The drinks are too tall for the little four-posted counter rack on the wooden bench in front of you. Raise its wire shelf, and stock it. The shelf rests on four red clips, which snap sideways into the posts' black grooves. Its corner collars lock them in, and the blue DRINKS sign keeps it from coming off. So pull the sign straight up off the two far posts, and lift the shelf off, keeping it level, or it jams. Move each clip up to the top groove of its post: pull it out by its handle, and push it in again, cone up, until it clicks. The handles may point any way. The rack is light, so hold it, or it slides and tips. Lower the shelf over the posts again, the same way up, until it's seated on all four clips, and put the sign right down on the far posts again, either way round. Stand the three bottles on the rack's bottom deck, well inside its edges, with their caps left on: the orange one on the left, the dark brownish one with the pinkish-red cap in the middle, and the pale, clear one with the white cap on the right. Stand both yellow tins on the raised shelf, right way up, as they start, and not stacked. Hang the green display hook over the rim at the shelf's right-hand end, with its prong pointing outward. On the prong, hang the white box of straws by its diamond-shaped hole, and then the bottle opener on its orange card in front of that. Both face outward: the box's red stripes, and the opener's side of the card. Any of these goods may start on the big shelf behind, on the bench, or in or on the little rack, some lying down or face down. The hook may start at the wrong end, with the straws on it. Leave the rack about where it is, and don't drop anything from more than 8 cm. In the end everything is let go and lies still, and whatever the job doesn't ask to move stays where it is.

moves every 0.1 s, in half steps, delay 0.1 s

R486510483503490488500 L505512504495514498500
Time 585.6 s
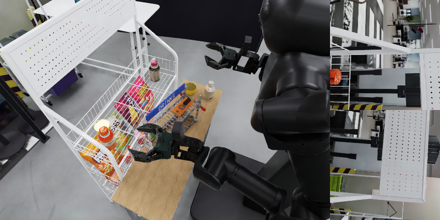C550 R543642464406490533533493594090e674636401 L462661352404507528528505596089e595649283

R472518465504478477500 L507522508489530495500
R466514458505474474494e532496594 L507528503485534493500
R465512460507474475494e529496614 L508528501485534493500e465466438
R463512455507472475490 L509530504487534494495e463466441
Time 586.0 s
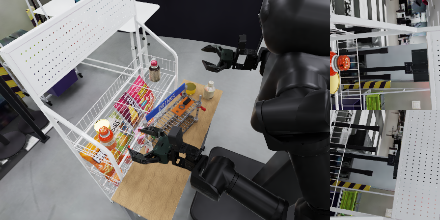C550 R537648456402508516515486598086e677636413 L465665355414513549550510586089e590645275

R463514457506474477492 L507530503487534494495
R464512457506474477490e477520589 L507532503485534493494
R464512457504474476493e465524596 L506528501485532493500
R464510457507472475490 L508530501487532494500
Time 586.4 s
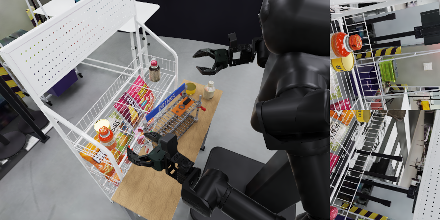C550 R530653448404527499493482598075e673639431 L467671357430522568571514569084e582639265

R463510457507474475493 L507530503487534494500
R462510458506474477490 L505528502487534494495
R463510457506472477493 L503524503487534494495
R464512459506474477490 L505528504487534494494
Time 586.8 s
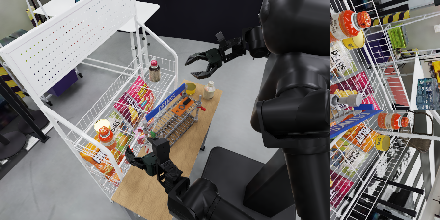C550 R523657438413546482471481594065e656645450 L470677359451532581587515547080e571634260

R463514461506474477493 L505528504487534494500
R463516461507474475491 L506530505487534494500
R464516464507474475493 L505528504487534494500
R462516463507474475490 L506528505487534494500
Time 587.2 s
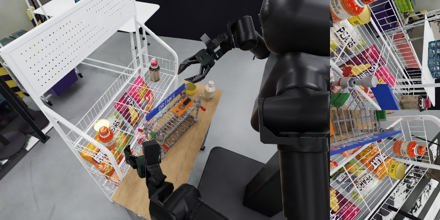C550 R517661429428562468450486585055e632646465 L472682360474541587597514522077e558631260

R463520466507476475493 L504526506487532494500
R464518464505476474490 L504528506487534494494
R465520462505474474493 L504528506487534494494
R466516469506476477487e395442527 L502524505487530494493
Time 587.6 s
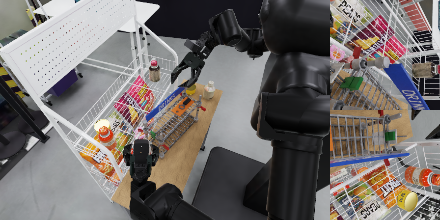C550 R510665421448575459433494574045e609639472 L474688362499550587599510495073e547630263

R471516476505482478489 L502520505491526496495
R474512484506486483493 L500516504492520499500
R487508490502492490500 L499510502496510498500
R494502499 L503510503495516498500
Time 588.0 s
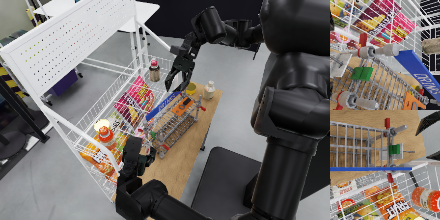C550 R506668417462582457425500566035e595632475 L475691362512554583598508480068e539632269

L506518505494522495500
L501514507493520497500
Re498486510 L498510504496510498500
Re499484513 L498506504496510498494
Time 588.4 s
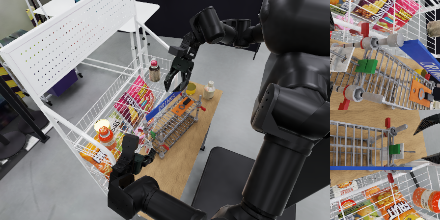C550 R506668416463582456425501566035e594631476 L476694363524558578595505468068e534634275

R495498506 L505514502495516496494
L502512505495518498500
L502514505495516498500
L498506504496508498500
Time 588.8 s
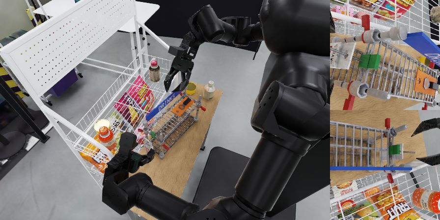C550 R506668417463582457425501566035e593629477 L478696363535560572590501456063e530635279

hold
hold
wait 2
R493514492 L505524509503502499500
R487524485 L507542519
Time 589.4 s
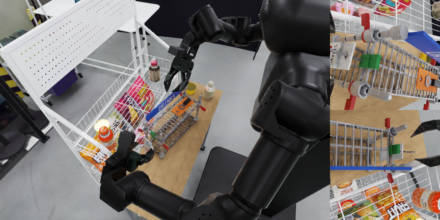C550 R505668416462582457425500566035e593629476 L477698364535560572589501455063e529636283

R489528486 L511546520
R492524490 L504532515503502499500
R497514497 L500516509
R496514494e498494504 L502512510
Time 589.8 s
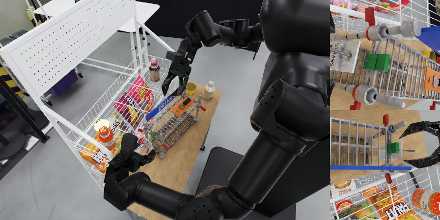C550 R503672414462582457425501566035e592630475 L479705367537558572589500454063e528639287

R492518494e497494503 L504510511
R493516497 L507510514
R494514495 L504510511
R494512495 L504510511
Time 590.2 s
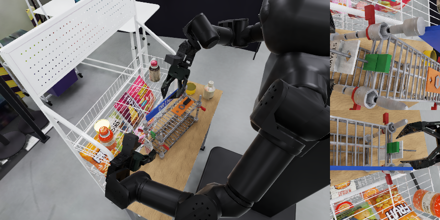C550 R502675412462582457425500566035e591630474 L480707369537559572589500454063e528640289

R495514496 L504508511
R495514496 L504508511
R496512494e496492505 L503506508
R499508497500500500465e497490507 L502504505500500500460
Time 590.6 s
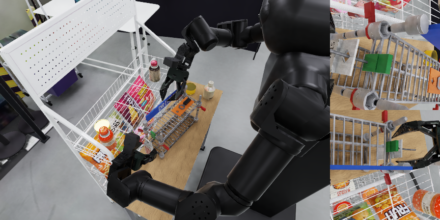C550 R501678410463582456425501566035e590630474 L481709371537559572589500454063e528641290

R498500505502500501465 L499500502500500500460
R500500504502500501475 L499500502502500501460
R501500503500500500494 L499500502502500501460
R501502503500500500495 L499500502500498500460
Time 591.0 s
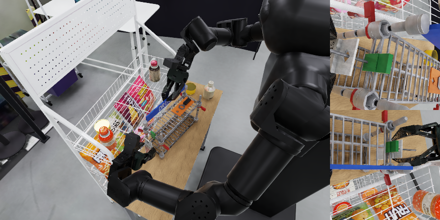C550 R500678411462582457425500566006e590629474 L481709371537558572589501454044e528641291

R501502503500500500495 L499500502500498500460
R500500500500500500495
hold
hold
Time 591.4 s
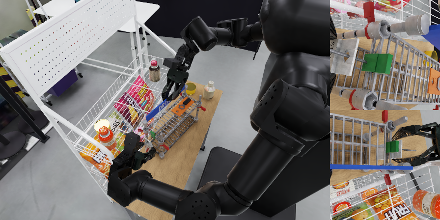C550 R500678411462582456425500566006e590629475 L481709371537558572589501454044e529641289

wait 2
R501474503 L494494493500494500490
R501448503 L491490487503486499490
R525444507500498500495 L485492480503484499490
R550458512499494502495 L482496476500482500490
R548476511499494502495 L484496482500486500490
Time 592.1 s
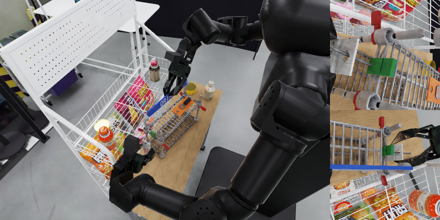C550 R505669413463582456424501565006e591626477 L477708368528558577594501465044e531640285

R552488511500492500495e539474535 L488494483500490500490
R565494512500492500495e553468544 L486494487500488500490
R566494524501492503495 L483492484500486500490
R542494508499494502495 L493496490500492500490
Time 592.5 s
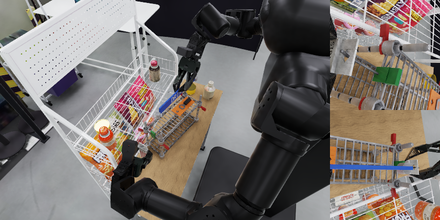C550 R517667416465582454421500561006e601622484 L474707364521558579596501474044e534639281

R545498507500494500495 L491494487500490500490
R561498510500492500495 L485492484500486500490
R574500516500490500495 L481490478500484500490
R544498505500494500495e544470520 L492492490502492501490
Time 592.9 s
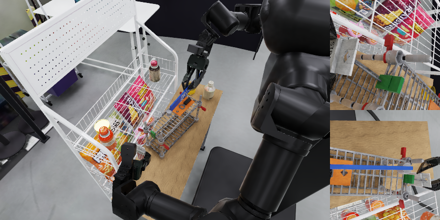C550 R529667419468582452418501557006e612617489 L471706361514558580599501483044e536638277

R544502505500494500495 L506496487502498505490
R558502507499490502495 L515496482503500508490
R575508510500490500495 L520498476503502508490
R576512502500490500495 L533498480503510512490
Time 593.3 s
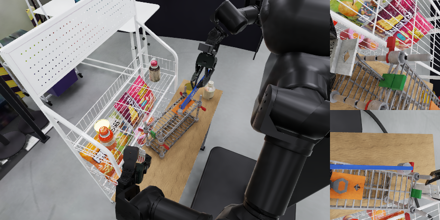C550 R539668421470582451415500553006e624609493 L473705358511557582598506483044e539637273

R575516499501490498495 L546500481504516515490
R576518497501490498495 L552502482504520515490
R570530497500490500495 L557504480503520517490
R567542498498490499495 L559504476504522520490
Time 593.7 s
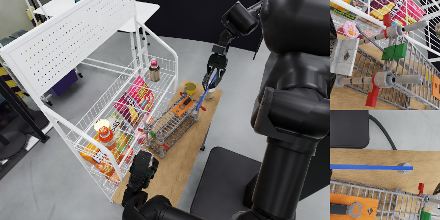C550 R553672422472582450412499547006e637601494 L483705354514556582594518471044e543635269

R554538496497494497495 L550504481504518515490
R532548497 L542504484504516515490
R517562497500498500495 L542504484503520517490
R516564499 L541506483502518514490
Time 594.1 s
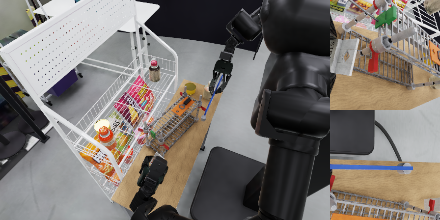C550 R560680421474582449410499544006e643597493 L492705351519555581587530460044e546634267

R510564498 L532506488504516515490
R502570501 L529506494504518515490
R504576500 L528506497504518515490
R504548502 L515502500503510508490
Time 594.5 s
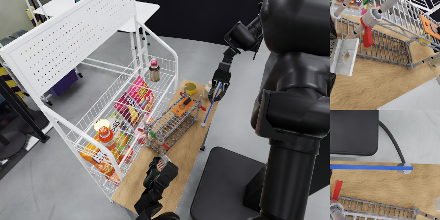C550 R561695421474582448410499544006e642605492 L500706349524556580575541449044e547635266

R504546500 L513502501503510508490
R497560501 L518504504504516515490
R504576500e498552481 L521506503505518518490
R504546502e502534486 L510502502505510509490
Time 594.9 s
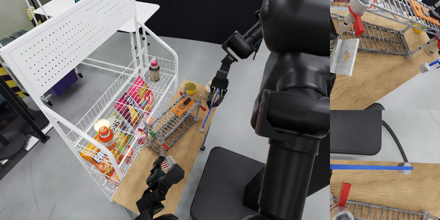C550 R560707422474582448410499544006e641612490 L504707349527556578565549442044e546636268

R501546503 L507502503503510508490
R494560504 L515506507504516515490
R502574505 L518506508505520518490
R503564503 L516506509506522520490
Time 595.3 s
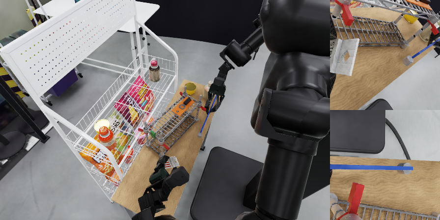C550 R560718422474582448410500544006e640619487 L508709350530557576554556437044e545638271

R503556503 L517506512507526523490
R502544501 L518506515509526524490
R504538502 L513506515509526524490
R502520501 L510506516508526526490
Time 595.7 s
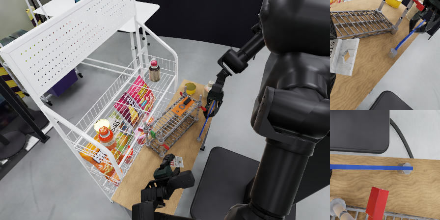C550 R559727423474582448410500544006e638624484 L513711351536559572530566431044e543641276

R504508500 L509504519508526526490e486508522
L508504521508528526490e484502515
L511502518508530526490
R503500499500498500517 L509502524510528526490
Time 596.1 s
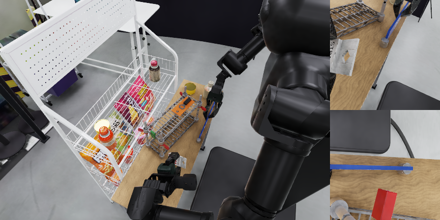C550 R560728423475582448410500544006e638625484 L516714354539563568503572431044e541643279

R501500498500498500517 L512504523508530526490
R500500500500500500514 L512502523508530526490
R499500502500500500506 L512504521508530526490
L513506524508530526490e484474477
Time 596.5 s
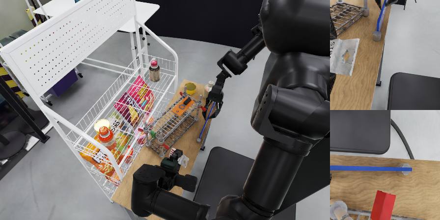C550 R560728422475582448410500543021e638625484 L518716358540566563476574437044e539642279

L519508522508530526490e477464470
L519512515505532527490
L524510520506532525490
L517508521506530525490
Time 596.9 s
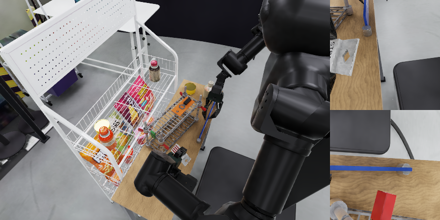C550 R560728422475582448410500543021e638625484 L521718362540571558450570449044e537637276

L517508521506530525490e482478492
L517508521508532526490e482480492
L519512517506532525490
L521510523507530523490
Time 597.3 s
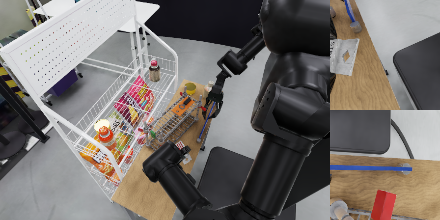C550 R560728422475582448410500543021e638625484 L523721365539576552428560465044e534634274

L516508523508530526490
L515508520508530526490
L520508520507530523490
L517510521507530523490
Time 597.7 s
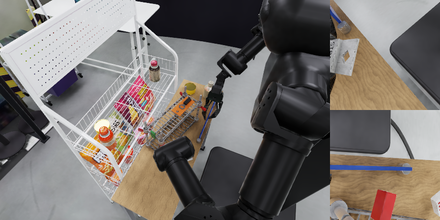C550 R560728422475582448410500543021e638625484 L526723369535580549413547485044e533634275

L516510523506530525490
L516512523506530525490
L517510525509530524490
L511516520506522516490
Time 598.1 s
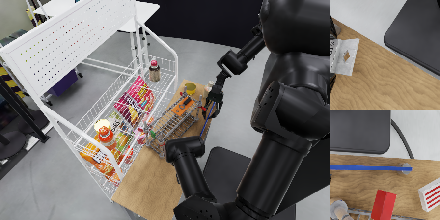C550 R560728422475582448410500543021e638625484 L528726373529584546405530506044e532634276

L506518516502514510490
L498518514503508508490
L500510509503504503490
L499510502
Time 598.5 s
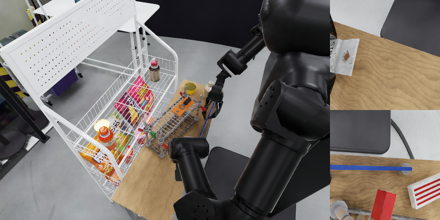C550 R560728422475582448410500543021e638625484 L529729375528585545404525513044e532635277

L499512502
L499516502
L501516503
L501514503
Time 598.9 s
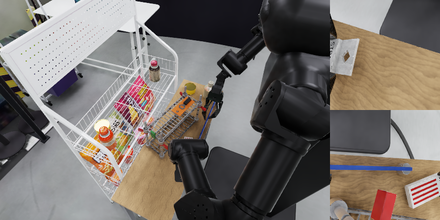C550 R560728422475582448410500543021e638625484 L528732376528585545404524513044e532636278

L502508501
hold
L502502501500500500517
L502502501500500500517
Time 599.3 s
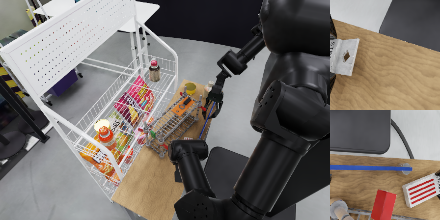C550 R560728422475582448410500543021e638625484 L528732376528585545404525513045e532636278

L502502501500500500514
L500500500500500500506
L500500500
hold
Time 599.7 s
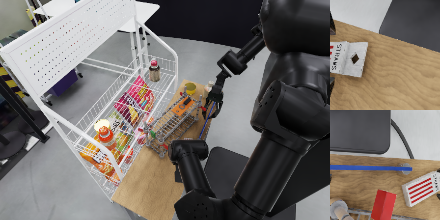C550 R560728422475582448410500543021e638624485 L528733376528585545404525513059e532635278

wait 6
R505460509501504498500 L501474483499496497500
R509420519501506498500 L502448466497490492500
R498408514502518501500 L496450465497480488500
R491420505503530499500 L496464476497474483500
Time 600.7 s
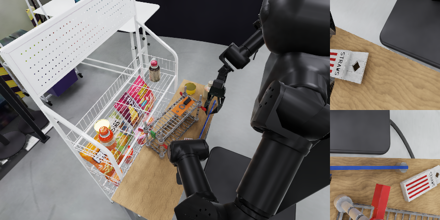C550 R560717427472583451414501551021e641617487 L529725371530583546405531505059e533632274

R497428497502532496500 L496476474494472480494
R496430498503532497500 L491476476494472480494
R494434499503532497500 L489478475494470480492
R490438498503532497500 L488480473494470480494
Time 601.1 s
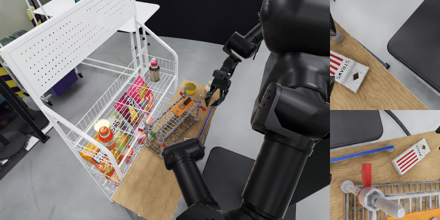C550 R560703428464585461430502571021e643610490 L529720367533580550412546485053e534630270

R486448498503534497500 L488480473494470480492
R483454494503534499500 L486480474494470480494
R477462494503534499508 L484480477493470477492
R475468493503532497508 L483482479492470479495
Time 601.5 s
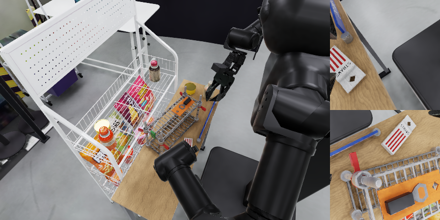C550 R557694428458587474451502587023e641612489 L528715362536576554427559466045e536628267

R469474490503532497510e477572474 L480482482494470480493
R466480493503534497507e473578468 L482482481495470478495
R469484490502536496509 L479484479492470479500
R470484493504536495506 L480484480492470479500
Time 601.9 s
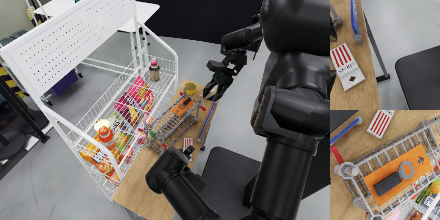C550 R551690426456589488475501597034e636624485 L526711359536573559446567449039e537626265

R478490495503520499500 L479482484494470480500
R492500499 L481484483494470480500
R499500502 L481484485493470477500
L479484484493470477500
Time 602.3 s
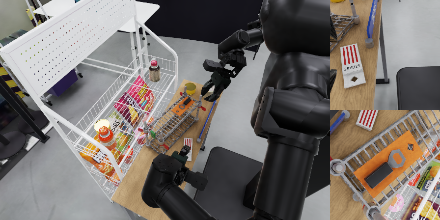C550 R549689425455589492483500599037e633629482 L523706357534569564471572437038e538624263

L476484485492470479500
L478486486492470479500
L479486488494470480500
L482488487492470479500
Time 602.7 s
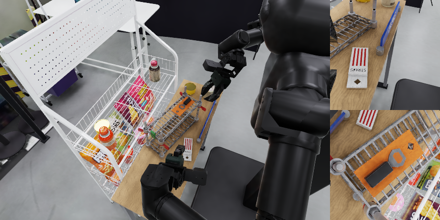C550 R549689425455589493483500599037e633629482 L518702356531567568497572431038e539621261

L482486487493472477500
L483486490493472477500
L482490492493472477500
L485490493495472478500
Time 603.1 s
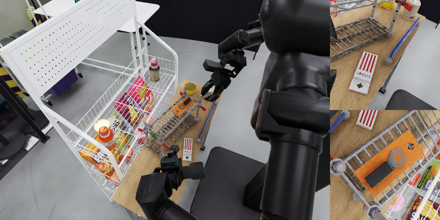C550 R549689425455589493483500599037e633629482 L513699355527565571524567430038e539616258

L486488496495472478500e498464486
L488488497492472479500
L487490499493472477500
L491490500495474478500
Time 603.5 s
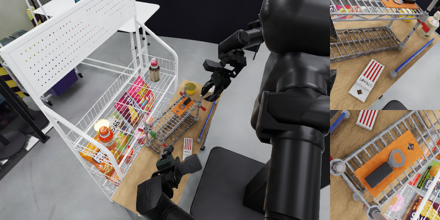C550 R549688425455589493483500599037e633629482 L509696354521564574550558436038e538609256

L487490500495474478500
L487488505495472478500
L486490507495472478500
L488490508495474478500
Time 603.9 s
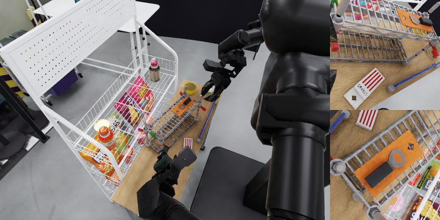C550 R549688425455589493483500599037e633629482 L506694355515563576572546447038e537603254

L485492509495474478500
L486492511495474478500
L487492514495472478500
L484492515494472480500
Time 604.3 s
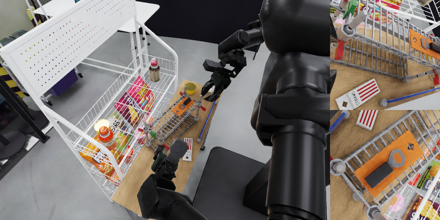C550 R549688425455589493483500599037e633629482 L502693357510564576588530463038e535599254

L484492515494474480500
L484492517495472478500
L490492513499484488500
L491492511500488491500
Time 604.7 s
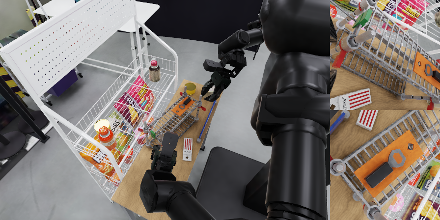C550 R549688425455589493483500599037e633629482 L499692359506566575596516478038e534597255

L487494509497484488500
L487490514497482488500
L489488515499482488500
L487490514499484488500
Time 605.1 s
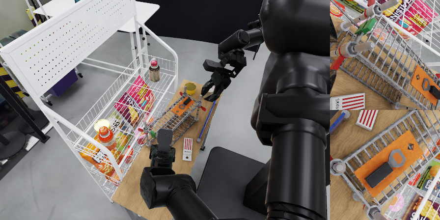C550 R549688425455589493483500599037e633629482 L497691360503568574599506491038e534597255

L485492513499484488500
L490492513500488491500
L494492508
L498494505
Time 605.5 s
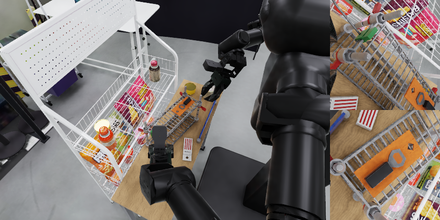C550 R549688425455589493483500599037e633629482 L495691362501569573600499499038e534599255

L498496504
L498496504
L498496504
L498496504
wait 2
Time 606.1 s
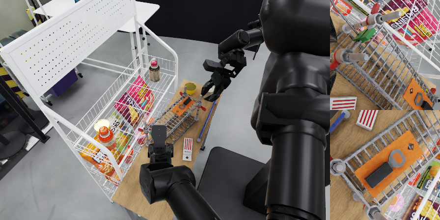C550 R549688425455589493483500599037e633630482 L495690362501568573600500499038e534600255

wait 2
R487524499 L499506506493500501500
R479544497 L499510511487500500500
R484550497499502497500 L503504517489500499500
R487540499 L502504514491500500500
R494522499 L503504508
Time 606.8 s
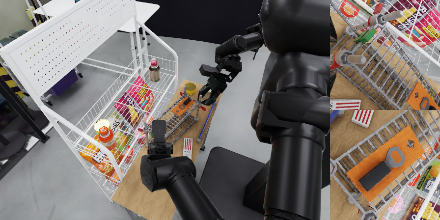C550 R544696424455589492484500599037e631633479 L494693364500575566600500500038e535607256

R499510502501500498463 L503506512489500499500
R501504503501500498463 L503514512483500499500
R501502503500500500473 L507508523487502500500
R501502503500500500475 L501504512493502501500
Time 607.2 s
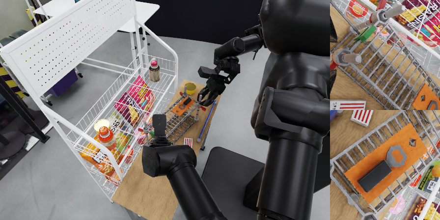C550 R544697424455589492484500599026e631634479 L494695366499581559600501500038e534614260

R502502501500500500475 L504504511494500499500
R502502501501500498476 L501510507489500499500
L506508516487502499500
L505508513487500499500
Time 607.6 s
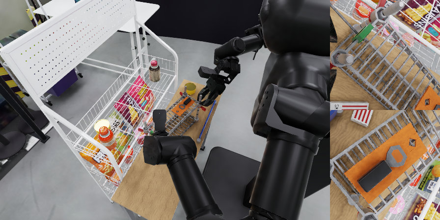C550 R544697424455589493484500599026e631634479 L494697367499585553600501500038e532619264

L503504512492500499500
L504502506498500499461
L502502501500500500461
L503504497498500499471
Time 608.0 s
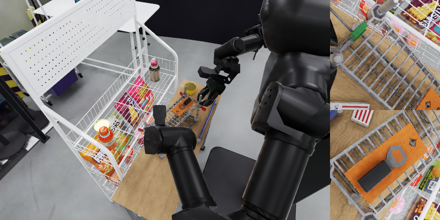C550 R544697424455589493484500599026e631634479 L495697369500586551600500500025e530622267

L501504498498500499476
L502504496500500500475
L502504496500500500475
L502504496
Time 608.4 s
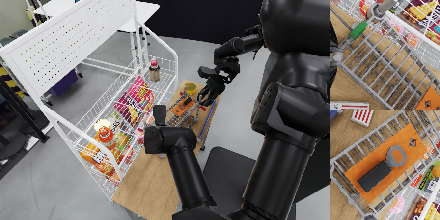C550 R544697424455589493484500599026e631634479 L495697369499586551600500500025e530622267

L501504498
L501502498
L502504496
L502504496
L502504496
L502504496
L502502496
L501502498
R502476501 L501478498
R502450501 L501452498
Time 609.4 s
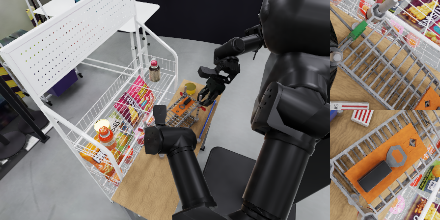C550 R545696424457590492484501599026e630634479 L496696369500587550600499501025e530622267

R494434504 L496434500
R491432505 L490430502
R492432503 L493430501
R492432503 L493430501
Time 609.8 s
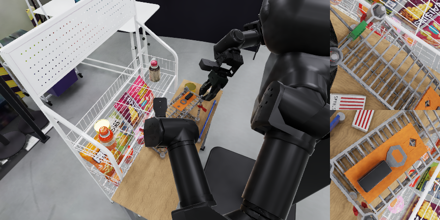C550 R545684424457590492484501599026e627631482 L496684369501587550600499501025e528619267

R490432507 L489430504
R487430509 L489430506
R465454528502498505490 L469454519501498503490
R445480543502496505490e471462524 L455478532501494503490
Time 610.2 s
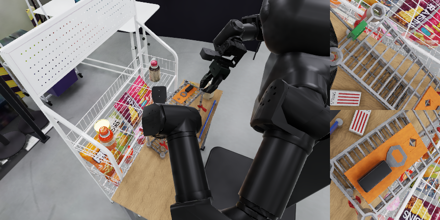C550 R542672426456589491482501598026e622626485 L493672370500587550600500501025e524618270

R446492546501496503490e471464520 L456494533500494500490
R445492548502496501490 L456494533500494500490e466496535
R441494548502496501490 L455498532500494500490e466492535
R438494549501496503490 L451496535499494502490
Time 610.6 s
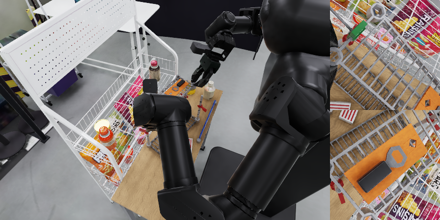C550 R532672434457590489478501598026e616622488 L485672377498587550600500505025e518619278

R440496550501496503490 L453496536500494500490
R439494551501496503490 L453496536500494500490
R441494548502496501490e464478506 L454498534500492500490
R440496550502496501490e465470508 L453498536502492501490
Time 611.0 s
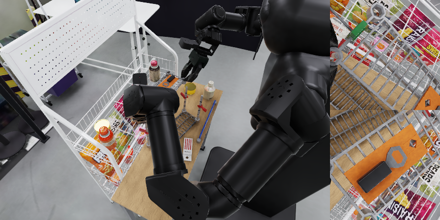C550 R520672444457589488474501597026e608621487 L476672384496587549600500509025e512619286

R439496551501496503490 L453500536502494501490e474484537
R444496547499496502490 L456500533500494500490e473480534
R444508545 L455510532
R444518545502498501490e475472506 L454522534500494500490
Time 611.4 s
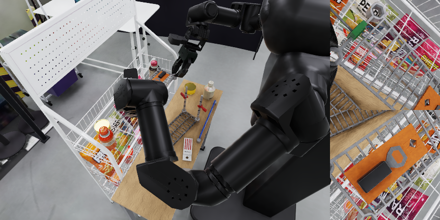C550 R509673453457589486470501595026e602617487 L468672392493586550599500513025e508618294

R458516534e483464512 L466524522
R464526530502498501490 L471534520
R463544527 L471550520500496500490
R473544521 L479550512
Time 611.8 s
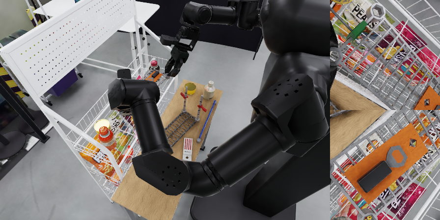C550 R502679458458590485469501595026e598614488 L462678396492586550599500515025e507619299

R476544520500498500490 L480552511e498504519
R470552522e487502494 L476558513498498499490e498508523
R476550518 L480556511
R481548513 L484554506
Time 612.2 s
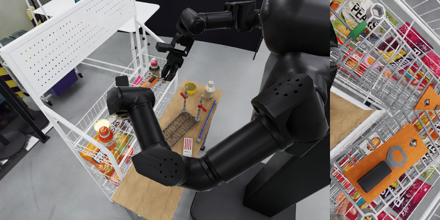C550 R498692462459590484467502595026e596616486 L458691400492587549599500516025e507622304

R482544511 L487552505501498498490
R490542508 L493550501
R493526506 L494532499
R494520504 L495526498
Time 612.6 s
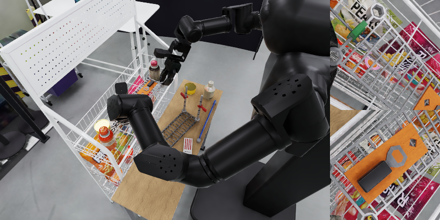C550 R496700463459590484467502595026e594618484 L456700401493587549599499517025e508625307

R494520504 L497524497
R497520501 L500524496
R497516503 L497520497
R496512505 L496516498
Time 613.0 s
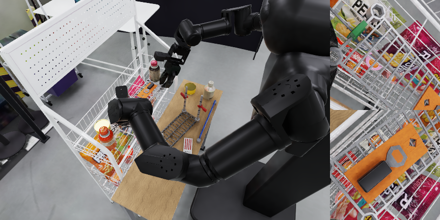C550 R495704464459590484467502595026e594619483 L456704401493587550599499517025e509626308

R497512503 L497516497
R497512503 L497516497
R497512503 L497518497
R497506503 L497512497
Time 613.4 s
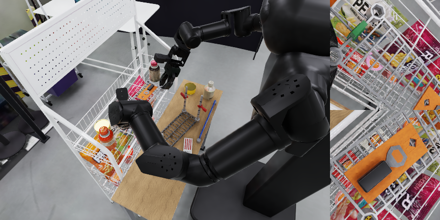C550 R495707464459590485467501595026e594620483 L456706401492586550599499517025e509627308

R497504501500498500514 L500506496498498499514
R500502500500498500513 L500504496498498499512
R499500502502500501511 L500504496498498499511
R496496498 L500502500500500500505
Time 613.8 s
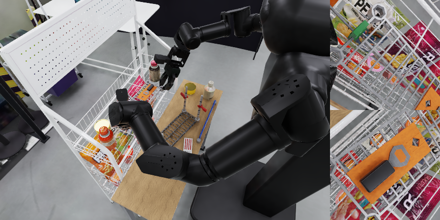C550 R495708465459590485467501594036e593620483 L455707401492587549598499518035e509627309

R495496496
R496496494
R495496496
R495496496
R495496496
R495496496
R495496496
R497496497
R499498497
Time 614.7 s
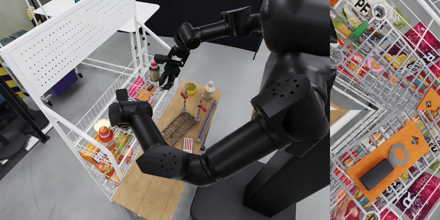C550 R495707464459590485467500594037e594620483 L455707401492587549598499518037e509628309

hold
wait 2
R503460503499504502500 L501470494500494500500
R507424510500510504500 L499440488500488500500
R497416521501520512500 L490440493503478503500
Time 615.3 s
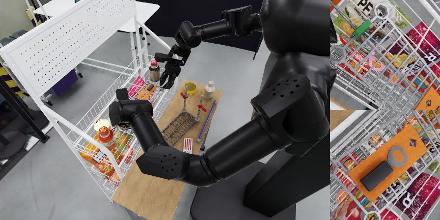C550 R496703465458590486470501595037e595620484 L456705400492587548598498521037e510628308

R490432522500528513500 L487462499505470504500
R494448523500532513500 L495480502504466502500
R494448523500532513500 L496482505504466502500
R494448523500532513500 L493478501505466502500
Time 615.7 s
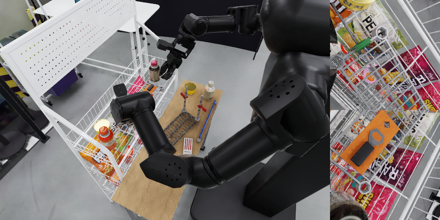C550 R494687471447585498493498600037e602621485 L454697399477586545590501544037e513633309

R492448523501534516500e522528490 L490478493504464502500
R494450523501534516500e521532488 L486470487504462502500
R494454517500532515500 L483464484505464502500
R496464518500532515500 L480454471505464502500e522524523
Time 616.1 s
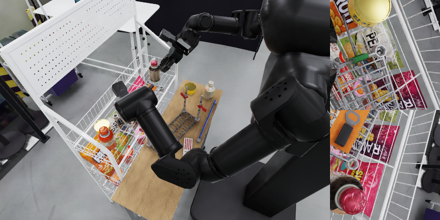C550 R493678476440579512516497599037e606625484 L451693397465585540577502564037e519640315

R499476517500532513500 L478448461504464502500e505506502
R498490528499528511520 L467444447503466503500
R493496539499524511520 L469448448503470503500
R494500548500522509515 L475452453502476501500
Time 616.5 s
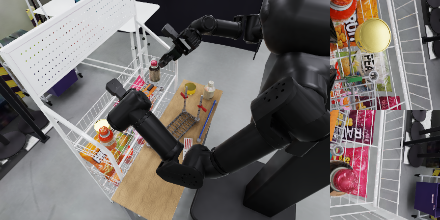C550 R492673483436572528539499592051e609629482 L446681388454583531557501582037e522643318

R497504525500512504506 L477462454502476501506e494496493
R499504508 L473466457501476503506
L478472461501480503500
L486478474502486501500e493492477
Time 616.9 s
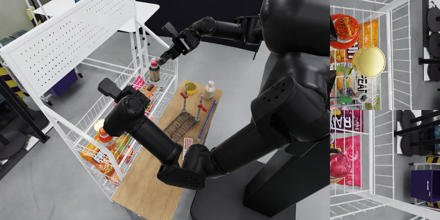C550 R491673486436571531544500590056e610630481 L442674380449583524544501590042e521642316

L492488483500492500500e488486464
L489496480497492501515
L489496482499490502515
L488496479501488503511
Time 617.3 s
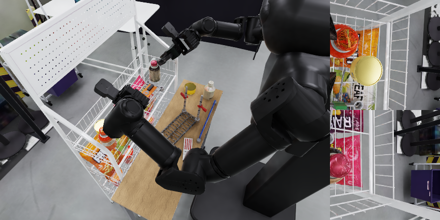C550 R491674486437571531544500590056e610630481 L441673377448583522538500592049e520641313

L490498482501490503500e495490463
L491496485499490502500e489482456
L492498483497492501500
L494496489499494502500
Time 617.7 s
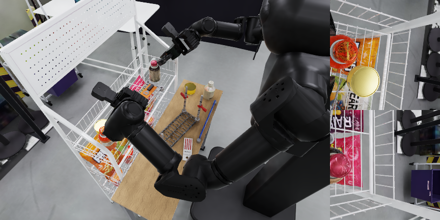C550 R491674486437571531544500590056e610630481 L439674373446582517531500595056e520640307

L492494488501494503500
L495496491e496490480
L498496495e493488481
L499496497
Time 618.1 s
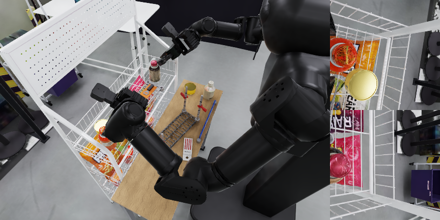C550 R491674486437571531544500590056e610630481 L438674371445582516528500596056e520640306

L499494502
L497494501
L497494501
L498496499
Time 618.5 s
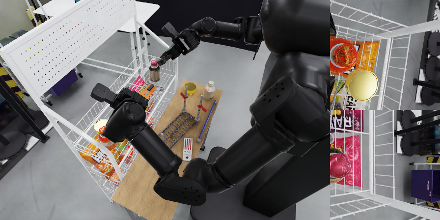C550 R491674486437571531544500590056e610630481 L438673372445582516528500596056e520639305

L498496499
L498496499
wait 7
R487512505 L490514502
R476522509 L485528504
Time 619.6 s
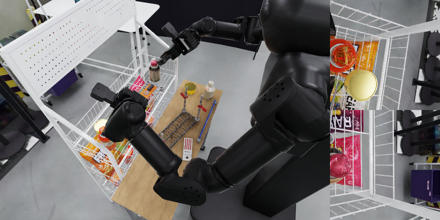C550 R490674486436571531544500590056e609631481 L437673372444581517528500596056e520639305

R476526509 L486532502
R482520510 L490526502
R489512504 L495516502
R492510503 L495514502
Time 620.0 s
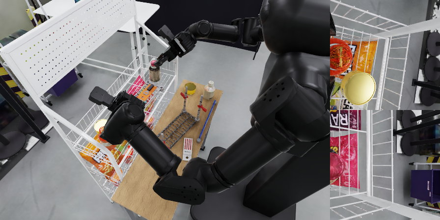C550 R486678488437571531544500590056e606631480 L435678372444581516528500596056e519639305

R489510504 L492514503
R491510505 L494516504
R491510505 L494516504
R491510505 L494516504499500497500
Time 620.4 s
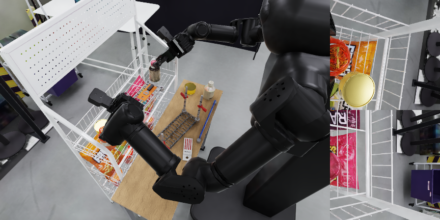C550 R484680489437571531544500590056e604631479 L433680373444581516528500596056e519639306

R491510505 L494514504
R495506502499500502460 L498508504499500497460
R498502499499500502460 L501506503500500500460
R503502499500500500460 L502504501500500500460
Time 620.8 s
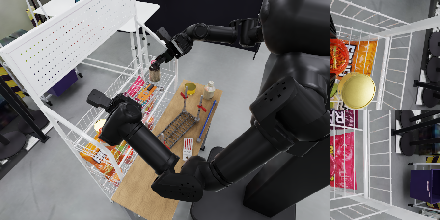C550 R483681489436570531544500590035e603632479 L432682373445582516528500596037e518638306

R503504499500500500466 L502504501500500500464
R503504499500500500466 L502504501501500498464
R503504499500500500466 L502504501501500498464
R503504499 L504504502
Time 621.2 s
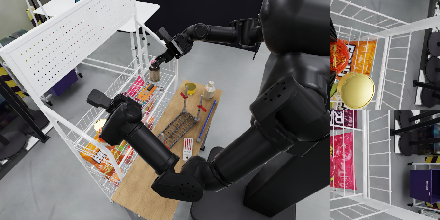C550 R483681490436570532545500590035e604632479 L432682373445582516528500596037e518638306

R503504499 L504504502
R503504499 L503504499
R503504497 L503504499
R503502499 L502504501
R503502499 L502504501
R503502499 L502504501
R503502499 L503504499
R503504499 L503504499
R503504499
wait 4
R505470485499496497490
R507438470499492497490
R503436451501488503490
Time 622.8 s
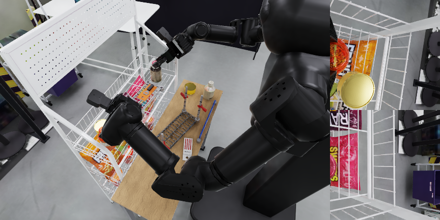C550 R486679486438573529542500591035e604631479 L432682373445582516528500596037e518638306

R502448442501486507490
R510470430500484504490
R512476431501484503490
R508476429501484503490
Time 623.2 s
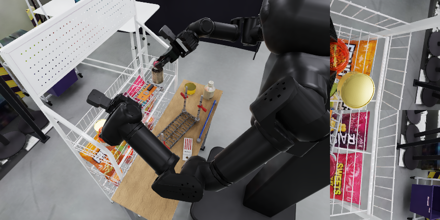C550 R488673473434572522532500595035e606631480 L432682373445582516528500596037e518638306

R510478430500484504490
R510484430500482504490
R511490428501482503490
R508492429501482503490e499514488
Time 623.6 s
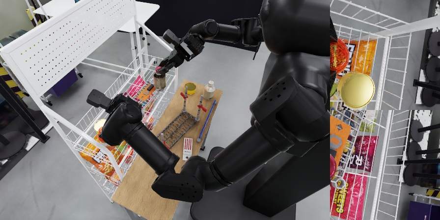C550 R491672459431571515521500598035e608632479 L432682373445582516528500596037e518638306

R508496429498482504490
R510500430498482504490
R511504432501482503490
R513508429501482503490
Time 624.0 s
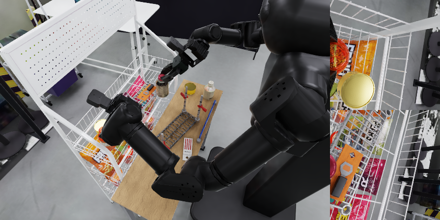C550 R495674445430571505508500600035e609635477 L432682373445582516528500596037e518638306

R514510430498484504490
R515512432498486504490
R516512435499486502490
R519514434499486502490
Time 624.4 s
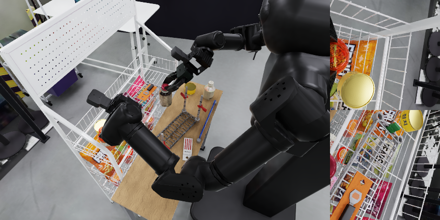C550 R499679432430572498497500600035e610638475 L432682373445582516528500596037e518638306

R519516434500486504490
R519516434498486504490
R522516433498486504490
R520516437498488504490e508522477
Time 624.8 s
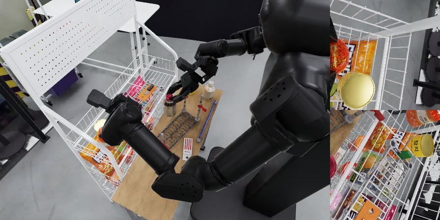C550 R504684419430571491487500599035e612641472 L432682373445582516528500596037e518638306

R521520435499486502490e506522477
R517522438499488502490
R514518449499490502490
R507508466498494504490
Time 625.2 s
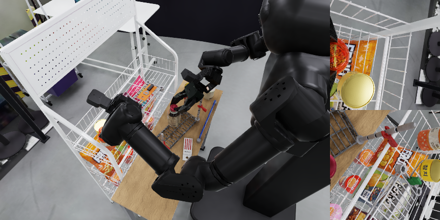C550 R510691407432572485478500598035e613644469 L432682373445582516528500596037e518638306

R498510486
R495518491
R496522494499498502490
R495516496
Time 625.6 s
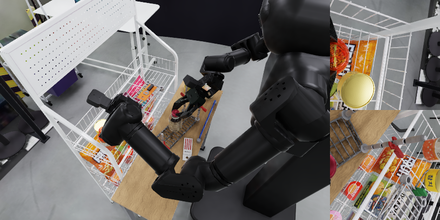C550 R511696405432571483477500597035e615645467 L432682373445582516528500596037e518638306

R492510499
R494508499
R494506499
R493504497
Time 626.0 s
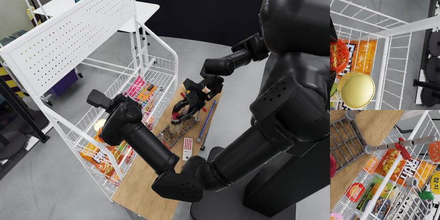C550 R511699404432571483476500597035e615646467 L432682373445582516528500596037e518638306

R493506497
R493502497
R496500500500500500518
R496500500500500500518
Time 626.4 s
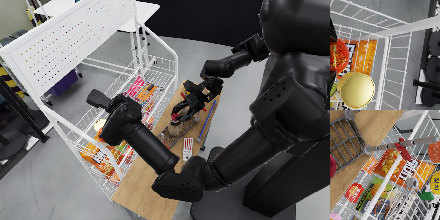C550 R510700404431570483477500597036e615646466 L432682373445582516528500596037e518638306

R496500500500500500515
R493496501499500502506
R493494501
R495494502
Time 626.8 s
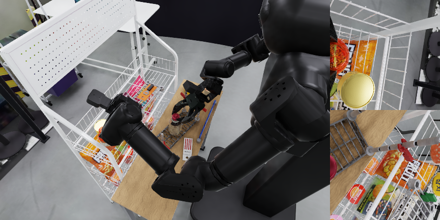C550 R511701404431571483476501597051e615646467 L432682373445582516528500596037e518638307

R495494502
R495494502
R495494502
R493494501
R495494502
R495496502
R496496500
R496496500
R496496500
R496496500
R496496500
R497498501
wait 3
R514462508 L511462509
R532424517501500498500 L520422518
R535426529502500496500 L524410535503504503490
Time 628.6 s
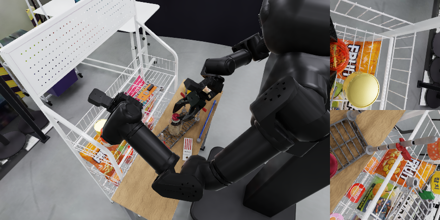C550 R513694406432571483477501597051e617644469 L437678374448584515528501596037e518638308

R534452537502498495500 L525422538504504506490
R536466547503500493500 L536440541e488488501
R522476530 L522458530e484480486
R522476530502500496500 L519456526499502506490
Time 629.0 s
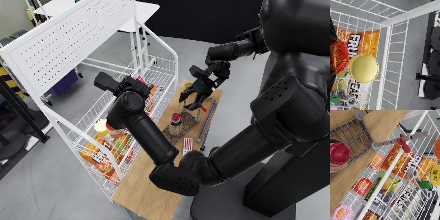C550 R520686413435574485477500597051e620638476 L443667381447583517530499595037e515635309

R534474537501498492500 L528448530
R535468553503500493500 L537438543500506504490e452422456
R521478531e518482515 L518456524499504506490
R523482532502500495500e516482514 L519456526500504504490
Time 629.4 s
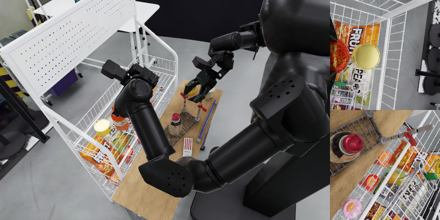C550 R525681422438577485477500597051e624632481 L449659387447583518532500595037e509625303

R536482536502498490500 L532450532e465430486
R537476554504500491500 L535434540502504505490e459412488
R523482532502500495500 L520454524499504506490
R525490536503500493500 L521458525500504504490
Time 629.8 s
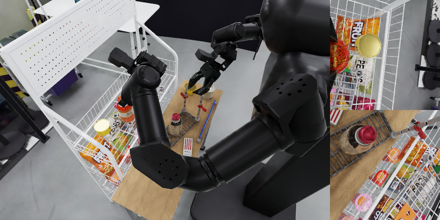C550 R532678428443581486476501597051e628626485 L456653392447583519533500594037e504615301

R538492548503500488500 L532450532
R535490558506500487500 L535440538502504505490e474422508
R537500554504500486500 L532460526499504506490
R539510559504500486500 L534480518500504504490
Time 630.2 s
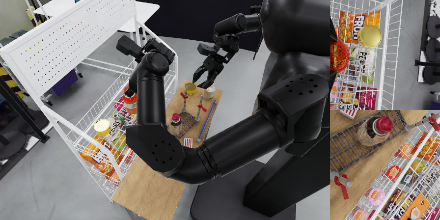C550 R540676439451586488476500597051e633616490 L464645399447583520535500594037e500605303

R541516558505500485500 L536488517
R543522555504500486500 L537502510503504503490
R545528551501502487500 L536518503503504503490
R546528549503502488500 L537532497e502490486
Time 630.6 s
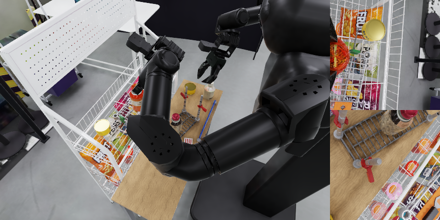C550 R548680450459591490476500597051e638607492 L471647400447582521537500593037e500602302

R545530545502500490500 L534542493499504502490e501488483
R544532544502500490500 L532546488500504504490
R547536541502500490500e523456502 L535552485502504501490
R530524527501502494500 L526534492
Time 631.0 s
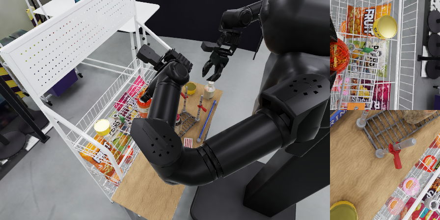C550 R557687459465593491475500597051e644597493 L479659398448582522539500592037e501603299

R532524526501502494500 L521532492e502496490
R537528534501500492500 L524540491503502503490e503500488
R550536545502500490500 L534556483
R532524526501500494500 L524534491
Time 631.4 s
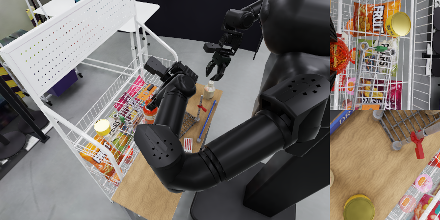C550 R563692466469595492476500597051e646590493 L484668396448582523541500591037e502606297

R536526527501500492500 L526534492500504500490
R540532533501500492500 L525540494
R550538545502502490500 L535558485
R534524527501502494500 L524536491
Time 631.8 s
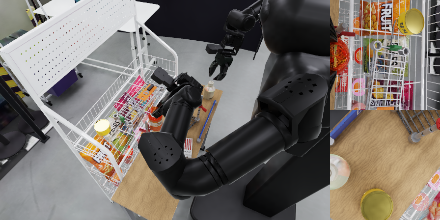C550 R571697472474596493475500597051e646585493 L489678393448582524542501591037e504610295

R515510511 L521534492502502501490e502504495
L520542494504504502490e507510494
L530554487
L519534491
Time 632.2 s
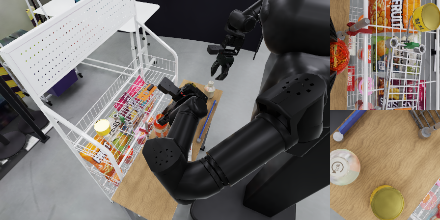C550 R572698474475597494476500597051e647583493 L495688391449582525544500590037e506614294

L506530496
L498528504
L499528502
L498520504
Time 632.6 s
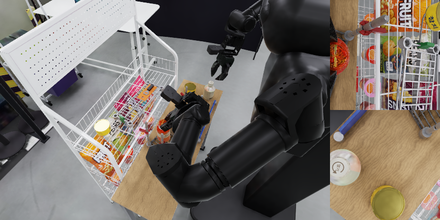C550 R572698474475597494476500597051e647583493 L497695390449583525544500590037e508617294

L498514505
L498510505
L498508505
L496508505
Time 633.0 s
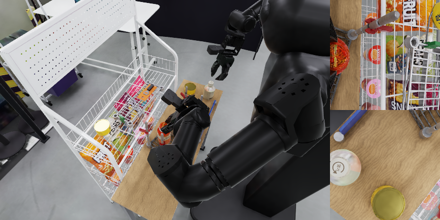C550 R572698474475597494476500597051e647583493 L497699390449583524544500590037e508619295

L496508505
L496506505
L497500507504502502516
L498500504502502501516
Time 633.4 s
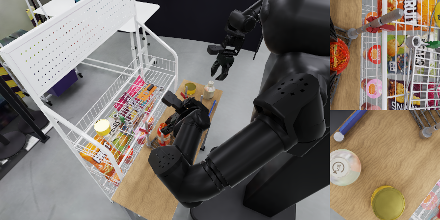C550 R572698474475597494476500597051e647583493 L497700390449582526544500590037e509620295

L497500501500500500514
L496496500499498502506
L496496500
L497496503
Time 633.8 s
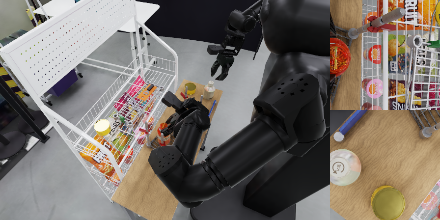C550 R572698474475597494476500597051e647583493 L497701390449582525544500590051e509620295

L497496503
L497496503
L497494503
L497496503
L497496503
L497496503
L497496501
L497496501
L497496501
L497496501
L497496501
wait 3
R495516498 L505476498
R488528497 L509460495
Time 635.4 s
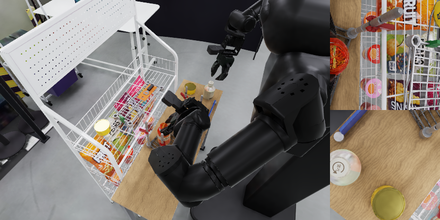C550 R572699474475597494476500597051e647586493 L497699390448582525544500590051e509619295

R489530495 L509456500
R489522499 L507464499
R491518500 L507470499
R493508501 L503482497
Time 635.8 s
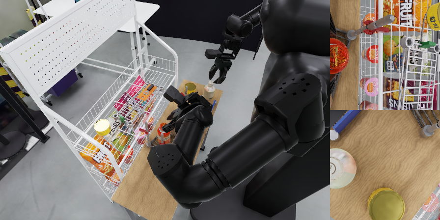C550 R570705473475597493476501597051e647594493 L499692389448582525544500590051e508617293

R493508501 L503494499
R493510501
R494514499
R494514499
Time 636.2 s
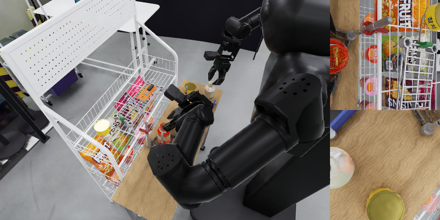C550 R569707473475597494476500597051e646598492 L499691389448582525544500590051e508617293

R494512499
R496512500 Le494488504
R497506501501500503460 Le494488504
R498502499501500503460
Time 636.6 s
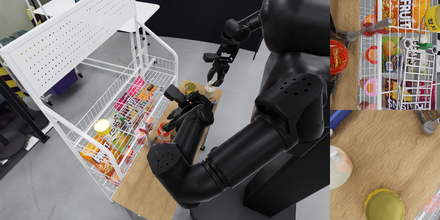C550 R568709473474596494476500597043e646601492 L499691389448582525543500590051e507616293

R500500500500500500460
R501500498500500500471
R501500498500500500471
R501500498500500500471
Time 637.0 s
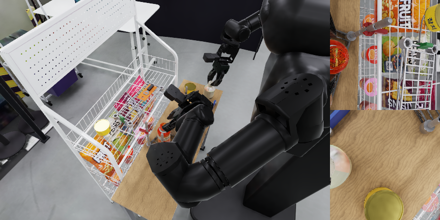C550 R568709473474596494476500597030e646599492 L499691389448582525544500590051e507614292

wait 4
R492472499 L510502487500512500500
R485442500 L521504472500524500500
R471428506 L522506462498524499500
R456436509 L520506465498524499500
R447444505 L520506465497524501500
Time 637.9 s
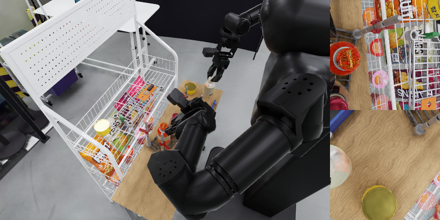C550 R566699473476597494476500597030e644598492 L504692384454582534559499580051e510610284

R436444506 L519506463497524501500
R435444512 L518506464498524499500
R436442510 L515506463498524499500
R436442510 L515506463498524499500
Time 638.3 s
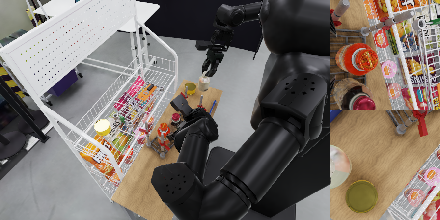C550 R555689473476597494476500597030e638606492 L508693377462583541573500568051e514605275

R458464510 L506504477497512501500
R459464508e463492509 L498504479497514501500
R454456503e445490510 L500504476500522500500
R437444509 L493506466497522501500
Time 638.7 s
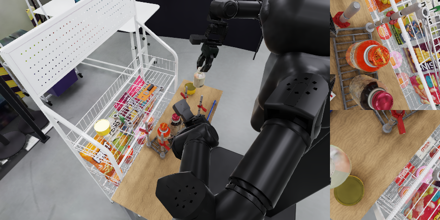C550 R546681474475597494476500597030e628609493 L510694373468583546582500557051e518601269

R436450500 L488508473497526501500
R437456489 L479506479497528501500
R448464489 L474506479497520501500
R449472481 L469502486499520502506
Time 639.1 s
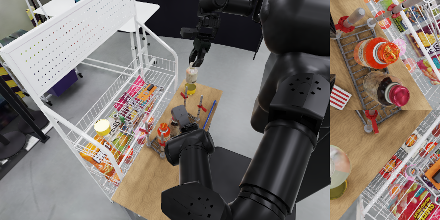C550 R535673472475597494476500597030e615607494 L509695369478584550592500540051e521598264

R444476468e441472499 L466504487497526501506
R450480466e449466501 L465504486497522503505
R454486466 L464502488499520502506
R455492455 L467504490497522501500
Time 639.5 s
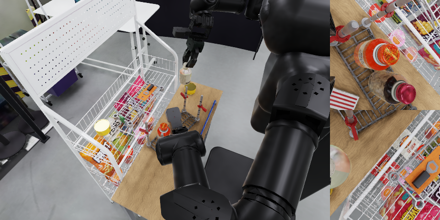C550 R526670465475597495476499597030e605604493 L505696368489584553598499522057e522596264

R455496444 L461504489497520503500
R455498449e449478488 L464504492499522502500
R456500443e449478488 L464504492500524500500
R460498444 L465506491497522501500
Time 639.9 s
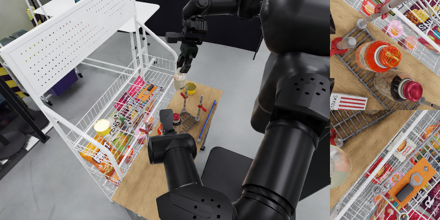C550 R517670453475597494476500597030e595602490 L499697366498584554600499504060e521595264

R469508442 L477504494497512501500
R476516441 L489502495
R485514451 L495502498e506508496
R500522452 L495502498
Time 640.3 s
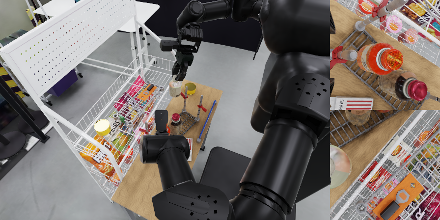C550 R512673441475597494476500597030e588603487 L496697366501585553600500498060e520595265

R509532447e489516491 L497502497
R513530447e491514491 L496502494
R521530455 L496502494
R528536458 L495502496
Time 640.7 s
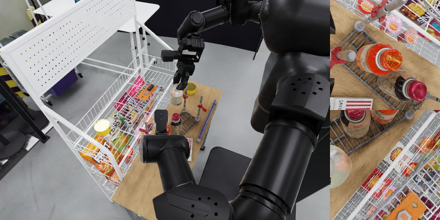C550 R514679433474596495477499597030e586607485 L496697366501585553600500498060e520596265

R538544451 L497502497
R534544454 L497500497
R531544457 L497500497
R530542459 L497502497
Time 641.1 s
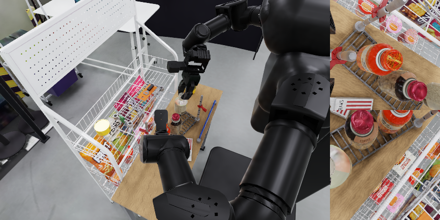C550 R522689424474597495477499597030e588613483 L496697366501585553600500498060e520596265

R519526473 L497502497
R508524486 L497502497
R501528494 L497502497
R503530493 L497502497
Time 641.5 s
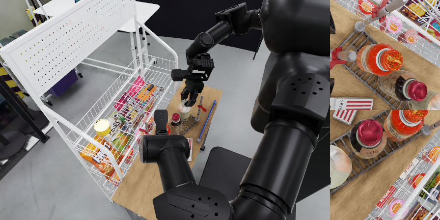C550 R525695420474596494476499597031e589618482 L496697366501585553600500498060e520596265

R500524496 L497500497
R499518497 L497500497
R499516497
R499514497
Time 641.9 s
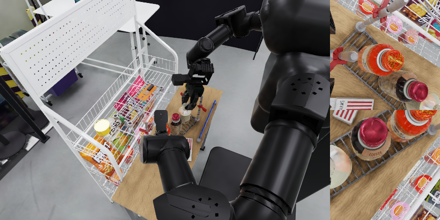C550 R525700420474597494476499597031e590620481 L496697365501585553600500499060e520596265

R499512497
R499512497
R497510497
R497506497500500500517
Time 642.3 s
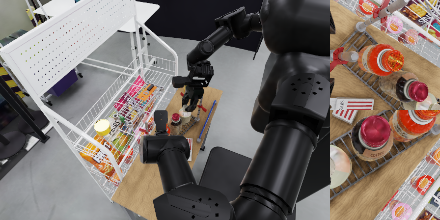C550 R525703420475597494476499597031e590621480 L496697365501585553600500499060e520596265

R496500498500500500517
R497498501500500500515
R497500501500500500507
Re503508497
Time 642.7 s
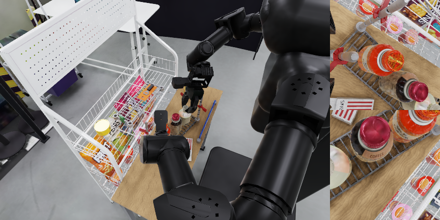C550 R525703419475597494476500597046e590621480 L496697365501585553600500499060e520596265

hold
hold
hold
hold
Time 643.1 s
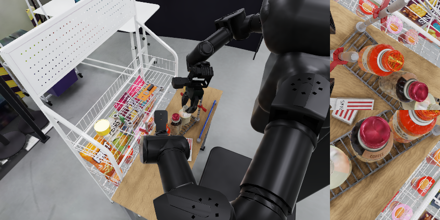C550 R525703419475597494476500597046e591621481 L496697365501585553600500499060e520596265

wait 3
R510462502499500502500
R522426505
R540446509496498514509
R557486510495498520509
R575508504493498515507
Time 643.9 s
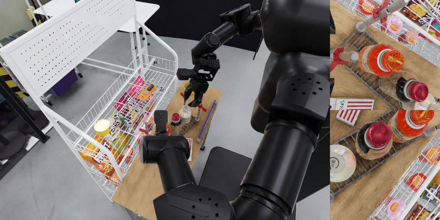C550 R532695423467594494477499597053e599619485 L496697365501585553600500499060e520596265

R541500492494498508500
R532502497497498507510
R530502503498498510509
R539506502497500507507
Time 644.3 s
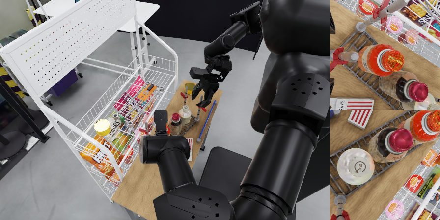C550 R540696423461591491475499597061e612618489 L496697365501585553600500499060e520596265

R531504499496500505500
R528504497497498503500
R520502500498498504500
R519502498498500504500
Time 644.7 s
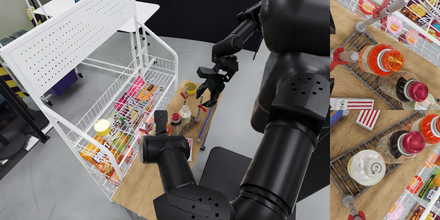C550 R545696424457590489475500597063e620616491 L496697365501585553600500499060e520596265

R516502499498500504500
R517502497497498503500
R518502499498500504500
R512500499
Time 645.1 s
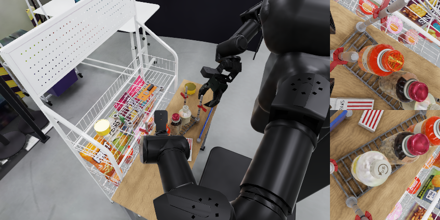C550 R547697424455588489475499597063e624615491 L496697365501585553600500499060e520596265

R507500494
hold
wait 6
R498504499 L499506502
R496510498 L500510504
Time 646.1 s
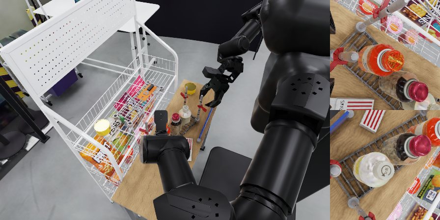C550 R548697424454588488475500597063e625615491 L496697365501585553600500499060e520596265

R494514499 L501514507
R493514501 L503516508
R493512501 L502516505
R495514502 L502516505
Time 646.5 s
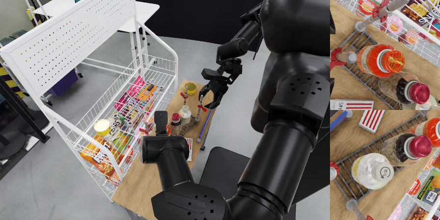C550 R547699423454588488475500597063e624617490 L496700367501585553600500499060e519597266

R495514502 L502516505500498500500
R497510503500498500500 L502512505
R495510502 L501510503501502498500
R495514502 L499510502503506499500
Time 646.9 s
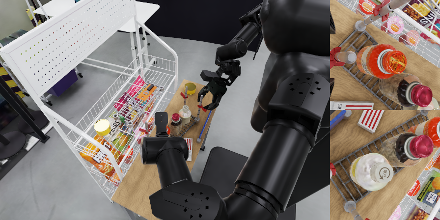C550 R546701423454588488474500597063e623618490 L496702367500585553600500499060e518598267

R495516502500498500500 L500512500502508501500
R495516502 L503514499501508498500
R494514504500498500500 L502512501501506498500
R502508505498490504500 L497508497503512499500
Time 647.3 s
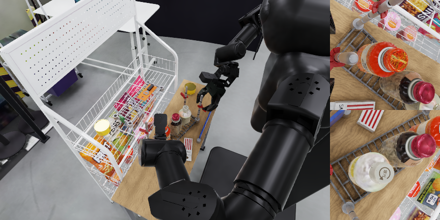C550 R545704422454588486472501596063e623618490 L495704367503584555600500494061e518599268

R509504509499484508500 L496502494505518498500
R515500511499484508500 L492502490507518499500
R513498506498488505500 L492502488504516500500
R512498508497486507500 L495502487504518500500
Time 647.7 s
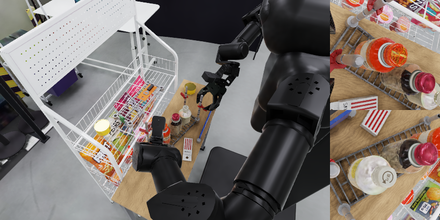C550 R546704424451585480462500593063e628615491 L495704366511581557598500480061e518600268

R512498508496480509500 L493498490507524499500
R514498508497480507500 L493502490505522498500
R512496508494480508488 L491502491506522496489
R511496509493478510488 L494500493506528496489
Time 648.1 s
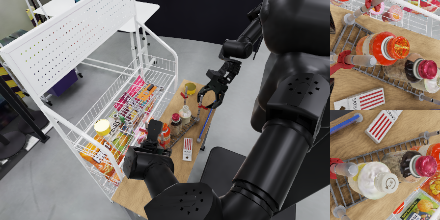C550 R548703425450581471450500587062e633610492 L494703365521578559594500466060e517600269

R509500513497484507491 L491502491505522498491
R507502519497482507486 L489502495506522496486
R508502521494478508489 L490502493506526496488
R506506520496484505491 L486502496505520498491
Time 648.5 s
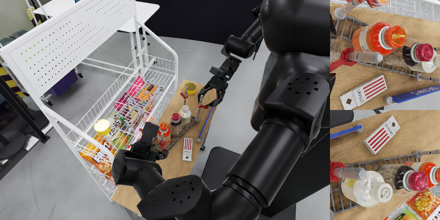C550 R550701425450575456435501576045e638606493 L493702364536574557585500447043e514603274

R503506523498484505477 L486502498503520497484
R502506525497480507479 L486500502506526496486
R499508530498486505484 L483500503506522496490e485534542
R497512531503496503493 L487504499501508498500e495522520
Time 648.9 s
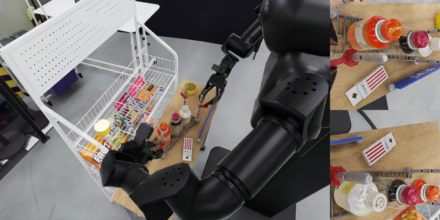C550 R551700425454569445425502566027e639604493 L491702364547571553574500433028e510607281

R496512529506502501500 L495502502
R497512525505504498500
R497512525505504498500
R500500500500500500500 L500500500
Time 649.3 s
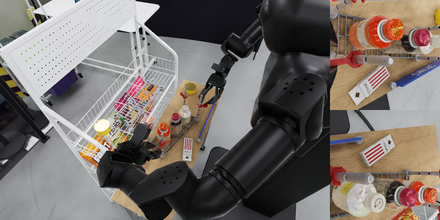C550 R551700426453569444425502566025e639604493 L491703364547571552574500433027e510609282

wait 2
R500502504
R500502504
R500500504503502499500 L502494501
R499496506503504499500 L502488501
R499494506503506499500 L503484503
R499494506 L503488503
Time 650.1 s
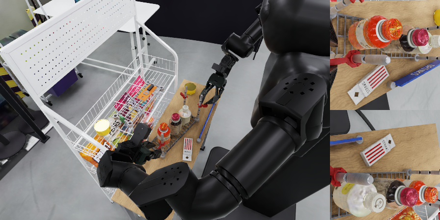C550 R551700426452570446426502568023e640604493 L491701364547571553575500433027e510608281

R497496503503506499506 L503488503
R497498503503510497506 L504486502
R496496498503510497500 L505482502
R497496501503506499500 L505488504
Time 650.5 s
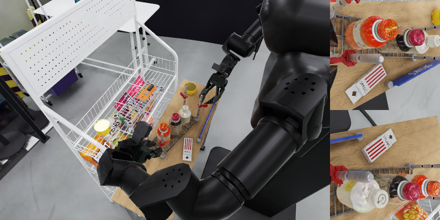C550 R551700426451572450431502572028e640603493 L492699364547571553575500433027e510607280

R496498500503508499500 L506490507
R495500502503512497500 L507490508
R497498497503510497500 L507488510
R499498497503510497507 L507492510
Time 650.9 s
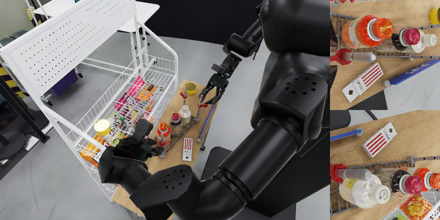C550 R550700426449573456436501577028e640604493 L493697365547571552574500433027e511606279

R498498499503510497507 L508496512
R498500499503510497505 L509496513
R498500499503506499500 L507496508
R499500497503506499500 L507498508
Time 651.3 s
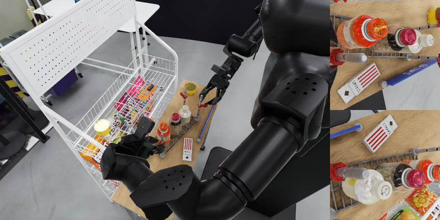C550 R550700426447575461441501581034e639604493 L495696367547571553574500433027e511605279

R498500499503510497500 L507500510
R498498495503510497500 L512498512
R499498497503508499500 L510498511
R500506500 L506498507
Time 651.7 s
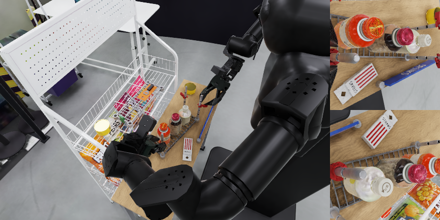C550 R550700425445577466447499585034e638606493 L496696369547571553575500433027e511605279

R500514500
R499516502
R500516504
R500514509500496500500
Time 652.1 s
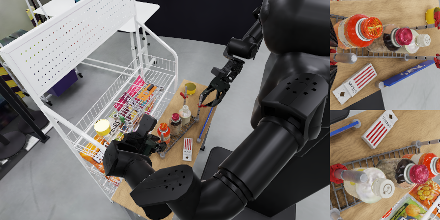C550 R550702425445577466447499585034e637607492 L496696369547571553575500433027e511605279

R501514512497490501500
R500510513499494502500
R500506520501492503500
R501502516499486502500
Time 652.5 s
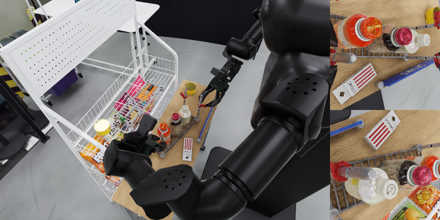C550 R550703426447575461441500581034e638606492 L496696369547571553575500433027e511605279

R499502522499490502500
R495500522498488504500
R497500521498482504500
R495502520501490503500
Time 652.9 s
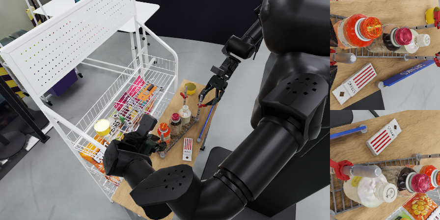C550 R550703428450573453432501573034e639605493 L496696369547571553575500433027e511605279

R494502517500490504489
R496500514498484505489
R496502518499492502491
R496502514
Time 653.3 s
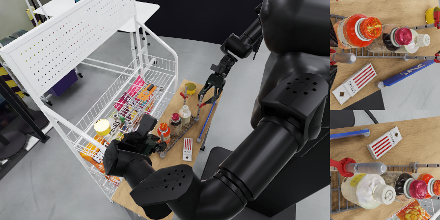C550 R550703430452571449427500568024e639604493 L496696369547571553574500433027e511605279

R498500505
R498500505
R498500505
R498500505
R498500505
R498500504
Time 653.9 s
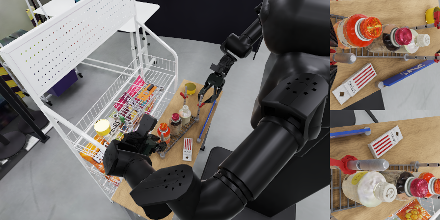C550 R550703430452571449427500568024e639604493 L496696369547571553574500433027e511605279

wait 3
R502494501500498500500 L502502501
R506490501499494502500
R504492500499496502477 L502502501500498500473
R500496500500500500477 L501502498500498500473
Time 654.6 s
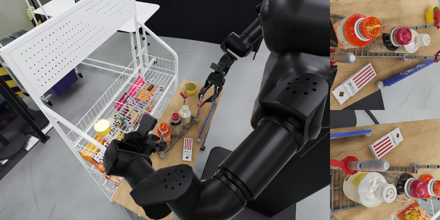C550 R550702431453571448425500567016e640603493 L496696370547571553575500433019e511605279

R501498498500500500485 L501502498500500500481
R501500498500500500493 L499500497500500500490
R501500498500500500493 L499500497500500500490
R499500497499500502493 L499500497500500500490
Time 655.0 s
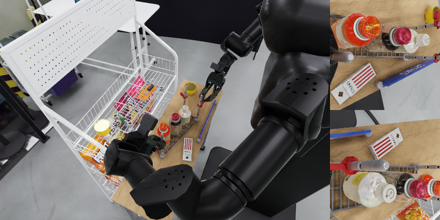C550 R550702431453571448426500567008e640603493 L497696370547571553575500433010e511605279

R499498497 L499502497
hold
hold
hold
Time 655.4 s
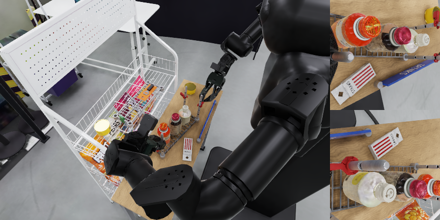C550 R550702431453571448426500567008e640603493 L497696370547571553574500433010e510605279

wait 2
R501500507 L491500496
R500500513 L484500493
R503502523 L485500493
R506506531 L487502494
R519506540 L495502498
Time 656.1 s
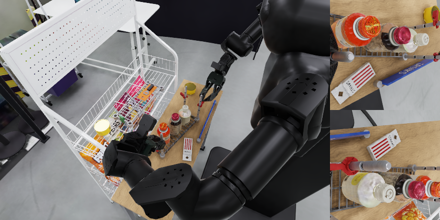C550 R551702433453570446425500566008e641602493 L496696369548570553574500433011e510605280

R530500536503500497493 L500502500
R525484518508500493493
R511470505508500493493
R498460495506500496493
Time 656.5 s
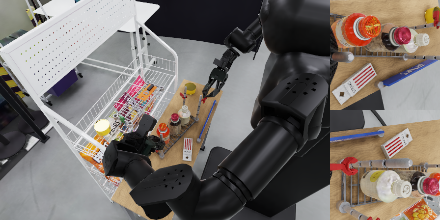C550 R555699438455574450426500567008e645597493 L496696369548570553574500433010e510605279

R503470499506500496493
R502476496505500498493
R500482500503500497493
R500488500
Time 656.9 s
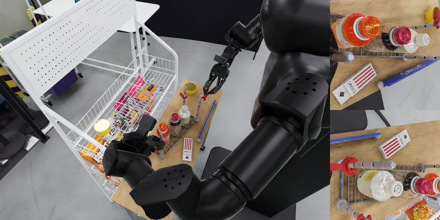C550 R556694437457577453426499567008e646594493 L496696369547570553574500433010e510605279

R497492497
R495496491503500499493
R490494489
R490494489
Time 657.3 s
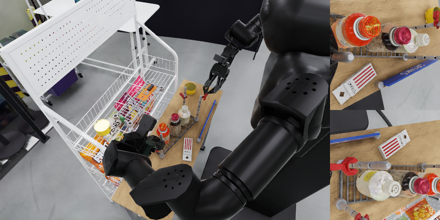C550 R555693436457577454426499567008e646594493 L496696369547570553574500433010e510605279

R495496496
hold
hold
hold
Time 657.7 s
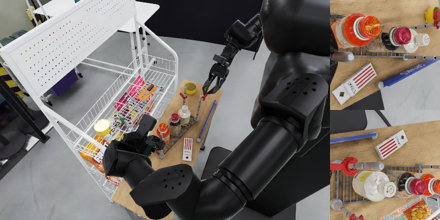C550 R554692435457577453426499567008e645595493 L496696369547570553574500433010e510605279

hold
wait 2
R496500494501500498493
R492498490
R488494483
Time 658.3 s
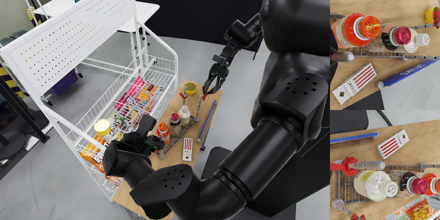C550 R553692435458578454426499567008e644595493 L496696369547570553574500433010e510605279

R489496486503500499493
R489498486
R490498484
R489500486 L501500503
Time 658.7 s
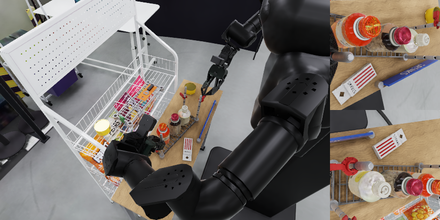C550 R551692432458579455426499567008e642597494 L496696369547570553574500433010e510605279

R489500486 L503500503
R492498490 L503500503
R490498489 L505500504
R489498486 L506500507
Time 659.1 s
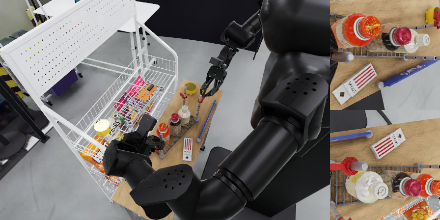C550 R550692431458579455426499567008e640599494 L496696369547571553575500434010e511605279

R490498489 L506500507
R492496490 L506500507
R493494492 L504500506
R495494496 L503500503
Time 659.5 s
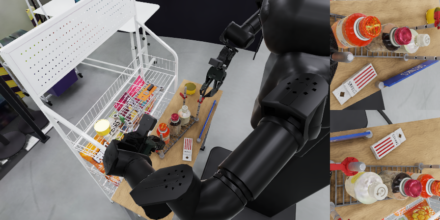C550 R550693430459580456426499567008e639599494 L496696369547571552575500434010e511605279

R500494500 L502500501
R499496502 L500500500
hold
hold
R496496498
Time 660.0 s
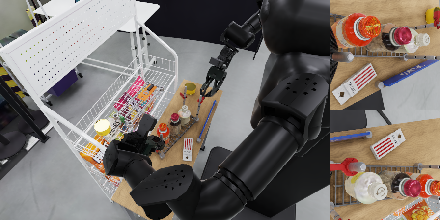C550 R550692430458579455426499567008e640599494 L496696369547571553575500433010e511605279

R496496498
R498498499
R498498499
R498498499
R498498499
R498498499499500502520 L500500500500498500522
R498498499499500502520 L500500500500500500522
R499500497500500500516 L502500501500500500519
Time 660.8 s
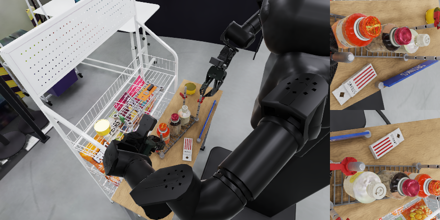C550 R549691430457578454426498567021e640599494 L496697369547571553575500434023e511605279

R504504502501500498506 L502500501500500500508
R503504499
R503502499
hold
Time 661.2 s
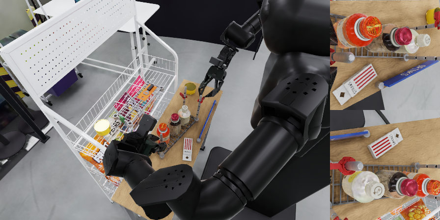C550 R549691430457578455426498567026e640598494 L496697369547571553575500434031e511605279

R504504502
R500486496494500504505 L489504482
R495472491488500508505 L476508465
R498476495489500506500 L470512460
R500484496492500503500 L476508467
R494494493 L486510483
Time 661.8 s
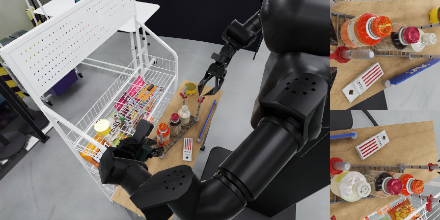C550 R548685428453572448425499566030e642597494 L492698363547571553575500433031e511606279

R491500487 L494512495
R491502487 L497512501
R492502488498500499500 L497510501
R492502490 L496510498
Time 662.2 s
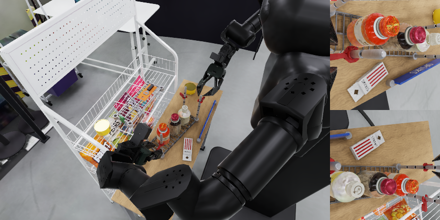C550 R546685425453571448425500566030e640598494 L491700362547571553575500434031e511607280

R491502491 L498510499
R490502493 L498510499
R494504495 L498508499
R499504497500500500470 L498504499500500500469
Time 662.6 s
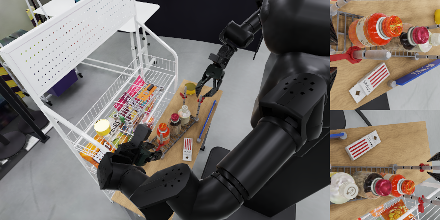C550 R544685423453571447425500566030e638600494 L491702362547571553575500434031e510608281

R502504501500500500470 L498502499500500500469
R503506503501500498479 L500500500500500500478
R503506503501502498491 L500500500500500500492
R503506503501502498491 L500500500500500500492
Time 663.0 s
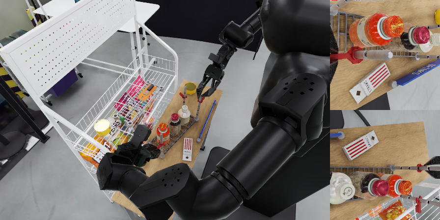C550 R544684423453570447425500566010e638600494 L491702362547571553575500434008e510608281

R505508504501500498491 L500500500500500500492
R505508504
R502506505
R502506505
R503508503
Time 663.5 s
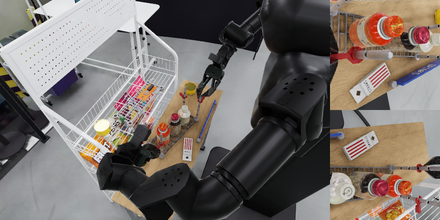C550 R544684423453570446425500566010e638600494 L491702362547571553575500434008e510608281

R503508503
R505508504
R505506504
R503506503
R502508505
R505508504
R503508503
R503506503
R503506503
R505508504
R505508504
R503506503
R503506503
R503508503
R505508504
R505506504
R503506503
R503506503
R505508504
R505508504
R503506503
R504506511 L493502497
R505506518 L487502494
R504508515 L481502485
R501508512 L471502476
R500508504 L469498466
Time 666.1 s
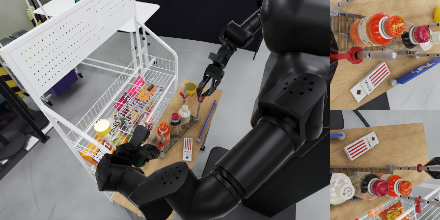C550 R544684424453570446425500566010e639599494 L488702360547571552574500433008e510609282

R501508498 L481492465499498502492
R500508500 L487476476494498504492
R500506500 L493464490493498506492
R502506501 L499458506497502507492
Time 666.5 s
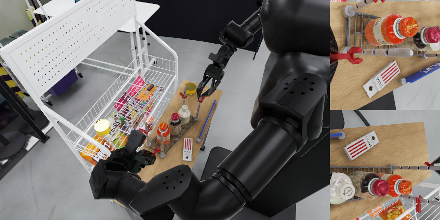C550 R544684424453570447425500566010e638599494 L486699355545573550575499434008e511606279

R501508503 L501468503496502505492
R501506503 L498472504497500503492
R502506501 L499478502498500504492
R502506501 L497484501
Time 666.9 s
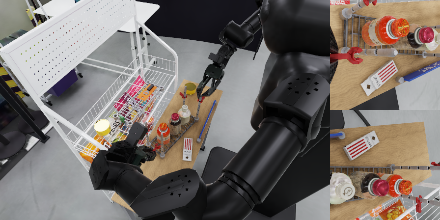C550 R544684424453570447425500566010e638599494 L486694355544576548575498434008e512602276

R501506503 L501490507
R501508503 L503492512499500502492
R502508501 L505492513
R502506501 L503490512
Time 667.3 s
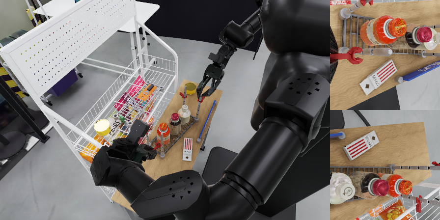C550 R544684424453570447425500566010e638599494 L487693356543577547575498434008e513601275

R501506503 L500494504
R501506503 L497496503
R502506501 L496496500
R502508501 L496496500
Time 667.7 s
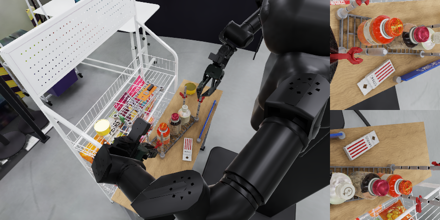C550 R544684424453570447425500566010e638599494 L488692357543577547575499433008e513601275

R501508503 L495496502
R501506503 L497498503
R502506501 L497498503
R502506501 L496498500
R501506503 L496498500
R501508503 L497496501
R502508501 L497498501
R502506501 L497498501
R501506503 L496498500
R501506503 L495498502
R502506501 L495498502
R502508501 L496498500
R501508503 L497496501
R501506503 L497496501
R502506501 L497498503
R502506501 L497498503
R501506503 L497496501
R501508503 L497496501
R502508501 L497498503
R502506501 L496498500
R501506503 L496498500
R501506503 L497498507497500503492
R502506501 L498498514496500505492
R502508501 L502494521
R502508501 L504494520498500504492
R501506503 L505496518
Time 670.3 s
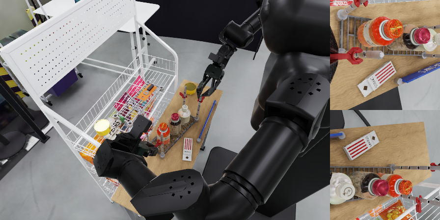C550 R544684424453570447425500566010e638599494 L488693359541579545575498434008e512600275

R501506503 L509494519
R500508500 L509498515
R499508497 L510498518
R498506499 L507498514
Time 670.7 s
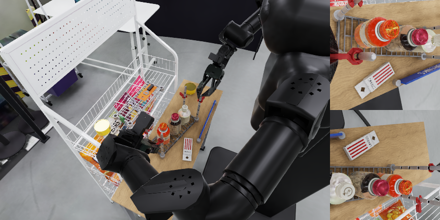C550 R544684423453570447425500566010e638600494 L490692362541580545575498434008e512600275

R498506499 L509498515
R497506497 L511498518
R497506497 L510498518
R500500500 L500500500500500500492
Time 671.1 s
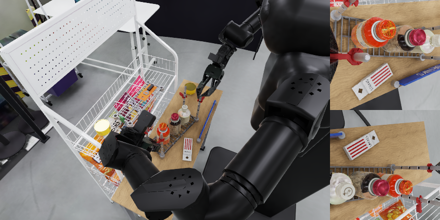C550 R544684424453571447425500566011e638600494 L491693363540580545575499434008e512600275

R500500500 L500500500
R505502504
R505500504
R503500503e504498500
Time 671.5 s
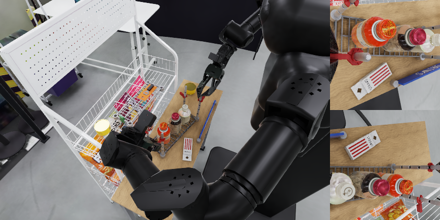C550 R544684425453571447425500566010e639599494 L492692364541580544575498434008e512600275

L496500498
hold
R502502501500500500522 L496500498500500500519
R502502501500500500522 L496500498500500500519
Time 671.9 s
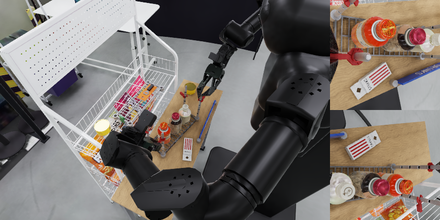C550 R544684424453571447425500566012e639599494 L491693363541580545575498434010e512600275

R502502501500500500518 L496500498500500500516
R504504502501500498507 L499498502500500500507
R504504502 L501500503
R503504499 L501498503
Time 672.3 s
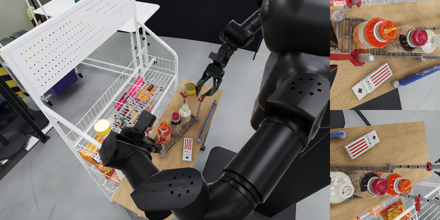C550 R544684425453571447425500566030e640599494 L491693363540580544576498434026e512600275

R503504499
R503504499
R517504525501496498500 L490478502499506502505
R533502553503494499500 L479460503498512505505
R527508547 L479466508500510504500
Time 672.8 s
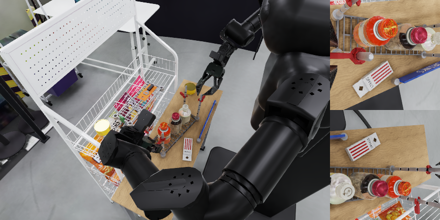C550 R547683429454571446423499564030e640597494 L489689363541581542573498431029e511600277

R500516533505488494512 L474490519499516508512
R481522533508476493512 L468508527495526511511
R460526550513474495518 L462510540494532513518
R459530547514472493512 L457514537492530512513
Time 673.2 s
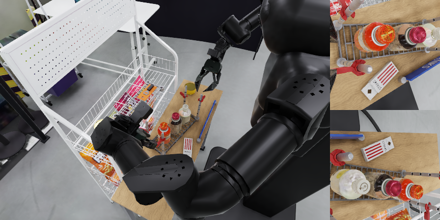C550 R545687436465575444414499552043e637599494 L484689368542585532560501420042e506600287

R449532545512472492515 L456518544492530512516
R444536545511474494510 L457522546494530513510
R464524530508486497507 L473514530496518509506
R467528524508488497508 L479520526495514506508
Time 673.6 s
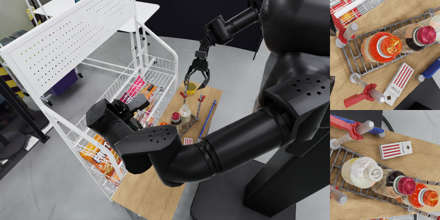C550 R535692443478580444406499535057e625606494 L477693377540589520543501409057e500603305

R459540523509480495506 L476528538494522508506
R453542503506486496505e438548483 L499536550498518505505
R461542484e454544481 L515538540
R483550479 L515546520
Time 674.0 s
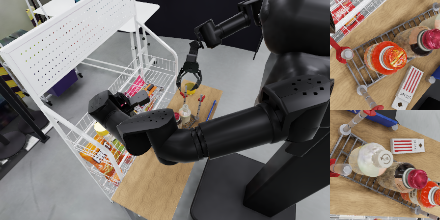C550 R527699443485583446403499526063e616612492 L476699385538591514533501406062e499607316

R497556497 L508550506
R516538514496512498500 L494532484497488501500
R525514518491522500500 L487510476497476501500
R524502520491524500496 L488496479500474500500e502500442
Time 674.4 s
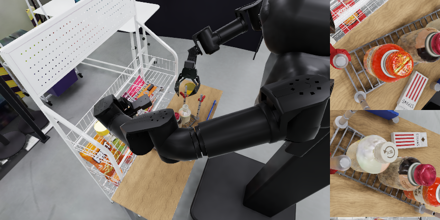C550 R528705444480581445406499533063e616615491 L475705383537592516541500409063e500610316

R518500508490524502500 L492494488500474500500e505500445
R515498507490524502489 L501492494502472501489
R516500507490524502491 L501492494502474501489
R514500502491524505483 L501492494500474500481
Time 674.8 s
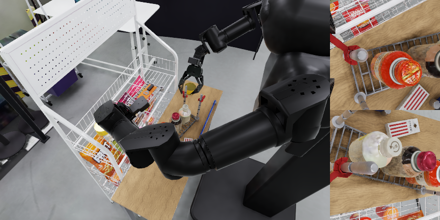C550 R530704446469577444412500548057e624613492 L474705381532592522557500418058e501609306

R519502502491526505487 L499490497500474500486
R520498496490524502482 L502490496502474501471
R520496494492522503488 L502492496502474501476
R504482491495512502490 L503494497500486500483
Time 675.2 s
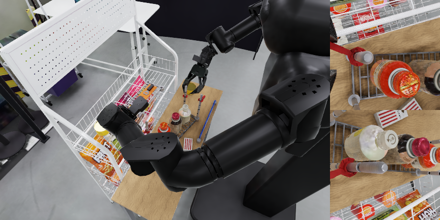C550 R532702447454571447424499565035e631610492 L473704379526592529574500433028e502607299

R496476489498502499495 L504496502500498500494
R485470493
R493484497
R493496492
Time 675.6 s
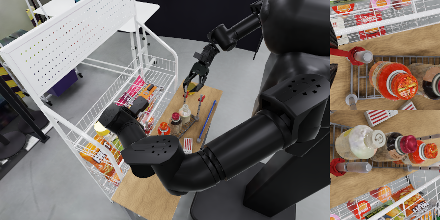C550 R530697446453570447424499565031e632609493 L474703379526592529575500433022e502607297

R492502488
R490500484
R491500487
R491500487
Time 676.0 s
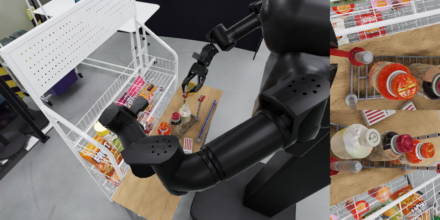C550 R529697444454571447424500565031e631610493 L473703379526592529575500433022e502607297

R491500487
R493502490e498514495
R496502494e500512496
R503506497
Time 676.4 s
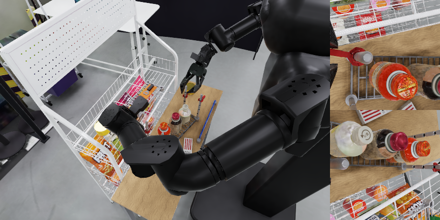C550 R527696442453570447424499565031e630611492 L473703379526592529575500433022e502606297

R505506498
R505506498
R503506497
R503504497
R503504499
R503504499
R503504499
R503504499
R503504499
R503504499
R503504499
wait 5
R501498498 L500496500500498500500
R502498495 L499492502
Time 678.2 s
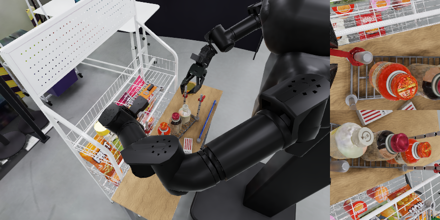C550 R527697442454571447424500565031e630612492 L473703379526592529575500434022e502606297

R502498495498500499469 L499494502500498500477
R501498498498500499469 L500498500501498498477
R500500500500500500479 L500500500501500498485
R502500501500500500490 L498500499500500500493
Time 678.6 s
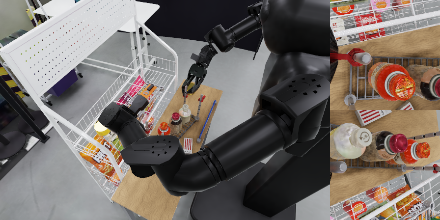C550 R527697441454571446424500565011e630612492 L473702380526592530575500434008e502606297

R502500501500500500490 L498500499500500500493
R502500501500500500490 L500500500500498500493
hold
hold
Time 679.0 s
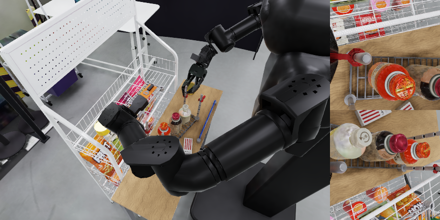C550 R527697441454570446424500565011e630612492 L473702379526592530576500434008e503606297

hold
hold
R498500504 L491502496
R498500505 L484502493
R499500506 L476500489
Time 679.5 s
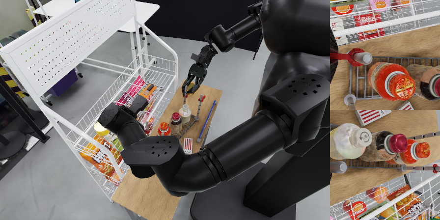C550 R527697441454570446424500565011e630612492 L473702380527592530575500434008e503606297

R499500506 L470500484
R497500501 L461500469
R495500496 L462498463
R495500496 L484482473494500504493
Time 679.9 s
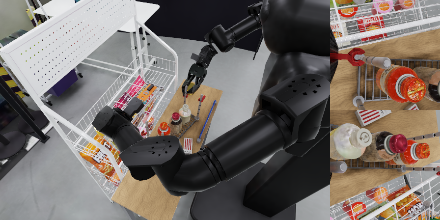C550 R527697441454570446424500565011e630612492 L469702376526592530576500434008e503606297

R495500496 L495468487492500507493
R495500496 L504462502495502506493
R495500496 L503472499496502505493
R495500496 L502480496494502504493
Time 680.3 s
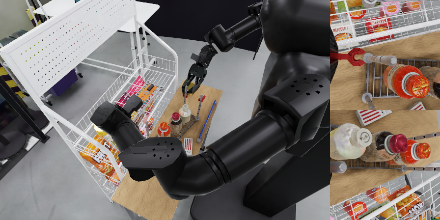C550 R527697441454571446424500565011e630612492 L467695373522594526576501435008e503602294

R495500496 L502484496494500504493
R495500496 L505488502
R495500496 L510492507
R495500496 L512496508
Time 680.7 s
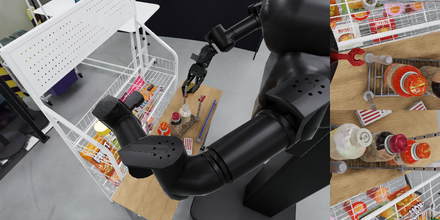C550 R527697441454571446424500565011e630612492 L468693374520595524576501435008e502600293

R495500496 L512494508499502502493
R495500496 L506496505
R495500496
R495500496
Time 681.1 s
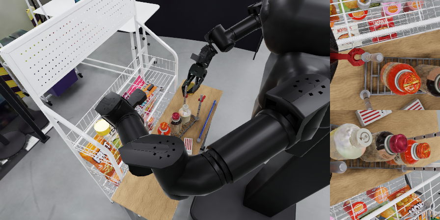C550 R527697441454571446424500565011e630612492 L469691375520595524575501434008e502600293

R495500496
R495500496
R495500496
R495500496
R495500496
R495500496
R497500497 L504502506
R499502497 L509504513503500497493
L515504516
L514504513
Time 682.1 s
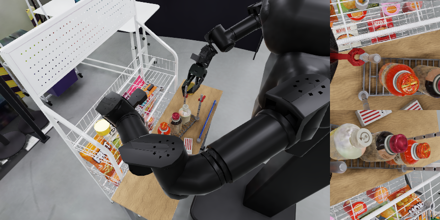C550 R527697441454571446424500565011e630612492 L470692376520595525576501435008e502600293

L513502515
L517500516
L515500516
L515500516
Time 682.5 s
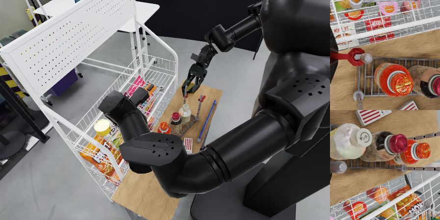C550 R527697441454571446424500565011e630612492 L472692378520595525576501435008e502601294

L512500512
L515500516
L518500519
L518500519
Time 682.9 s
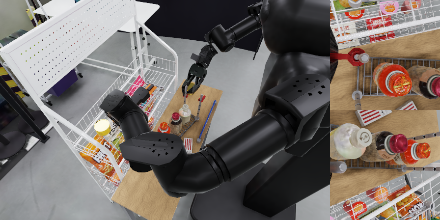C550 R527697441454571446424500565011e630612492 L472693378519595524577500436008e502601295

L516498518
L511498514
R501500498 L503500503
R502500501 L499500497
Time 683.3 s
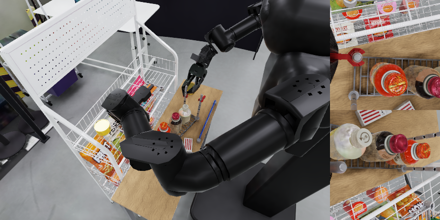C550 R527697441454571446424500565011e630612492 L473693380520595524576501435008e502601295

hold
hold
hold
hold
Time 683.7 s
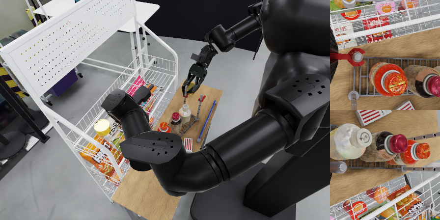C550 R527697441454571446424500566011e630611492 L473693380520595525575501434008e502601295

hold
R501500498500500500522 L500500500501500498520
R501500498500500500522 L500500500501500498520
R500500500500500500519 L500500500500500500516
R498500499500500500507 L502500501500500500507
hold
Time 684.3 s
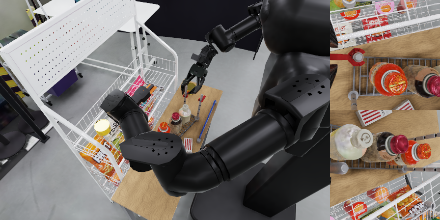C550 R528697441454571446424500566031e630611492 L473693380521594525575501434026e502601295

hold
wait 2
R512504521 L502486501508500493500
R526508540500498500500 L501474503516500485500
R530514549501498498500 L492474499515500487500
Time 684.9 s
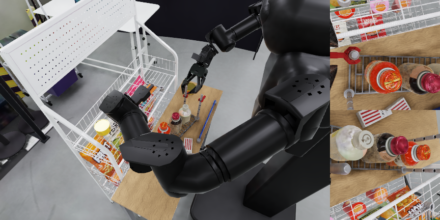C550 R530697445454571446424500565031e631611492 L474690381526592531575500434026e502601294

R517522525 L501478507516500485500
R507528510 L509480513519500482500
R503524499 L505488509515500487500
R500510500500498500469 L504496506509500491500
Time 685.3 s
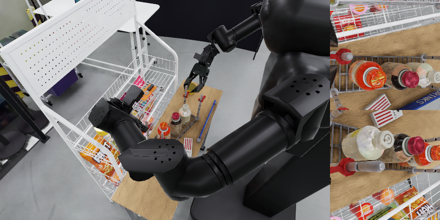C550 R533702448455571445423501564031e633610492 L476685383536584541575500433026e503603293

R499502502500498500469 L508498510508500493500
R499500502500500500478 L509500513508500493500
R497500501501500503493 L509502513507500494500
R497498501501500503493 L509502513507500494500
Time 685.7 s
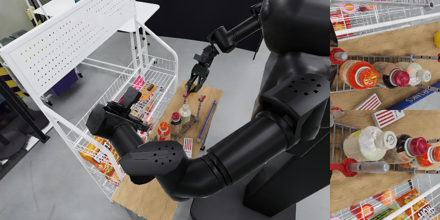C550 R533702448455571445423501563008e633611492 L477685384540580545575500433026e503605293

R497498501500502500493 L509500513508500493500
L505500509504500495500
L503502503503500499473
L501500503500500500473
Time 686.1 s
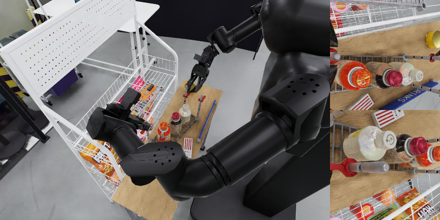C550 R533702448455571445423501564008e633611492 L479685386543577548575500433019e503606294

L501502503500500500481
L499500502500500500489
L499500502500500500489
L499500502500500500489
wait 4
R502500510 L493500497
R505502518 L486500492
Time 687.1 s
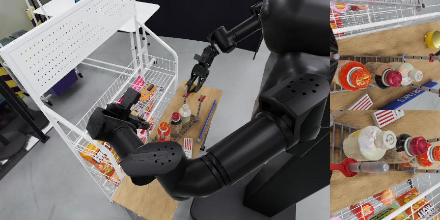C550 R533702448455571445423501564008e633610492 L479685386543576548574500433011e503606294

R518502528 L486500492
R532504536 L489500491
R530488531507500494493 L493500492
R519472506506498492493 L498500495
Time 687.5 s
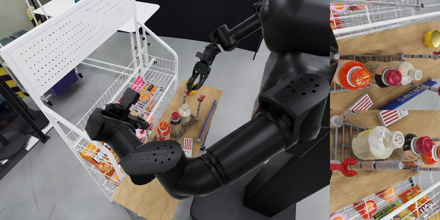C550 R537702454456573447424501565008e635607493 L478685386544576548574500433011e503606295

R507458494504498495493 L500500496
R508468497504498495493
R506476496503498497493 L500500496
R503482497502498496493 L502500496
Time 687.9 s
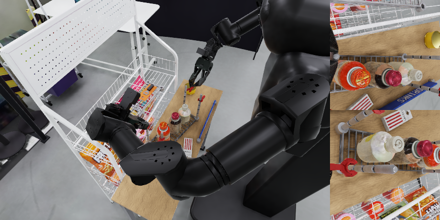C550 R538695454458576450423501564008e637603493 L478685386543576548575500434011e503606294

R501488494
R496490489501500498493
R496490485
R494488484501498498493
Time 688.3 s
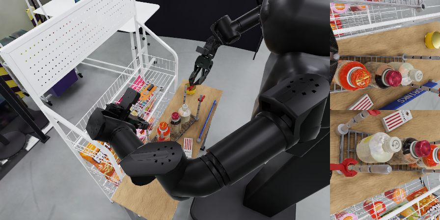C550 R538693453460577451424501565008e637602494 L478685386543576548575500434011e503606294

R494492489
R498494490
R501498494
R502500496
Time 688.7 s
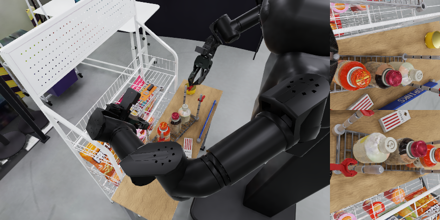C550 R537692452460578451423501564008e636603494 L478685386543577548575500434011e504606294

R502500496
R502500496
R502500496
R502500496
R502500496
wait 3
R495500496 L501500503
R488498492
R484498491
R484498491
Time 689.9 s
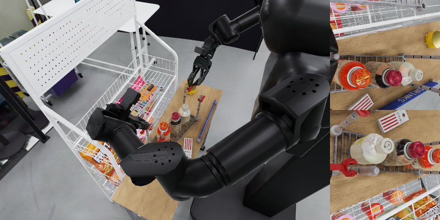C550 R535692450461577450423502564008e635604494 L478685386543577548575500434011e504606294

R489500491
R489498491
R488498488
R489498486
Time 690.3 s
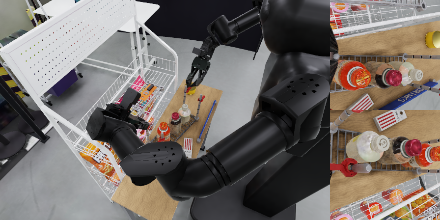C550 R533692449461578451423502564008e633605494 L478685386543577548575500434011e504606294

R494498489
R492498488
R491498487
R492498488
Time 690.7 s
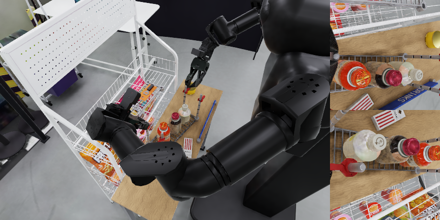C550 R532693448461578451423502564008e632606494 L478685386543577548575500434011e504606294

R493496490
R493494490
R498496495
R503496499 L500500500
R503496499
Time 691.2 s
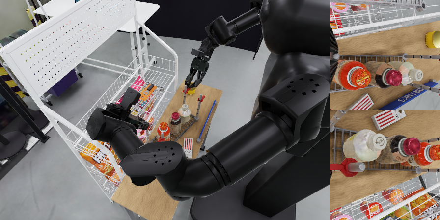C550 R532693448461578451423502564008e632606494 L479685386543577548575500434011e504606294

hold
hold
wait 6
R498498499500500500520 L500500500500500500520
R498498499500500500520 L500500500500500500520
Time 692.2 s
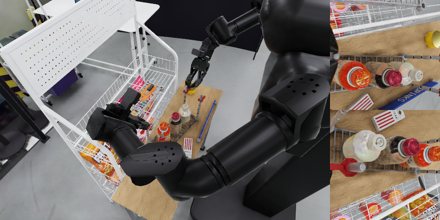C550 R532692448461578451423502564010e632606494 L479685386543577548575500434012e504606294

R498500499500500500516 L501500498500500500517
R504506502501502498506 L500500500500500500508
R504506502
R504508502
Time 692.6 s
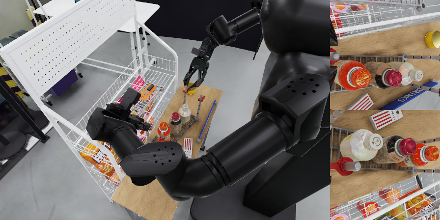C550 R532691447460577450423501564026e632606494 L479685386543577548575500434030e504606294

R505508504
R505508504
R494486513502506496500 L488474497500496500500
R486466522503512493500 L478448495498490499500
R460482530507520494500 L467458505497482503500
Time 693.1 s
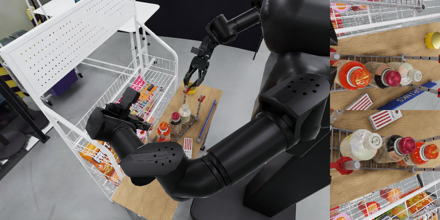C550 R530688449460578453426502567026e630606494 L476681385541577549577499437030e503605293

R446514532508526493500 L466486517497476503500
R459524523504520491500 L477502516497482501500
R455524530506522492507 L474504514497482503500
R446528537507528490507 L469506521495476502500
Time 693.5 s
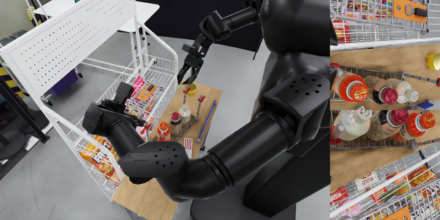C550 R520690454456582463437502578028e623610493 L470680388532579552586498450030e503602292

R457524527506522492505 L476504518497480501500
R457522531507522490505 L479508517497480501500
R451528535508526488500 L475514517495474502500
R457522527506522492500e451534478 L484512515495482502500
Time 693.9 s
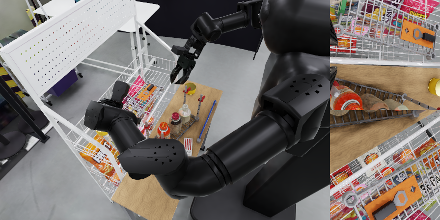C550 R509694459455586474452501587034e612615490 L464682391521581555594498466030e503603294

R460526530504522491500e453534474 L488518512497482501500
R454532534505526489500 L482526510497476501500
R462528526505522489500 L492524507496480500500
R486514516502510495500 L493526510496478500500
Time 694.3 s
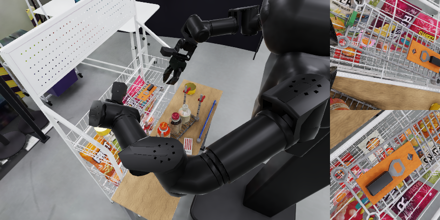C550 R499697464456588484465500594035e602621486 L460687392512583555598498481030e503604295

R503510508 L489534510495472502500e505526509
R506510505 L498526505496482500500e504524506
R508510501 L502520510498484499500
R508510501 L493520510497480501500
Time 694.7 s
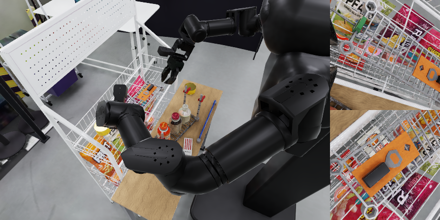C550 R498697465456588484466500594035e600621485 L458692394502584554600499497030e503608297

R508510501 L499524508496482500500
R508510501 L500514504497490501500
R508510501 L500510504500492500507
R508508501 L498512504498490499507
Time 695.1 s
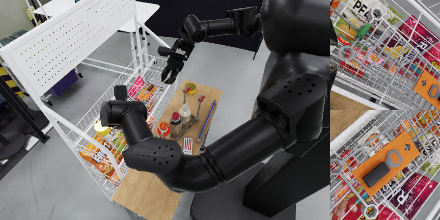C550 R498697465456588484466500594035e600621485 L457695395497585552600499508032e503610298

R508508501 L498516505497488501506
R506508501 L496514505497488501500
R506508501 L498514504498488499500
R506508501 L498510504498490499500
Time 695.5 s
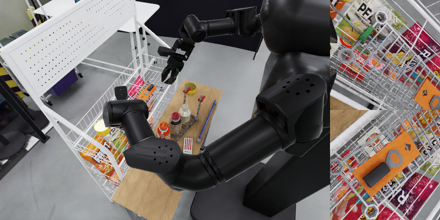C550 R498697465456589484466500594035e600621485 L456698395493586550599500515037e503611300

R506508501 L499506502
R506508501
R504506500
R503504499
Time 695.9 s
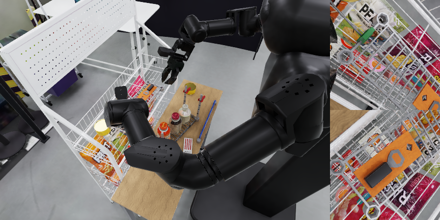C550 R499698465457589484467500594035e600621485 L456699396491587549598500518037e503612301

hold
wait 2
R494514499 L499514506
R488526497 L496526514
R489528495 L498528514
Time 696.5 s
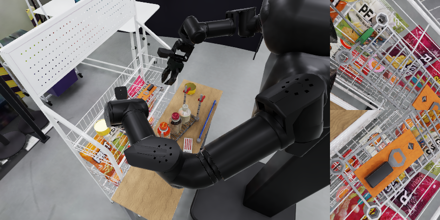C550 R498701465457589485467500594035e599622484 L456701397491586549598500518037e503613302

R491522496500502500500 L500524509
R493516497 L501520507
R493514497 L500518504500502500500
R493512501 L500516504
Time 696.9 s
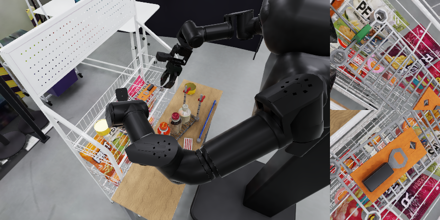C550 R496705464457589485467500595035e597624482 L455705399491586549598500518037e503615305

R495512498 L500514504
R493512497 L501514507
R495510498 L502512505
R498504499500500500465 L502506501500500500462
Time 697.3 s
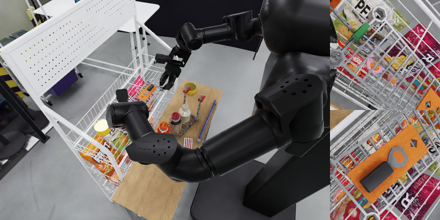C550 R495707464457589485467500595035e596625481 L455707401491586549598500518037e504616307

R499500502500500500465 L500502500500500500462
R498500499500500500474 L500500500500502500472
R498500499500500500475 L500500500499502502475
R500500500500500500475 L501502498499500502475
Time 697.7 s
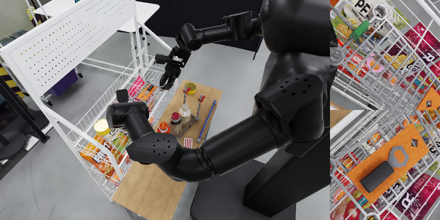C550 R495707464457589485468500595026e596625481 L455707401491586550598500518026e504616307

L501500498500500500475
hold
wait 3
R500464500 L500466500
R500428500 L500430500
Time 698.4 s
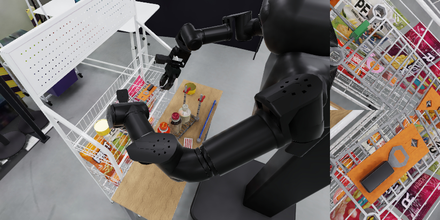C550 R497706463459590484468501595026e596624482 L457707400493587549598499518026e503615306

R496402500 L497404503
R497402497 L497400501
R516408485500504504490 L510408492500504504490
R526410477502506505490 L516408485502506505490
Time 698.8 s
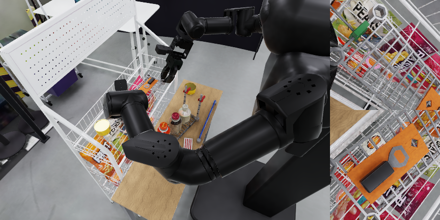C550 R499688461458590485469501595026e597621484 L458688399493587549599499517026e502608301

R538418469502506505490 L528416478502508505490
R543424463502506505490 L535424472500508504490
R549446461501506503490e523502506 L538446469501506503490e514488456
R548466462501506503490e533484519 L538464469501506503490e517498457
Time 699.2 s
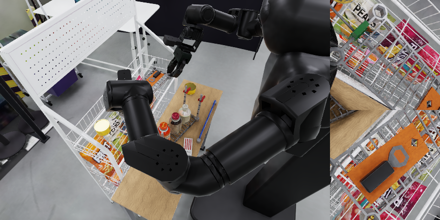C550 R508675454456589488474500596026e602623484 L465674393493586550599501512026e503603292

R542480471 L535480476
R543488469501504503490 L537490473501506503490
R551496461 L543498469501506503490
R555500457500504500490e542480519 L547502464500506500490
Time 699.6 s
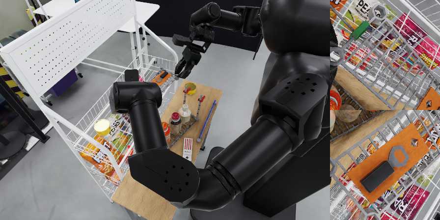C550 R518672446455589490477500597026e608621487 L473672387495586551600501508026e507602284

R554498459502506501490e540478518 L546502466500506500490
R554498459 L545500468500506500490
R554500459501504503490 L546502466
R557500458499504502490 L548502467499506502490
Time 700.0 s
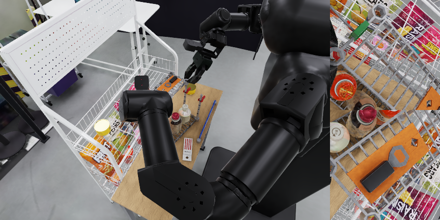C550 R530673438455589492480499598026e616620489 L482673380497586551600501505026e512600276

R551500460500504500490 L545502470499506502490
R543500464 L537502473
R532500473500502500490 L529502480500504500490
R528504478 L525506485
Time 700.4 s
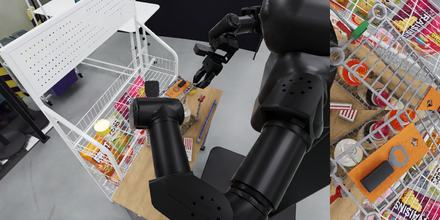C550 R539673431455589493483499599026e621620489 L489673374498586551600501502026e516598270

R524506482 L521508488
R520506485 L518508489
R515504487 L515506491
R512504488 L512506492
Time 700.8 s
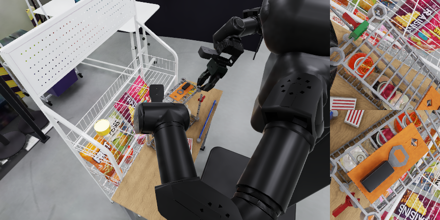C550 R542675428455589493483499599026e624621488 L493675372499586551600501501026e519597267

R511504490 L511504494
R511502490499502502490 L511504494
R513502491 L511504494
R508502493 L509504495
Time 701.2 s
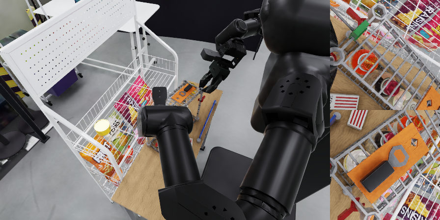C550 R545676426455589493484499599026e625622488 L495676370499586551600501501026e520597265

R502498496 L503502497
Re498490505
Re496490505
R497496501
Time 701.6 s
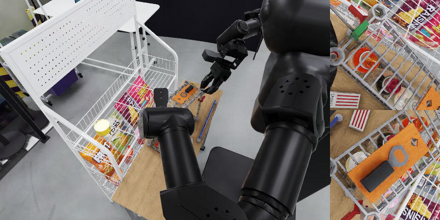C550 R546676426455589493484500599026e626621488 L496676370499586551600501501026e521596265

R498496499
R498496499
R498496499
R496496498
R496496498
R498496499
R497496501
R498496499
R498498499
R498498499
R498496499
R498496499
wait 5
R498508499502498501490 L500510500501500503490
R498516499505498504490 L503520499503500503490
R502528496 L506528496
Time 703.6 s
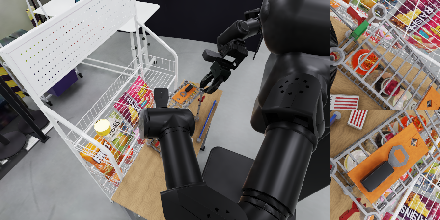C550 R545677426453588495484497599026e626621488 L495677370496585552600503501026e521597264

R504532495 L508532497
R503532497 L504530500
R504530500 L504528502
R503526499 L504524502
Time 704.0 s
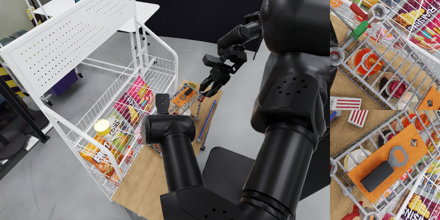C550 R545683426452588495483497599026e628623487 L496683370497586552600503501026e522598264

R502518501 L502516501
R502514501 L502512501
R502516501 L502514501
R502520501 L502516501
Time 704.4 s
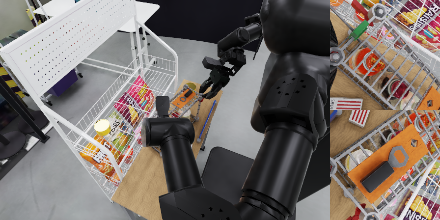C550 R545685426452588495483497599026e628624486 L496685370497585552600503501026e521599264

R502520501 L502516501
R502520501 L502516501
R502514501 L502510501
R502508501 L502506501
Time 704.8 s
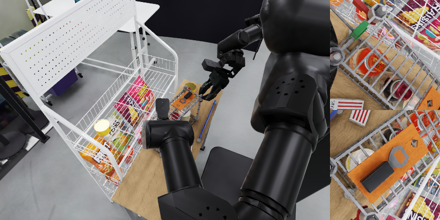C550 R545688426452588494483497599026e629625486 L496688370497586552600503501026e521600265

R502506501
R502506501
R502504501
hold
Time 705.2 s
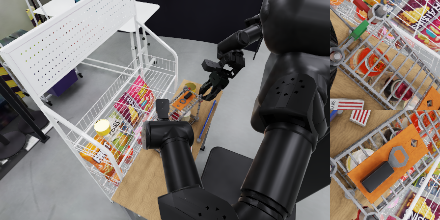C550 R545688426452588495483497599026e629625486 L496688370497586552600503501026e521600265

hold
hold
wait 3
R500502500498500499514 L502500501500500500514
R500502500498500499512 L502500501500500500512
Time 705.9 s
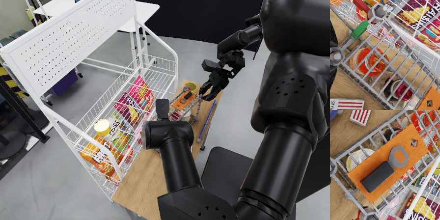C550 R545688426453588494483498599026e629625486 L496688370497586552600503501026e521600265

R500500500500500500510 L502500501500500500510
hold
hold
hold
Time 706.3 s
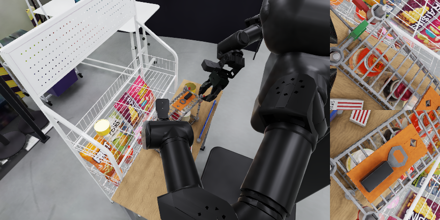C550 R545688426453588494484498599036e628625486 L496688370497585552600503501036e521599265

hold
R508462493500496500500 L501464492497502501500
R516424485503490499500 L500426485495506502500
R494432464506480501500 L487434499490512507500
R478466442507474499500 L485468509485518509500
R479488444505476498500 L492486512486516507500
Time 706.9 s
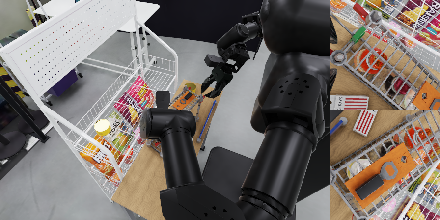C550 R546678418456589491472496596036e619626485 L496679368499589545600505493036e519598267

R475494449507478499500 L489488510486514507500
R473498444508476497500 L491492511484518506500
R473500439506476496500e405486483 L490492513484518506500
R471502443505478498500e404472485 L490494508484516506500
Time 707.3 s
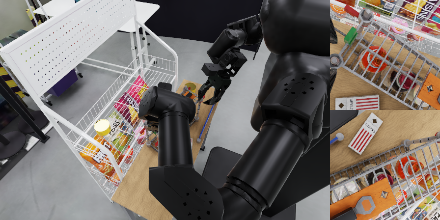C550 R542677406459591487456493589036e601629479 L494677371500594535598507480036e512599275

R467500441507476499500 L490494508482516505500
R470502440506476496500 L490494508482516505500
R471510443508476497500 L489492510481518507500
R471516443509472495500e410460461 L487494509479520508500
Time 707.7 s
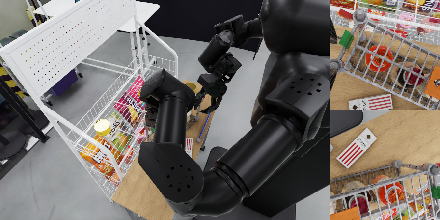C550 R536678393464592484441490580036e584626473 L493676372500597522594508467036e506597285

R478514457508478497500e428452474 L490494508484516506500
R471526472509478500505 L488494508481518507505
R480546462509470495505 L485494509477522507505
R487532476508480497500 L490494508484516506500
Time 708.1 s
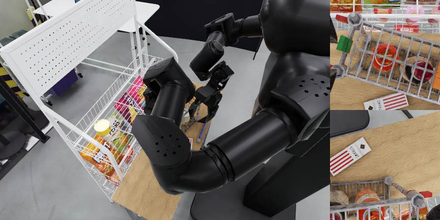C550 R532684383470594482425488566039e571621465 L491676375498600508587506452039e501591295

R489540491507482499507e476488480 L485494504486512507500
R491560491508474497506e478488481 L486494507481518507500
R494548493506480496500 L488494508484516506500
R496550498506482496508 L487494505484514506500
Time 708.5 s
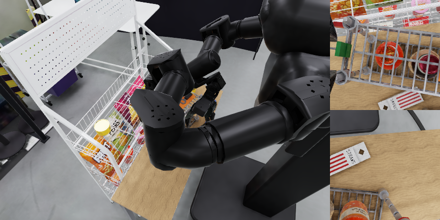C550 R530693380474595482416487553045e566620460 L490675377494600498581503442041e498585305

R497564501508478497507e484488486 L486494507484516506500
R504568500507476494505e479478488 L487492509484516506500
R498566504508476497508 L488494501489508504500
R498566504508478497506 L493496501
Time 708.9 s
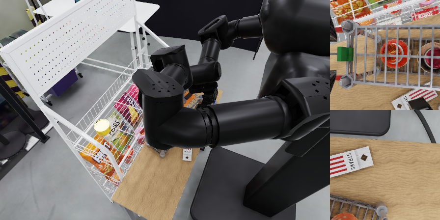C550 R530706379479596482408487538053e564619456 L488674378491599489575500434041e497580312

R501562503506478496505 L495498498
R498536505505488498500 L496498500
R497528507504490500507 L496498500
R497530503504488500507 L496498500
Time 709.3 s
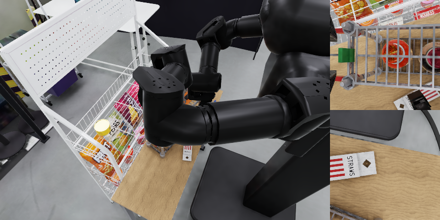C550 R530716379483597483404488527058e561618453 L488674378491599489575499434041e497580313

R498532505505490498505
R497524503503492499500
R496520505502494501500e504512495
R496516505503494499500e508516497
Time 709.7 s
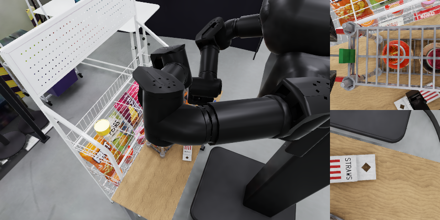C550 R530721379485597484403488520063e560618451 L487674378490599488575500434041e497580313

R502516501
R499514502502496501500
R500516500502494501500
R501514503
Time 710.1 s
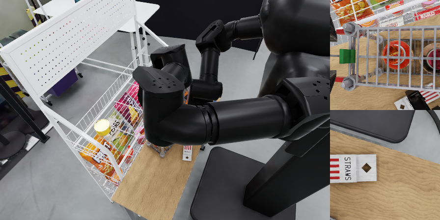C550 R531724379486598484402489516063e561620450 L487674378490599488575500434041e497579314

R496506505 Le501490503
R496500505 Le501490503
R497500503
R497500503e504506502
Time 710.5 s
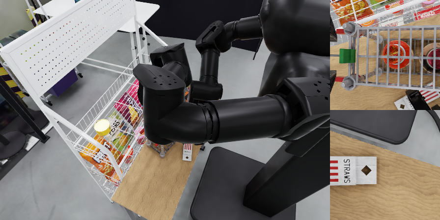C550 R531725379486598484402489516063e561620450 L487674378491599488575499434041e497578314

R497498503
hold
hold
hold
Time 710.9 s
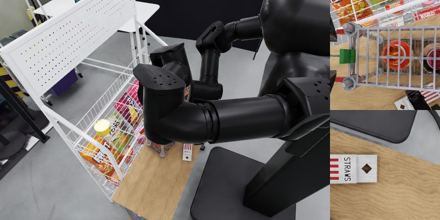C550 R530725379486598485402488516063e561621450 L487674378490599488575500434041e497579314

hold
R496516498 L499516497
R493528497500498500500 L499528497
R495532498 L500532496501500498500
R496526500 L499526497
R497516501e512522497 L499516497
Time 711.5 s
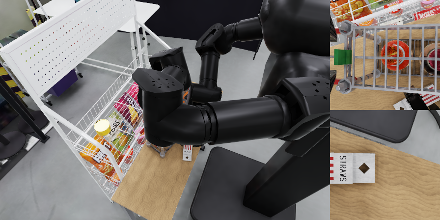C550 R529730379486598484402488515063e561623448 L487679378490599489575500434041e497581314

R497512501e514524498 L500514496
R499514497 L499514497
R497516497 L500518496
R496516498 L497518497
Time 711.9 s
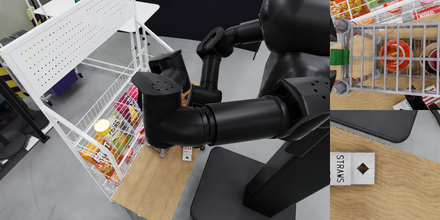C550 R528733378486598484402488515063e563626447 L487681377490599489575500434041e497583314

R498516499 L500518496
R498512499e512518497 L499512497
R500506500500498500460e513516501 L501506498500500500460
R504502502500500500460 L500502500502502501460
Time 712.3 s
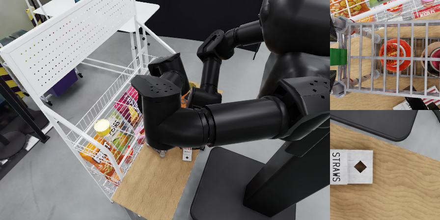C550 R528735378486598484402489514056e564628446 L486683377490599489575500434031e497584314

R498500499500500500460 L501502498500502500469
R498500499500500500460 L502502496500500500478
R498500499500500500460 L502502496500500500478
R498500499500500500460 L503502497498500499478
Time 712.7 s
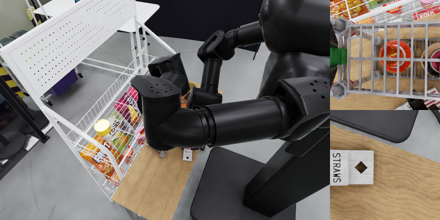C550 R528735378486598484402489514043e565628447 L486683377490599490574501433023e497584314

L503502497
L502502496
L502502496
L502502496
L502502496
L502502496
L502502496
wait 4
R506470505 L503492499
R514442508497500501490 L503482499
R514426504497500503490 L499472502
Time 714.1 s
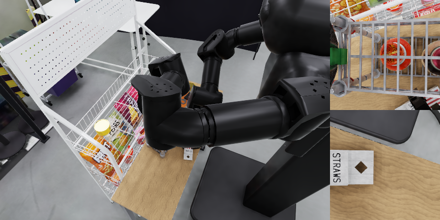C550 R529730379486598484402489515043e565627449 L487683376491599488575499433023e497583314

R511452501 L496478505
R525444512486504507490e540504562 L497454507
R545422531477510512490e577502606 L499428506504498502490
R552422530475510511490 L499442517505490502490
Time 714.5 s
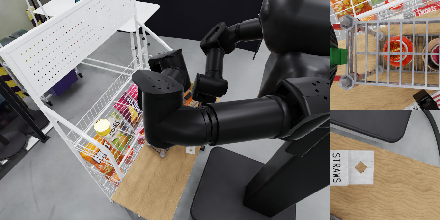C550 R534717384480595478403485521043e572625461 L487674376491599488575499434023e497580313

R547430513476506509490 L507474519505482502490
R543440517479506508490 L512490521504478500490
R528462511487504505490 L507492519504486500490
R529462513485504504490 L504494520504486500490
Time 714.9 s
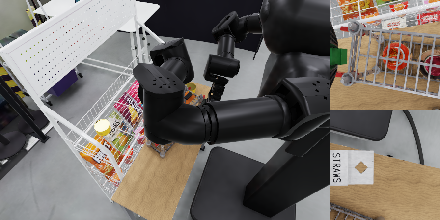C550 R541705388474590466405483527043e587622478 L489671378492599489583500444023e497581315

R536450518481508507490 L509496519504478500490
R540444529481510509490 L511496525504476500490
R526462510486504507490 L507496519504486500490
R527470523487504505490 L507496519504484500490
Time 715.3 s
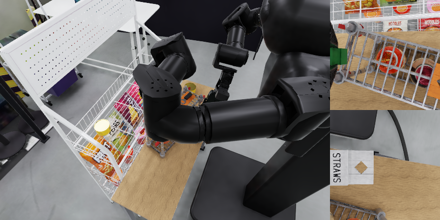C550 R547697392467584457408482534043e603616487 L491671381494599490590501456023e497583320

R531460534481506509490 L511494520504476502490e501472536
R534460546481508509490 L507490527505476502490
R535464544479508508490 L500484529507472503490
R529468553478510510490 L500486529507470503490e506468531
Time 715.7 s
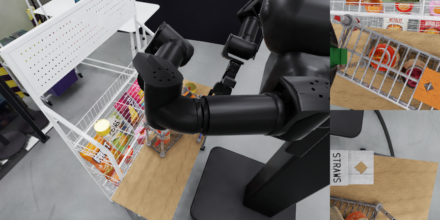C550 R552688400459574447411481541043e623607493 L495671383497600491596500472023e497580325

R530476555479510508490 L499488526505474502490
R527484561480510506490 L499492522504476502490
R523488570480510506490 L507494523504474502490
R521492574481512507490 L507496523504474502490e507464519
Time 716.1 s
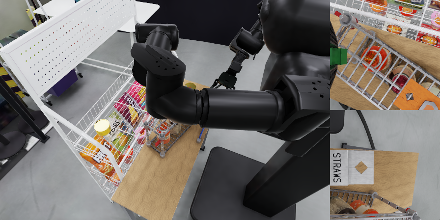C550 R557683412451562438415482550043e643597493 L497670387498600493600501490023e498577330

R514500546489508504490 L498496514502484501490e508456510
R515500544488506503490 L491494509500484504490
R516490556481508507490 L504496515504478502490
R523498581481512507490 L505496518503476503490
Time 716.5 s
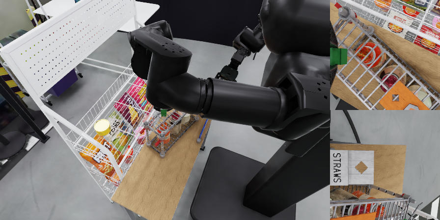C550 R560680422445552435419484556043e651592491 L499670390500600494600500505023e499571333

R516502547489506504490 L499494511501486503490e511464509
R511510549489508504490 L500496513501484503490e512464512
R511504558481508509490 L506494516503476503490
R514516570482510505490 L506496516501476503490
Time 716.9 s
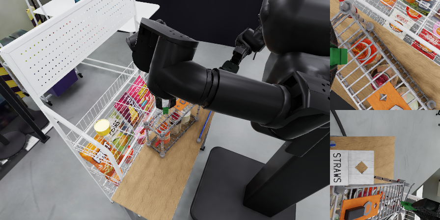C550 R562679433439540432423487562043e651593491 L501669393501600495598500520023e501566334

R510528566482510505490 L508496517501476503490
R503534565481510507490 L510496522504474502490
R506540560485508504490 L508496517501478503490
R500548553488506503490 L510496516501480503490
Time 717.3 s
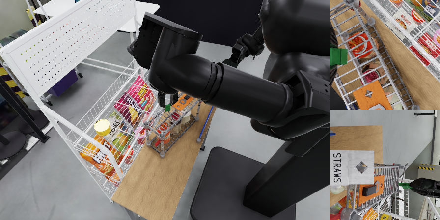C550 R562684445432527431427492568043e644603491 L503669397501600497593500538023e502564335

R495556550487506505490e461584484 L513496519502478501490e499504497
R495562550487508505490e464596473 L514498517502476501490e495508496
R502544534493506501490 L509500513502486501490
R489544519493504501490 L515498516500482500490
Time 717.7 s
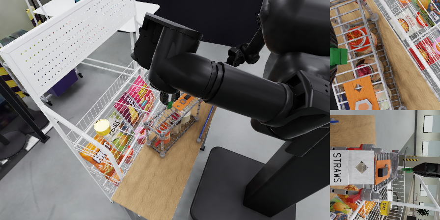C550 R561693453429518432430496571043e636618488 L506669400501600498586500551023e502564336

R468548523487508505490 L520496524500468500490
R484538506492502503490 L524496529499464502490
R502516505 L525496527499464502490e487532485
R502502510 L527496528502464501490e469596462
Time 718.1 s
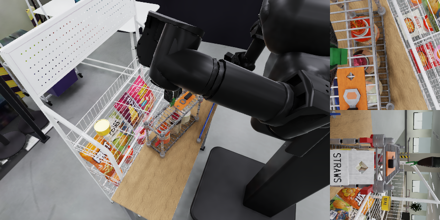C550 R557699456427513433432498573043e632628483 L509668405500600497570502571023e501567335

Re513504495 L538500533503464497490
Re516504494 L543498535504464495490
L539494535503464497490e495568498
L532496530502464496490
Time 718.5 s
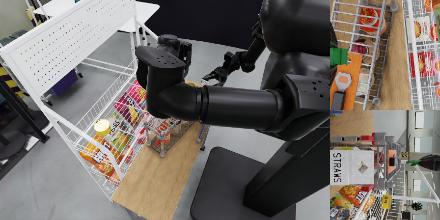C550 R556699457427513433432497574043e633628483 L514669410501600498550501587023e498581331

L534496531502464496490
L532496532502464496490
L532496530502464496490
L531496528502464496490
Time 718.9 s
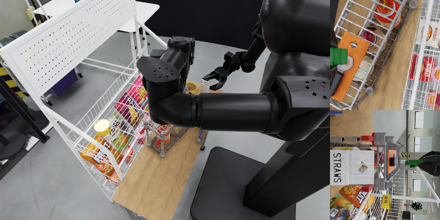C550 R557699457427513433432498574043e633628483 L520669417504600500520500598023e498591334

L531496528502464496490e509548524
L530498527502464496490e513552526
Re511504494 L533500528502464495490
Re511504494 L531498528502464495490
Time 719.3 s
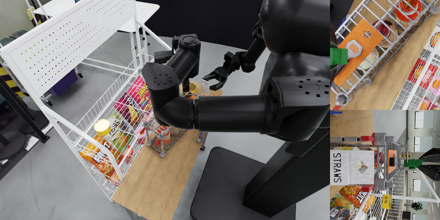C550 R557699456427513433432498573043e634628483 L525669422506600501492499600023e500598339

L527496528502464495490
L527498528502464495490e519540531
L528498526502464495490e523542532
L532502526503464493490
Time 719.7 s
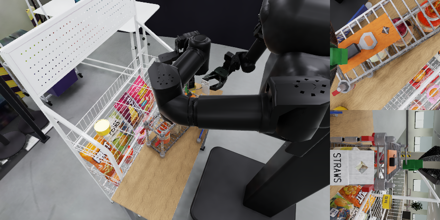C550 R557699456427513433432498574043e635628483 L529670426507600504469498595023e503603345

L525500527502464495490
L523500526502462495490
L523500526505462494490
L523502526505464494490
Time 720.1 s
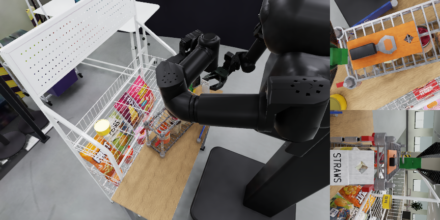C550 R557699456427513433432498574043e635628483 L534671431509599508442499581023e508608353

L523504526502464495490
L514500517502478496490
Re511504494 L507506510501490498490
Re511504494 L499514506501492498490
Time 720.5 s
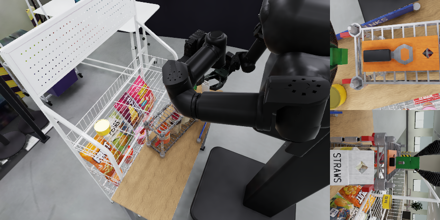C550 R557699456427513433432498573043e635628482 L537672434510599511429499570023e512611358

L505516504501494498490
L503514503
L503512503501496498490
L503512503
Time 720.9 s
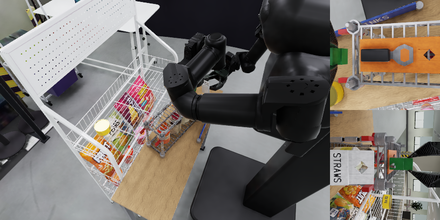C550 R557699456427513433432498574043e636629482 L537676435510599512426500568023e513614358

L505512504501494498490
L502506505
L503500503
L500494504
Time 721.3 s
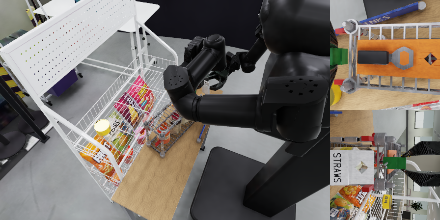C550 R557699456427513433432498574043e636629482 L538678435511599512425500566023e514615358

L500492504e503508499
L499492506e504510500
L505500502
L503498503
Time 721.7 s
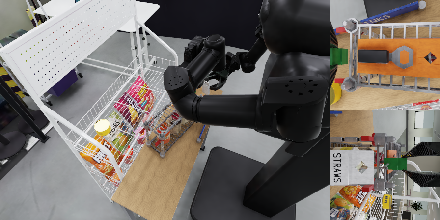C550 R557699456427513433432498574043e636629482 L538678435511599512425500566023e514615358

L500494504
L500492504
L500492504e504508500
L500492504e505512498
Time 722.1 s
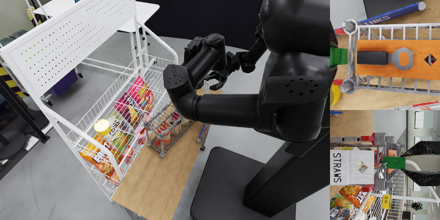C550 R557699456427513433432498574043e636629482 L538678435511599512425500566023e513614358

L500494504e505512498
L505498502
L505498502
L502496505
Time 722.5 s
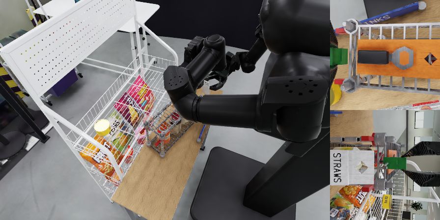C550 R557699456427513433432498574043e636629482 L538678435511599512425500566023e514615358

L499492506
L500492504e504508500
L500492504e505512498
L506500501
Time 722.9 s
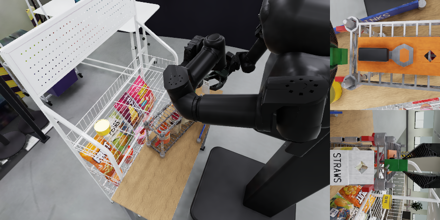C550 R557699456427513433432498574043e636629482 L537678435510599513425499566023e513614358

L504498502
L500494504
L500494504
L500494504e503508499
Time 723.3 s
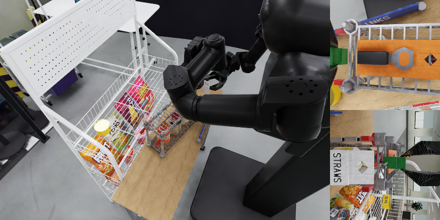C550 R557699456427513433432498574043e636629482 L538678435511599512425500566023e513615358

L500494504e504510500
L500492504e504510500
L500494504e504510500
L506500501
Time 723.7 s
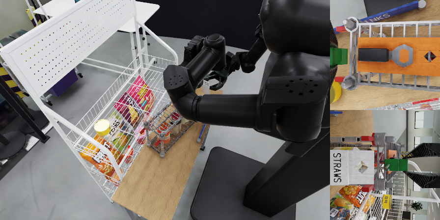C550 R557699456427513433432498574043e636629482 L537677435510599512425500566023e513615358

L504500502
L500496504
L500496504
L500494504e503508499
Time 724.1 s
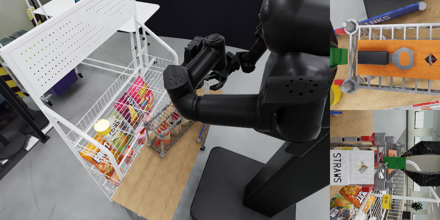C550 R557699456427513433432498574043e636629482 L538678435511599512425500566023e514615358

L501494503e505512498
L501494503e505512498
L507502499
hold
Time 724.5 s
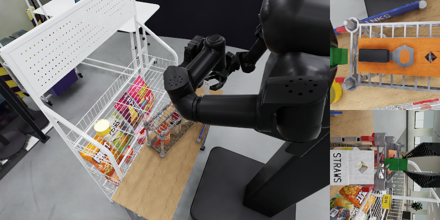C550 R557699456427513433432498574043e636629482 L538678435511599512425500566023e514615358

L501498503
L500496504
L500496504
L498494504e503508499
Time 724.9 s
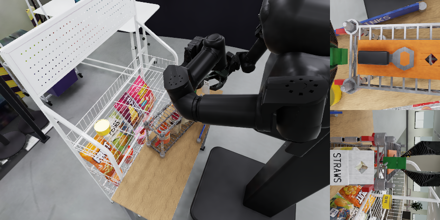C550 R557699456427513433432498574043e636629482 L538678435511599512425500566023e514615358

L501494503e505512498
L507502499
hold
hold
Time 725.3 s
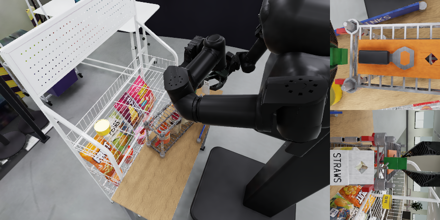C550 R557699456427513433432498574043e636629482 L538678435511599512425500566023e514615358

L501498503
L501498503
L501496503
L501496503
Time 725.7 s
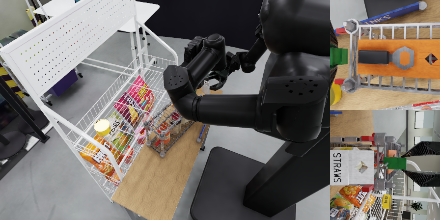C550 R557699456427513433432498574043e636629482 L538678435511599512425500566023e514615358

L500496504e503508499
L501496503e504510500
L504500500
hold
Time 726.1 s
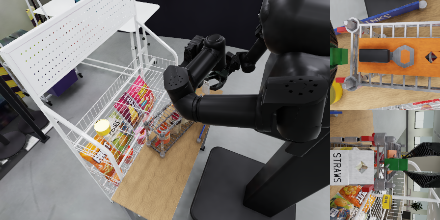C550 R557699456427513433432498574043e636629482 L538678435511599512425500566023e514615358

hold
hold
hold
L496502498501500498490
L494508493
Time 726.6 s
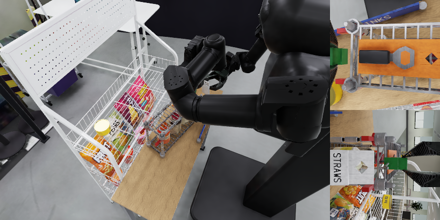C550 R557699456427513433432498574043e636629482 L538677435511599513425500566023e514615357

L493514490
L499514493501500498490
L500516496e506526487
L502516496e507526490
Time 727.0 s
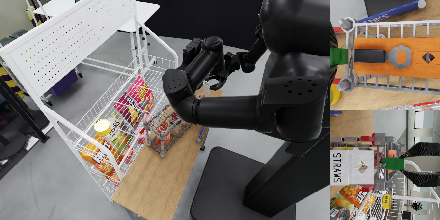C550 R557699456427513433432498574043e636629482 L536679435511598514425499566023e513617356

L505516494
L502514496
L501518498
L502518496
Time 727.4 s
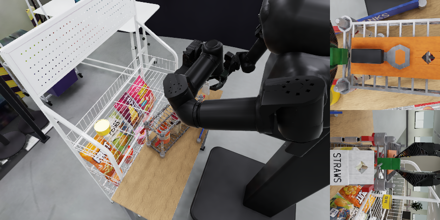C550 R557699456427513433432498574043e636629482 L537682435512598514425500566023e515620355

L502512496
L501506498
hold
hold
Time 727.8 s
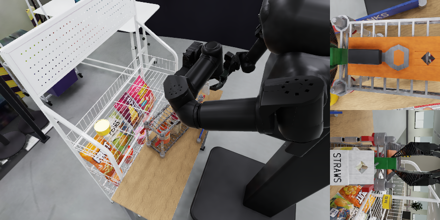C550 R557699456427513433432498574043e636629482 L537683434512598513425500566023e515621355

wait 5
R488500492499498502490 L498500499500500500514
R475500482499496502490 L498500499500500500511
R469500481 L492472494501502503509
R469498486499496502490 L484442491500504504500
R477498487 L483442494500504504500
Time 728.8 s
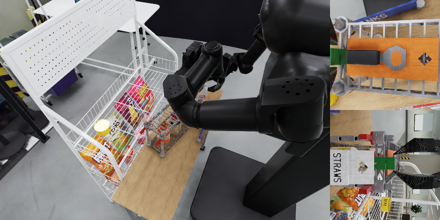C550 R552700453429512431430498571043e634630482 L536679433511599513426500567032e513618354

R486496498 L463474490499512511500
R495498502 L440500482499518517500
L441506480497516516500
L443506481497518516500
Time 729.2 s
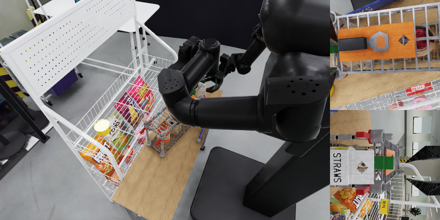C550 R551700452429512430430498571043e633630481 L526676430503599511433494574033e508612350

L434506481498520519500
L438506481499516517500
L442506482499518517500
L437506480498520519500
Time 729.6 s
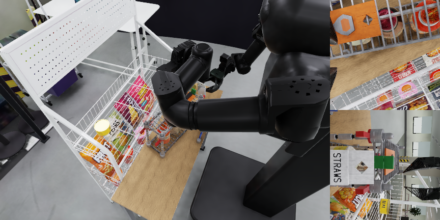C550 R551699452429512430430498571043e633630481 L514678427492599511445487582033e504609344

L438506481499516517500
L440506482499518517500
L437506480498520519500
L441506480497516516500
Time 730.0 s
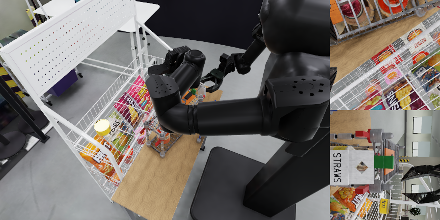C550 R551699452429512430430498571043e633630481 L500680423481597512459481589033e501606337

L441506480497518516500
L432506480498520519500
L439506479497514516500
L441506480496516518500
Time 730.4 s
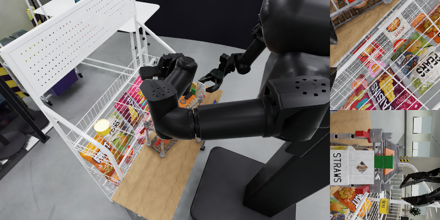C550 R551699452429512430430498571043e633630481 L489682419471595513472479594033e499602330

L435506479497522521500
L446504478497514516500
L446504478499516517500
L439504479499524522500
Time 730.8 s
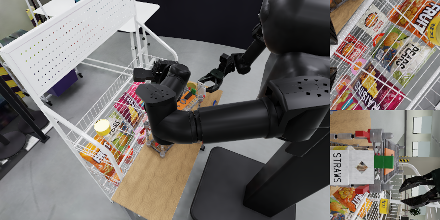C550 R551699452429512430430498571043e633630481 L478683417461590517489477597033e498600325

L454504477498514514500
L455504477497514516500
L442504478498522523500
L431512464496524524500
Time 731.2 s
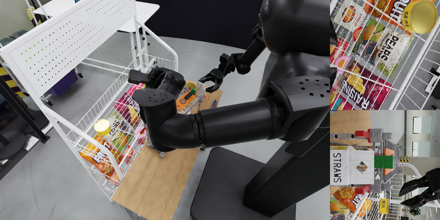C550 R551699452429512430430498571043e633630481 L467684412451584523507478597033e497597319

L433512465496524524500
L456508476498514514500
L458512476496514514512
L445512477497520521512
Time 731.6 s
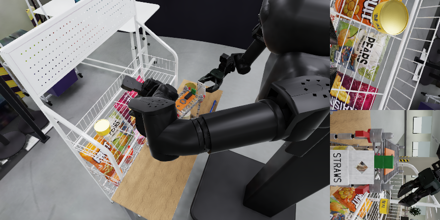C550 R551699452429512430430498571043e633630481 L457686408444578530524481595035e497596312

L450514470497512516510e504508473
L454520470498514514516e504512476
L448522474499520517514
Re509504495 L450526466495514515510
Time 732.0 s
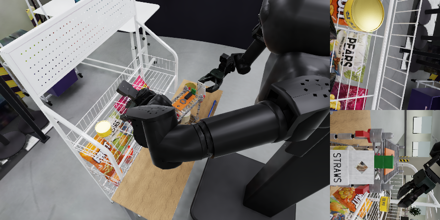C550 R551699452429512430430498571043e633630481 L446689403439570537539486591053e498597309

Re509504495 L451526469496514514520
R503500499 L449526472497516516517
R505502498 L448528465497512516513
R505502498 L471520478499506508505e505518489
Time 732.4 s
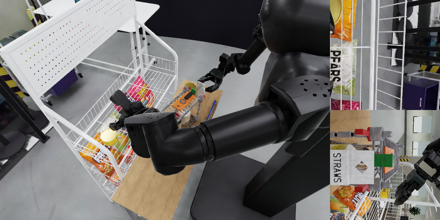C550 R550699453429512431430498571043e634631481 L436694398436564543550493586072e499599306

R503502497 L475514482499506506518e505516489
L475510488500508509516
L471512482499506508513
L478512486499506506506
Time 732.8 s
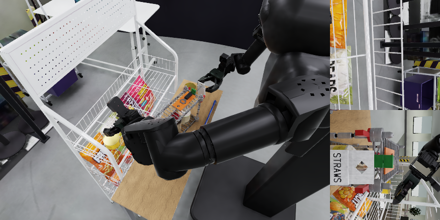C550 R550699452429512431430498571043e634631481 L431697395435561546555496584087e499602305

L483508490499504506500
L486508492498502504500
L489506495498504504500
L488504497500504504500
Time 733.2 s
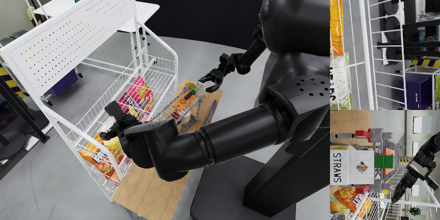C550 R550699452429512431430498571043e634631481 L428698393434559547557499582089e500603305

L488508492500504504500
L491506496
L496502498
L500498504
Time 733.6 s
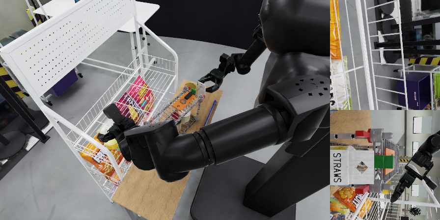C550 R551699452429512431430498571043e634630481 L426700392434557548559500581089e500604305

L500498504
L501500503
L501498503
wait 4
R506500501502504501490
R512498499503508499490
R505502494503506499490
R492504488
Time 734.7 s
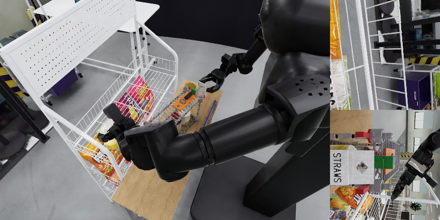C550 R552699452426513434433496574043e635630481 L427700392434557548559500581089e500604305

R483508479497500501490
R478510477
R471510476493500506490
R472504479491500509490
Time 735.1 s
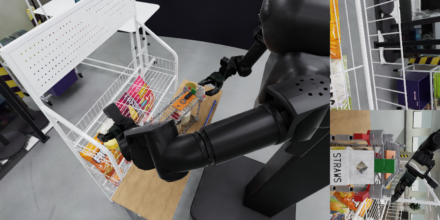C550 R548701447426509433432498574043e633633479 L426699392434557548559500581089e500604305

R479506479491500509490
R486506492495502506490
R488506492497502503490
R491506496497500503490
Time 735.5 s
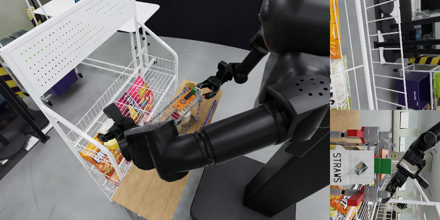C550 R544701443426502433433498574043e630640473 L426699392434557548559500581089e500604305

R490506493
R490506493497502503490
R492504494e497520477
R491506491497500503490
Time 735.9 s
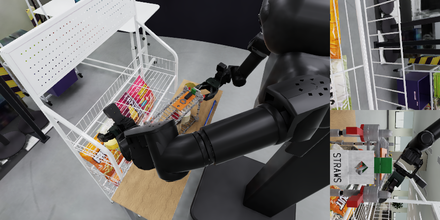C550 R542702440426498432433499574043e628643470 L426699392434557548559500581089e500604305

R493504501
R497504501
R501502507
R500500504
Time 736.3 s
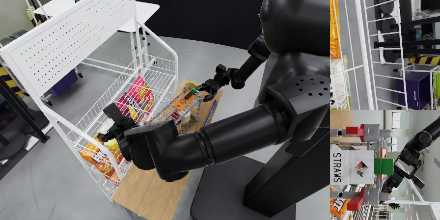C550 R541702440426497432432499574043e628645468 L426699392434557548559500581089e500604305

R500500504
hold
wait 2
R499502502500500500516 L513480486499496497500
R500502500500500500516 L526460472498492495500
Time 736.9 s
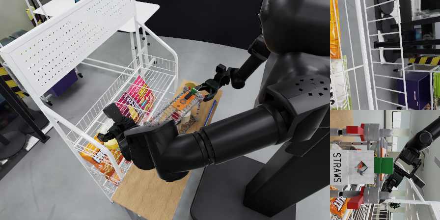C550 R542702440426497432432499574044e629644469 L428698391434558547558500581089e500603304

R518496524507500494514 L529472465499486493500
R538492546511500490506 L530496468497482492500
R543488555512500488500 L530510472495484491500
R527476528516498485500 L532508468496480489500
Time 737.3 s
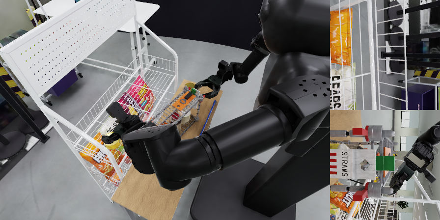C550 R548702448426506433433498574057e634635477 L433696384432562538548499588089e500599299

R516462518521498479500 L536510459495474487500
R502446510523498478500 L541512457495472487500
R493442490523496478500 L541512457495472487500e509516480
R490438484523496478492 L527510475497486492500e507516484
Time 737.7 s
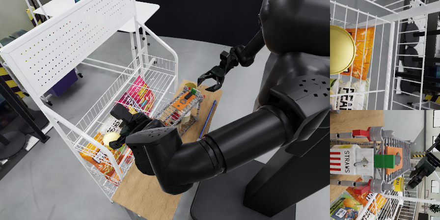C550 R550695451430531436432497573057e642613488 L440697375431570521529500596089e501599296

R491438487524498476492 L510506493
R488440483524496476490
R487444481523496478494
R483450479523496478492
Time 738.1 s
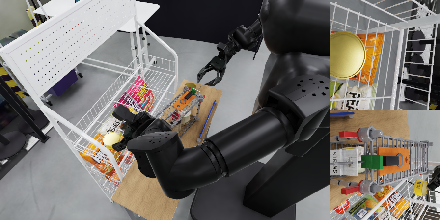C550 R549686450439556443430497572048e648594492 L442698375432571520528500596089e502601295

R482454476524496476495
R477458470526496477492
R475462469526496477494
R471468463523496478500
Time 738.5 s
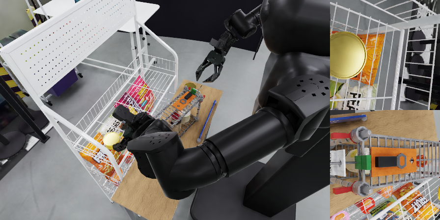C550 R546679446454576455429498570040e645591493 L442698375432571520528500596089e502601295

R466474463525496479500
R464480457526496477500
R461482456526496477500e342598494
R458484457526496477500e320594471
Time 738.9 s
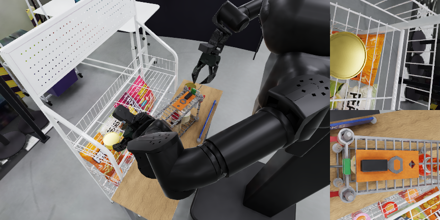C550 R540676438470591470427498568038e624602494 L442698374432571520528500596089e502601295

R457488459526498477500
R472492480515498487500
R471492491517500486500e400444483
R476496480519500482500e390434472
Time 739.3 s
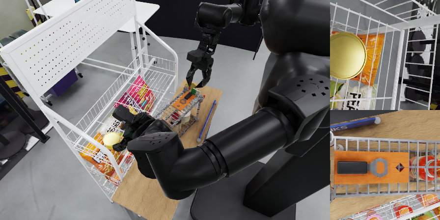C550 R536675431483597482426499567038e595607489 L442698374432571520528500596089e502601295

R466494482517500486500
R479496497510502492500
R486498496508502493500e458456481
R488498492509500491500e455446479
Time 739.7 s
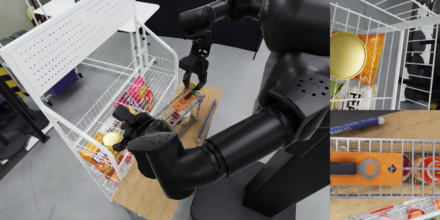C550 R531675428491599491426500567038e580598483 L442698374432571520528500596089e502601295

R484496491510500493500
R488498492508502493500
R488498492508500493500
R488496492508500493500e465450471
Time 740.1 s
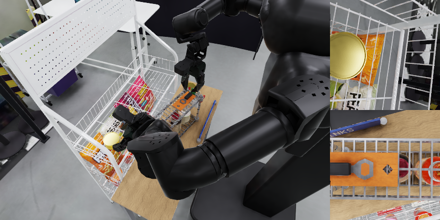C550 R529674425497600496425500566038e572590479 L442698374432571520528500596089e502601295

R488496492507500494500e467442472
R489496499505500498500
R496498500
hold
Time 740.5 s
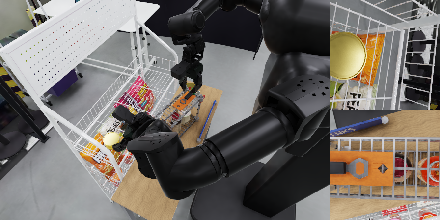C550 R528674424499600500425500566038e568584475 L442698374432571520528500596089e502601295

hold
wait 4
R499516502 L485514504
R499530502 L475526506
R503534499e494496493 L473528507
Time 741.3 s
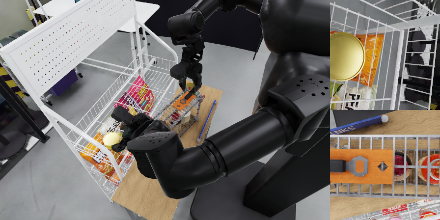C550 R527677425499600500425500566038e567584474 L439701375432571520528499596089e502602296

R502526496e493482492 L480522506
R499516502 L482516505
R500516500 L487514505
R501514498e494486493 L489512504
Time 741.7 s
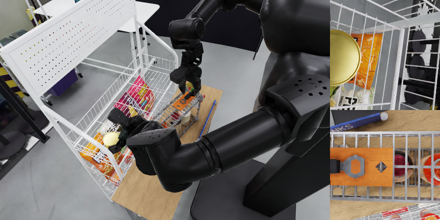C550 R527681424499600500425500566038e567583474 L435704375432571520528500596089e501604300

R503514499e493480492 L491512505
R498510504 L493512506
R500510500 L492512507
R501510498 L493510506
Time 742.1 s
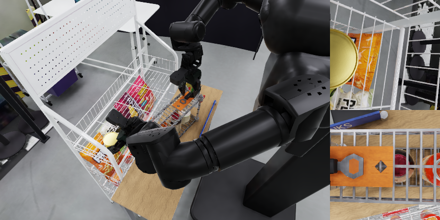C550 R527683424499600500425500566038e566581473 L433707376432571520528500596089e501605302

R503508499501500498462 L496504505500498500460
R503504499501500498462e496492494 L499502502500498500460
R501502498500500500472e497490497 L502500505500500500460
R500502500500500500482 L502502501500500500460
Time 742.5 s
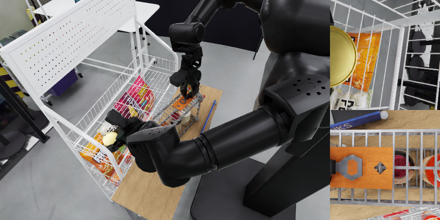C550 R528684424500600500425500566019e566581472 L432707376432570520527500596072e501606303

R502500501500500500482 L501500503500500500460
R500500500500500500482 L501500503500500500460
R500502500
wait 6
R504458502 L513462510500506500490
R505416504497500501490 L524424520500512500490
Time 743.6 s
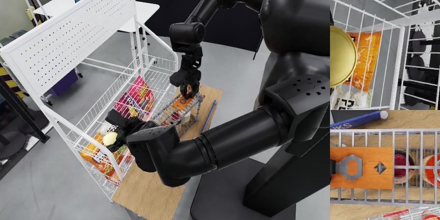C550 R528683424501600500425501566019e567580473 L433707377432571520528500596072e501605302

R507430519491498511490 L530420536502518501490
R522470530486498516490 L539442544502522501490
R538492533483500514490e593506571 L550458545500526500490
R524494511488498508490e557498539 L529472528502516501490e504494482
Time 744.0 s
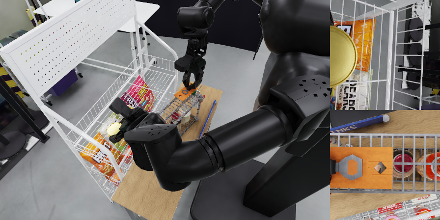C550 R531673430492599491426500567019e579576483 L442694384436571530543501590072e501598297

R522496514490498508490 L527468528502514501490e506496483
R524498520484498515490 L540464533502520501490
R535500529482500516490 L550454545502526501490
R526500510487498509490 L527468528502514501490
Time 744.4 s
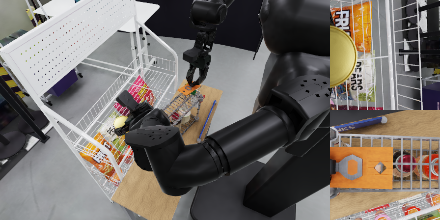C550 R536672435483597481425500566019e596579492 L450688391441571538555500584072e501595295

R524500511487500509490 L528470526502514501490
R525500518483500514490 L541464532502522501490
R534504527483500514490 L550456540502526501490
R535504520480500515490 L551458532502526501490
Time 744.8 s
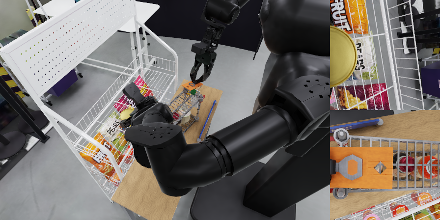C550 R540672439474592471425499566019e617583496 L458682396447571546565500576072e501592293

R537506521479500517490 L556458532502528501490
R533506519480500515490 L550462525502524501490
R531512519480500515490 L557468519502526501490e508496477
R529516524478502519490 L565474512502528501490e513500471
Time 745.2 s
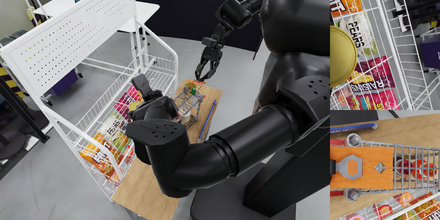C550 R545673444463583458424499565019e640588495 L469676401456571555579500562072e502588291

R529518524481502513490 L558478509503524499490
R524524524483502512490 L561486501500524500490
R520528524482502516490 L562488493501526503490
R525532527481504513490 L566494490502524501490
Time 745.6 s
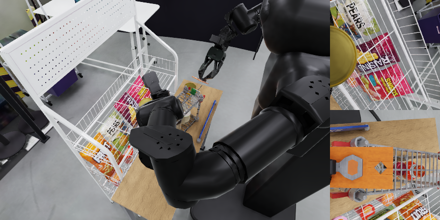C550 R550677448453571447424499566019e652590491 L482674402467571563589500546072e504588285

R522538530481502513490 L566498486501522498490
R520544529479502517490 L568500485501526498490
R520546529483502512490 L561500486500524500490
R522554530483502514490 L545512488500516500490e514516478
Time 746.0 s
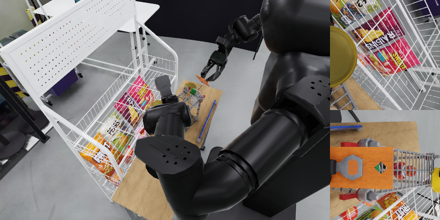C550 R554685452446557438425501566019e649593491 L495675398479571567595500530072e507588280

R517560530477502521490 L536520492502512501490e511522485
R523558530484502510490 L525520494501508498490
R521552527490502507490e448554503 L513520500
R510540522488502512490e452568494 L502522501
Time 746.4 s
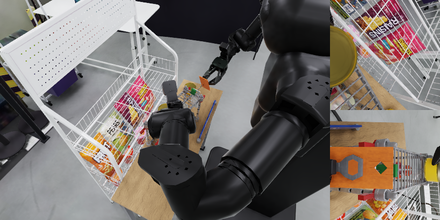C550 R556693456440541432425500566019e636601494 L500678397483571569597499524072e508591278

R514544517487500509490 L501526498
R514538517490500507490 L500520500
R509526513496502505490 L500512500
R501520507496502505490 L499504502
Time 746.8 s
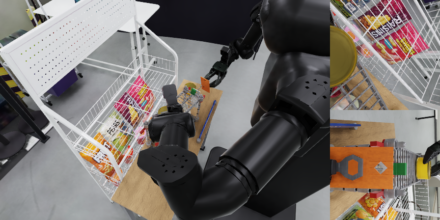C550 R559700458438532429425501566019e628613492 L500683397483571569597499524072e508592279

R495516502495500506490
R496518498495500506490
R497516501496502505490
R497516501496500505490
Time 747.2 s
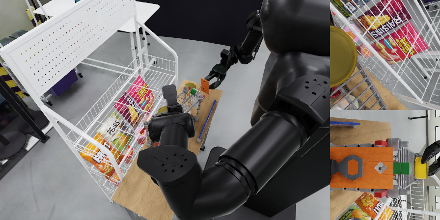C550 R558703458436526428425501566019e625621488 L500683397483571569597499524072e508593279

R496514500496500505490
R497512501
R499506502 L501500498500500500518
R496500505e511508496 L501500498500500500518
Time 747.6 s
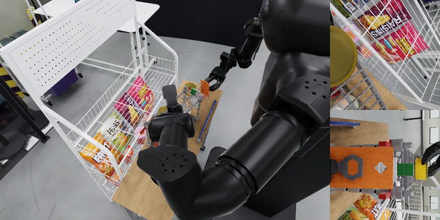C550 R558705458436524427425501566019e625626486 L500683397483571569597499524073e508593279

R497498503e511506496 L500500500500500500516
R498498504 L502500501500500500508
hold
hold
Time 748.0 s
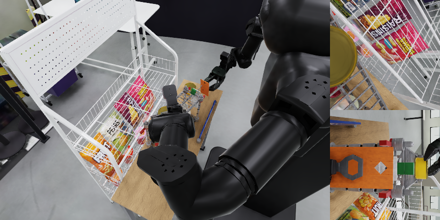C550 R558705458436524427425500566019e626626486 L500683397483571569597499524089e509592279

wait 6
R495500496 L508472488
R489498491 L515446476500504500500
R489496491 L511442481
R488494492 L533468480499512502495
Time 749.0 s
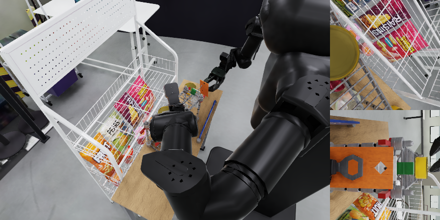C550 R556705456435523427425500566019e625625486 L502676394484571569597499523089e511590274

R489496491503500499490 L558490474497520503495
R486496492 L561498473496518500500
R493496497 L560502475496518500478
Re509500500 L563504474496522500480
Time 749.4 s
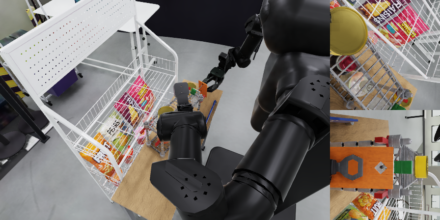C550 R555704455435525428425500567019e625624487 L514675389493573568600501510081e515589269

Re512502499 L564506474494520499484
L563512483493520501474
L569518489495524502479e498514505
L553516494496518498484e496516505
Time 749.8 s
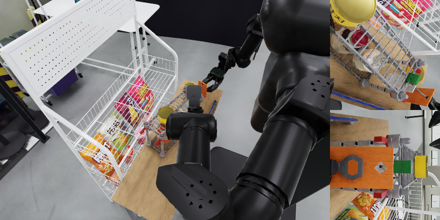C550 R554704455435525428425500567019e626624487 L527677385502576565600503493051e516590269

L549524507496518498476
L550536521495522502481
L537532515494516499486
L525536522496514500494
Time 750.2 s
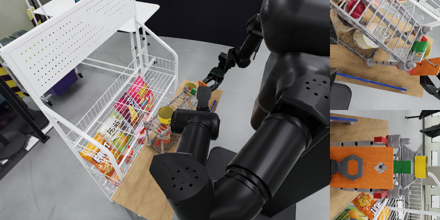C550 R554704455436525428425500566019e626624487 L537682387511578562598501480030e510593277

L525544536496514500500
L529546537496514500500
L525546538496514500500
L523550541497512501500
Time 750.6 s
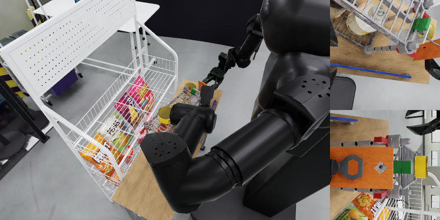C550 R554704455436525428425500566019e626624487 L543691395518580558595501470028e503597290

L522550543497512501500e485544566
L523550541496510500500e491546564
L524550544497508501500
L522550543497506501500
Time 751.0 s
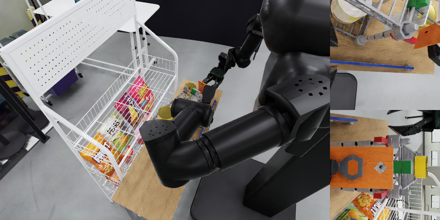C550 R554704455436525428425500566019e626624487 L549701404522581555592501462028e500605304

L523552541498506499500
L522550543
L521548536497504501500
L511530525
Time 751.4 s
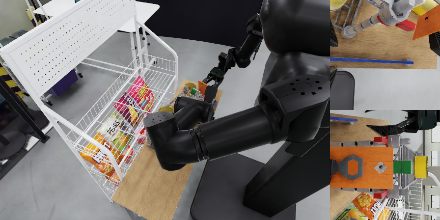C550 R554704455436525428425500566019e626624487 L554711412524581553591500458028e501612316

L506524520
L508526521
L511524520500502500500
Re510502498 L505518518
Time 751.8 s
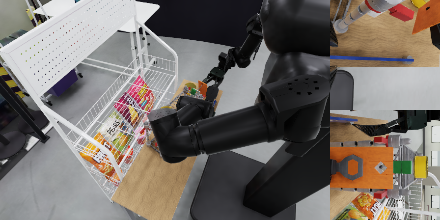C550 R554704455436525428425500566019e627624487 L557715416525581553590500457028e502616322

Re512502499 L503516512
L505514509
L502512510500502500500
L502512510
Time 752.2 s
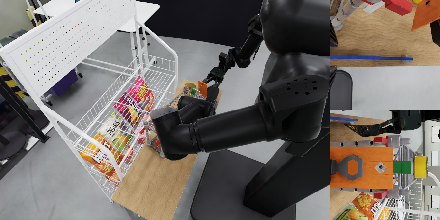C550 R554704455436524428425500566019e628624486 L558718418525581552590500456028e504618325

L502512510e508516506
L504512506e507516503
L500506504
hold
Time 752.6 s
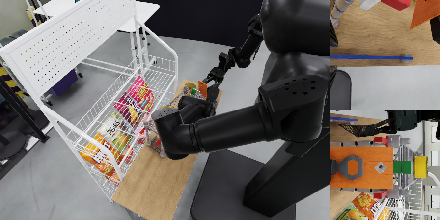C550 R554704455436525428425500566019e628624486 L559720419525581552590500456028e505620326

hold
hold
R497502497
R496504494501500503490
R492504490
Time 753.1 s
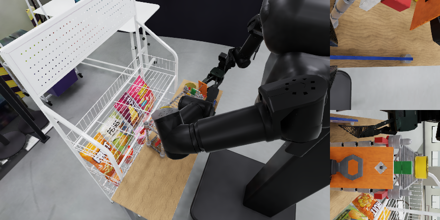C550 R554704454436524428425500566019e627624486 L559720420525581552590500456028e505620326

R489504491
R485506489
R481508485
R479506479493500506490
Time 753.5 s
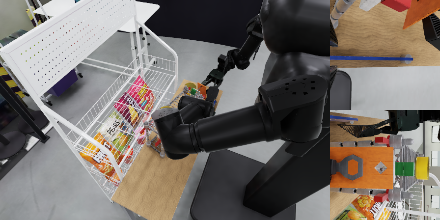C550 R552706451436524427425499566019e626627484 L558720420525581552590500456028e505620326

R479504484489500510490
R487508485489500510490
R492508494495502506490
R494508495498500505490
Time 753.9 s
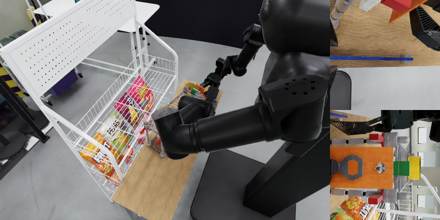C550 R549707448434514426425500566019e623635479 L558720420525581552590500456028e505620326

R491506496496500505490
R489508491495500506490
R490506493495502506490e503532469
R494506495e506522477
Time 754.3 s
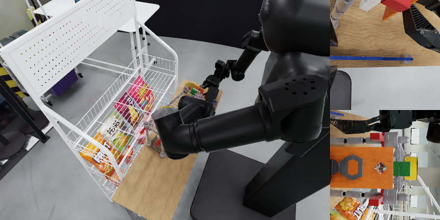C550 R547708446434509425425499566019e622640474 L558720420525581552590500456028e505620326

R497504503
R498502504
hold
hold
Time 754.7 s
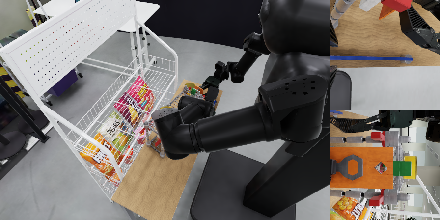C550 R547708446434508426425499567019e622642472 L558720420525581552590500456028e505620326

R497500501500500500516
R497500501500500500516
R499500502500500500514
R499500502500500500506
hold
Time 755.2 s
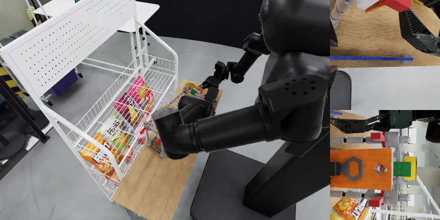C550 R547708446434508425425499566033e622642472 L558720420525581552590500456028e505620326

hold
hold
hold
R517502525
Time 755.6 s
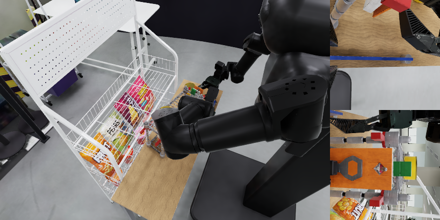C550 R547708446434508425425499566034e623642472 L558720420525581552590500456028e505620326

R535502549501502498500
R541506554503504497500
R523512555509510489510
R506518555515514481510
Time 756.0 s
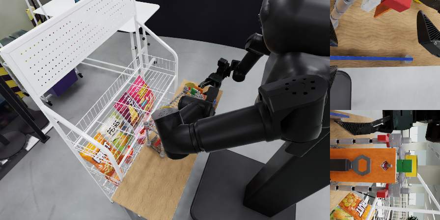C550 R553710456431513428428500569036e626639474 L558720420525581552590500456028e505620326

R496518557517516477517
R488518551515516476512
R487518547516516474517e525432547
R486516551518518475512e527432541
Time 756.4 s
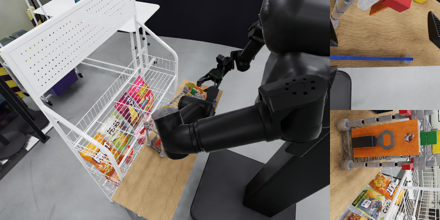C550 R552716468428536440437504578054e629628484 L558720420525581552590500456028e505620326

R481512551517520477517
R481514546517518477512
R488504521508508486508
R489502519507506490512
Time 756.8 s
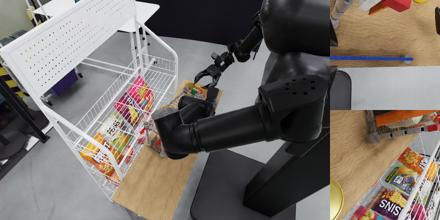C550 R549719478428553454448503585070e633617490 L558720420525581552590500456028e505620326

R492514527509510484510
R490510533511512485508
R492502512506506492500
R496502509505504494510
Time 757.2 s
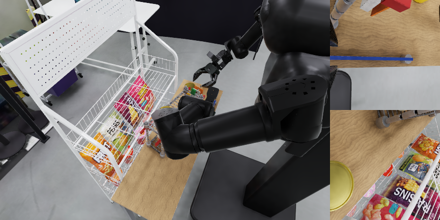C550 R548721483431562463454502589080e634612491 L558720420525581552590500456028e505620326

R496504514506504492509
R495504515505504494508
R494502513504504495500
R494504513505504494500
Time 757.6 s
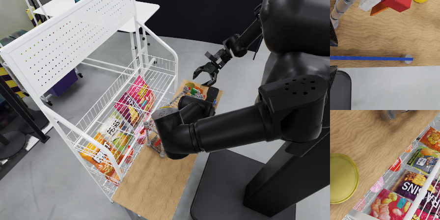C550 R548723486434567467457502590089e634611492 L558720420525581552590500456028e505620326

R492500512505504494500
R492500512504504495500
R494500508
R497498503
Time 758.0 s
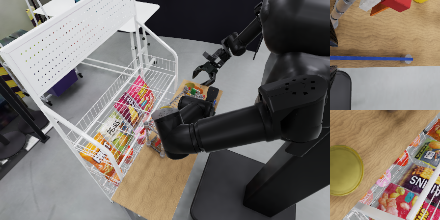C550 R547724489436571471459501591090e633610492 L558720420525581552590500456028e505620326

R497498501
R497498501
R497498501
R497498501
R497498501
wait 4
R483512494 L506512507
R469522490501500503500 L508522512
R467524490 L510524511498502499500
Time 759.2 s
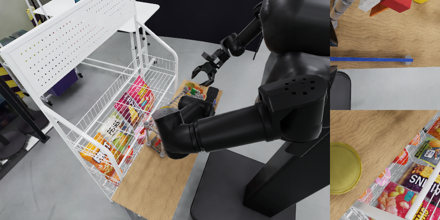C550 R543725487435570471459500591090e631611492 L559722421525581553590501456028e505621327

R482522496 L507520508
R486518496 L507518508500500500493
R491516496 L508518506500500500493
R493516497 L506518505498500499495
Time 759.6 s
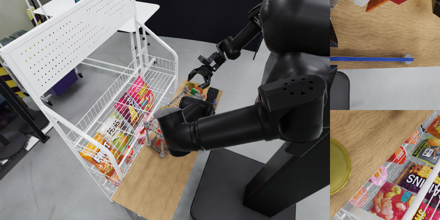C550 R539729486434570471459499591090e627615491 L560725423525582552590500456023e507624330

R495514498 L506514507
R495512498 L506512507
R495512498 L506512505
R495512496 L506512505e512518499
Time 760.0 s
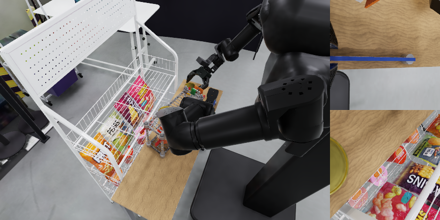C550 R537731485434570471459499591090e625617490 L561728425526582552590500456022e509626332

R499508497500500500460 L505508502500500500478e509514495
R503506499500502500460 L504502500500500500478
R504504502500502500460 L498500499500500500486
R504504500498500499460 L498500499500500500495
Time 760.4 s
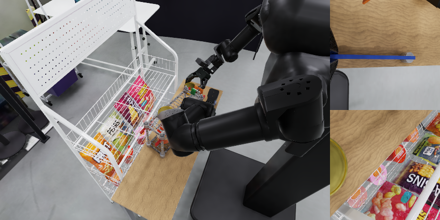C550 R537732486434569472460499592073e624618490 L562729425526582552590500455006e510627332

R503504497498500499460 L498502499500500500495
R503504497500500500460 L498502499500500500495
R503504497
R503504497
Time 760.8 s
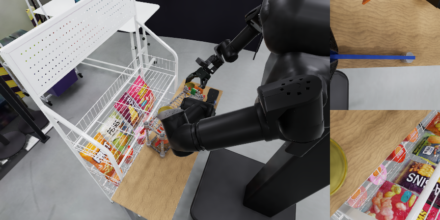C550 R537732486433569472460499592073e625617490 L562729425526582552589500455006e509626331

R503504497
R503504497
R503504497
R503502497
R503502497
R503504497
R503504497
R503502497
R504460491499496497490 L494462480
R503418484499492497490 L487424461
R489390471499484502490 L481406454
R486392448498478504490 L478408452504504500495
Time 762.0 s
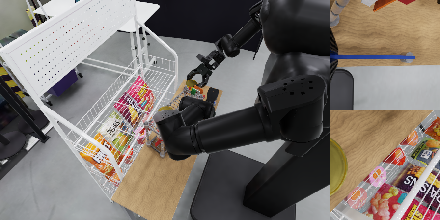C550 R538720483437571468455500589073e630609493 L558718418526582551590499456006e505620323

R489394442498476504490 L471416443502506501495
R489396447499476502490 L470416440502506501495
R488396449501476503490 L470418440e492448411
R488394449500476504490 L470420440501504498495e503450407
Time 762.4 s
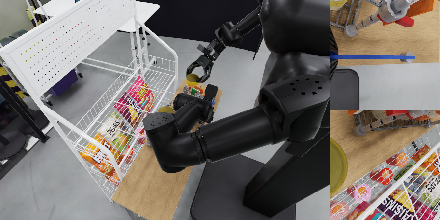C550 R537700473443571458440500580073e637599494 L550703404526582550589500454006e501607308

R490400445499476502490 L471418443503506499495
R487404441499476502490 L466418445504506502495
R480414434501474503490 L467420441
R476424432501476503490 L467420441502504501495
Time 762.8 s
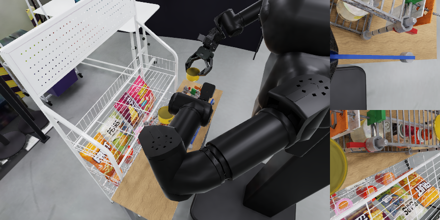C550 R535682462451571449428500569073e639594495 L543688391528582550587499452006e504597289

R472442430499478502490 L472430450
R473458435499482502490 L476440456
R477468439500484500490 L481446460503504499495
R476474436499484502490e468522503 L480446462
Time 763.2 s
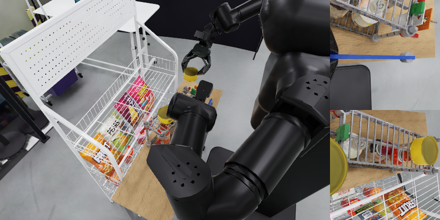C550 R530673449459571443419500559073e634594496 L537676381529582550587499450006e513590273

R473478433501486503490e462526500 L478446461
R478486433500488500490 L477448463501504503495
R480492434500488500490 L486468483
R478498433499490502490 L496486498
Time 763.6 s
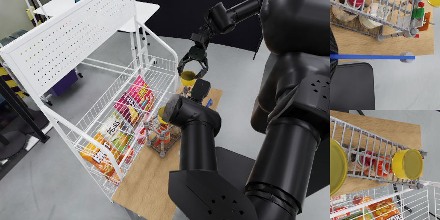C550 R525670436464571439414500551073e626598496 L533667374530582549586500449006e521588263

R480500434499490502490 L505496502
R482508433500492500490 L504496502
R482514433 L504496502
R487516432498496499490 L504496502
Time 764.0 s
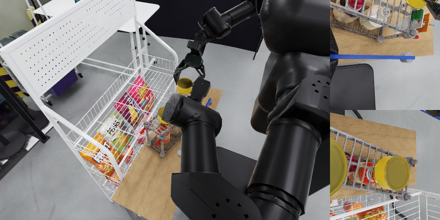C550 R520672422466571438412499547073e617603495 L533667373530582549586500449006e522588263

R497510459 L503496503
R498514471500496500490e484524491 L503496503
R493520473e481528489
R494520464
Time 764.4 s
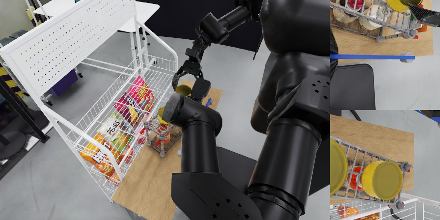C550 R519675415467570437411499545073e611606494 L533667374530582549586500449006e522588263

R495516478
R499510488
R500512496
R500516500
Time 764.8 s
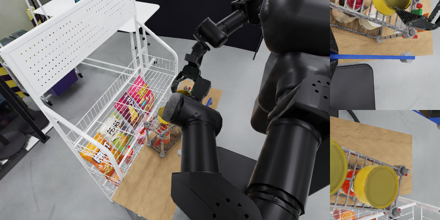C550 R518678411467570437411499545073e608610492 L533667374530582549586500448006e522588263

R501516498
R500516500
R500516500
R501516498
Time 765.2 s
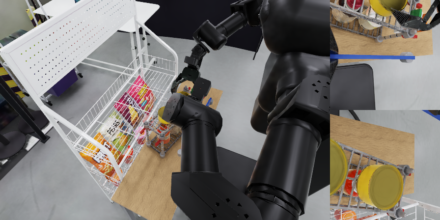C550 R518681411467570437411499545073e608611492 L533667374530582549586500448006e521588263

R501510498
R501504498
hold
R500502500500498500518
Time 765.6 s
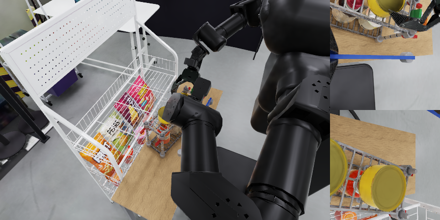C550 R518682411467570437411499545073e608611491 L533667374530582549586500448006e521588263

R500502500500498500518
R500502500501500498516
R502502501501500498508
hold
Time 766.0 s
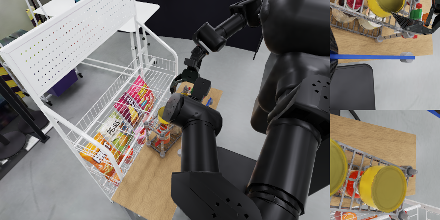C550 R518682410468571437410499544090e608611491 L533667374530582549586500448006e521588263

hold
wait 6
R507474514499502502500
R514448526
R515440529
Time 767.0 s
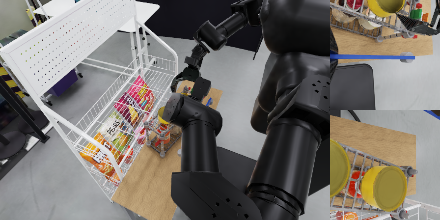C550 R520678414467570437411500546090e612609493 L533667374530582549586500448006e521588263

R526462534497504503500
R538484548494508504500
R545496556492508503500
R546498554492508503500 L485498519
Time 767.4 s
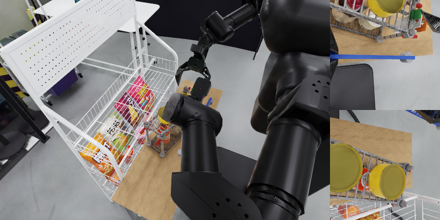C550 R526672424463567436413499549090e624602495 L533667374530582549586500448006e520587265

R545502556494510504500 L467494540
R546502554494508504500 L451492550
R532502530496504500500 L466494531500500500495
R530502536496506500500 L468494532
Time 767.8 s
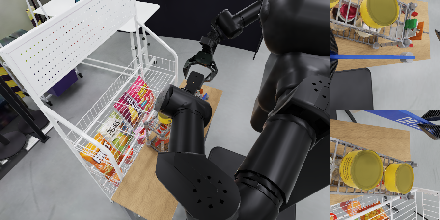C550 R534672434457564436416499554090e637596495 L527665382530582549585500447006e513585272

R537498545494508504500 L462494540500502500495
R544504562495512502500 L453492549
R530504536496506500500 L469496530
R529504537496506500500 L471496531500502500495
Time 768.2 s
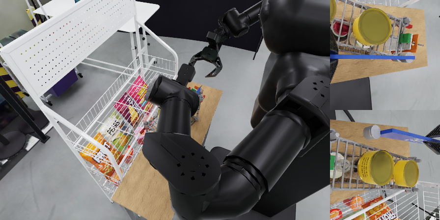C550 R541671443453560436419499559090e646591493 L521664389530582549584501446006e508584280

R537500545494508504500 L467496540499506497495
R546504563495510502500 L455492550500506500495e473508549
R529504537496506500500 L467498529e485510528
R526502538495506502500 L471496531501504498495
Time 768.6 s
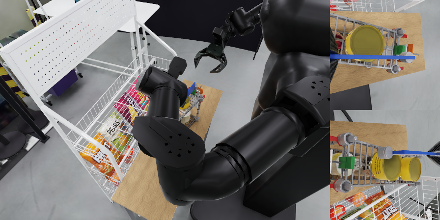C550 R548671453448557436422499563090e652587491 L514662397532582548582501443006e503584288

R537498545494508504500 L467496540499508497495
R547506565495512502500 L455494550500508500495
R529504537496506500500 L469496530
R511506514e495490502 L470504532500506500495
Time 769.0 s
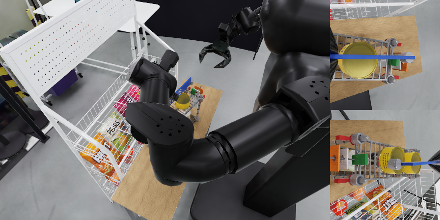C550 R555671462444553437425500566090e654584490 L508661405536581546579500439006e500584297

Re492492503 L468510541500510500495
L468512541500508500495
L478522523
L492530512
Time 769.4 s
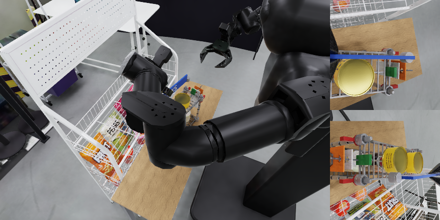C550 R555670461444553436425500566090e654583490 L504663412538581544575501434006e498585304

L498532505
L498528504e499524508
L497522503e499522506
L500518504
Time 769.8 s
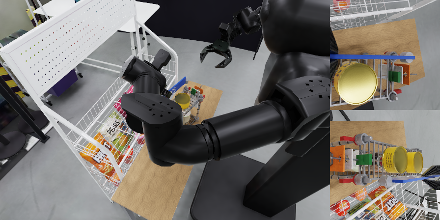C550 R555671461444553436425500566090e654583490 L504668414538581544575500434006e498588306

L498516504
L498516504
L497518503
L497514501
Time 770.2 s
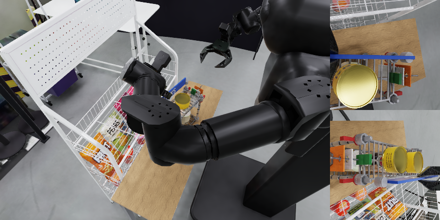C550 R555671461444553436425500566090e654583490 L504670415538581544575500434006e497590307

L498508499
L498504499
L499504497
L499504497
L499504497
L499504497
L499504497
L498504499
hold
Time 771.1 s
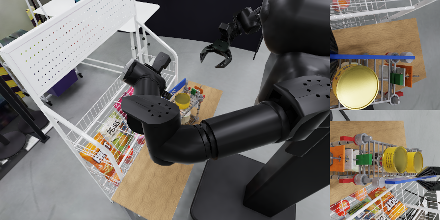C550 R555671461444553436425500566090e654583490 L504671415538581544575500434006e497591308

hold
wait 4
L503506499497502501495
L504514500
L504518500
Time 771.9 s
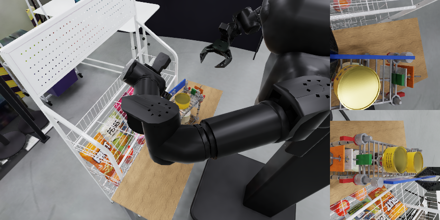C550 R555671461444553436425500566090e654583490 L504673415538582543575500433006e497591309

L500518500
L500512500
L500512500
L500514500
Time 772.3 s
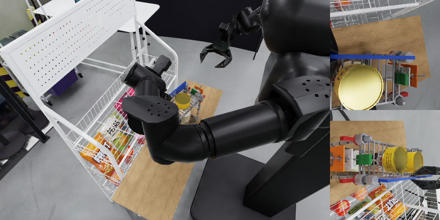C550 R555671461444553436425500566090e654583490 L504676415538582543575500433006e497592309

L500516500
L500512500
L500506500
hold
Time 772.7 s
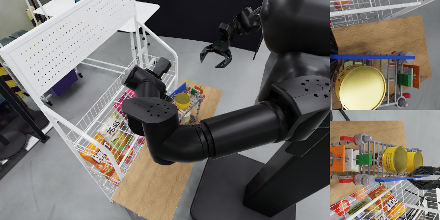C550 R555671461444553436425500566090e654583490 L504678415538582543575500434006e497593310

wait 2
L498502499500502500517
L498502499500502500517
L501500498500500500514
L503500499500500500506
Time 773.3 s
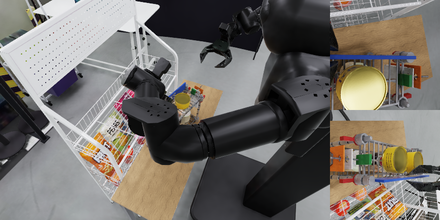C550 R555671461444553436425500566090e654583490 L504678415538582543574500433020e497594310

hold
hold
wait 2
L489462486
L478426472
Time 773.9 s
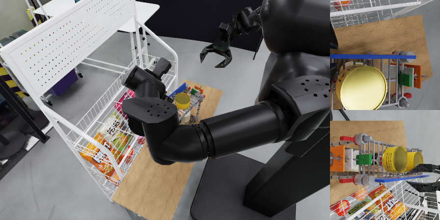C550 R555671461444553436425500566090e654583490 L504677413539582542574499433021e498593307

L462436458504494500500
L462472448505490498500
L465496436503490497500
L472494437503492497500
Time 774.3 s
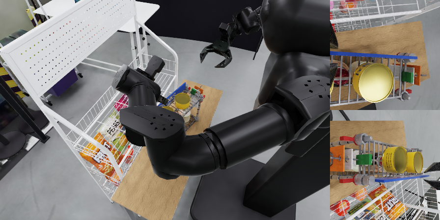C550 R555671461444553436425500566090e654583490 L496668403537580546578500437021e500590297

L473492435504490495500
L473492435506488496500e531514433
L473494433506490496500e533516433
L477496435506490496500
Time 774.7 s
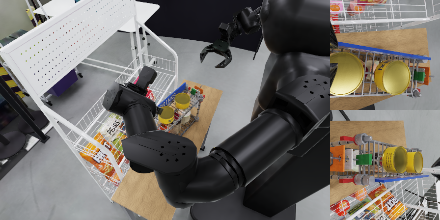C550 R555671461444553436425500566090e654583490 L491667390536578552582500443021e505591284

L473496435505490498500
L473500433503492497500
L473506433502494496500
L474508437502494496500
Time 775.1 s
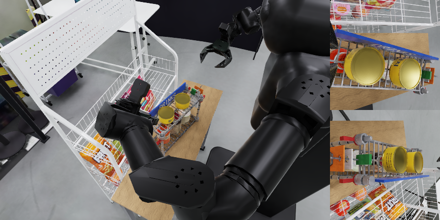C550 R555671461444553436425500566090e654583490 L486667376535575556585500447021e511592275

L482506459
L485506465500496500500
L487506466
L485508465
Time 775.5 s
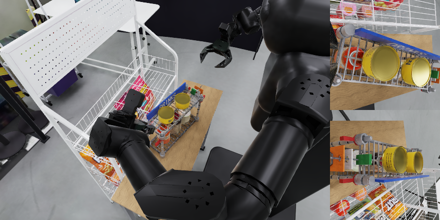C550 R555671461444553436425500566090e654583490 L482668368534575557586500449021e514592271

L488506473
L490506478501498498500
L491504481
L492504483
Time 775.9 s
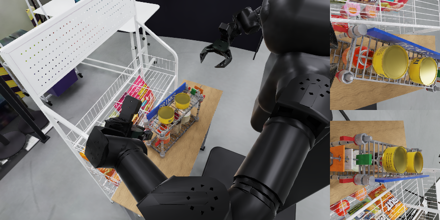C550 R555671461444553436425500566090e654583490 L481670364534574558586500449021e516592269

L494502484
L494504484
L492504483
L494502489
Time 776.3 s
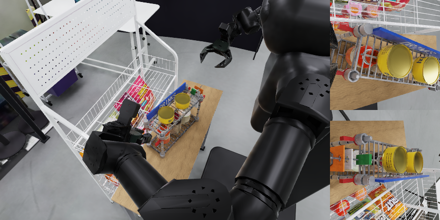C550 R555671461444553436425500566090e654583490 L480670362534574558586500449021e516592268

L496500494
hold
hold
hold
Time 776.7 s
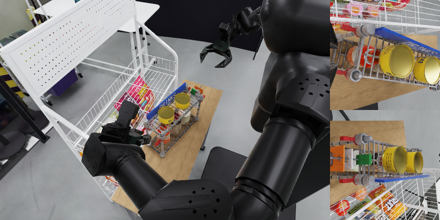C550 R555671461444553436425500566090e654583490 L480670361534574558586500450021e517593268

hold
hold
hold
hold
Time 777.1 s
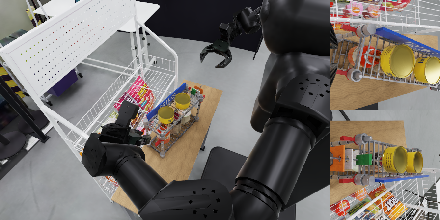C550 R555671461444553436425500566090e654583490 L479670361534574558587500450021e517593268

hold
hold
hold
hold
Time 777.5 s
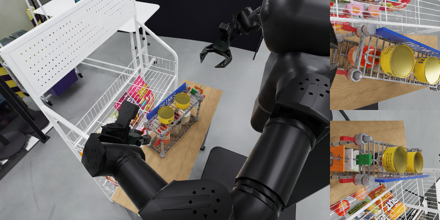C550 R555671461444553436425500566090e654583490 L479670361534574558587500450021e517593268

hold
hold
hold
hold
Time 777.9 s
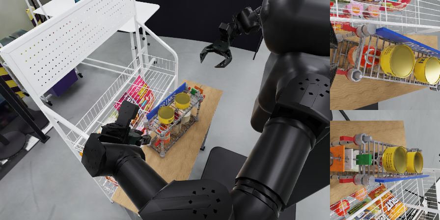C550 R555671461444553436425500566090e654583490 L479670361534574558587500450021e517593268

done
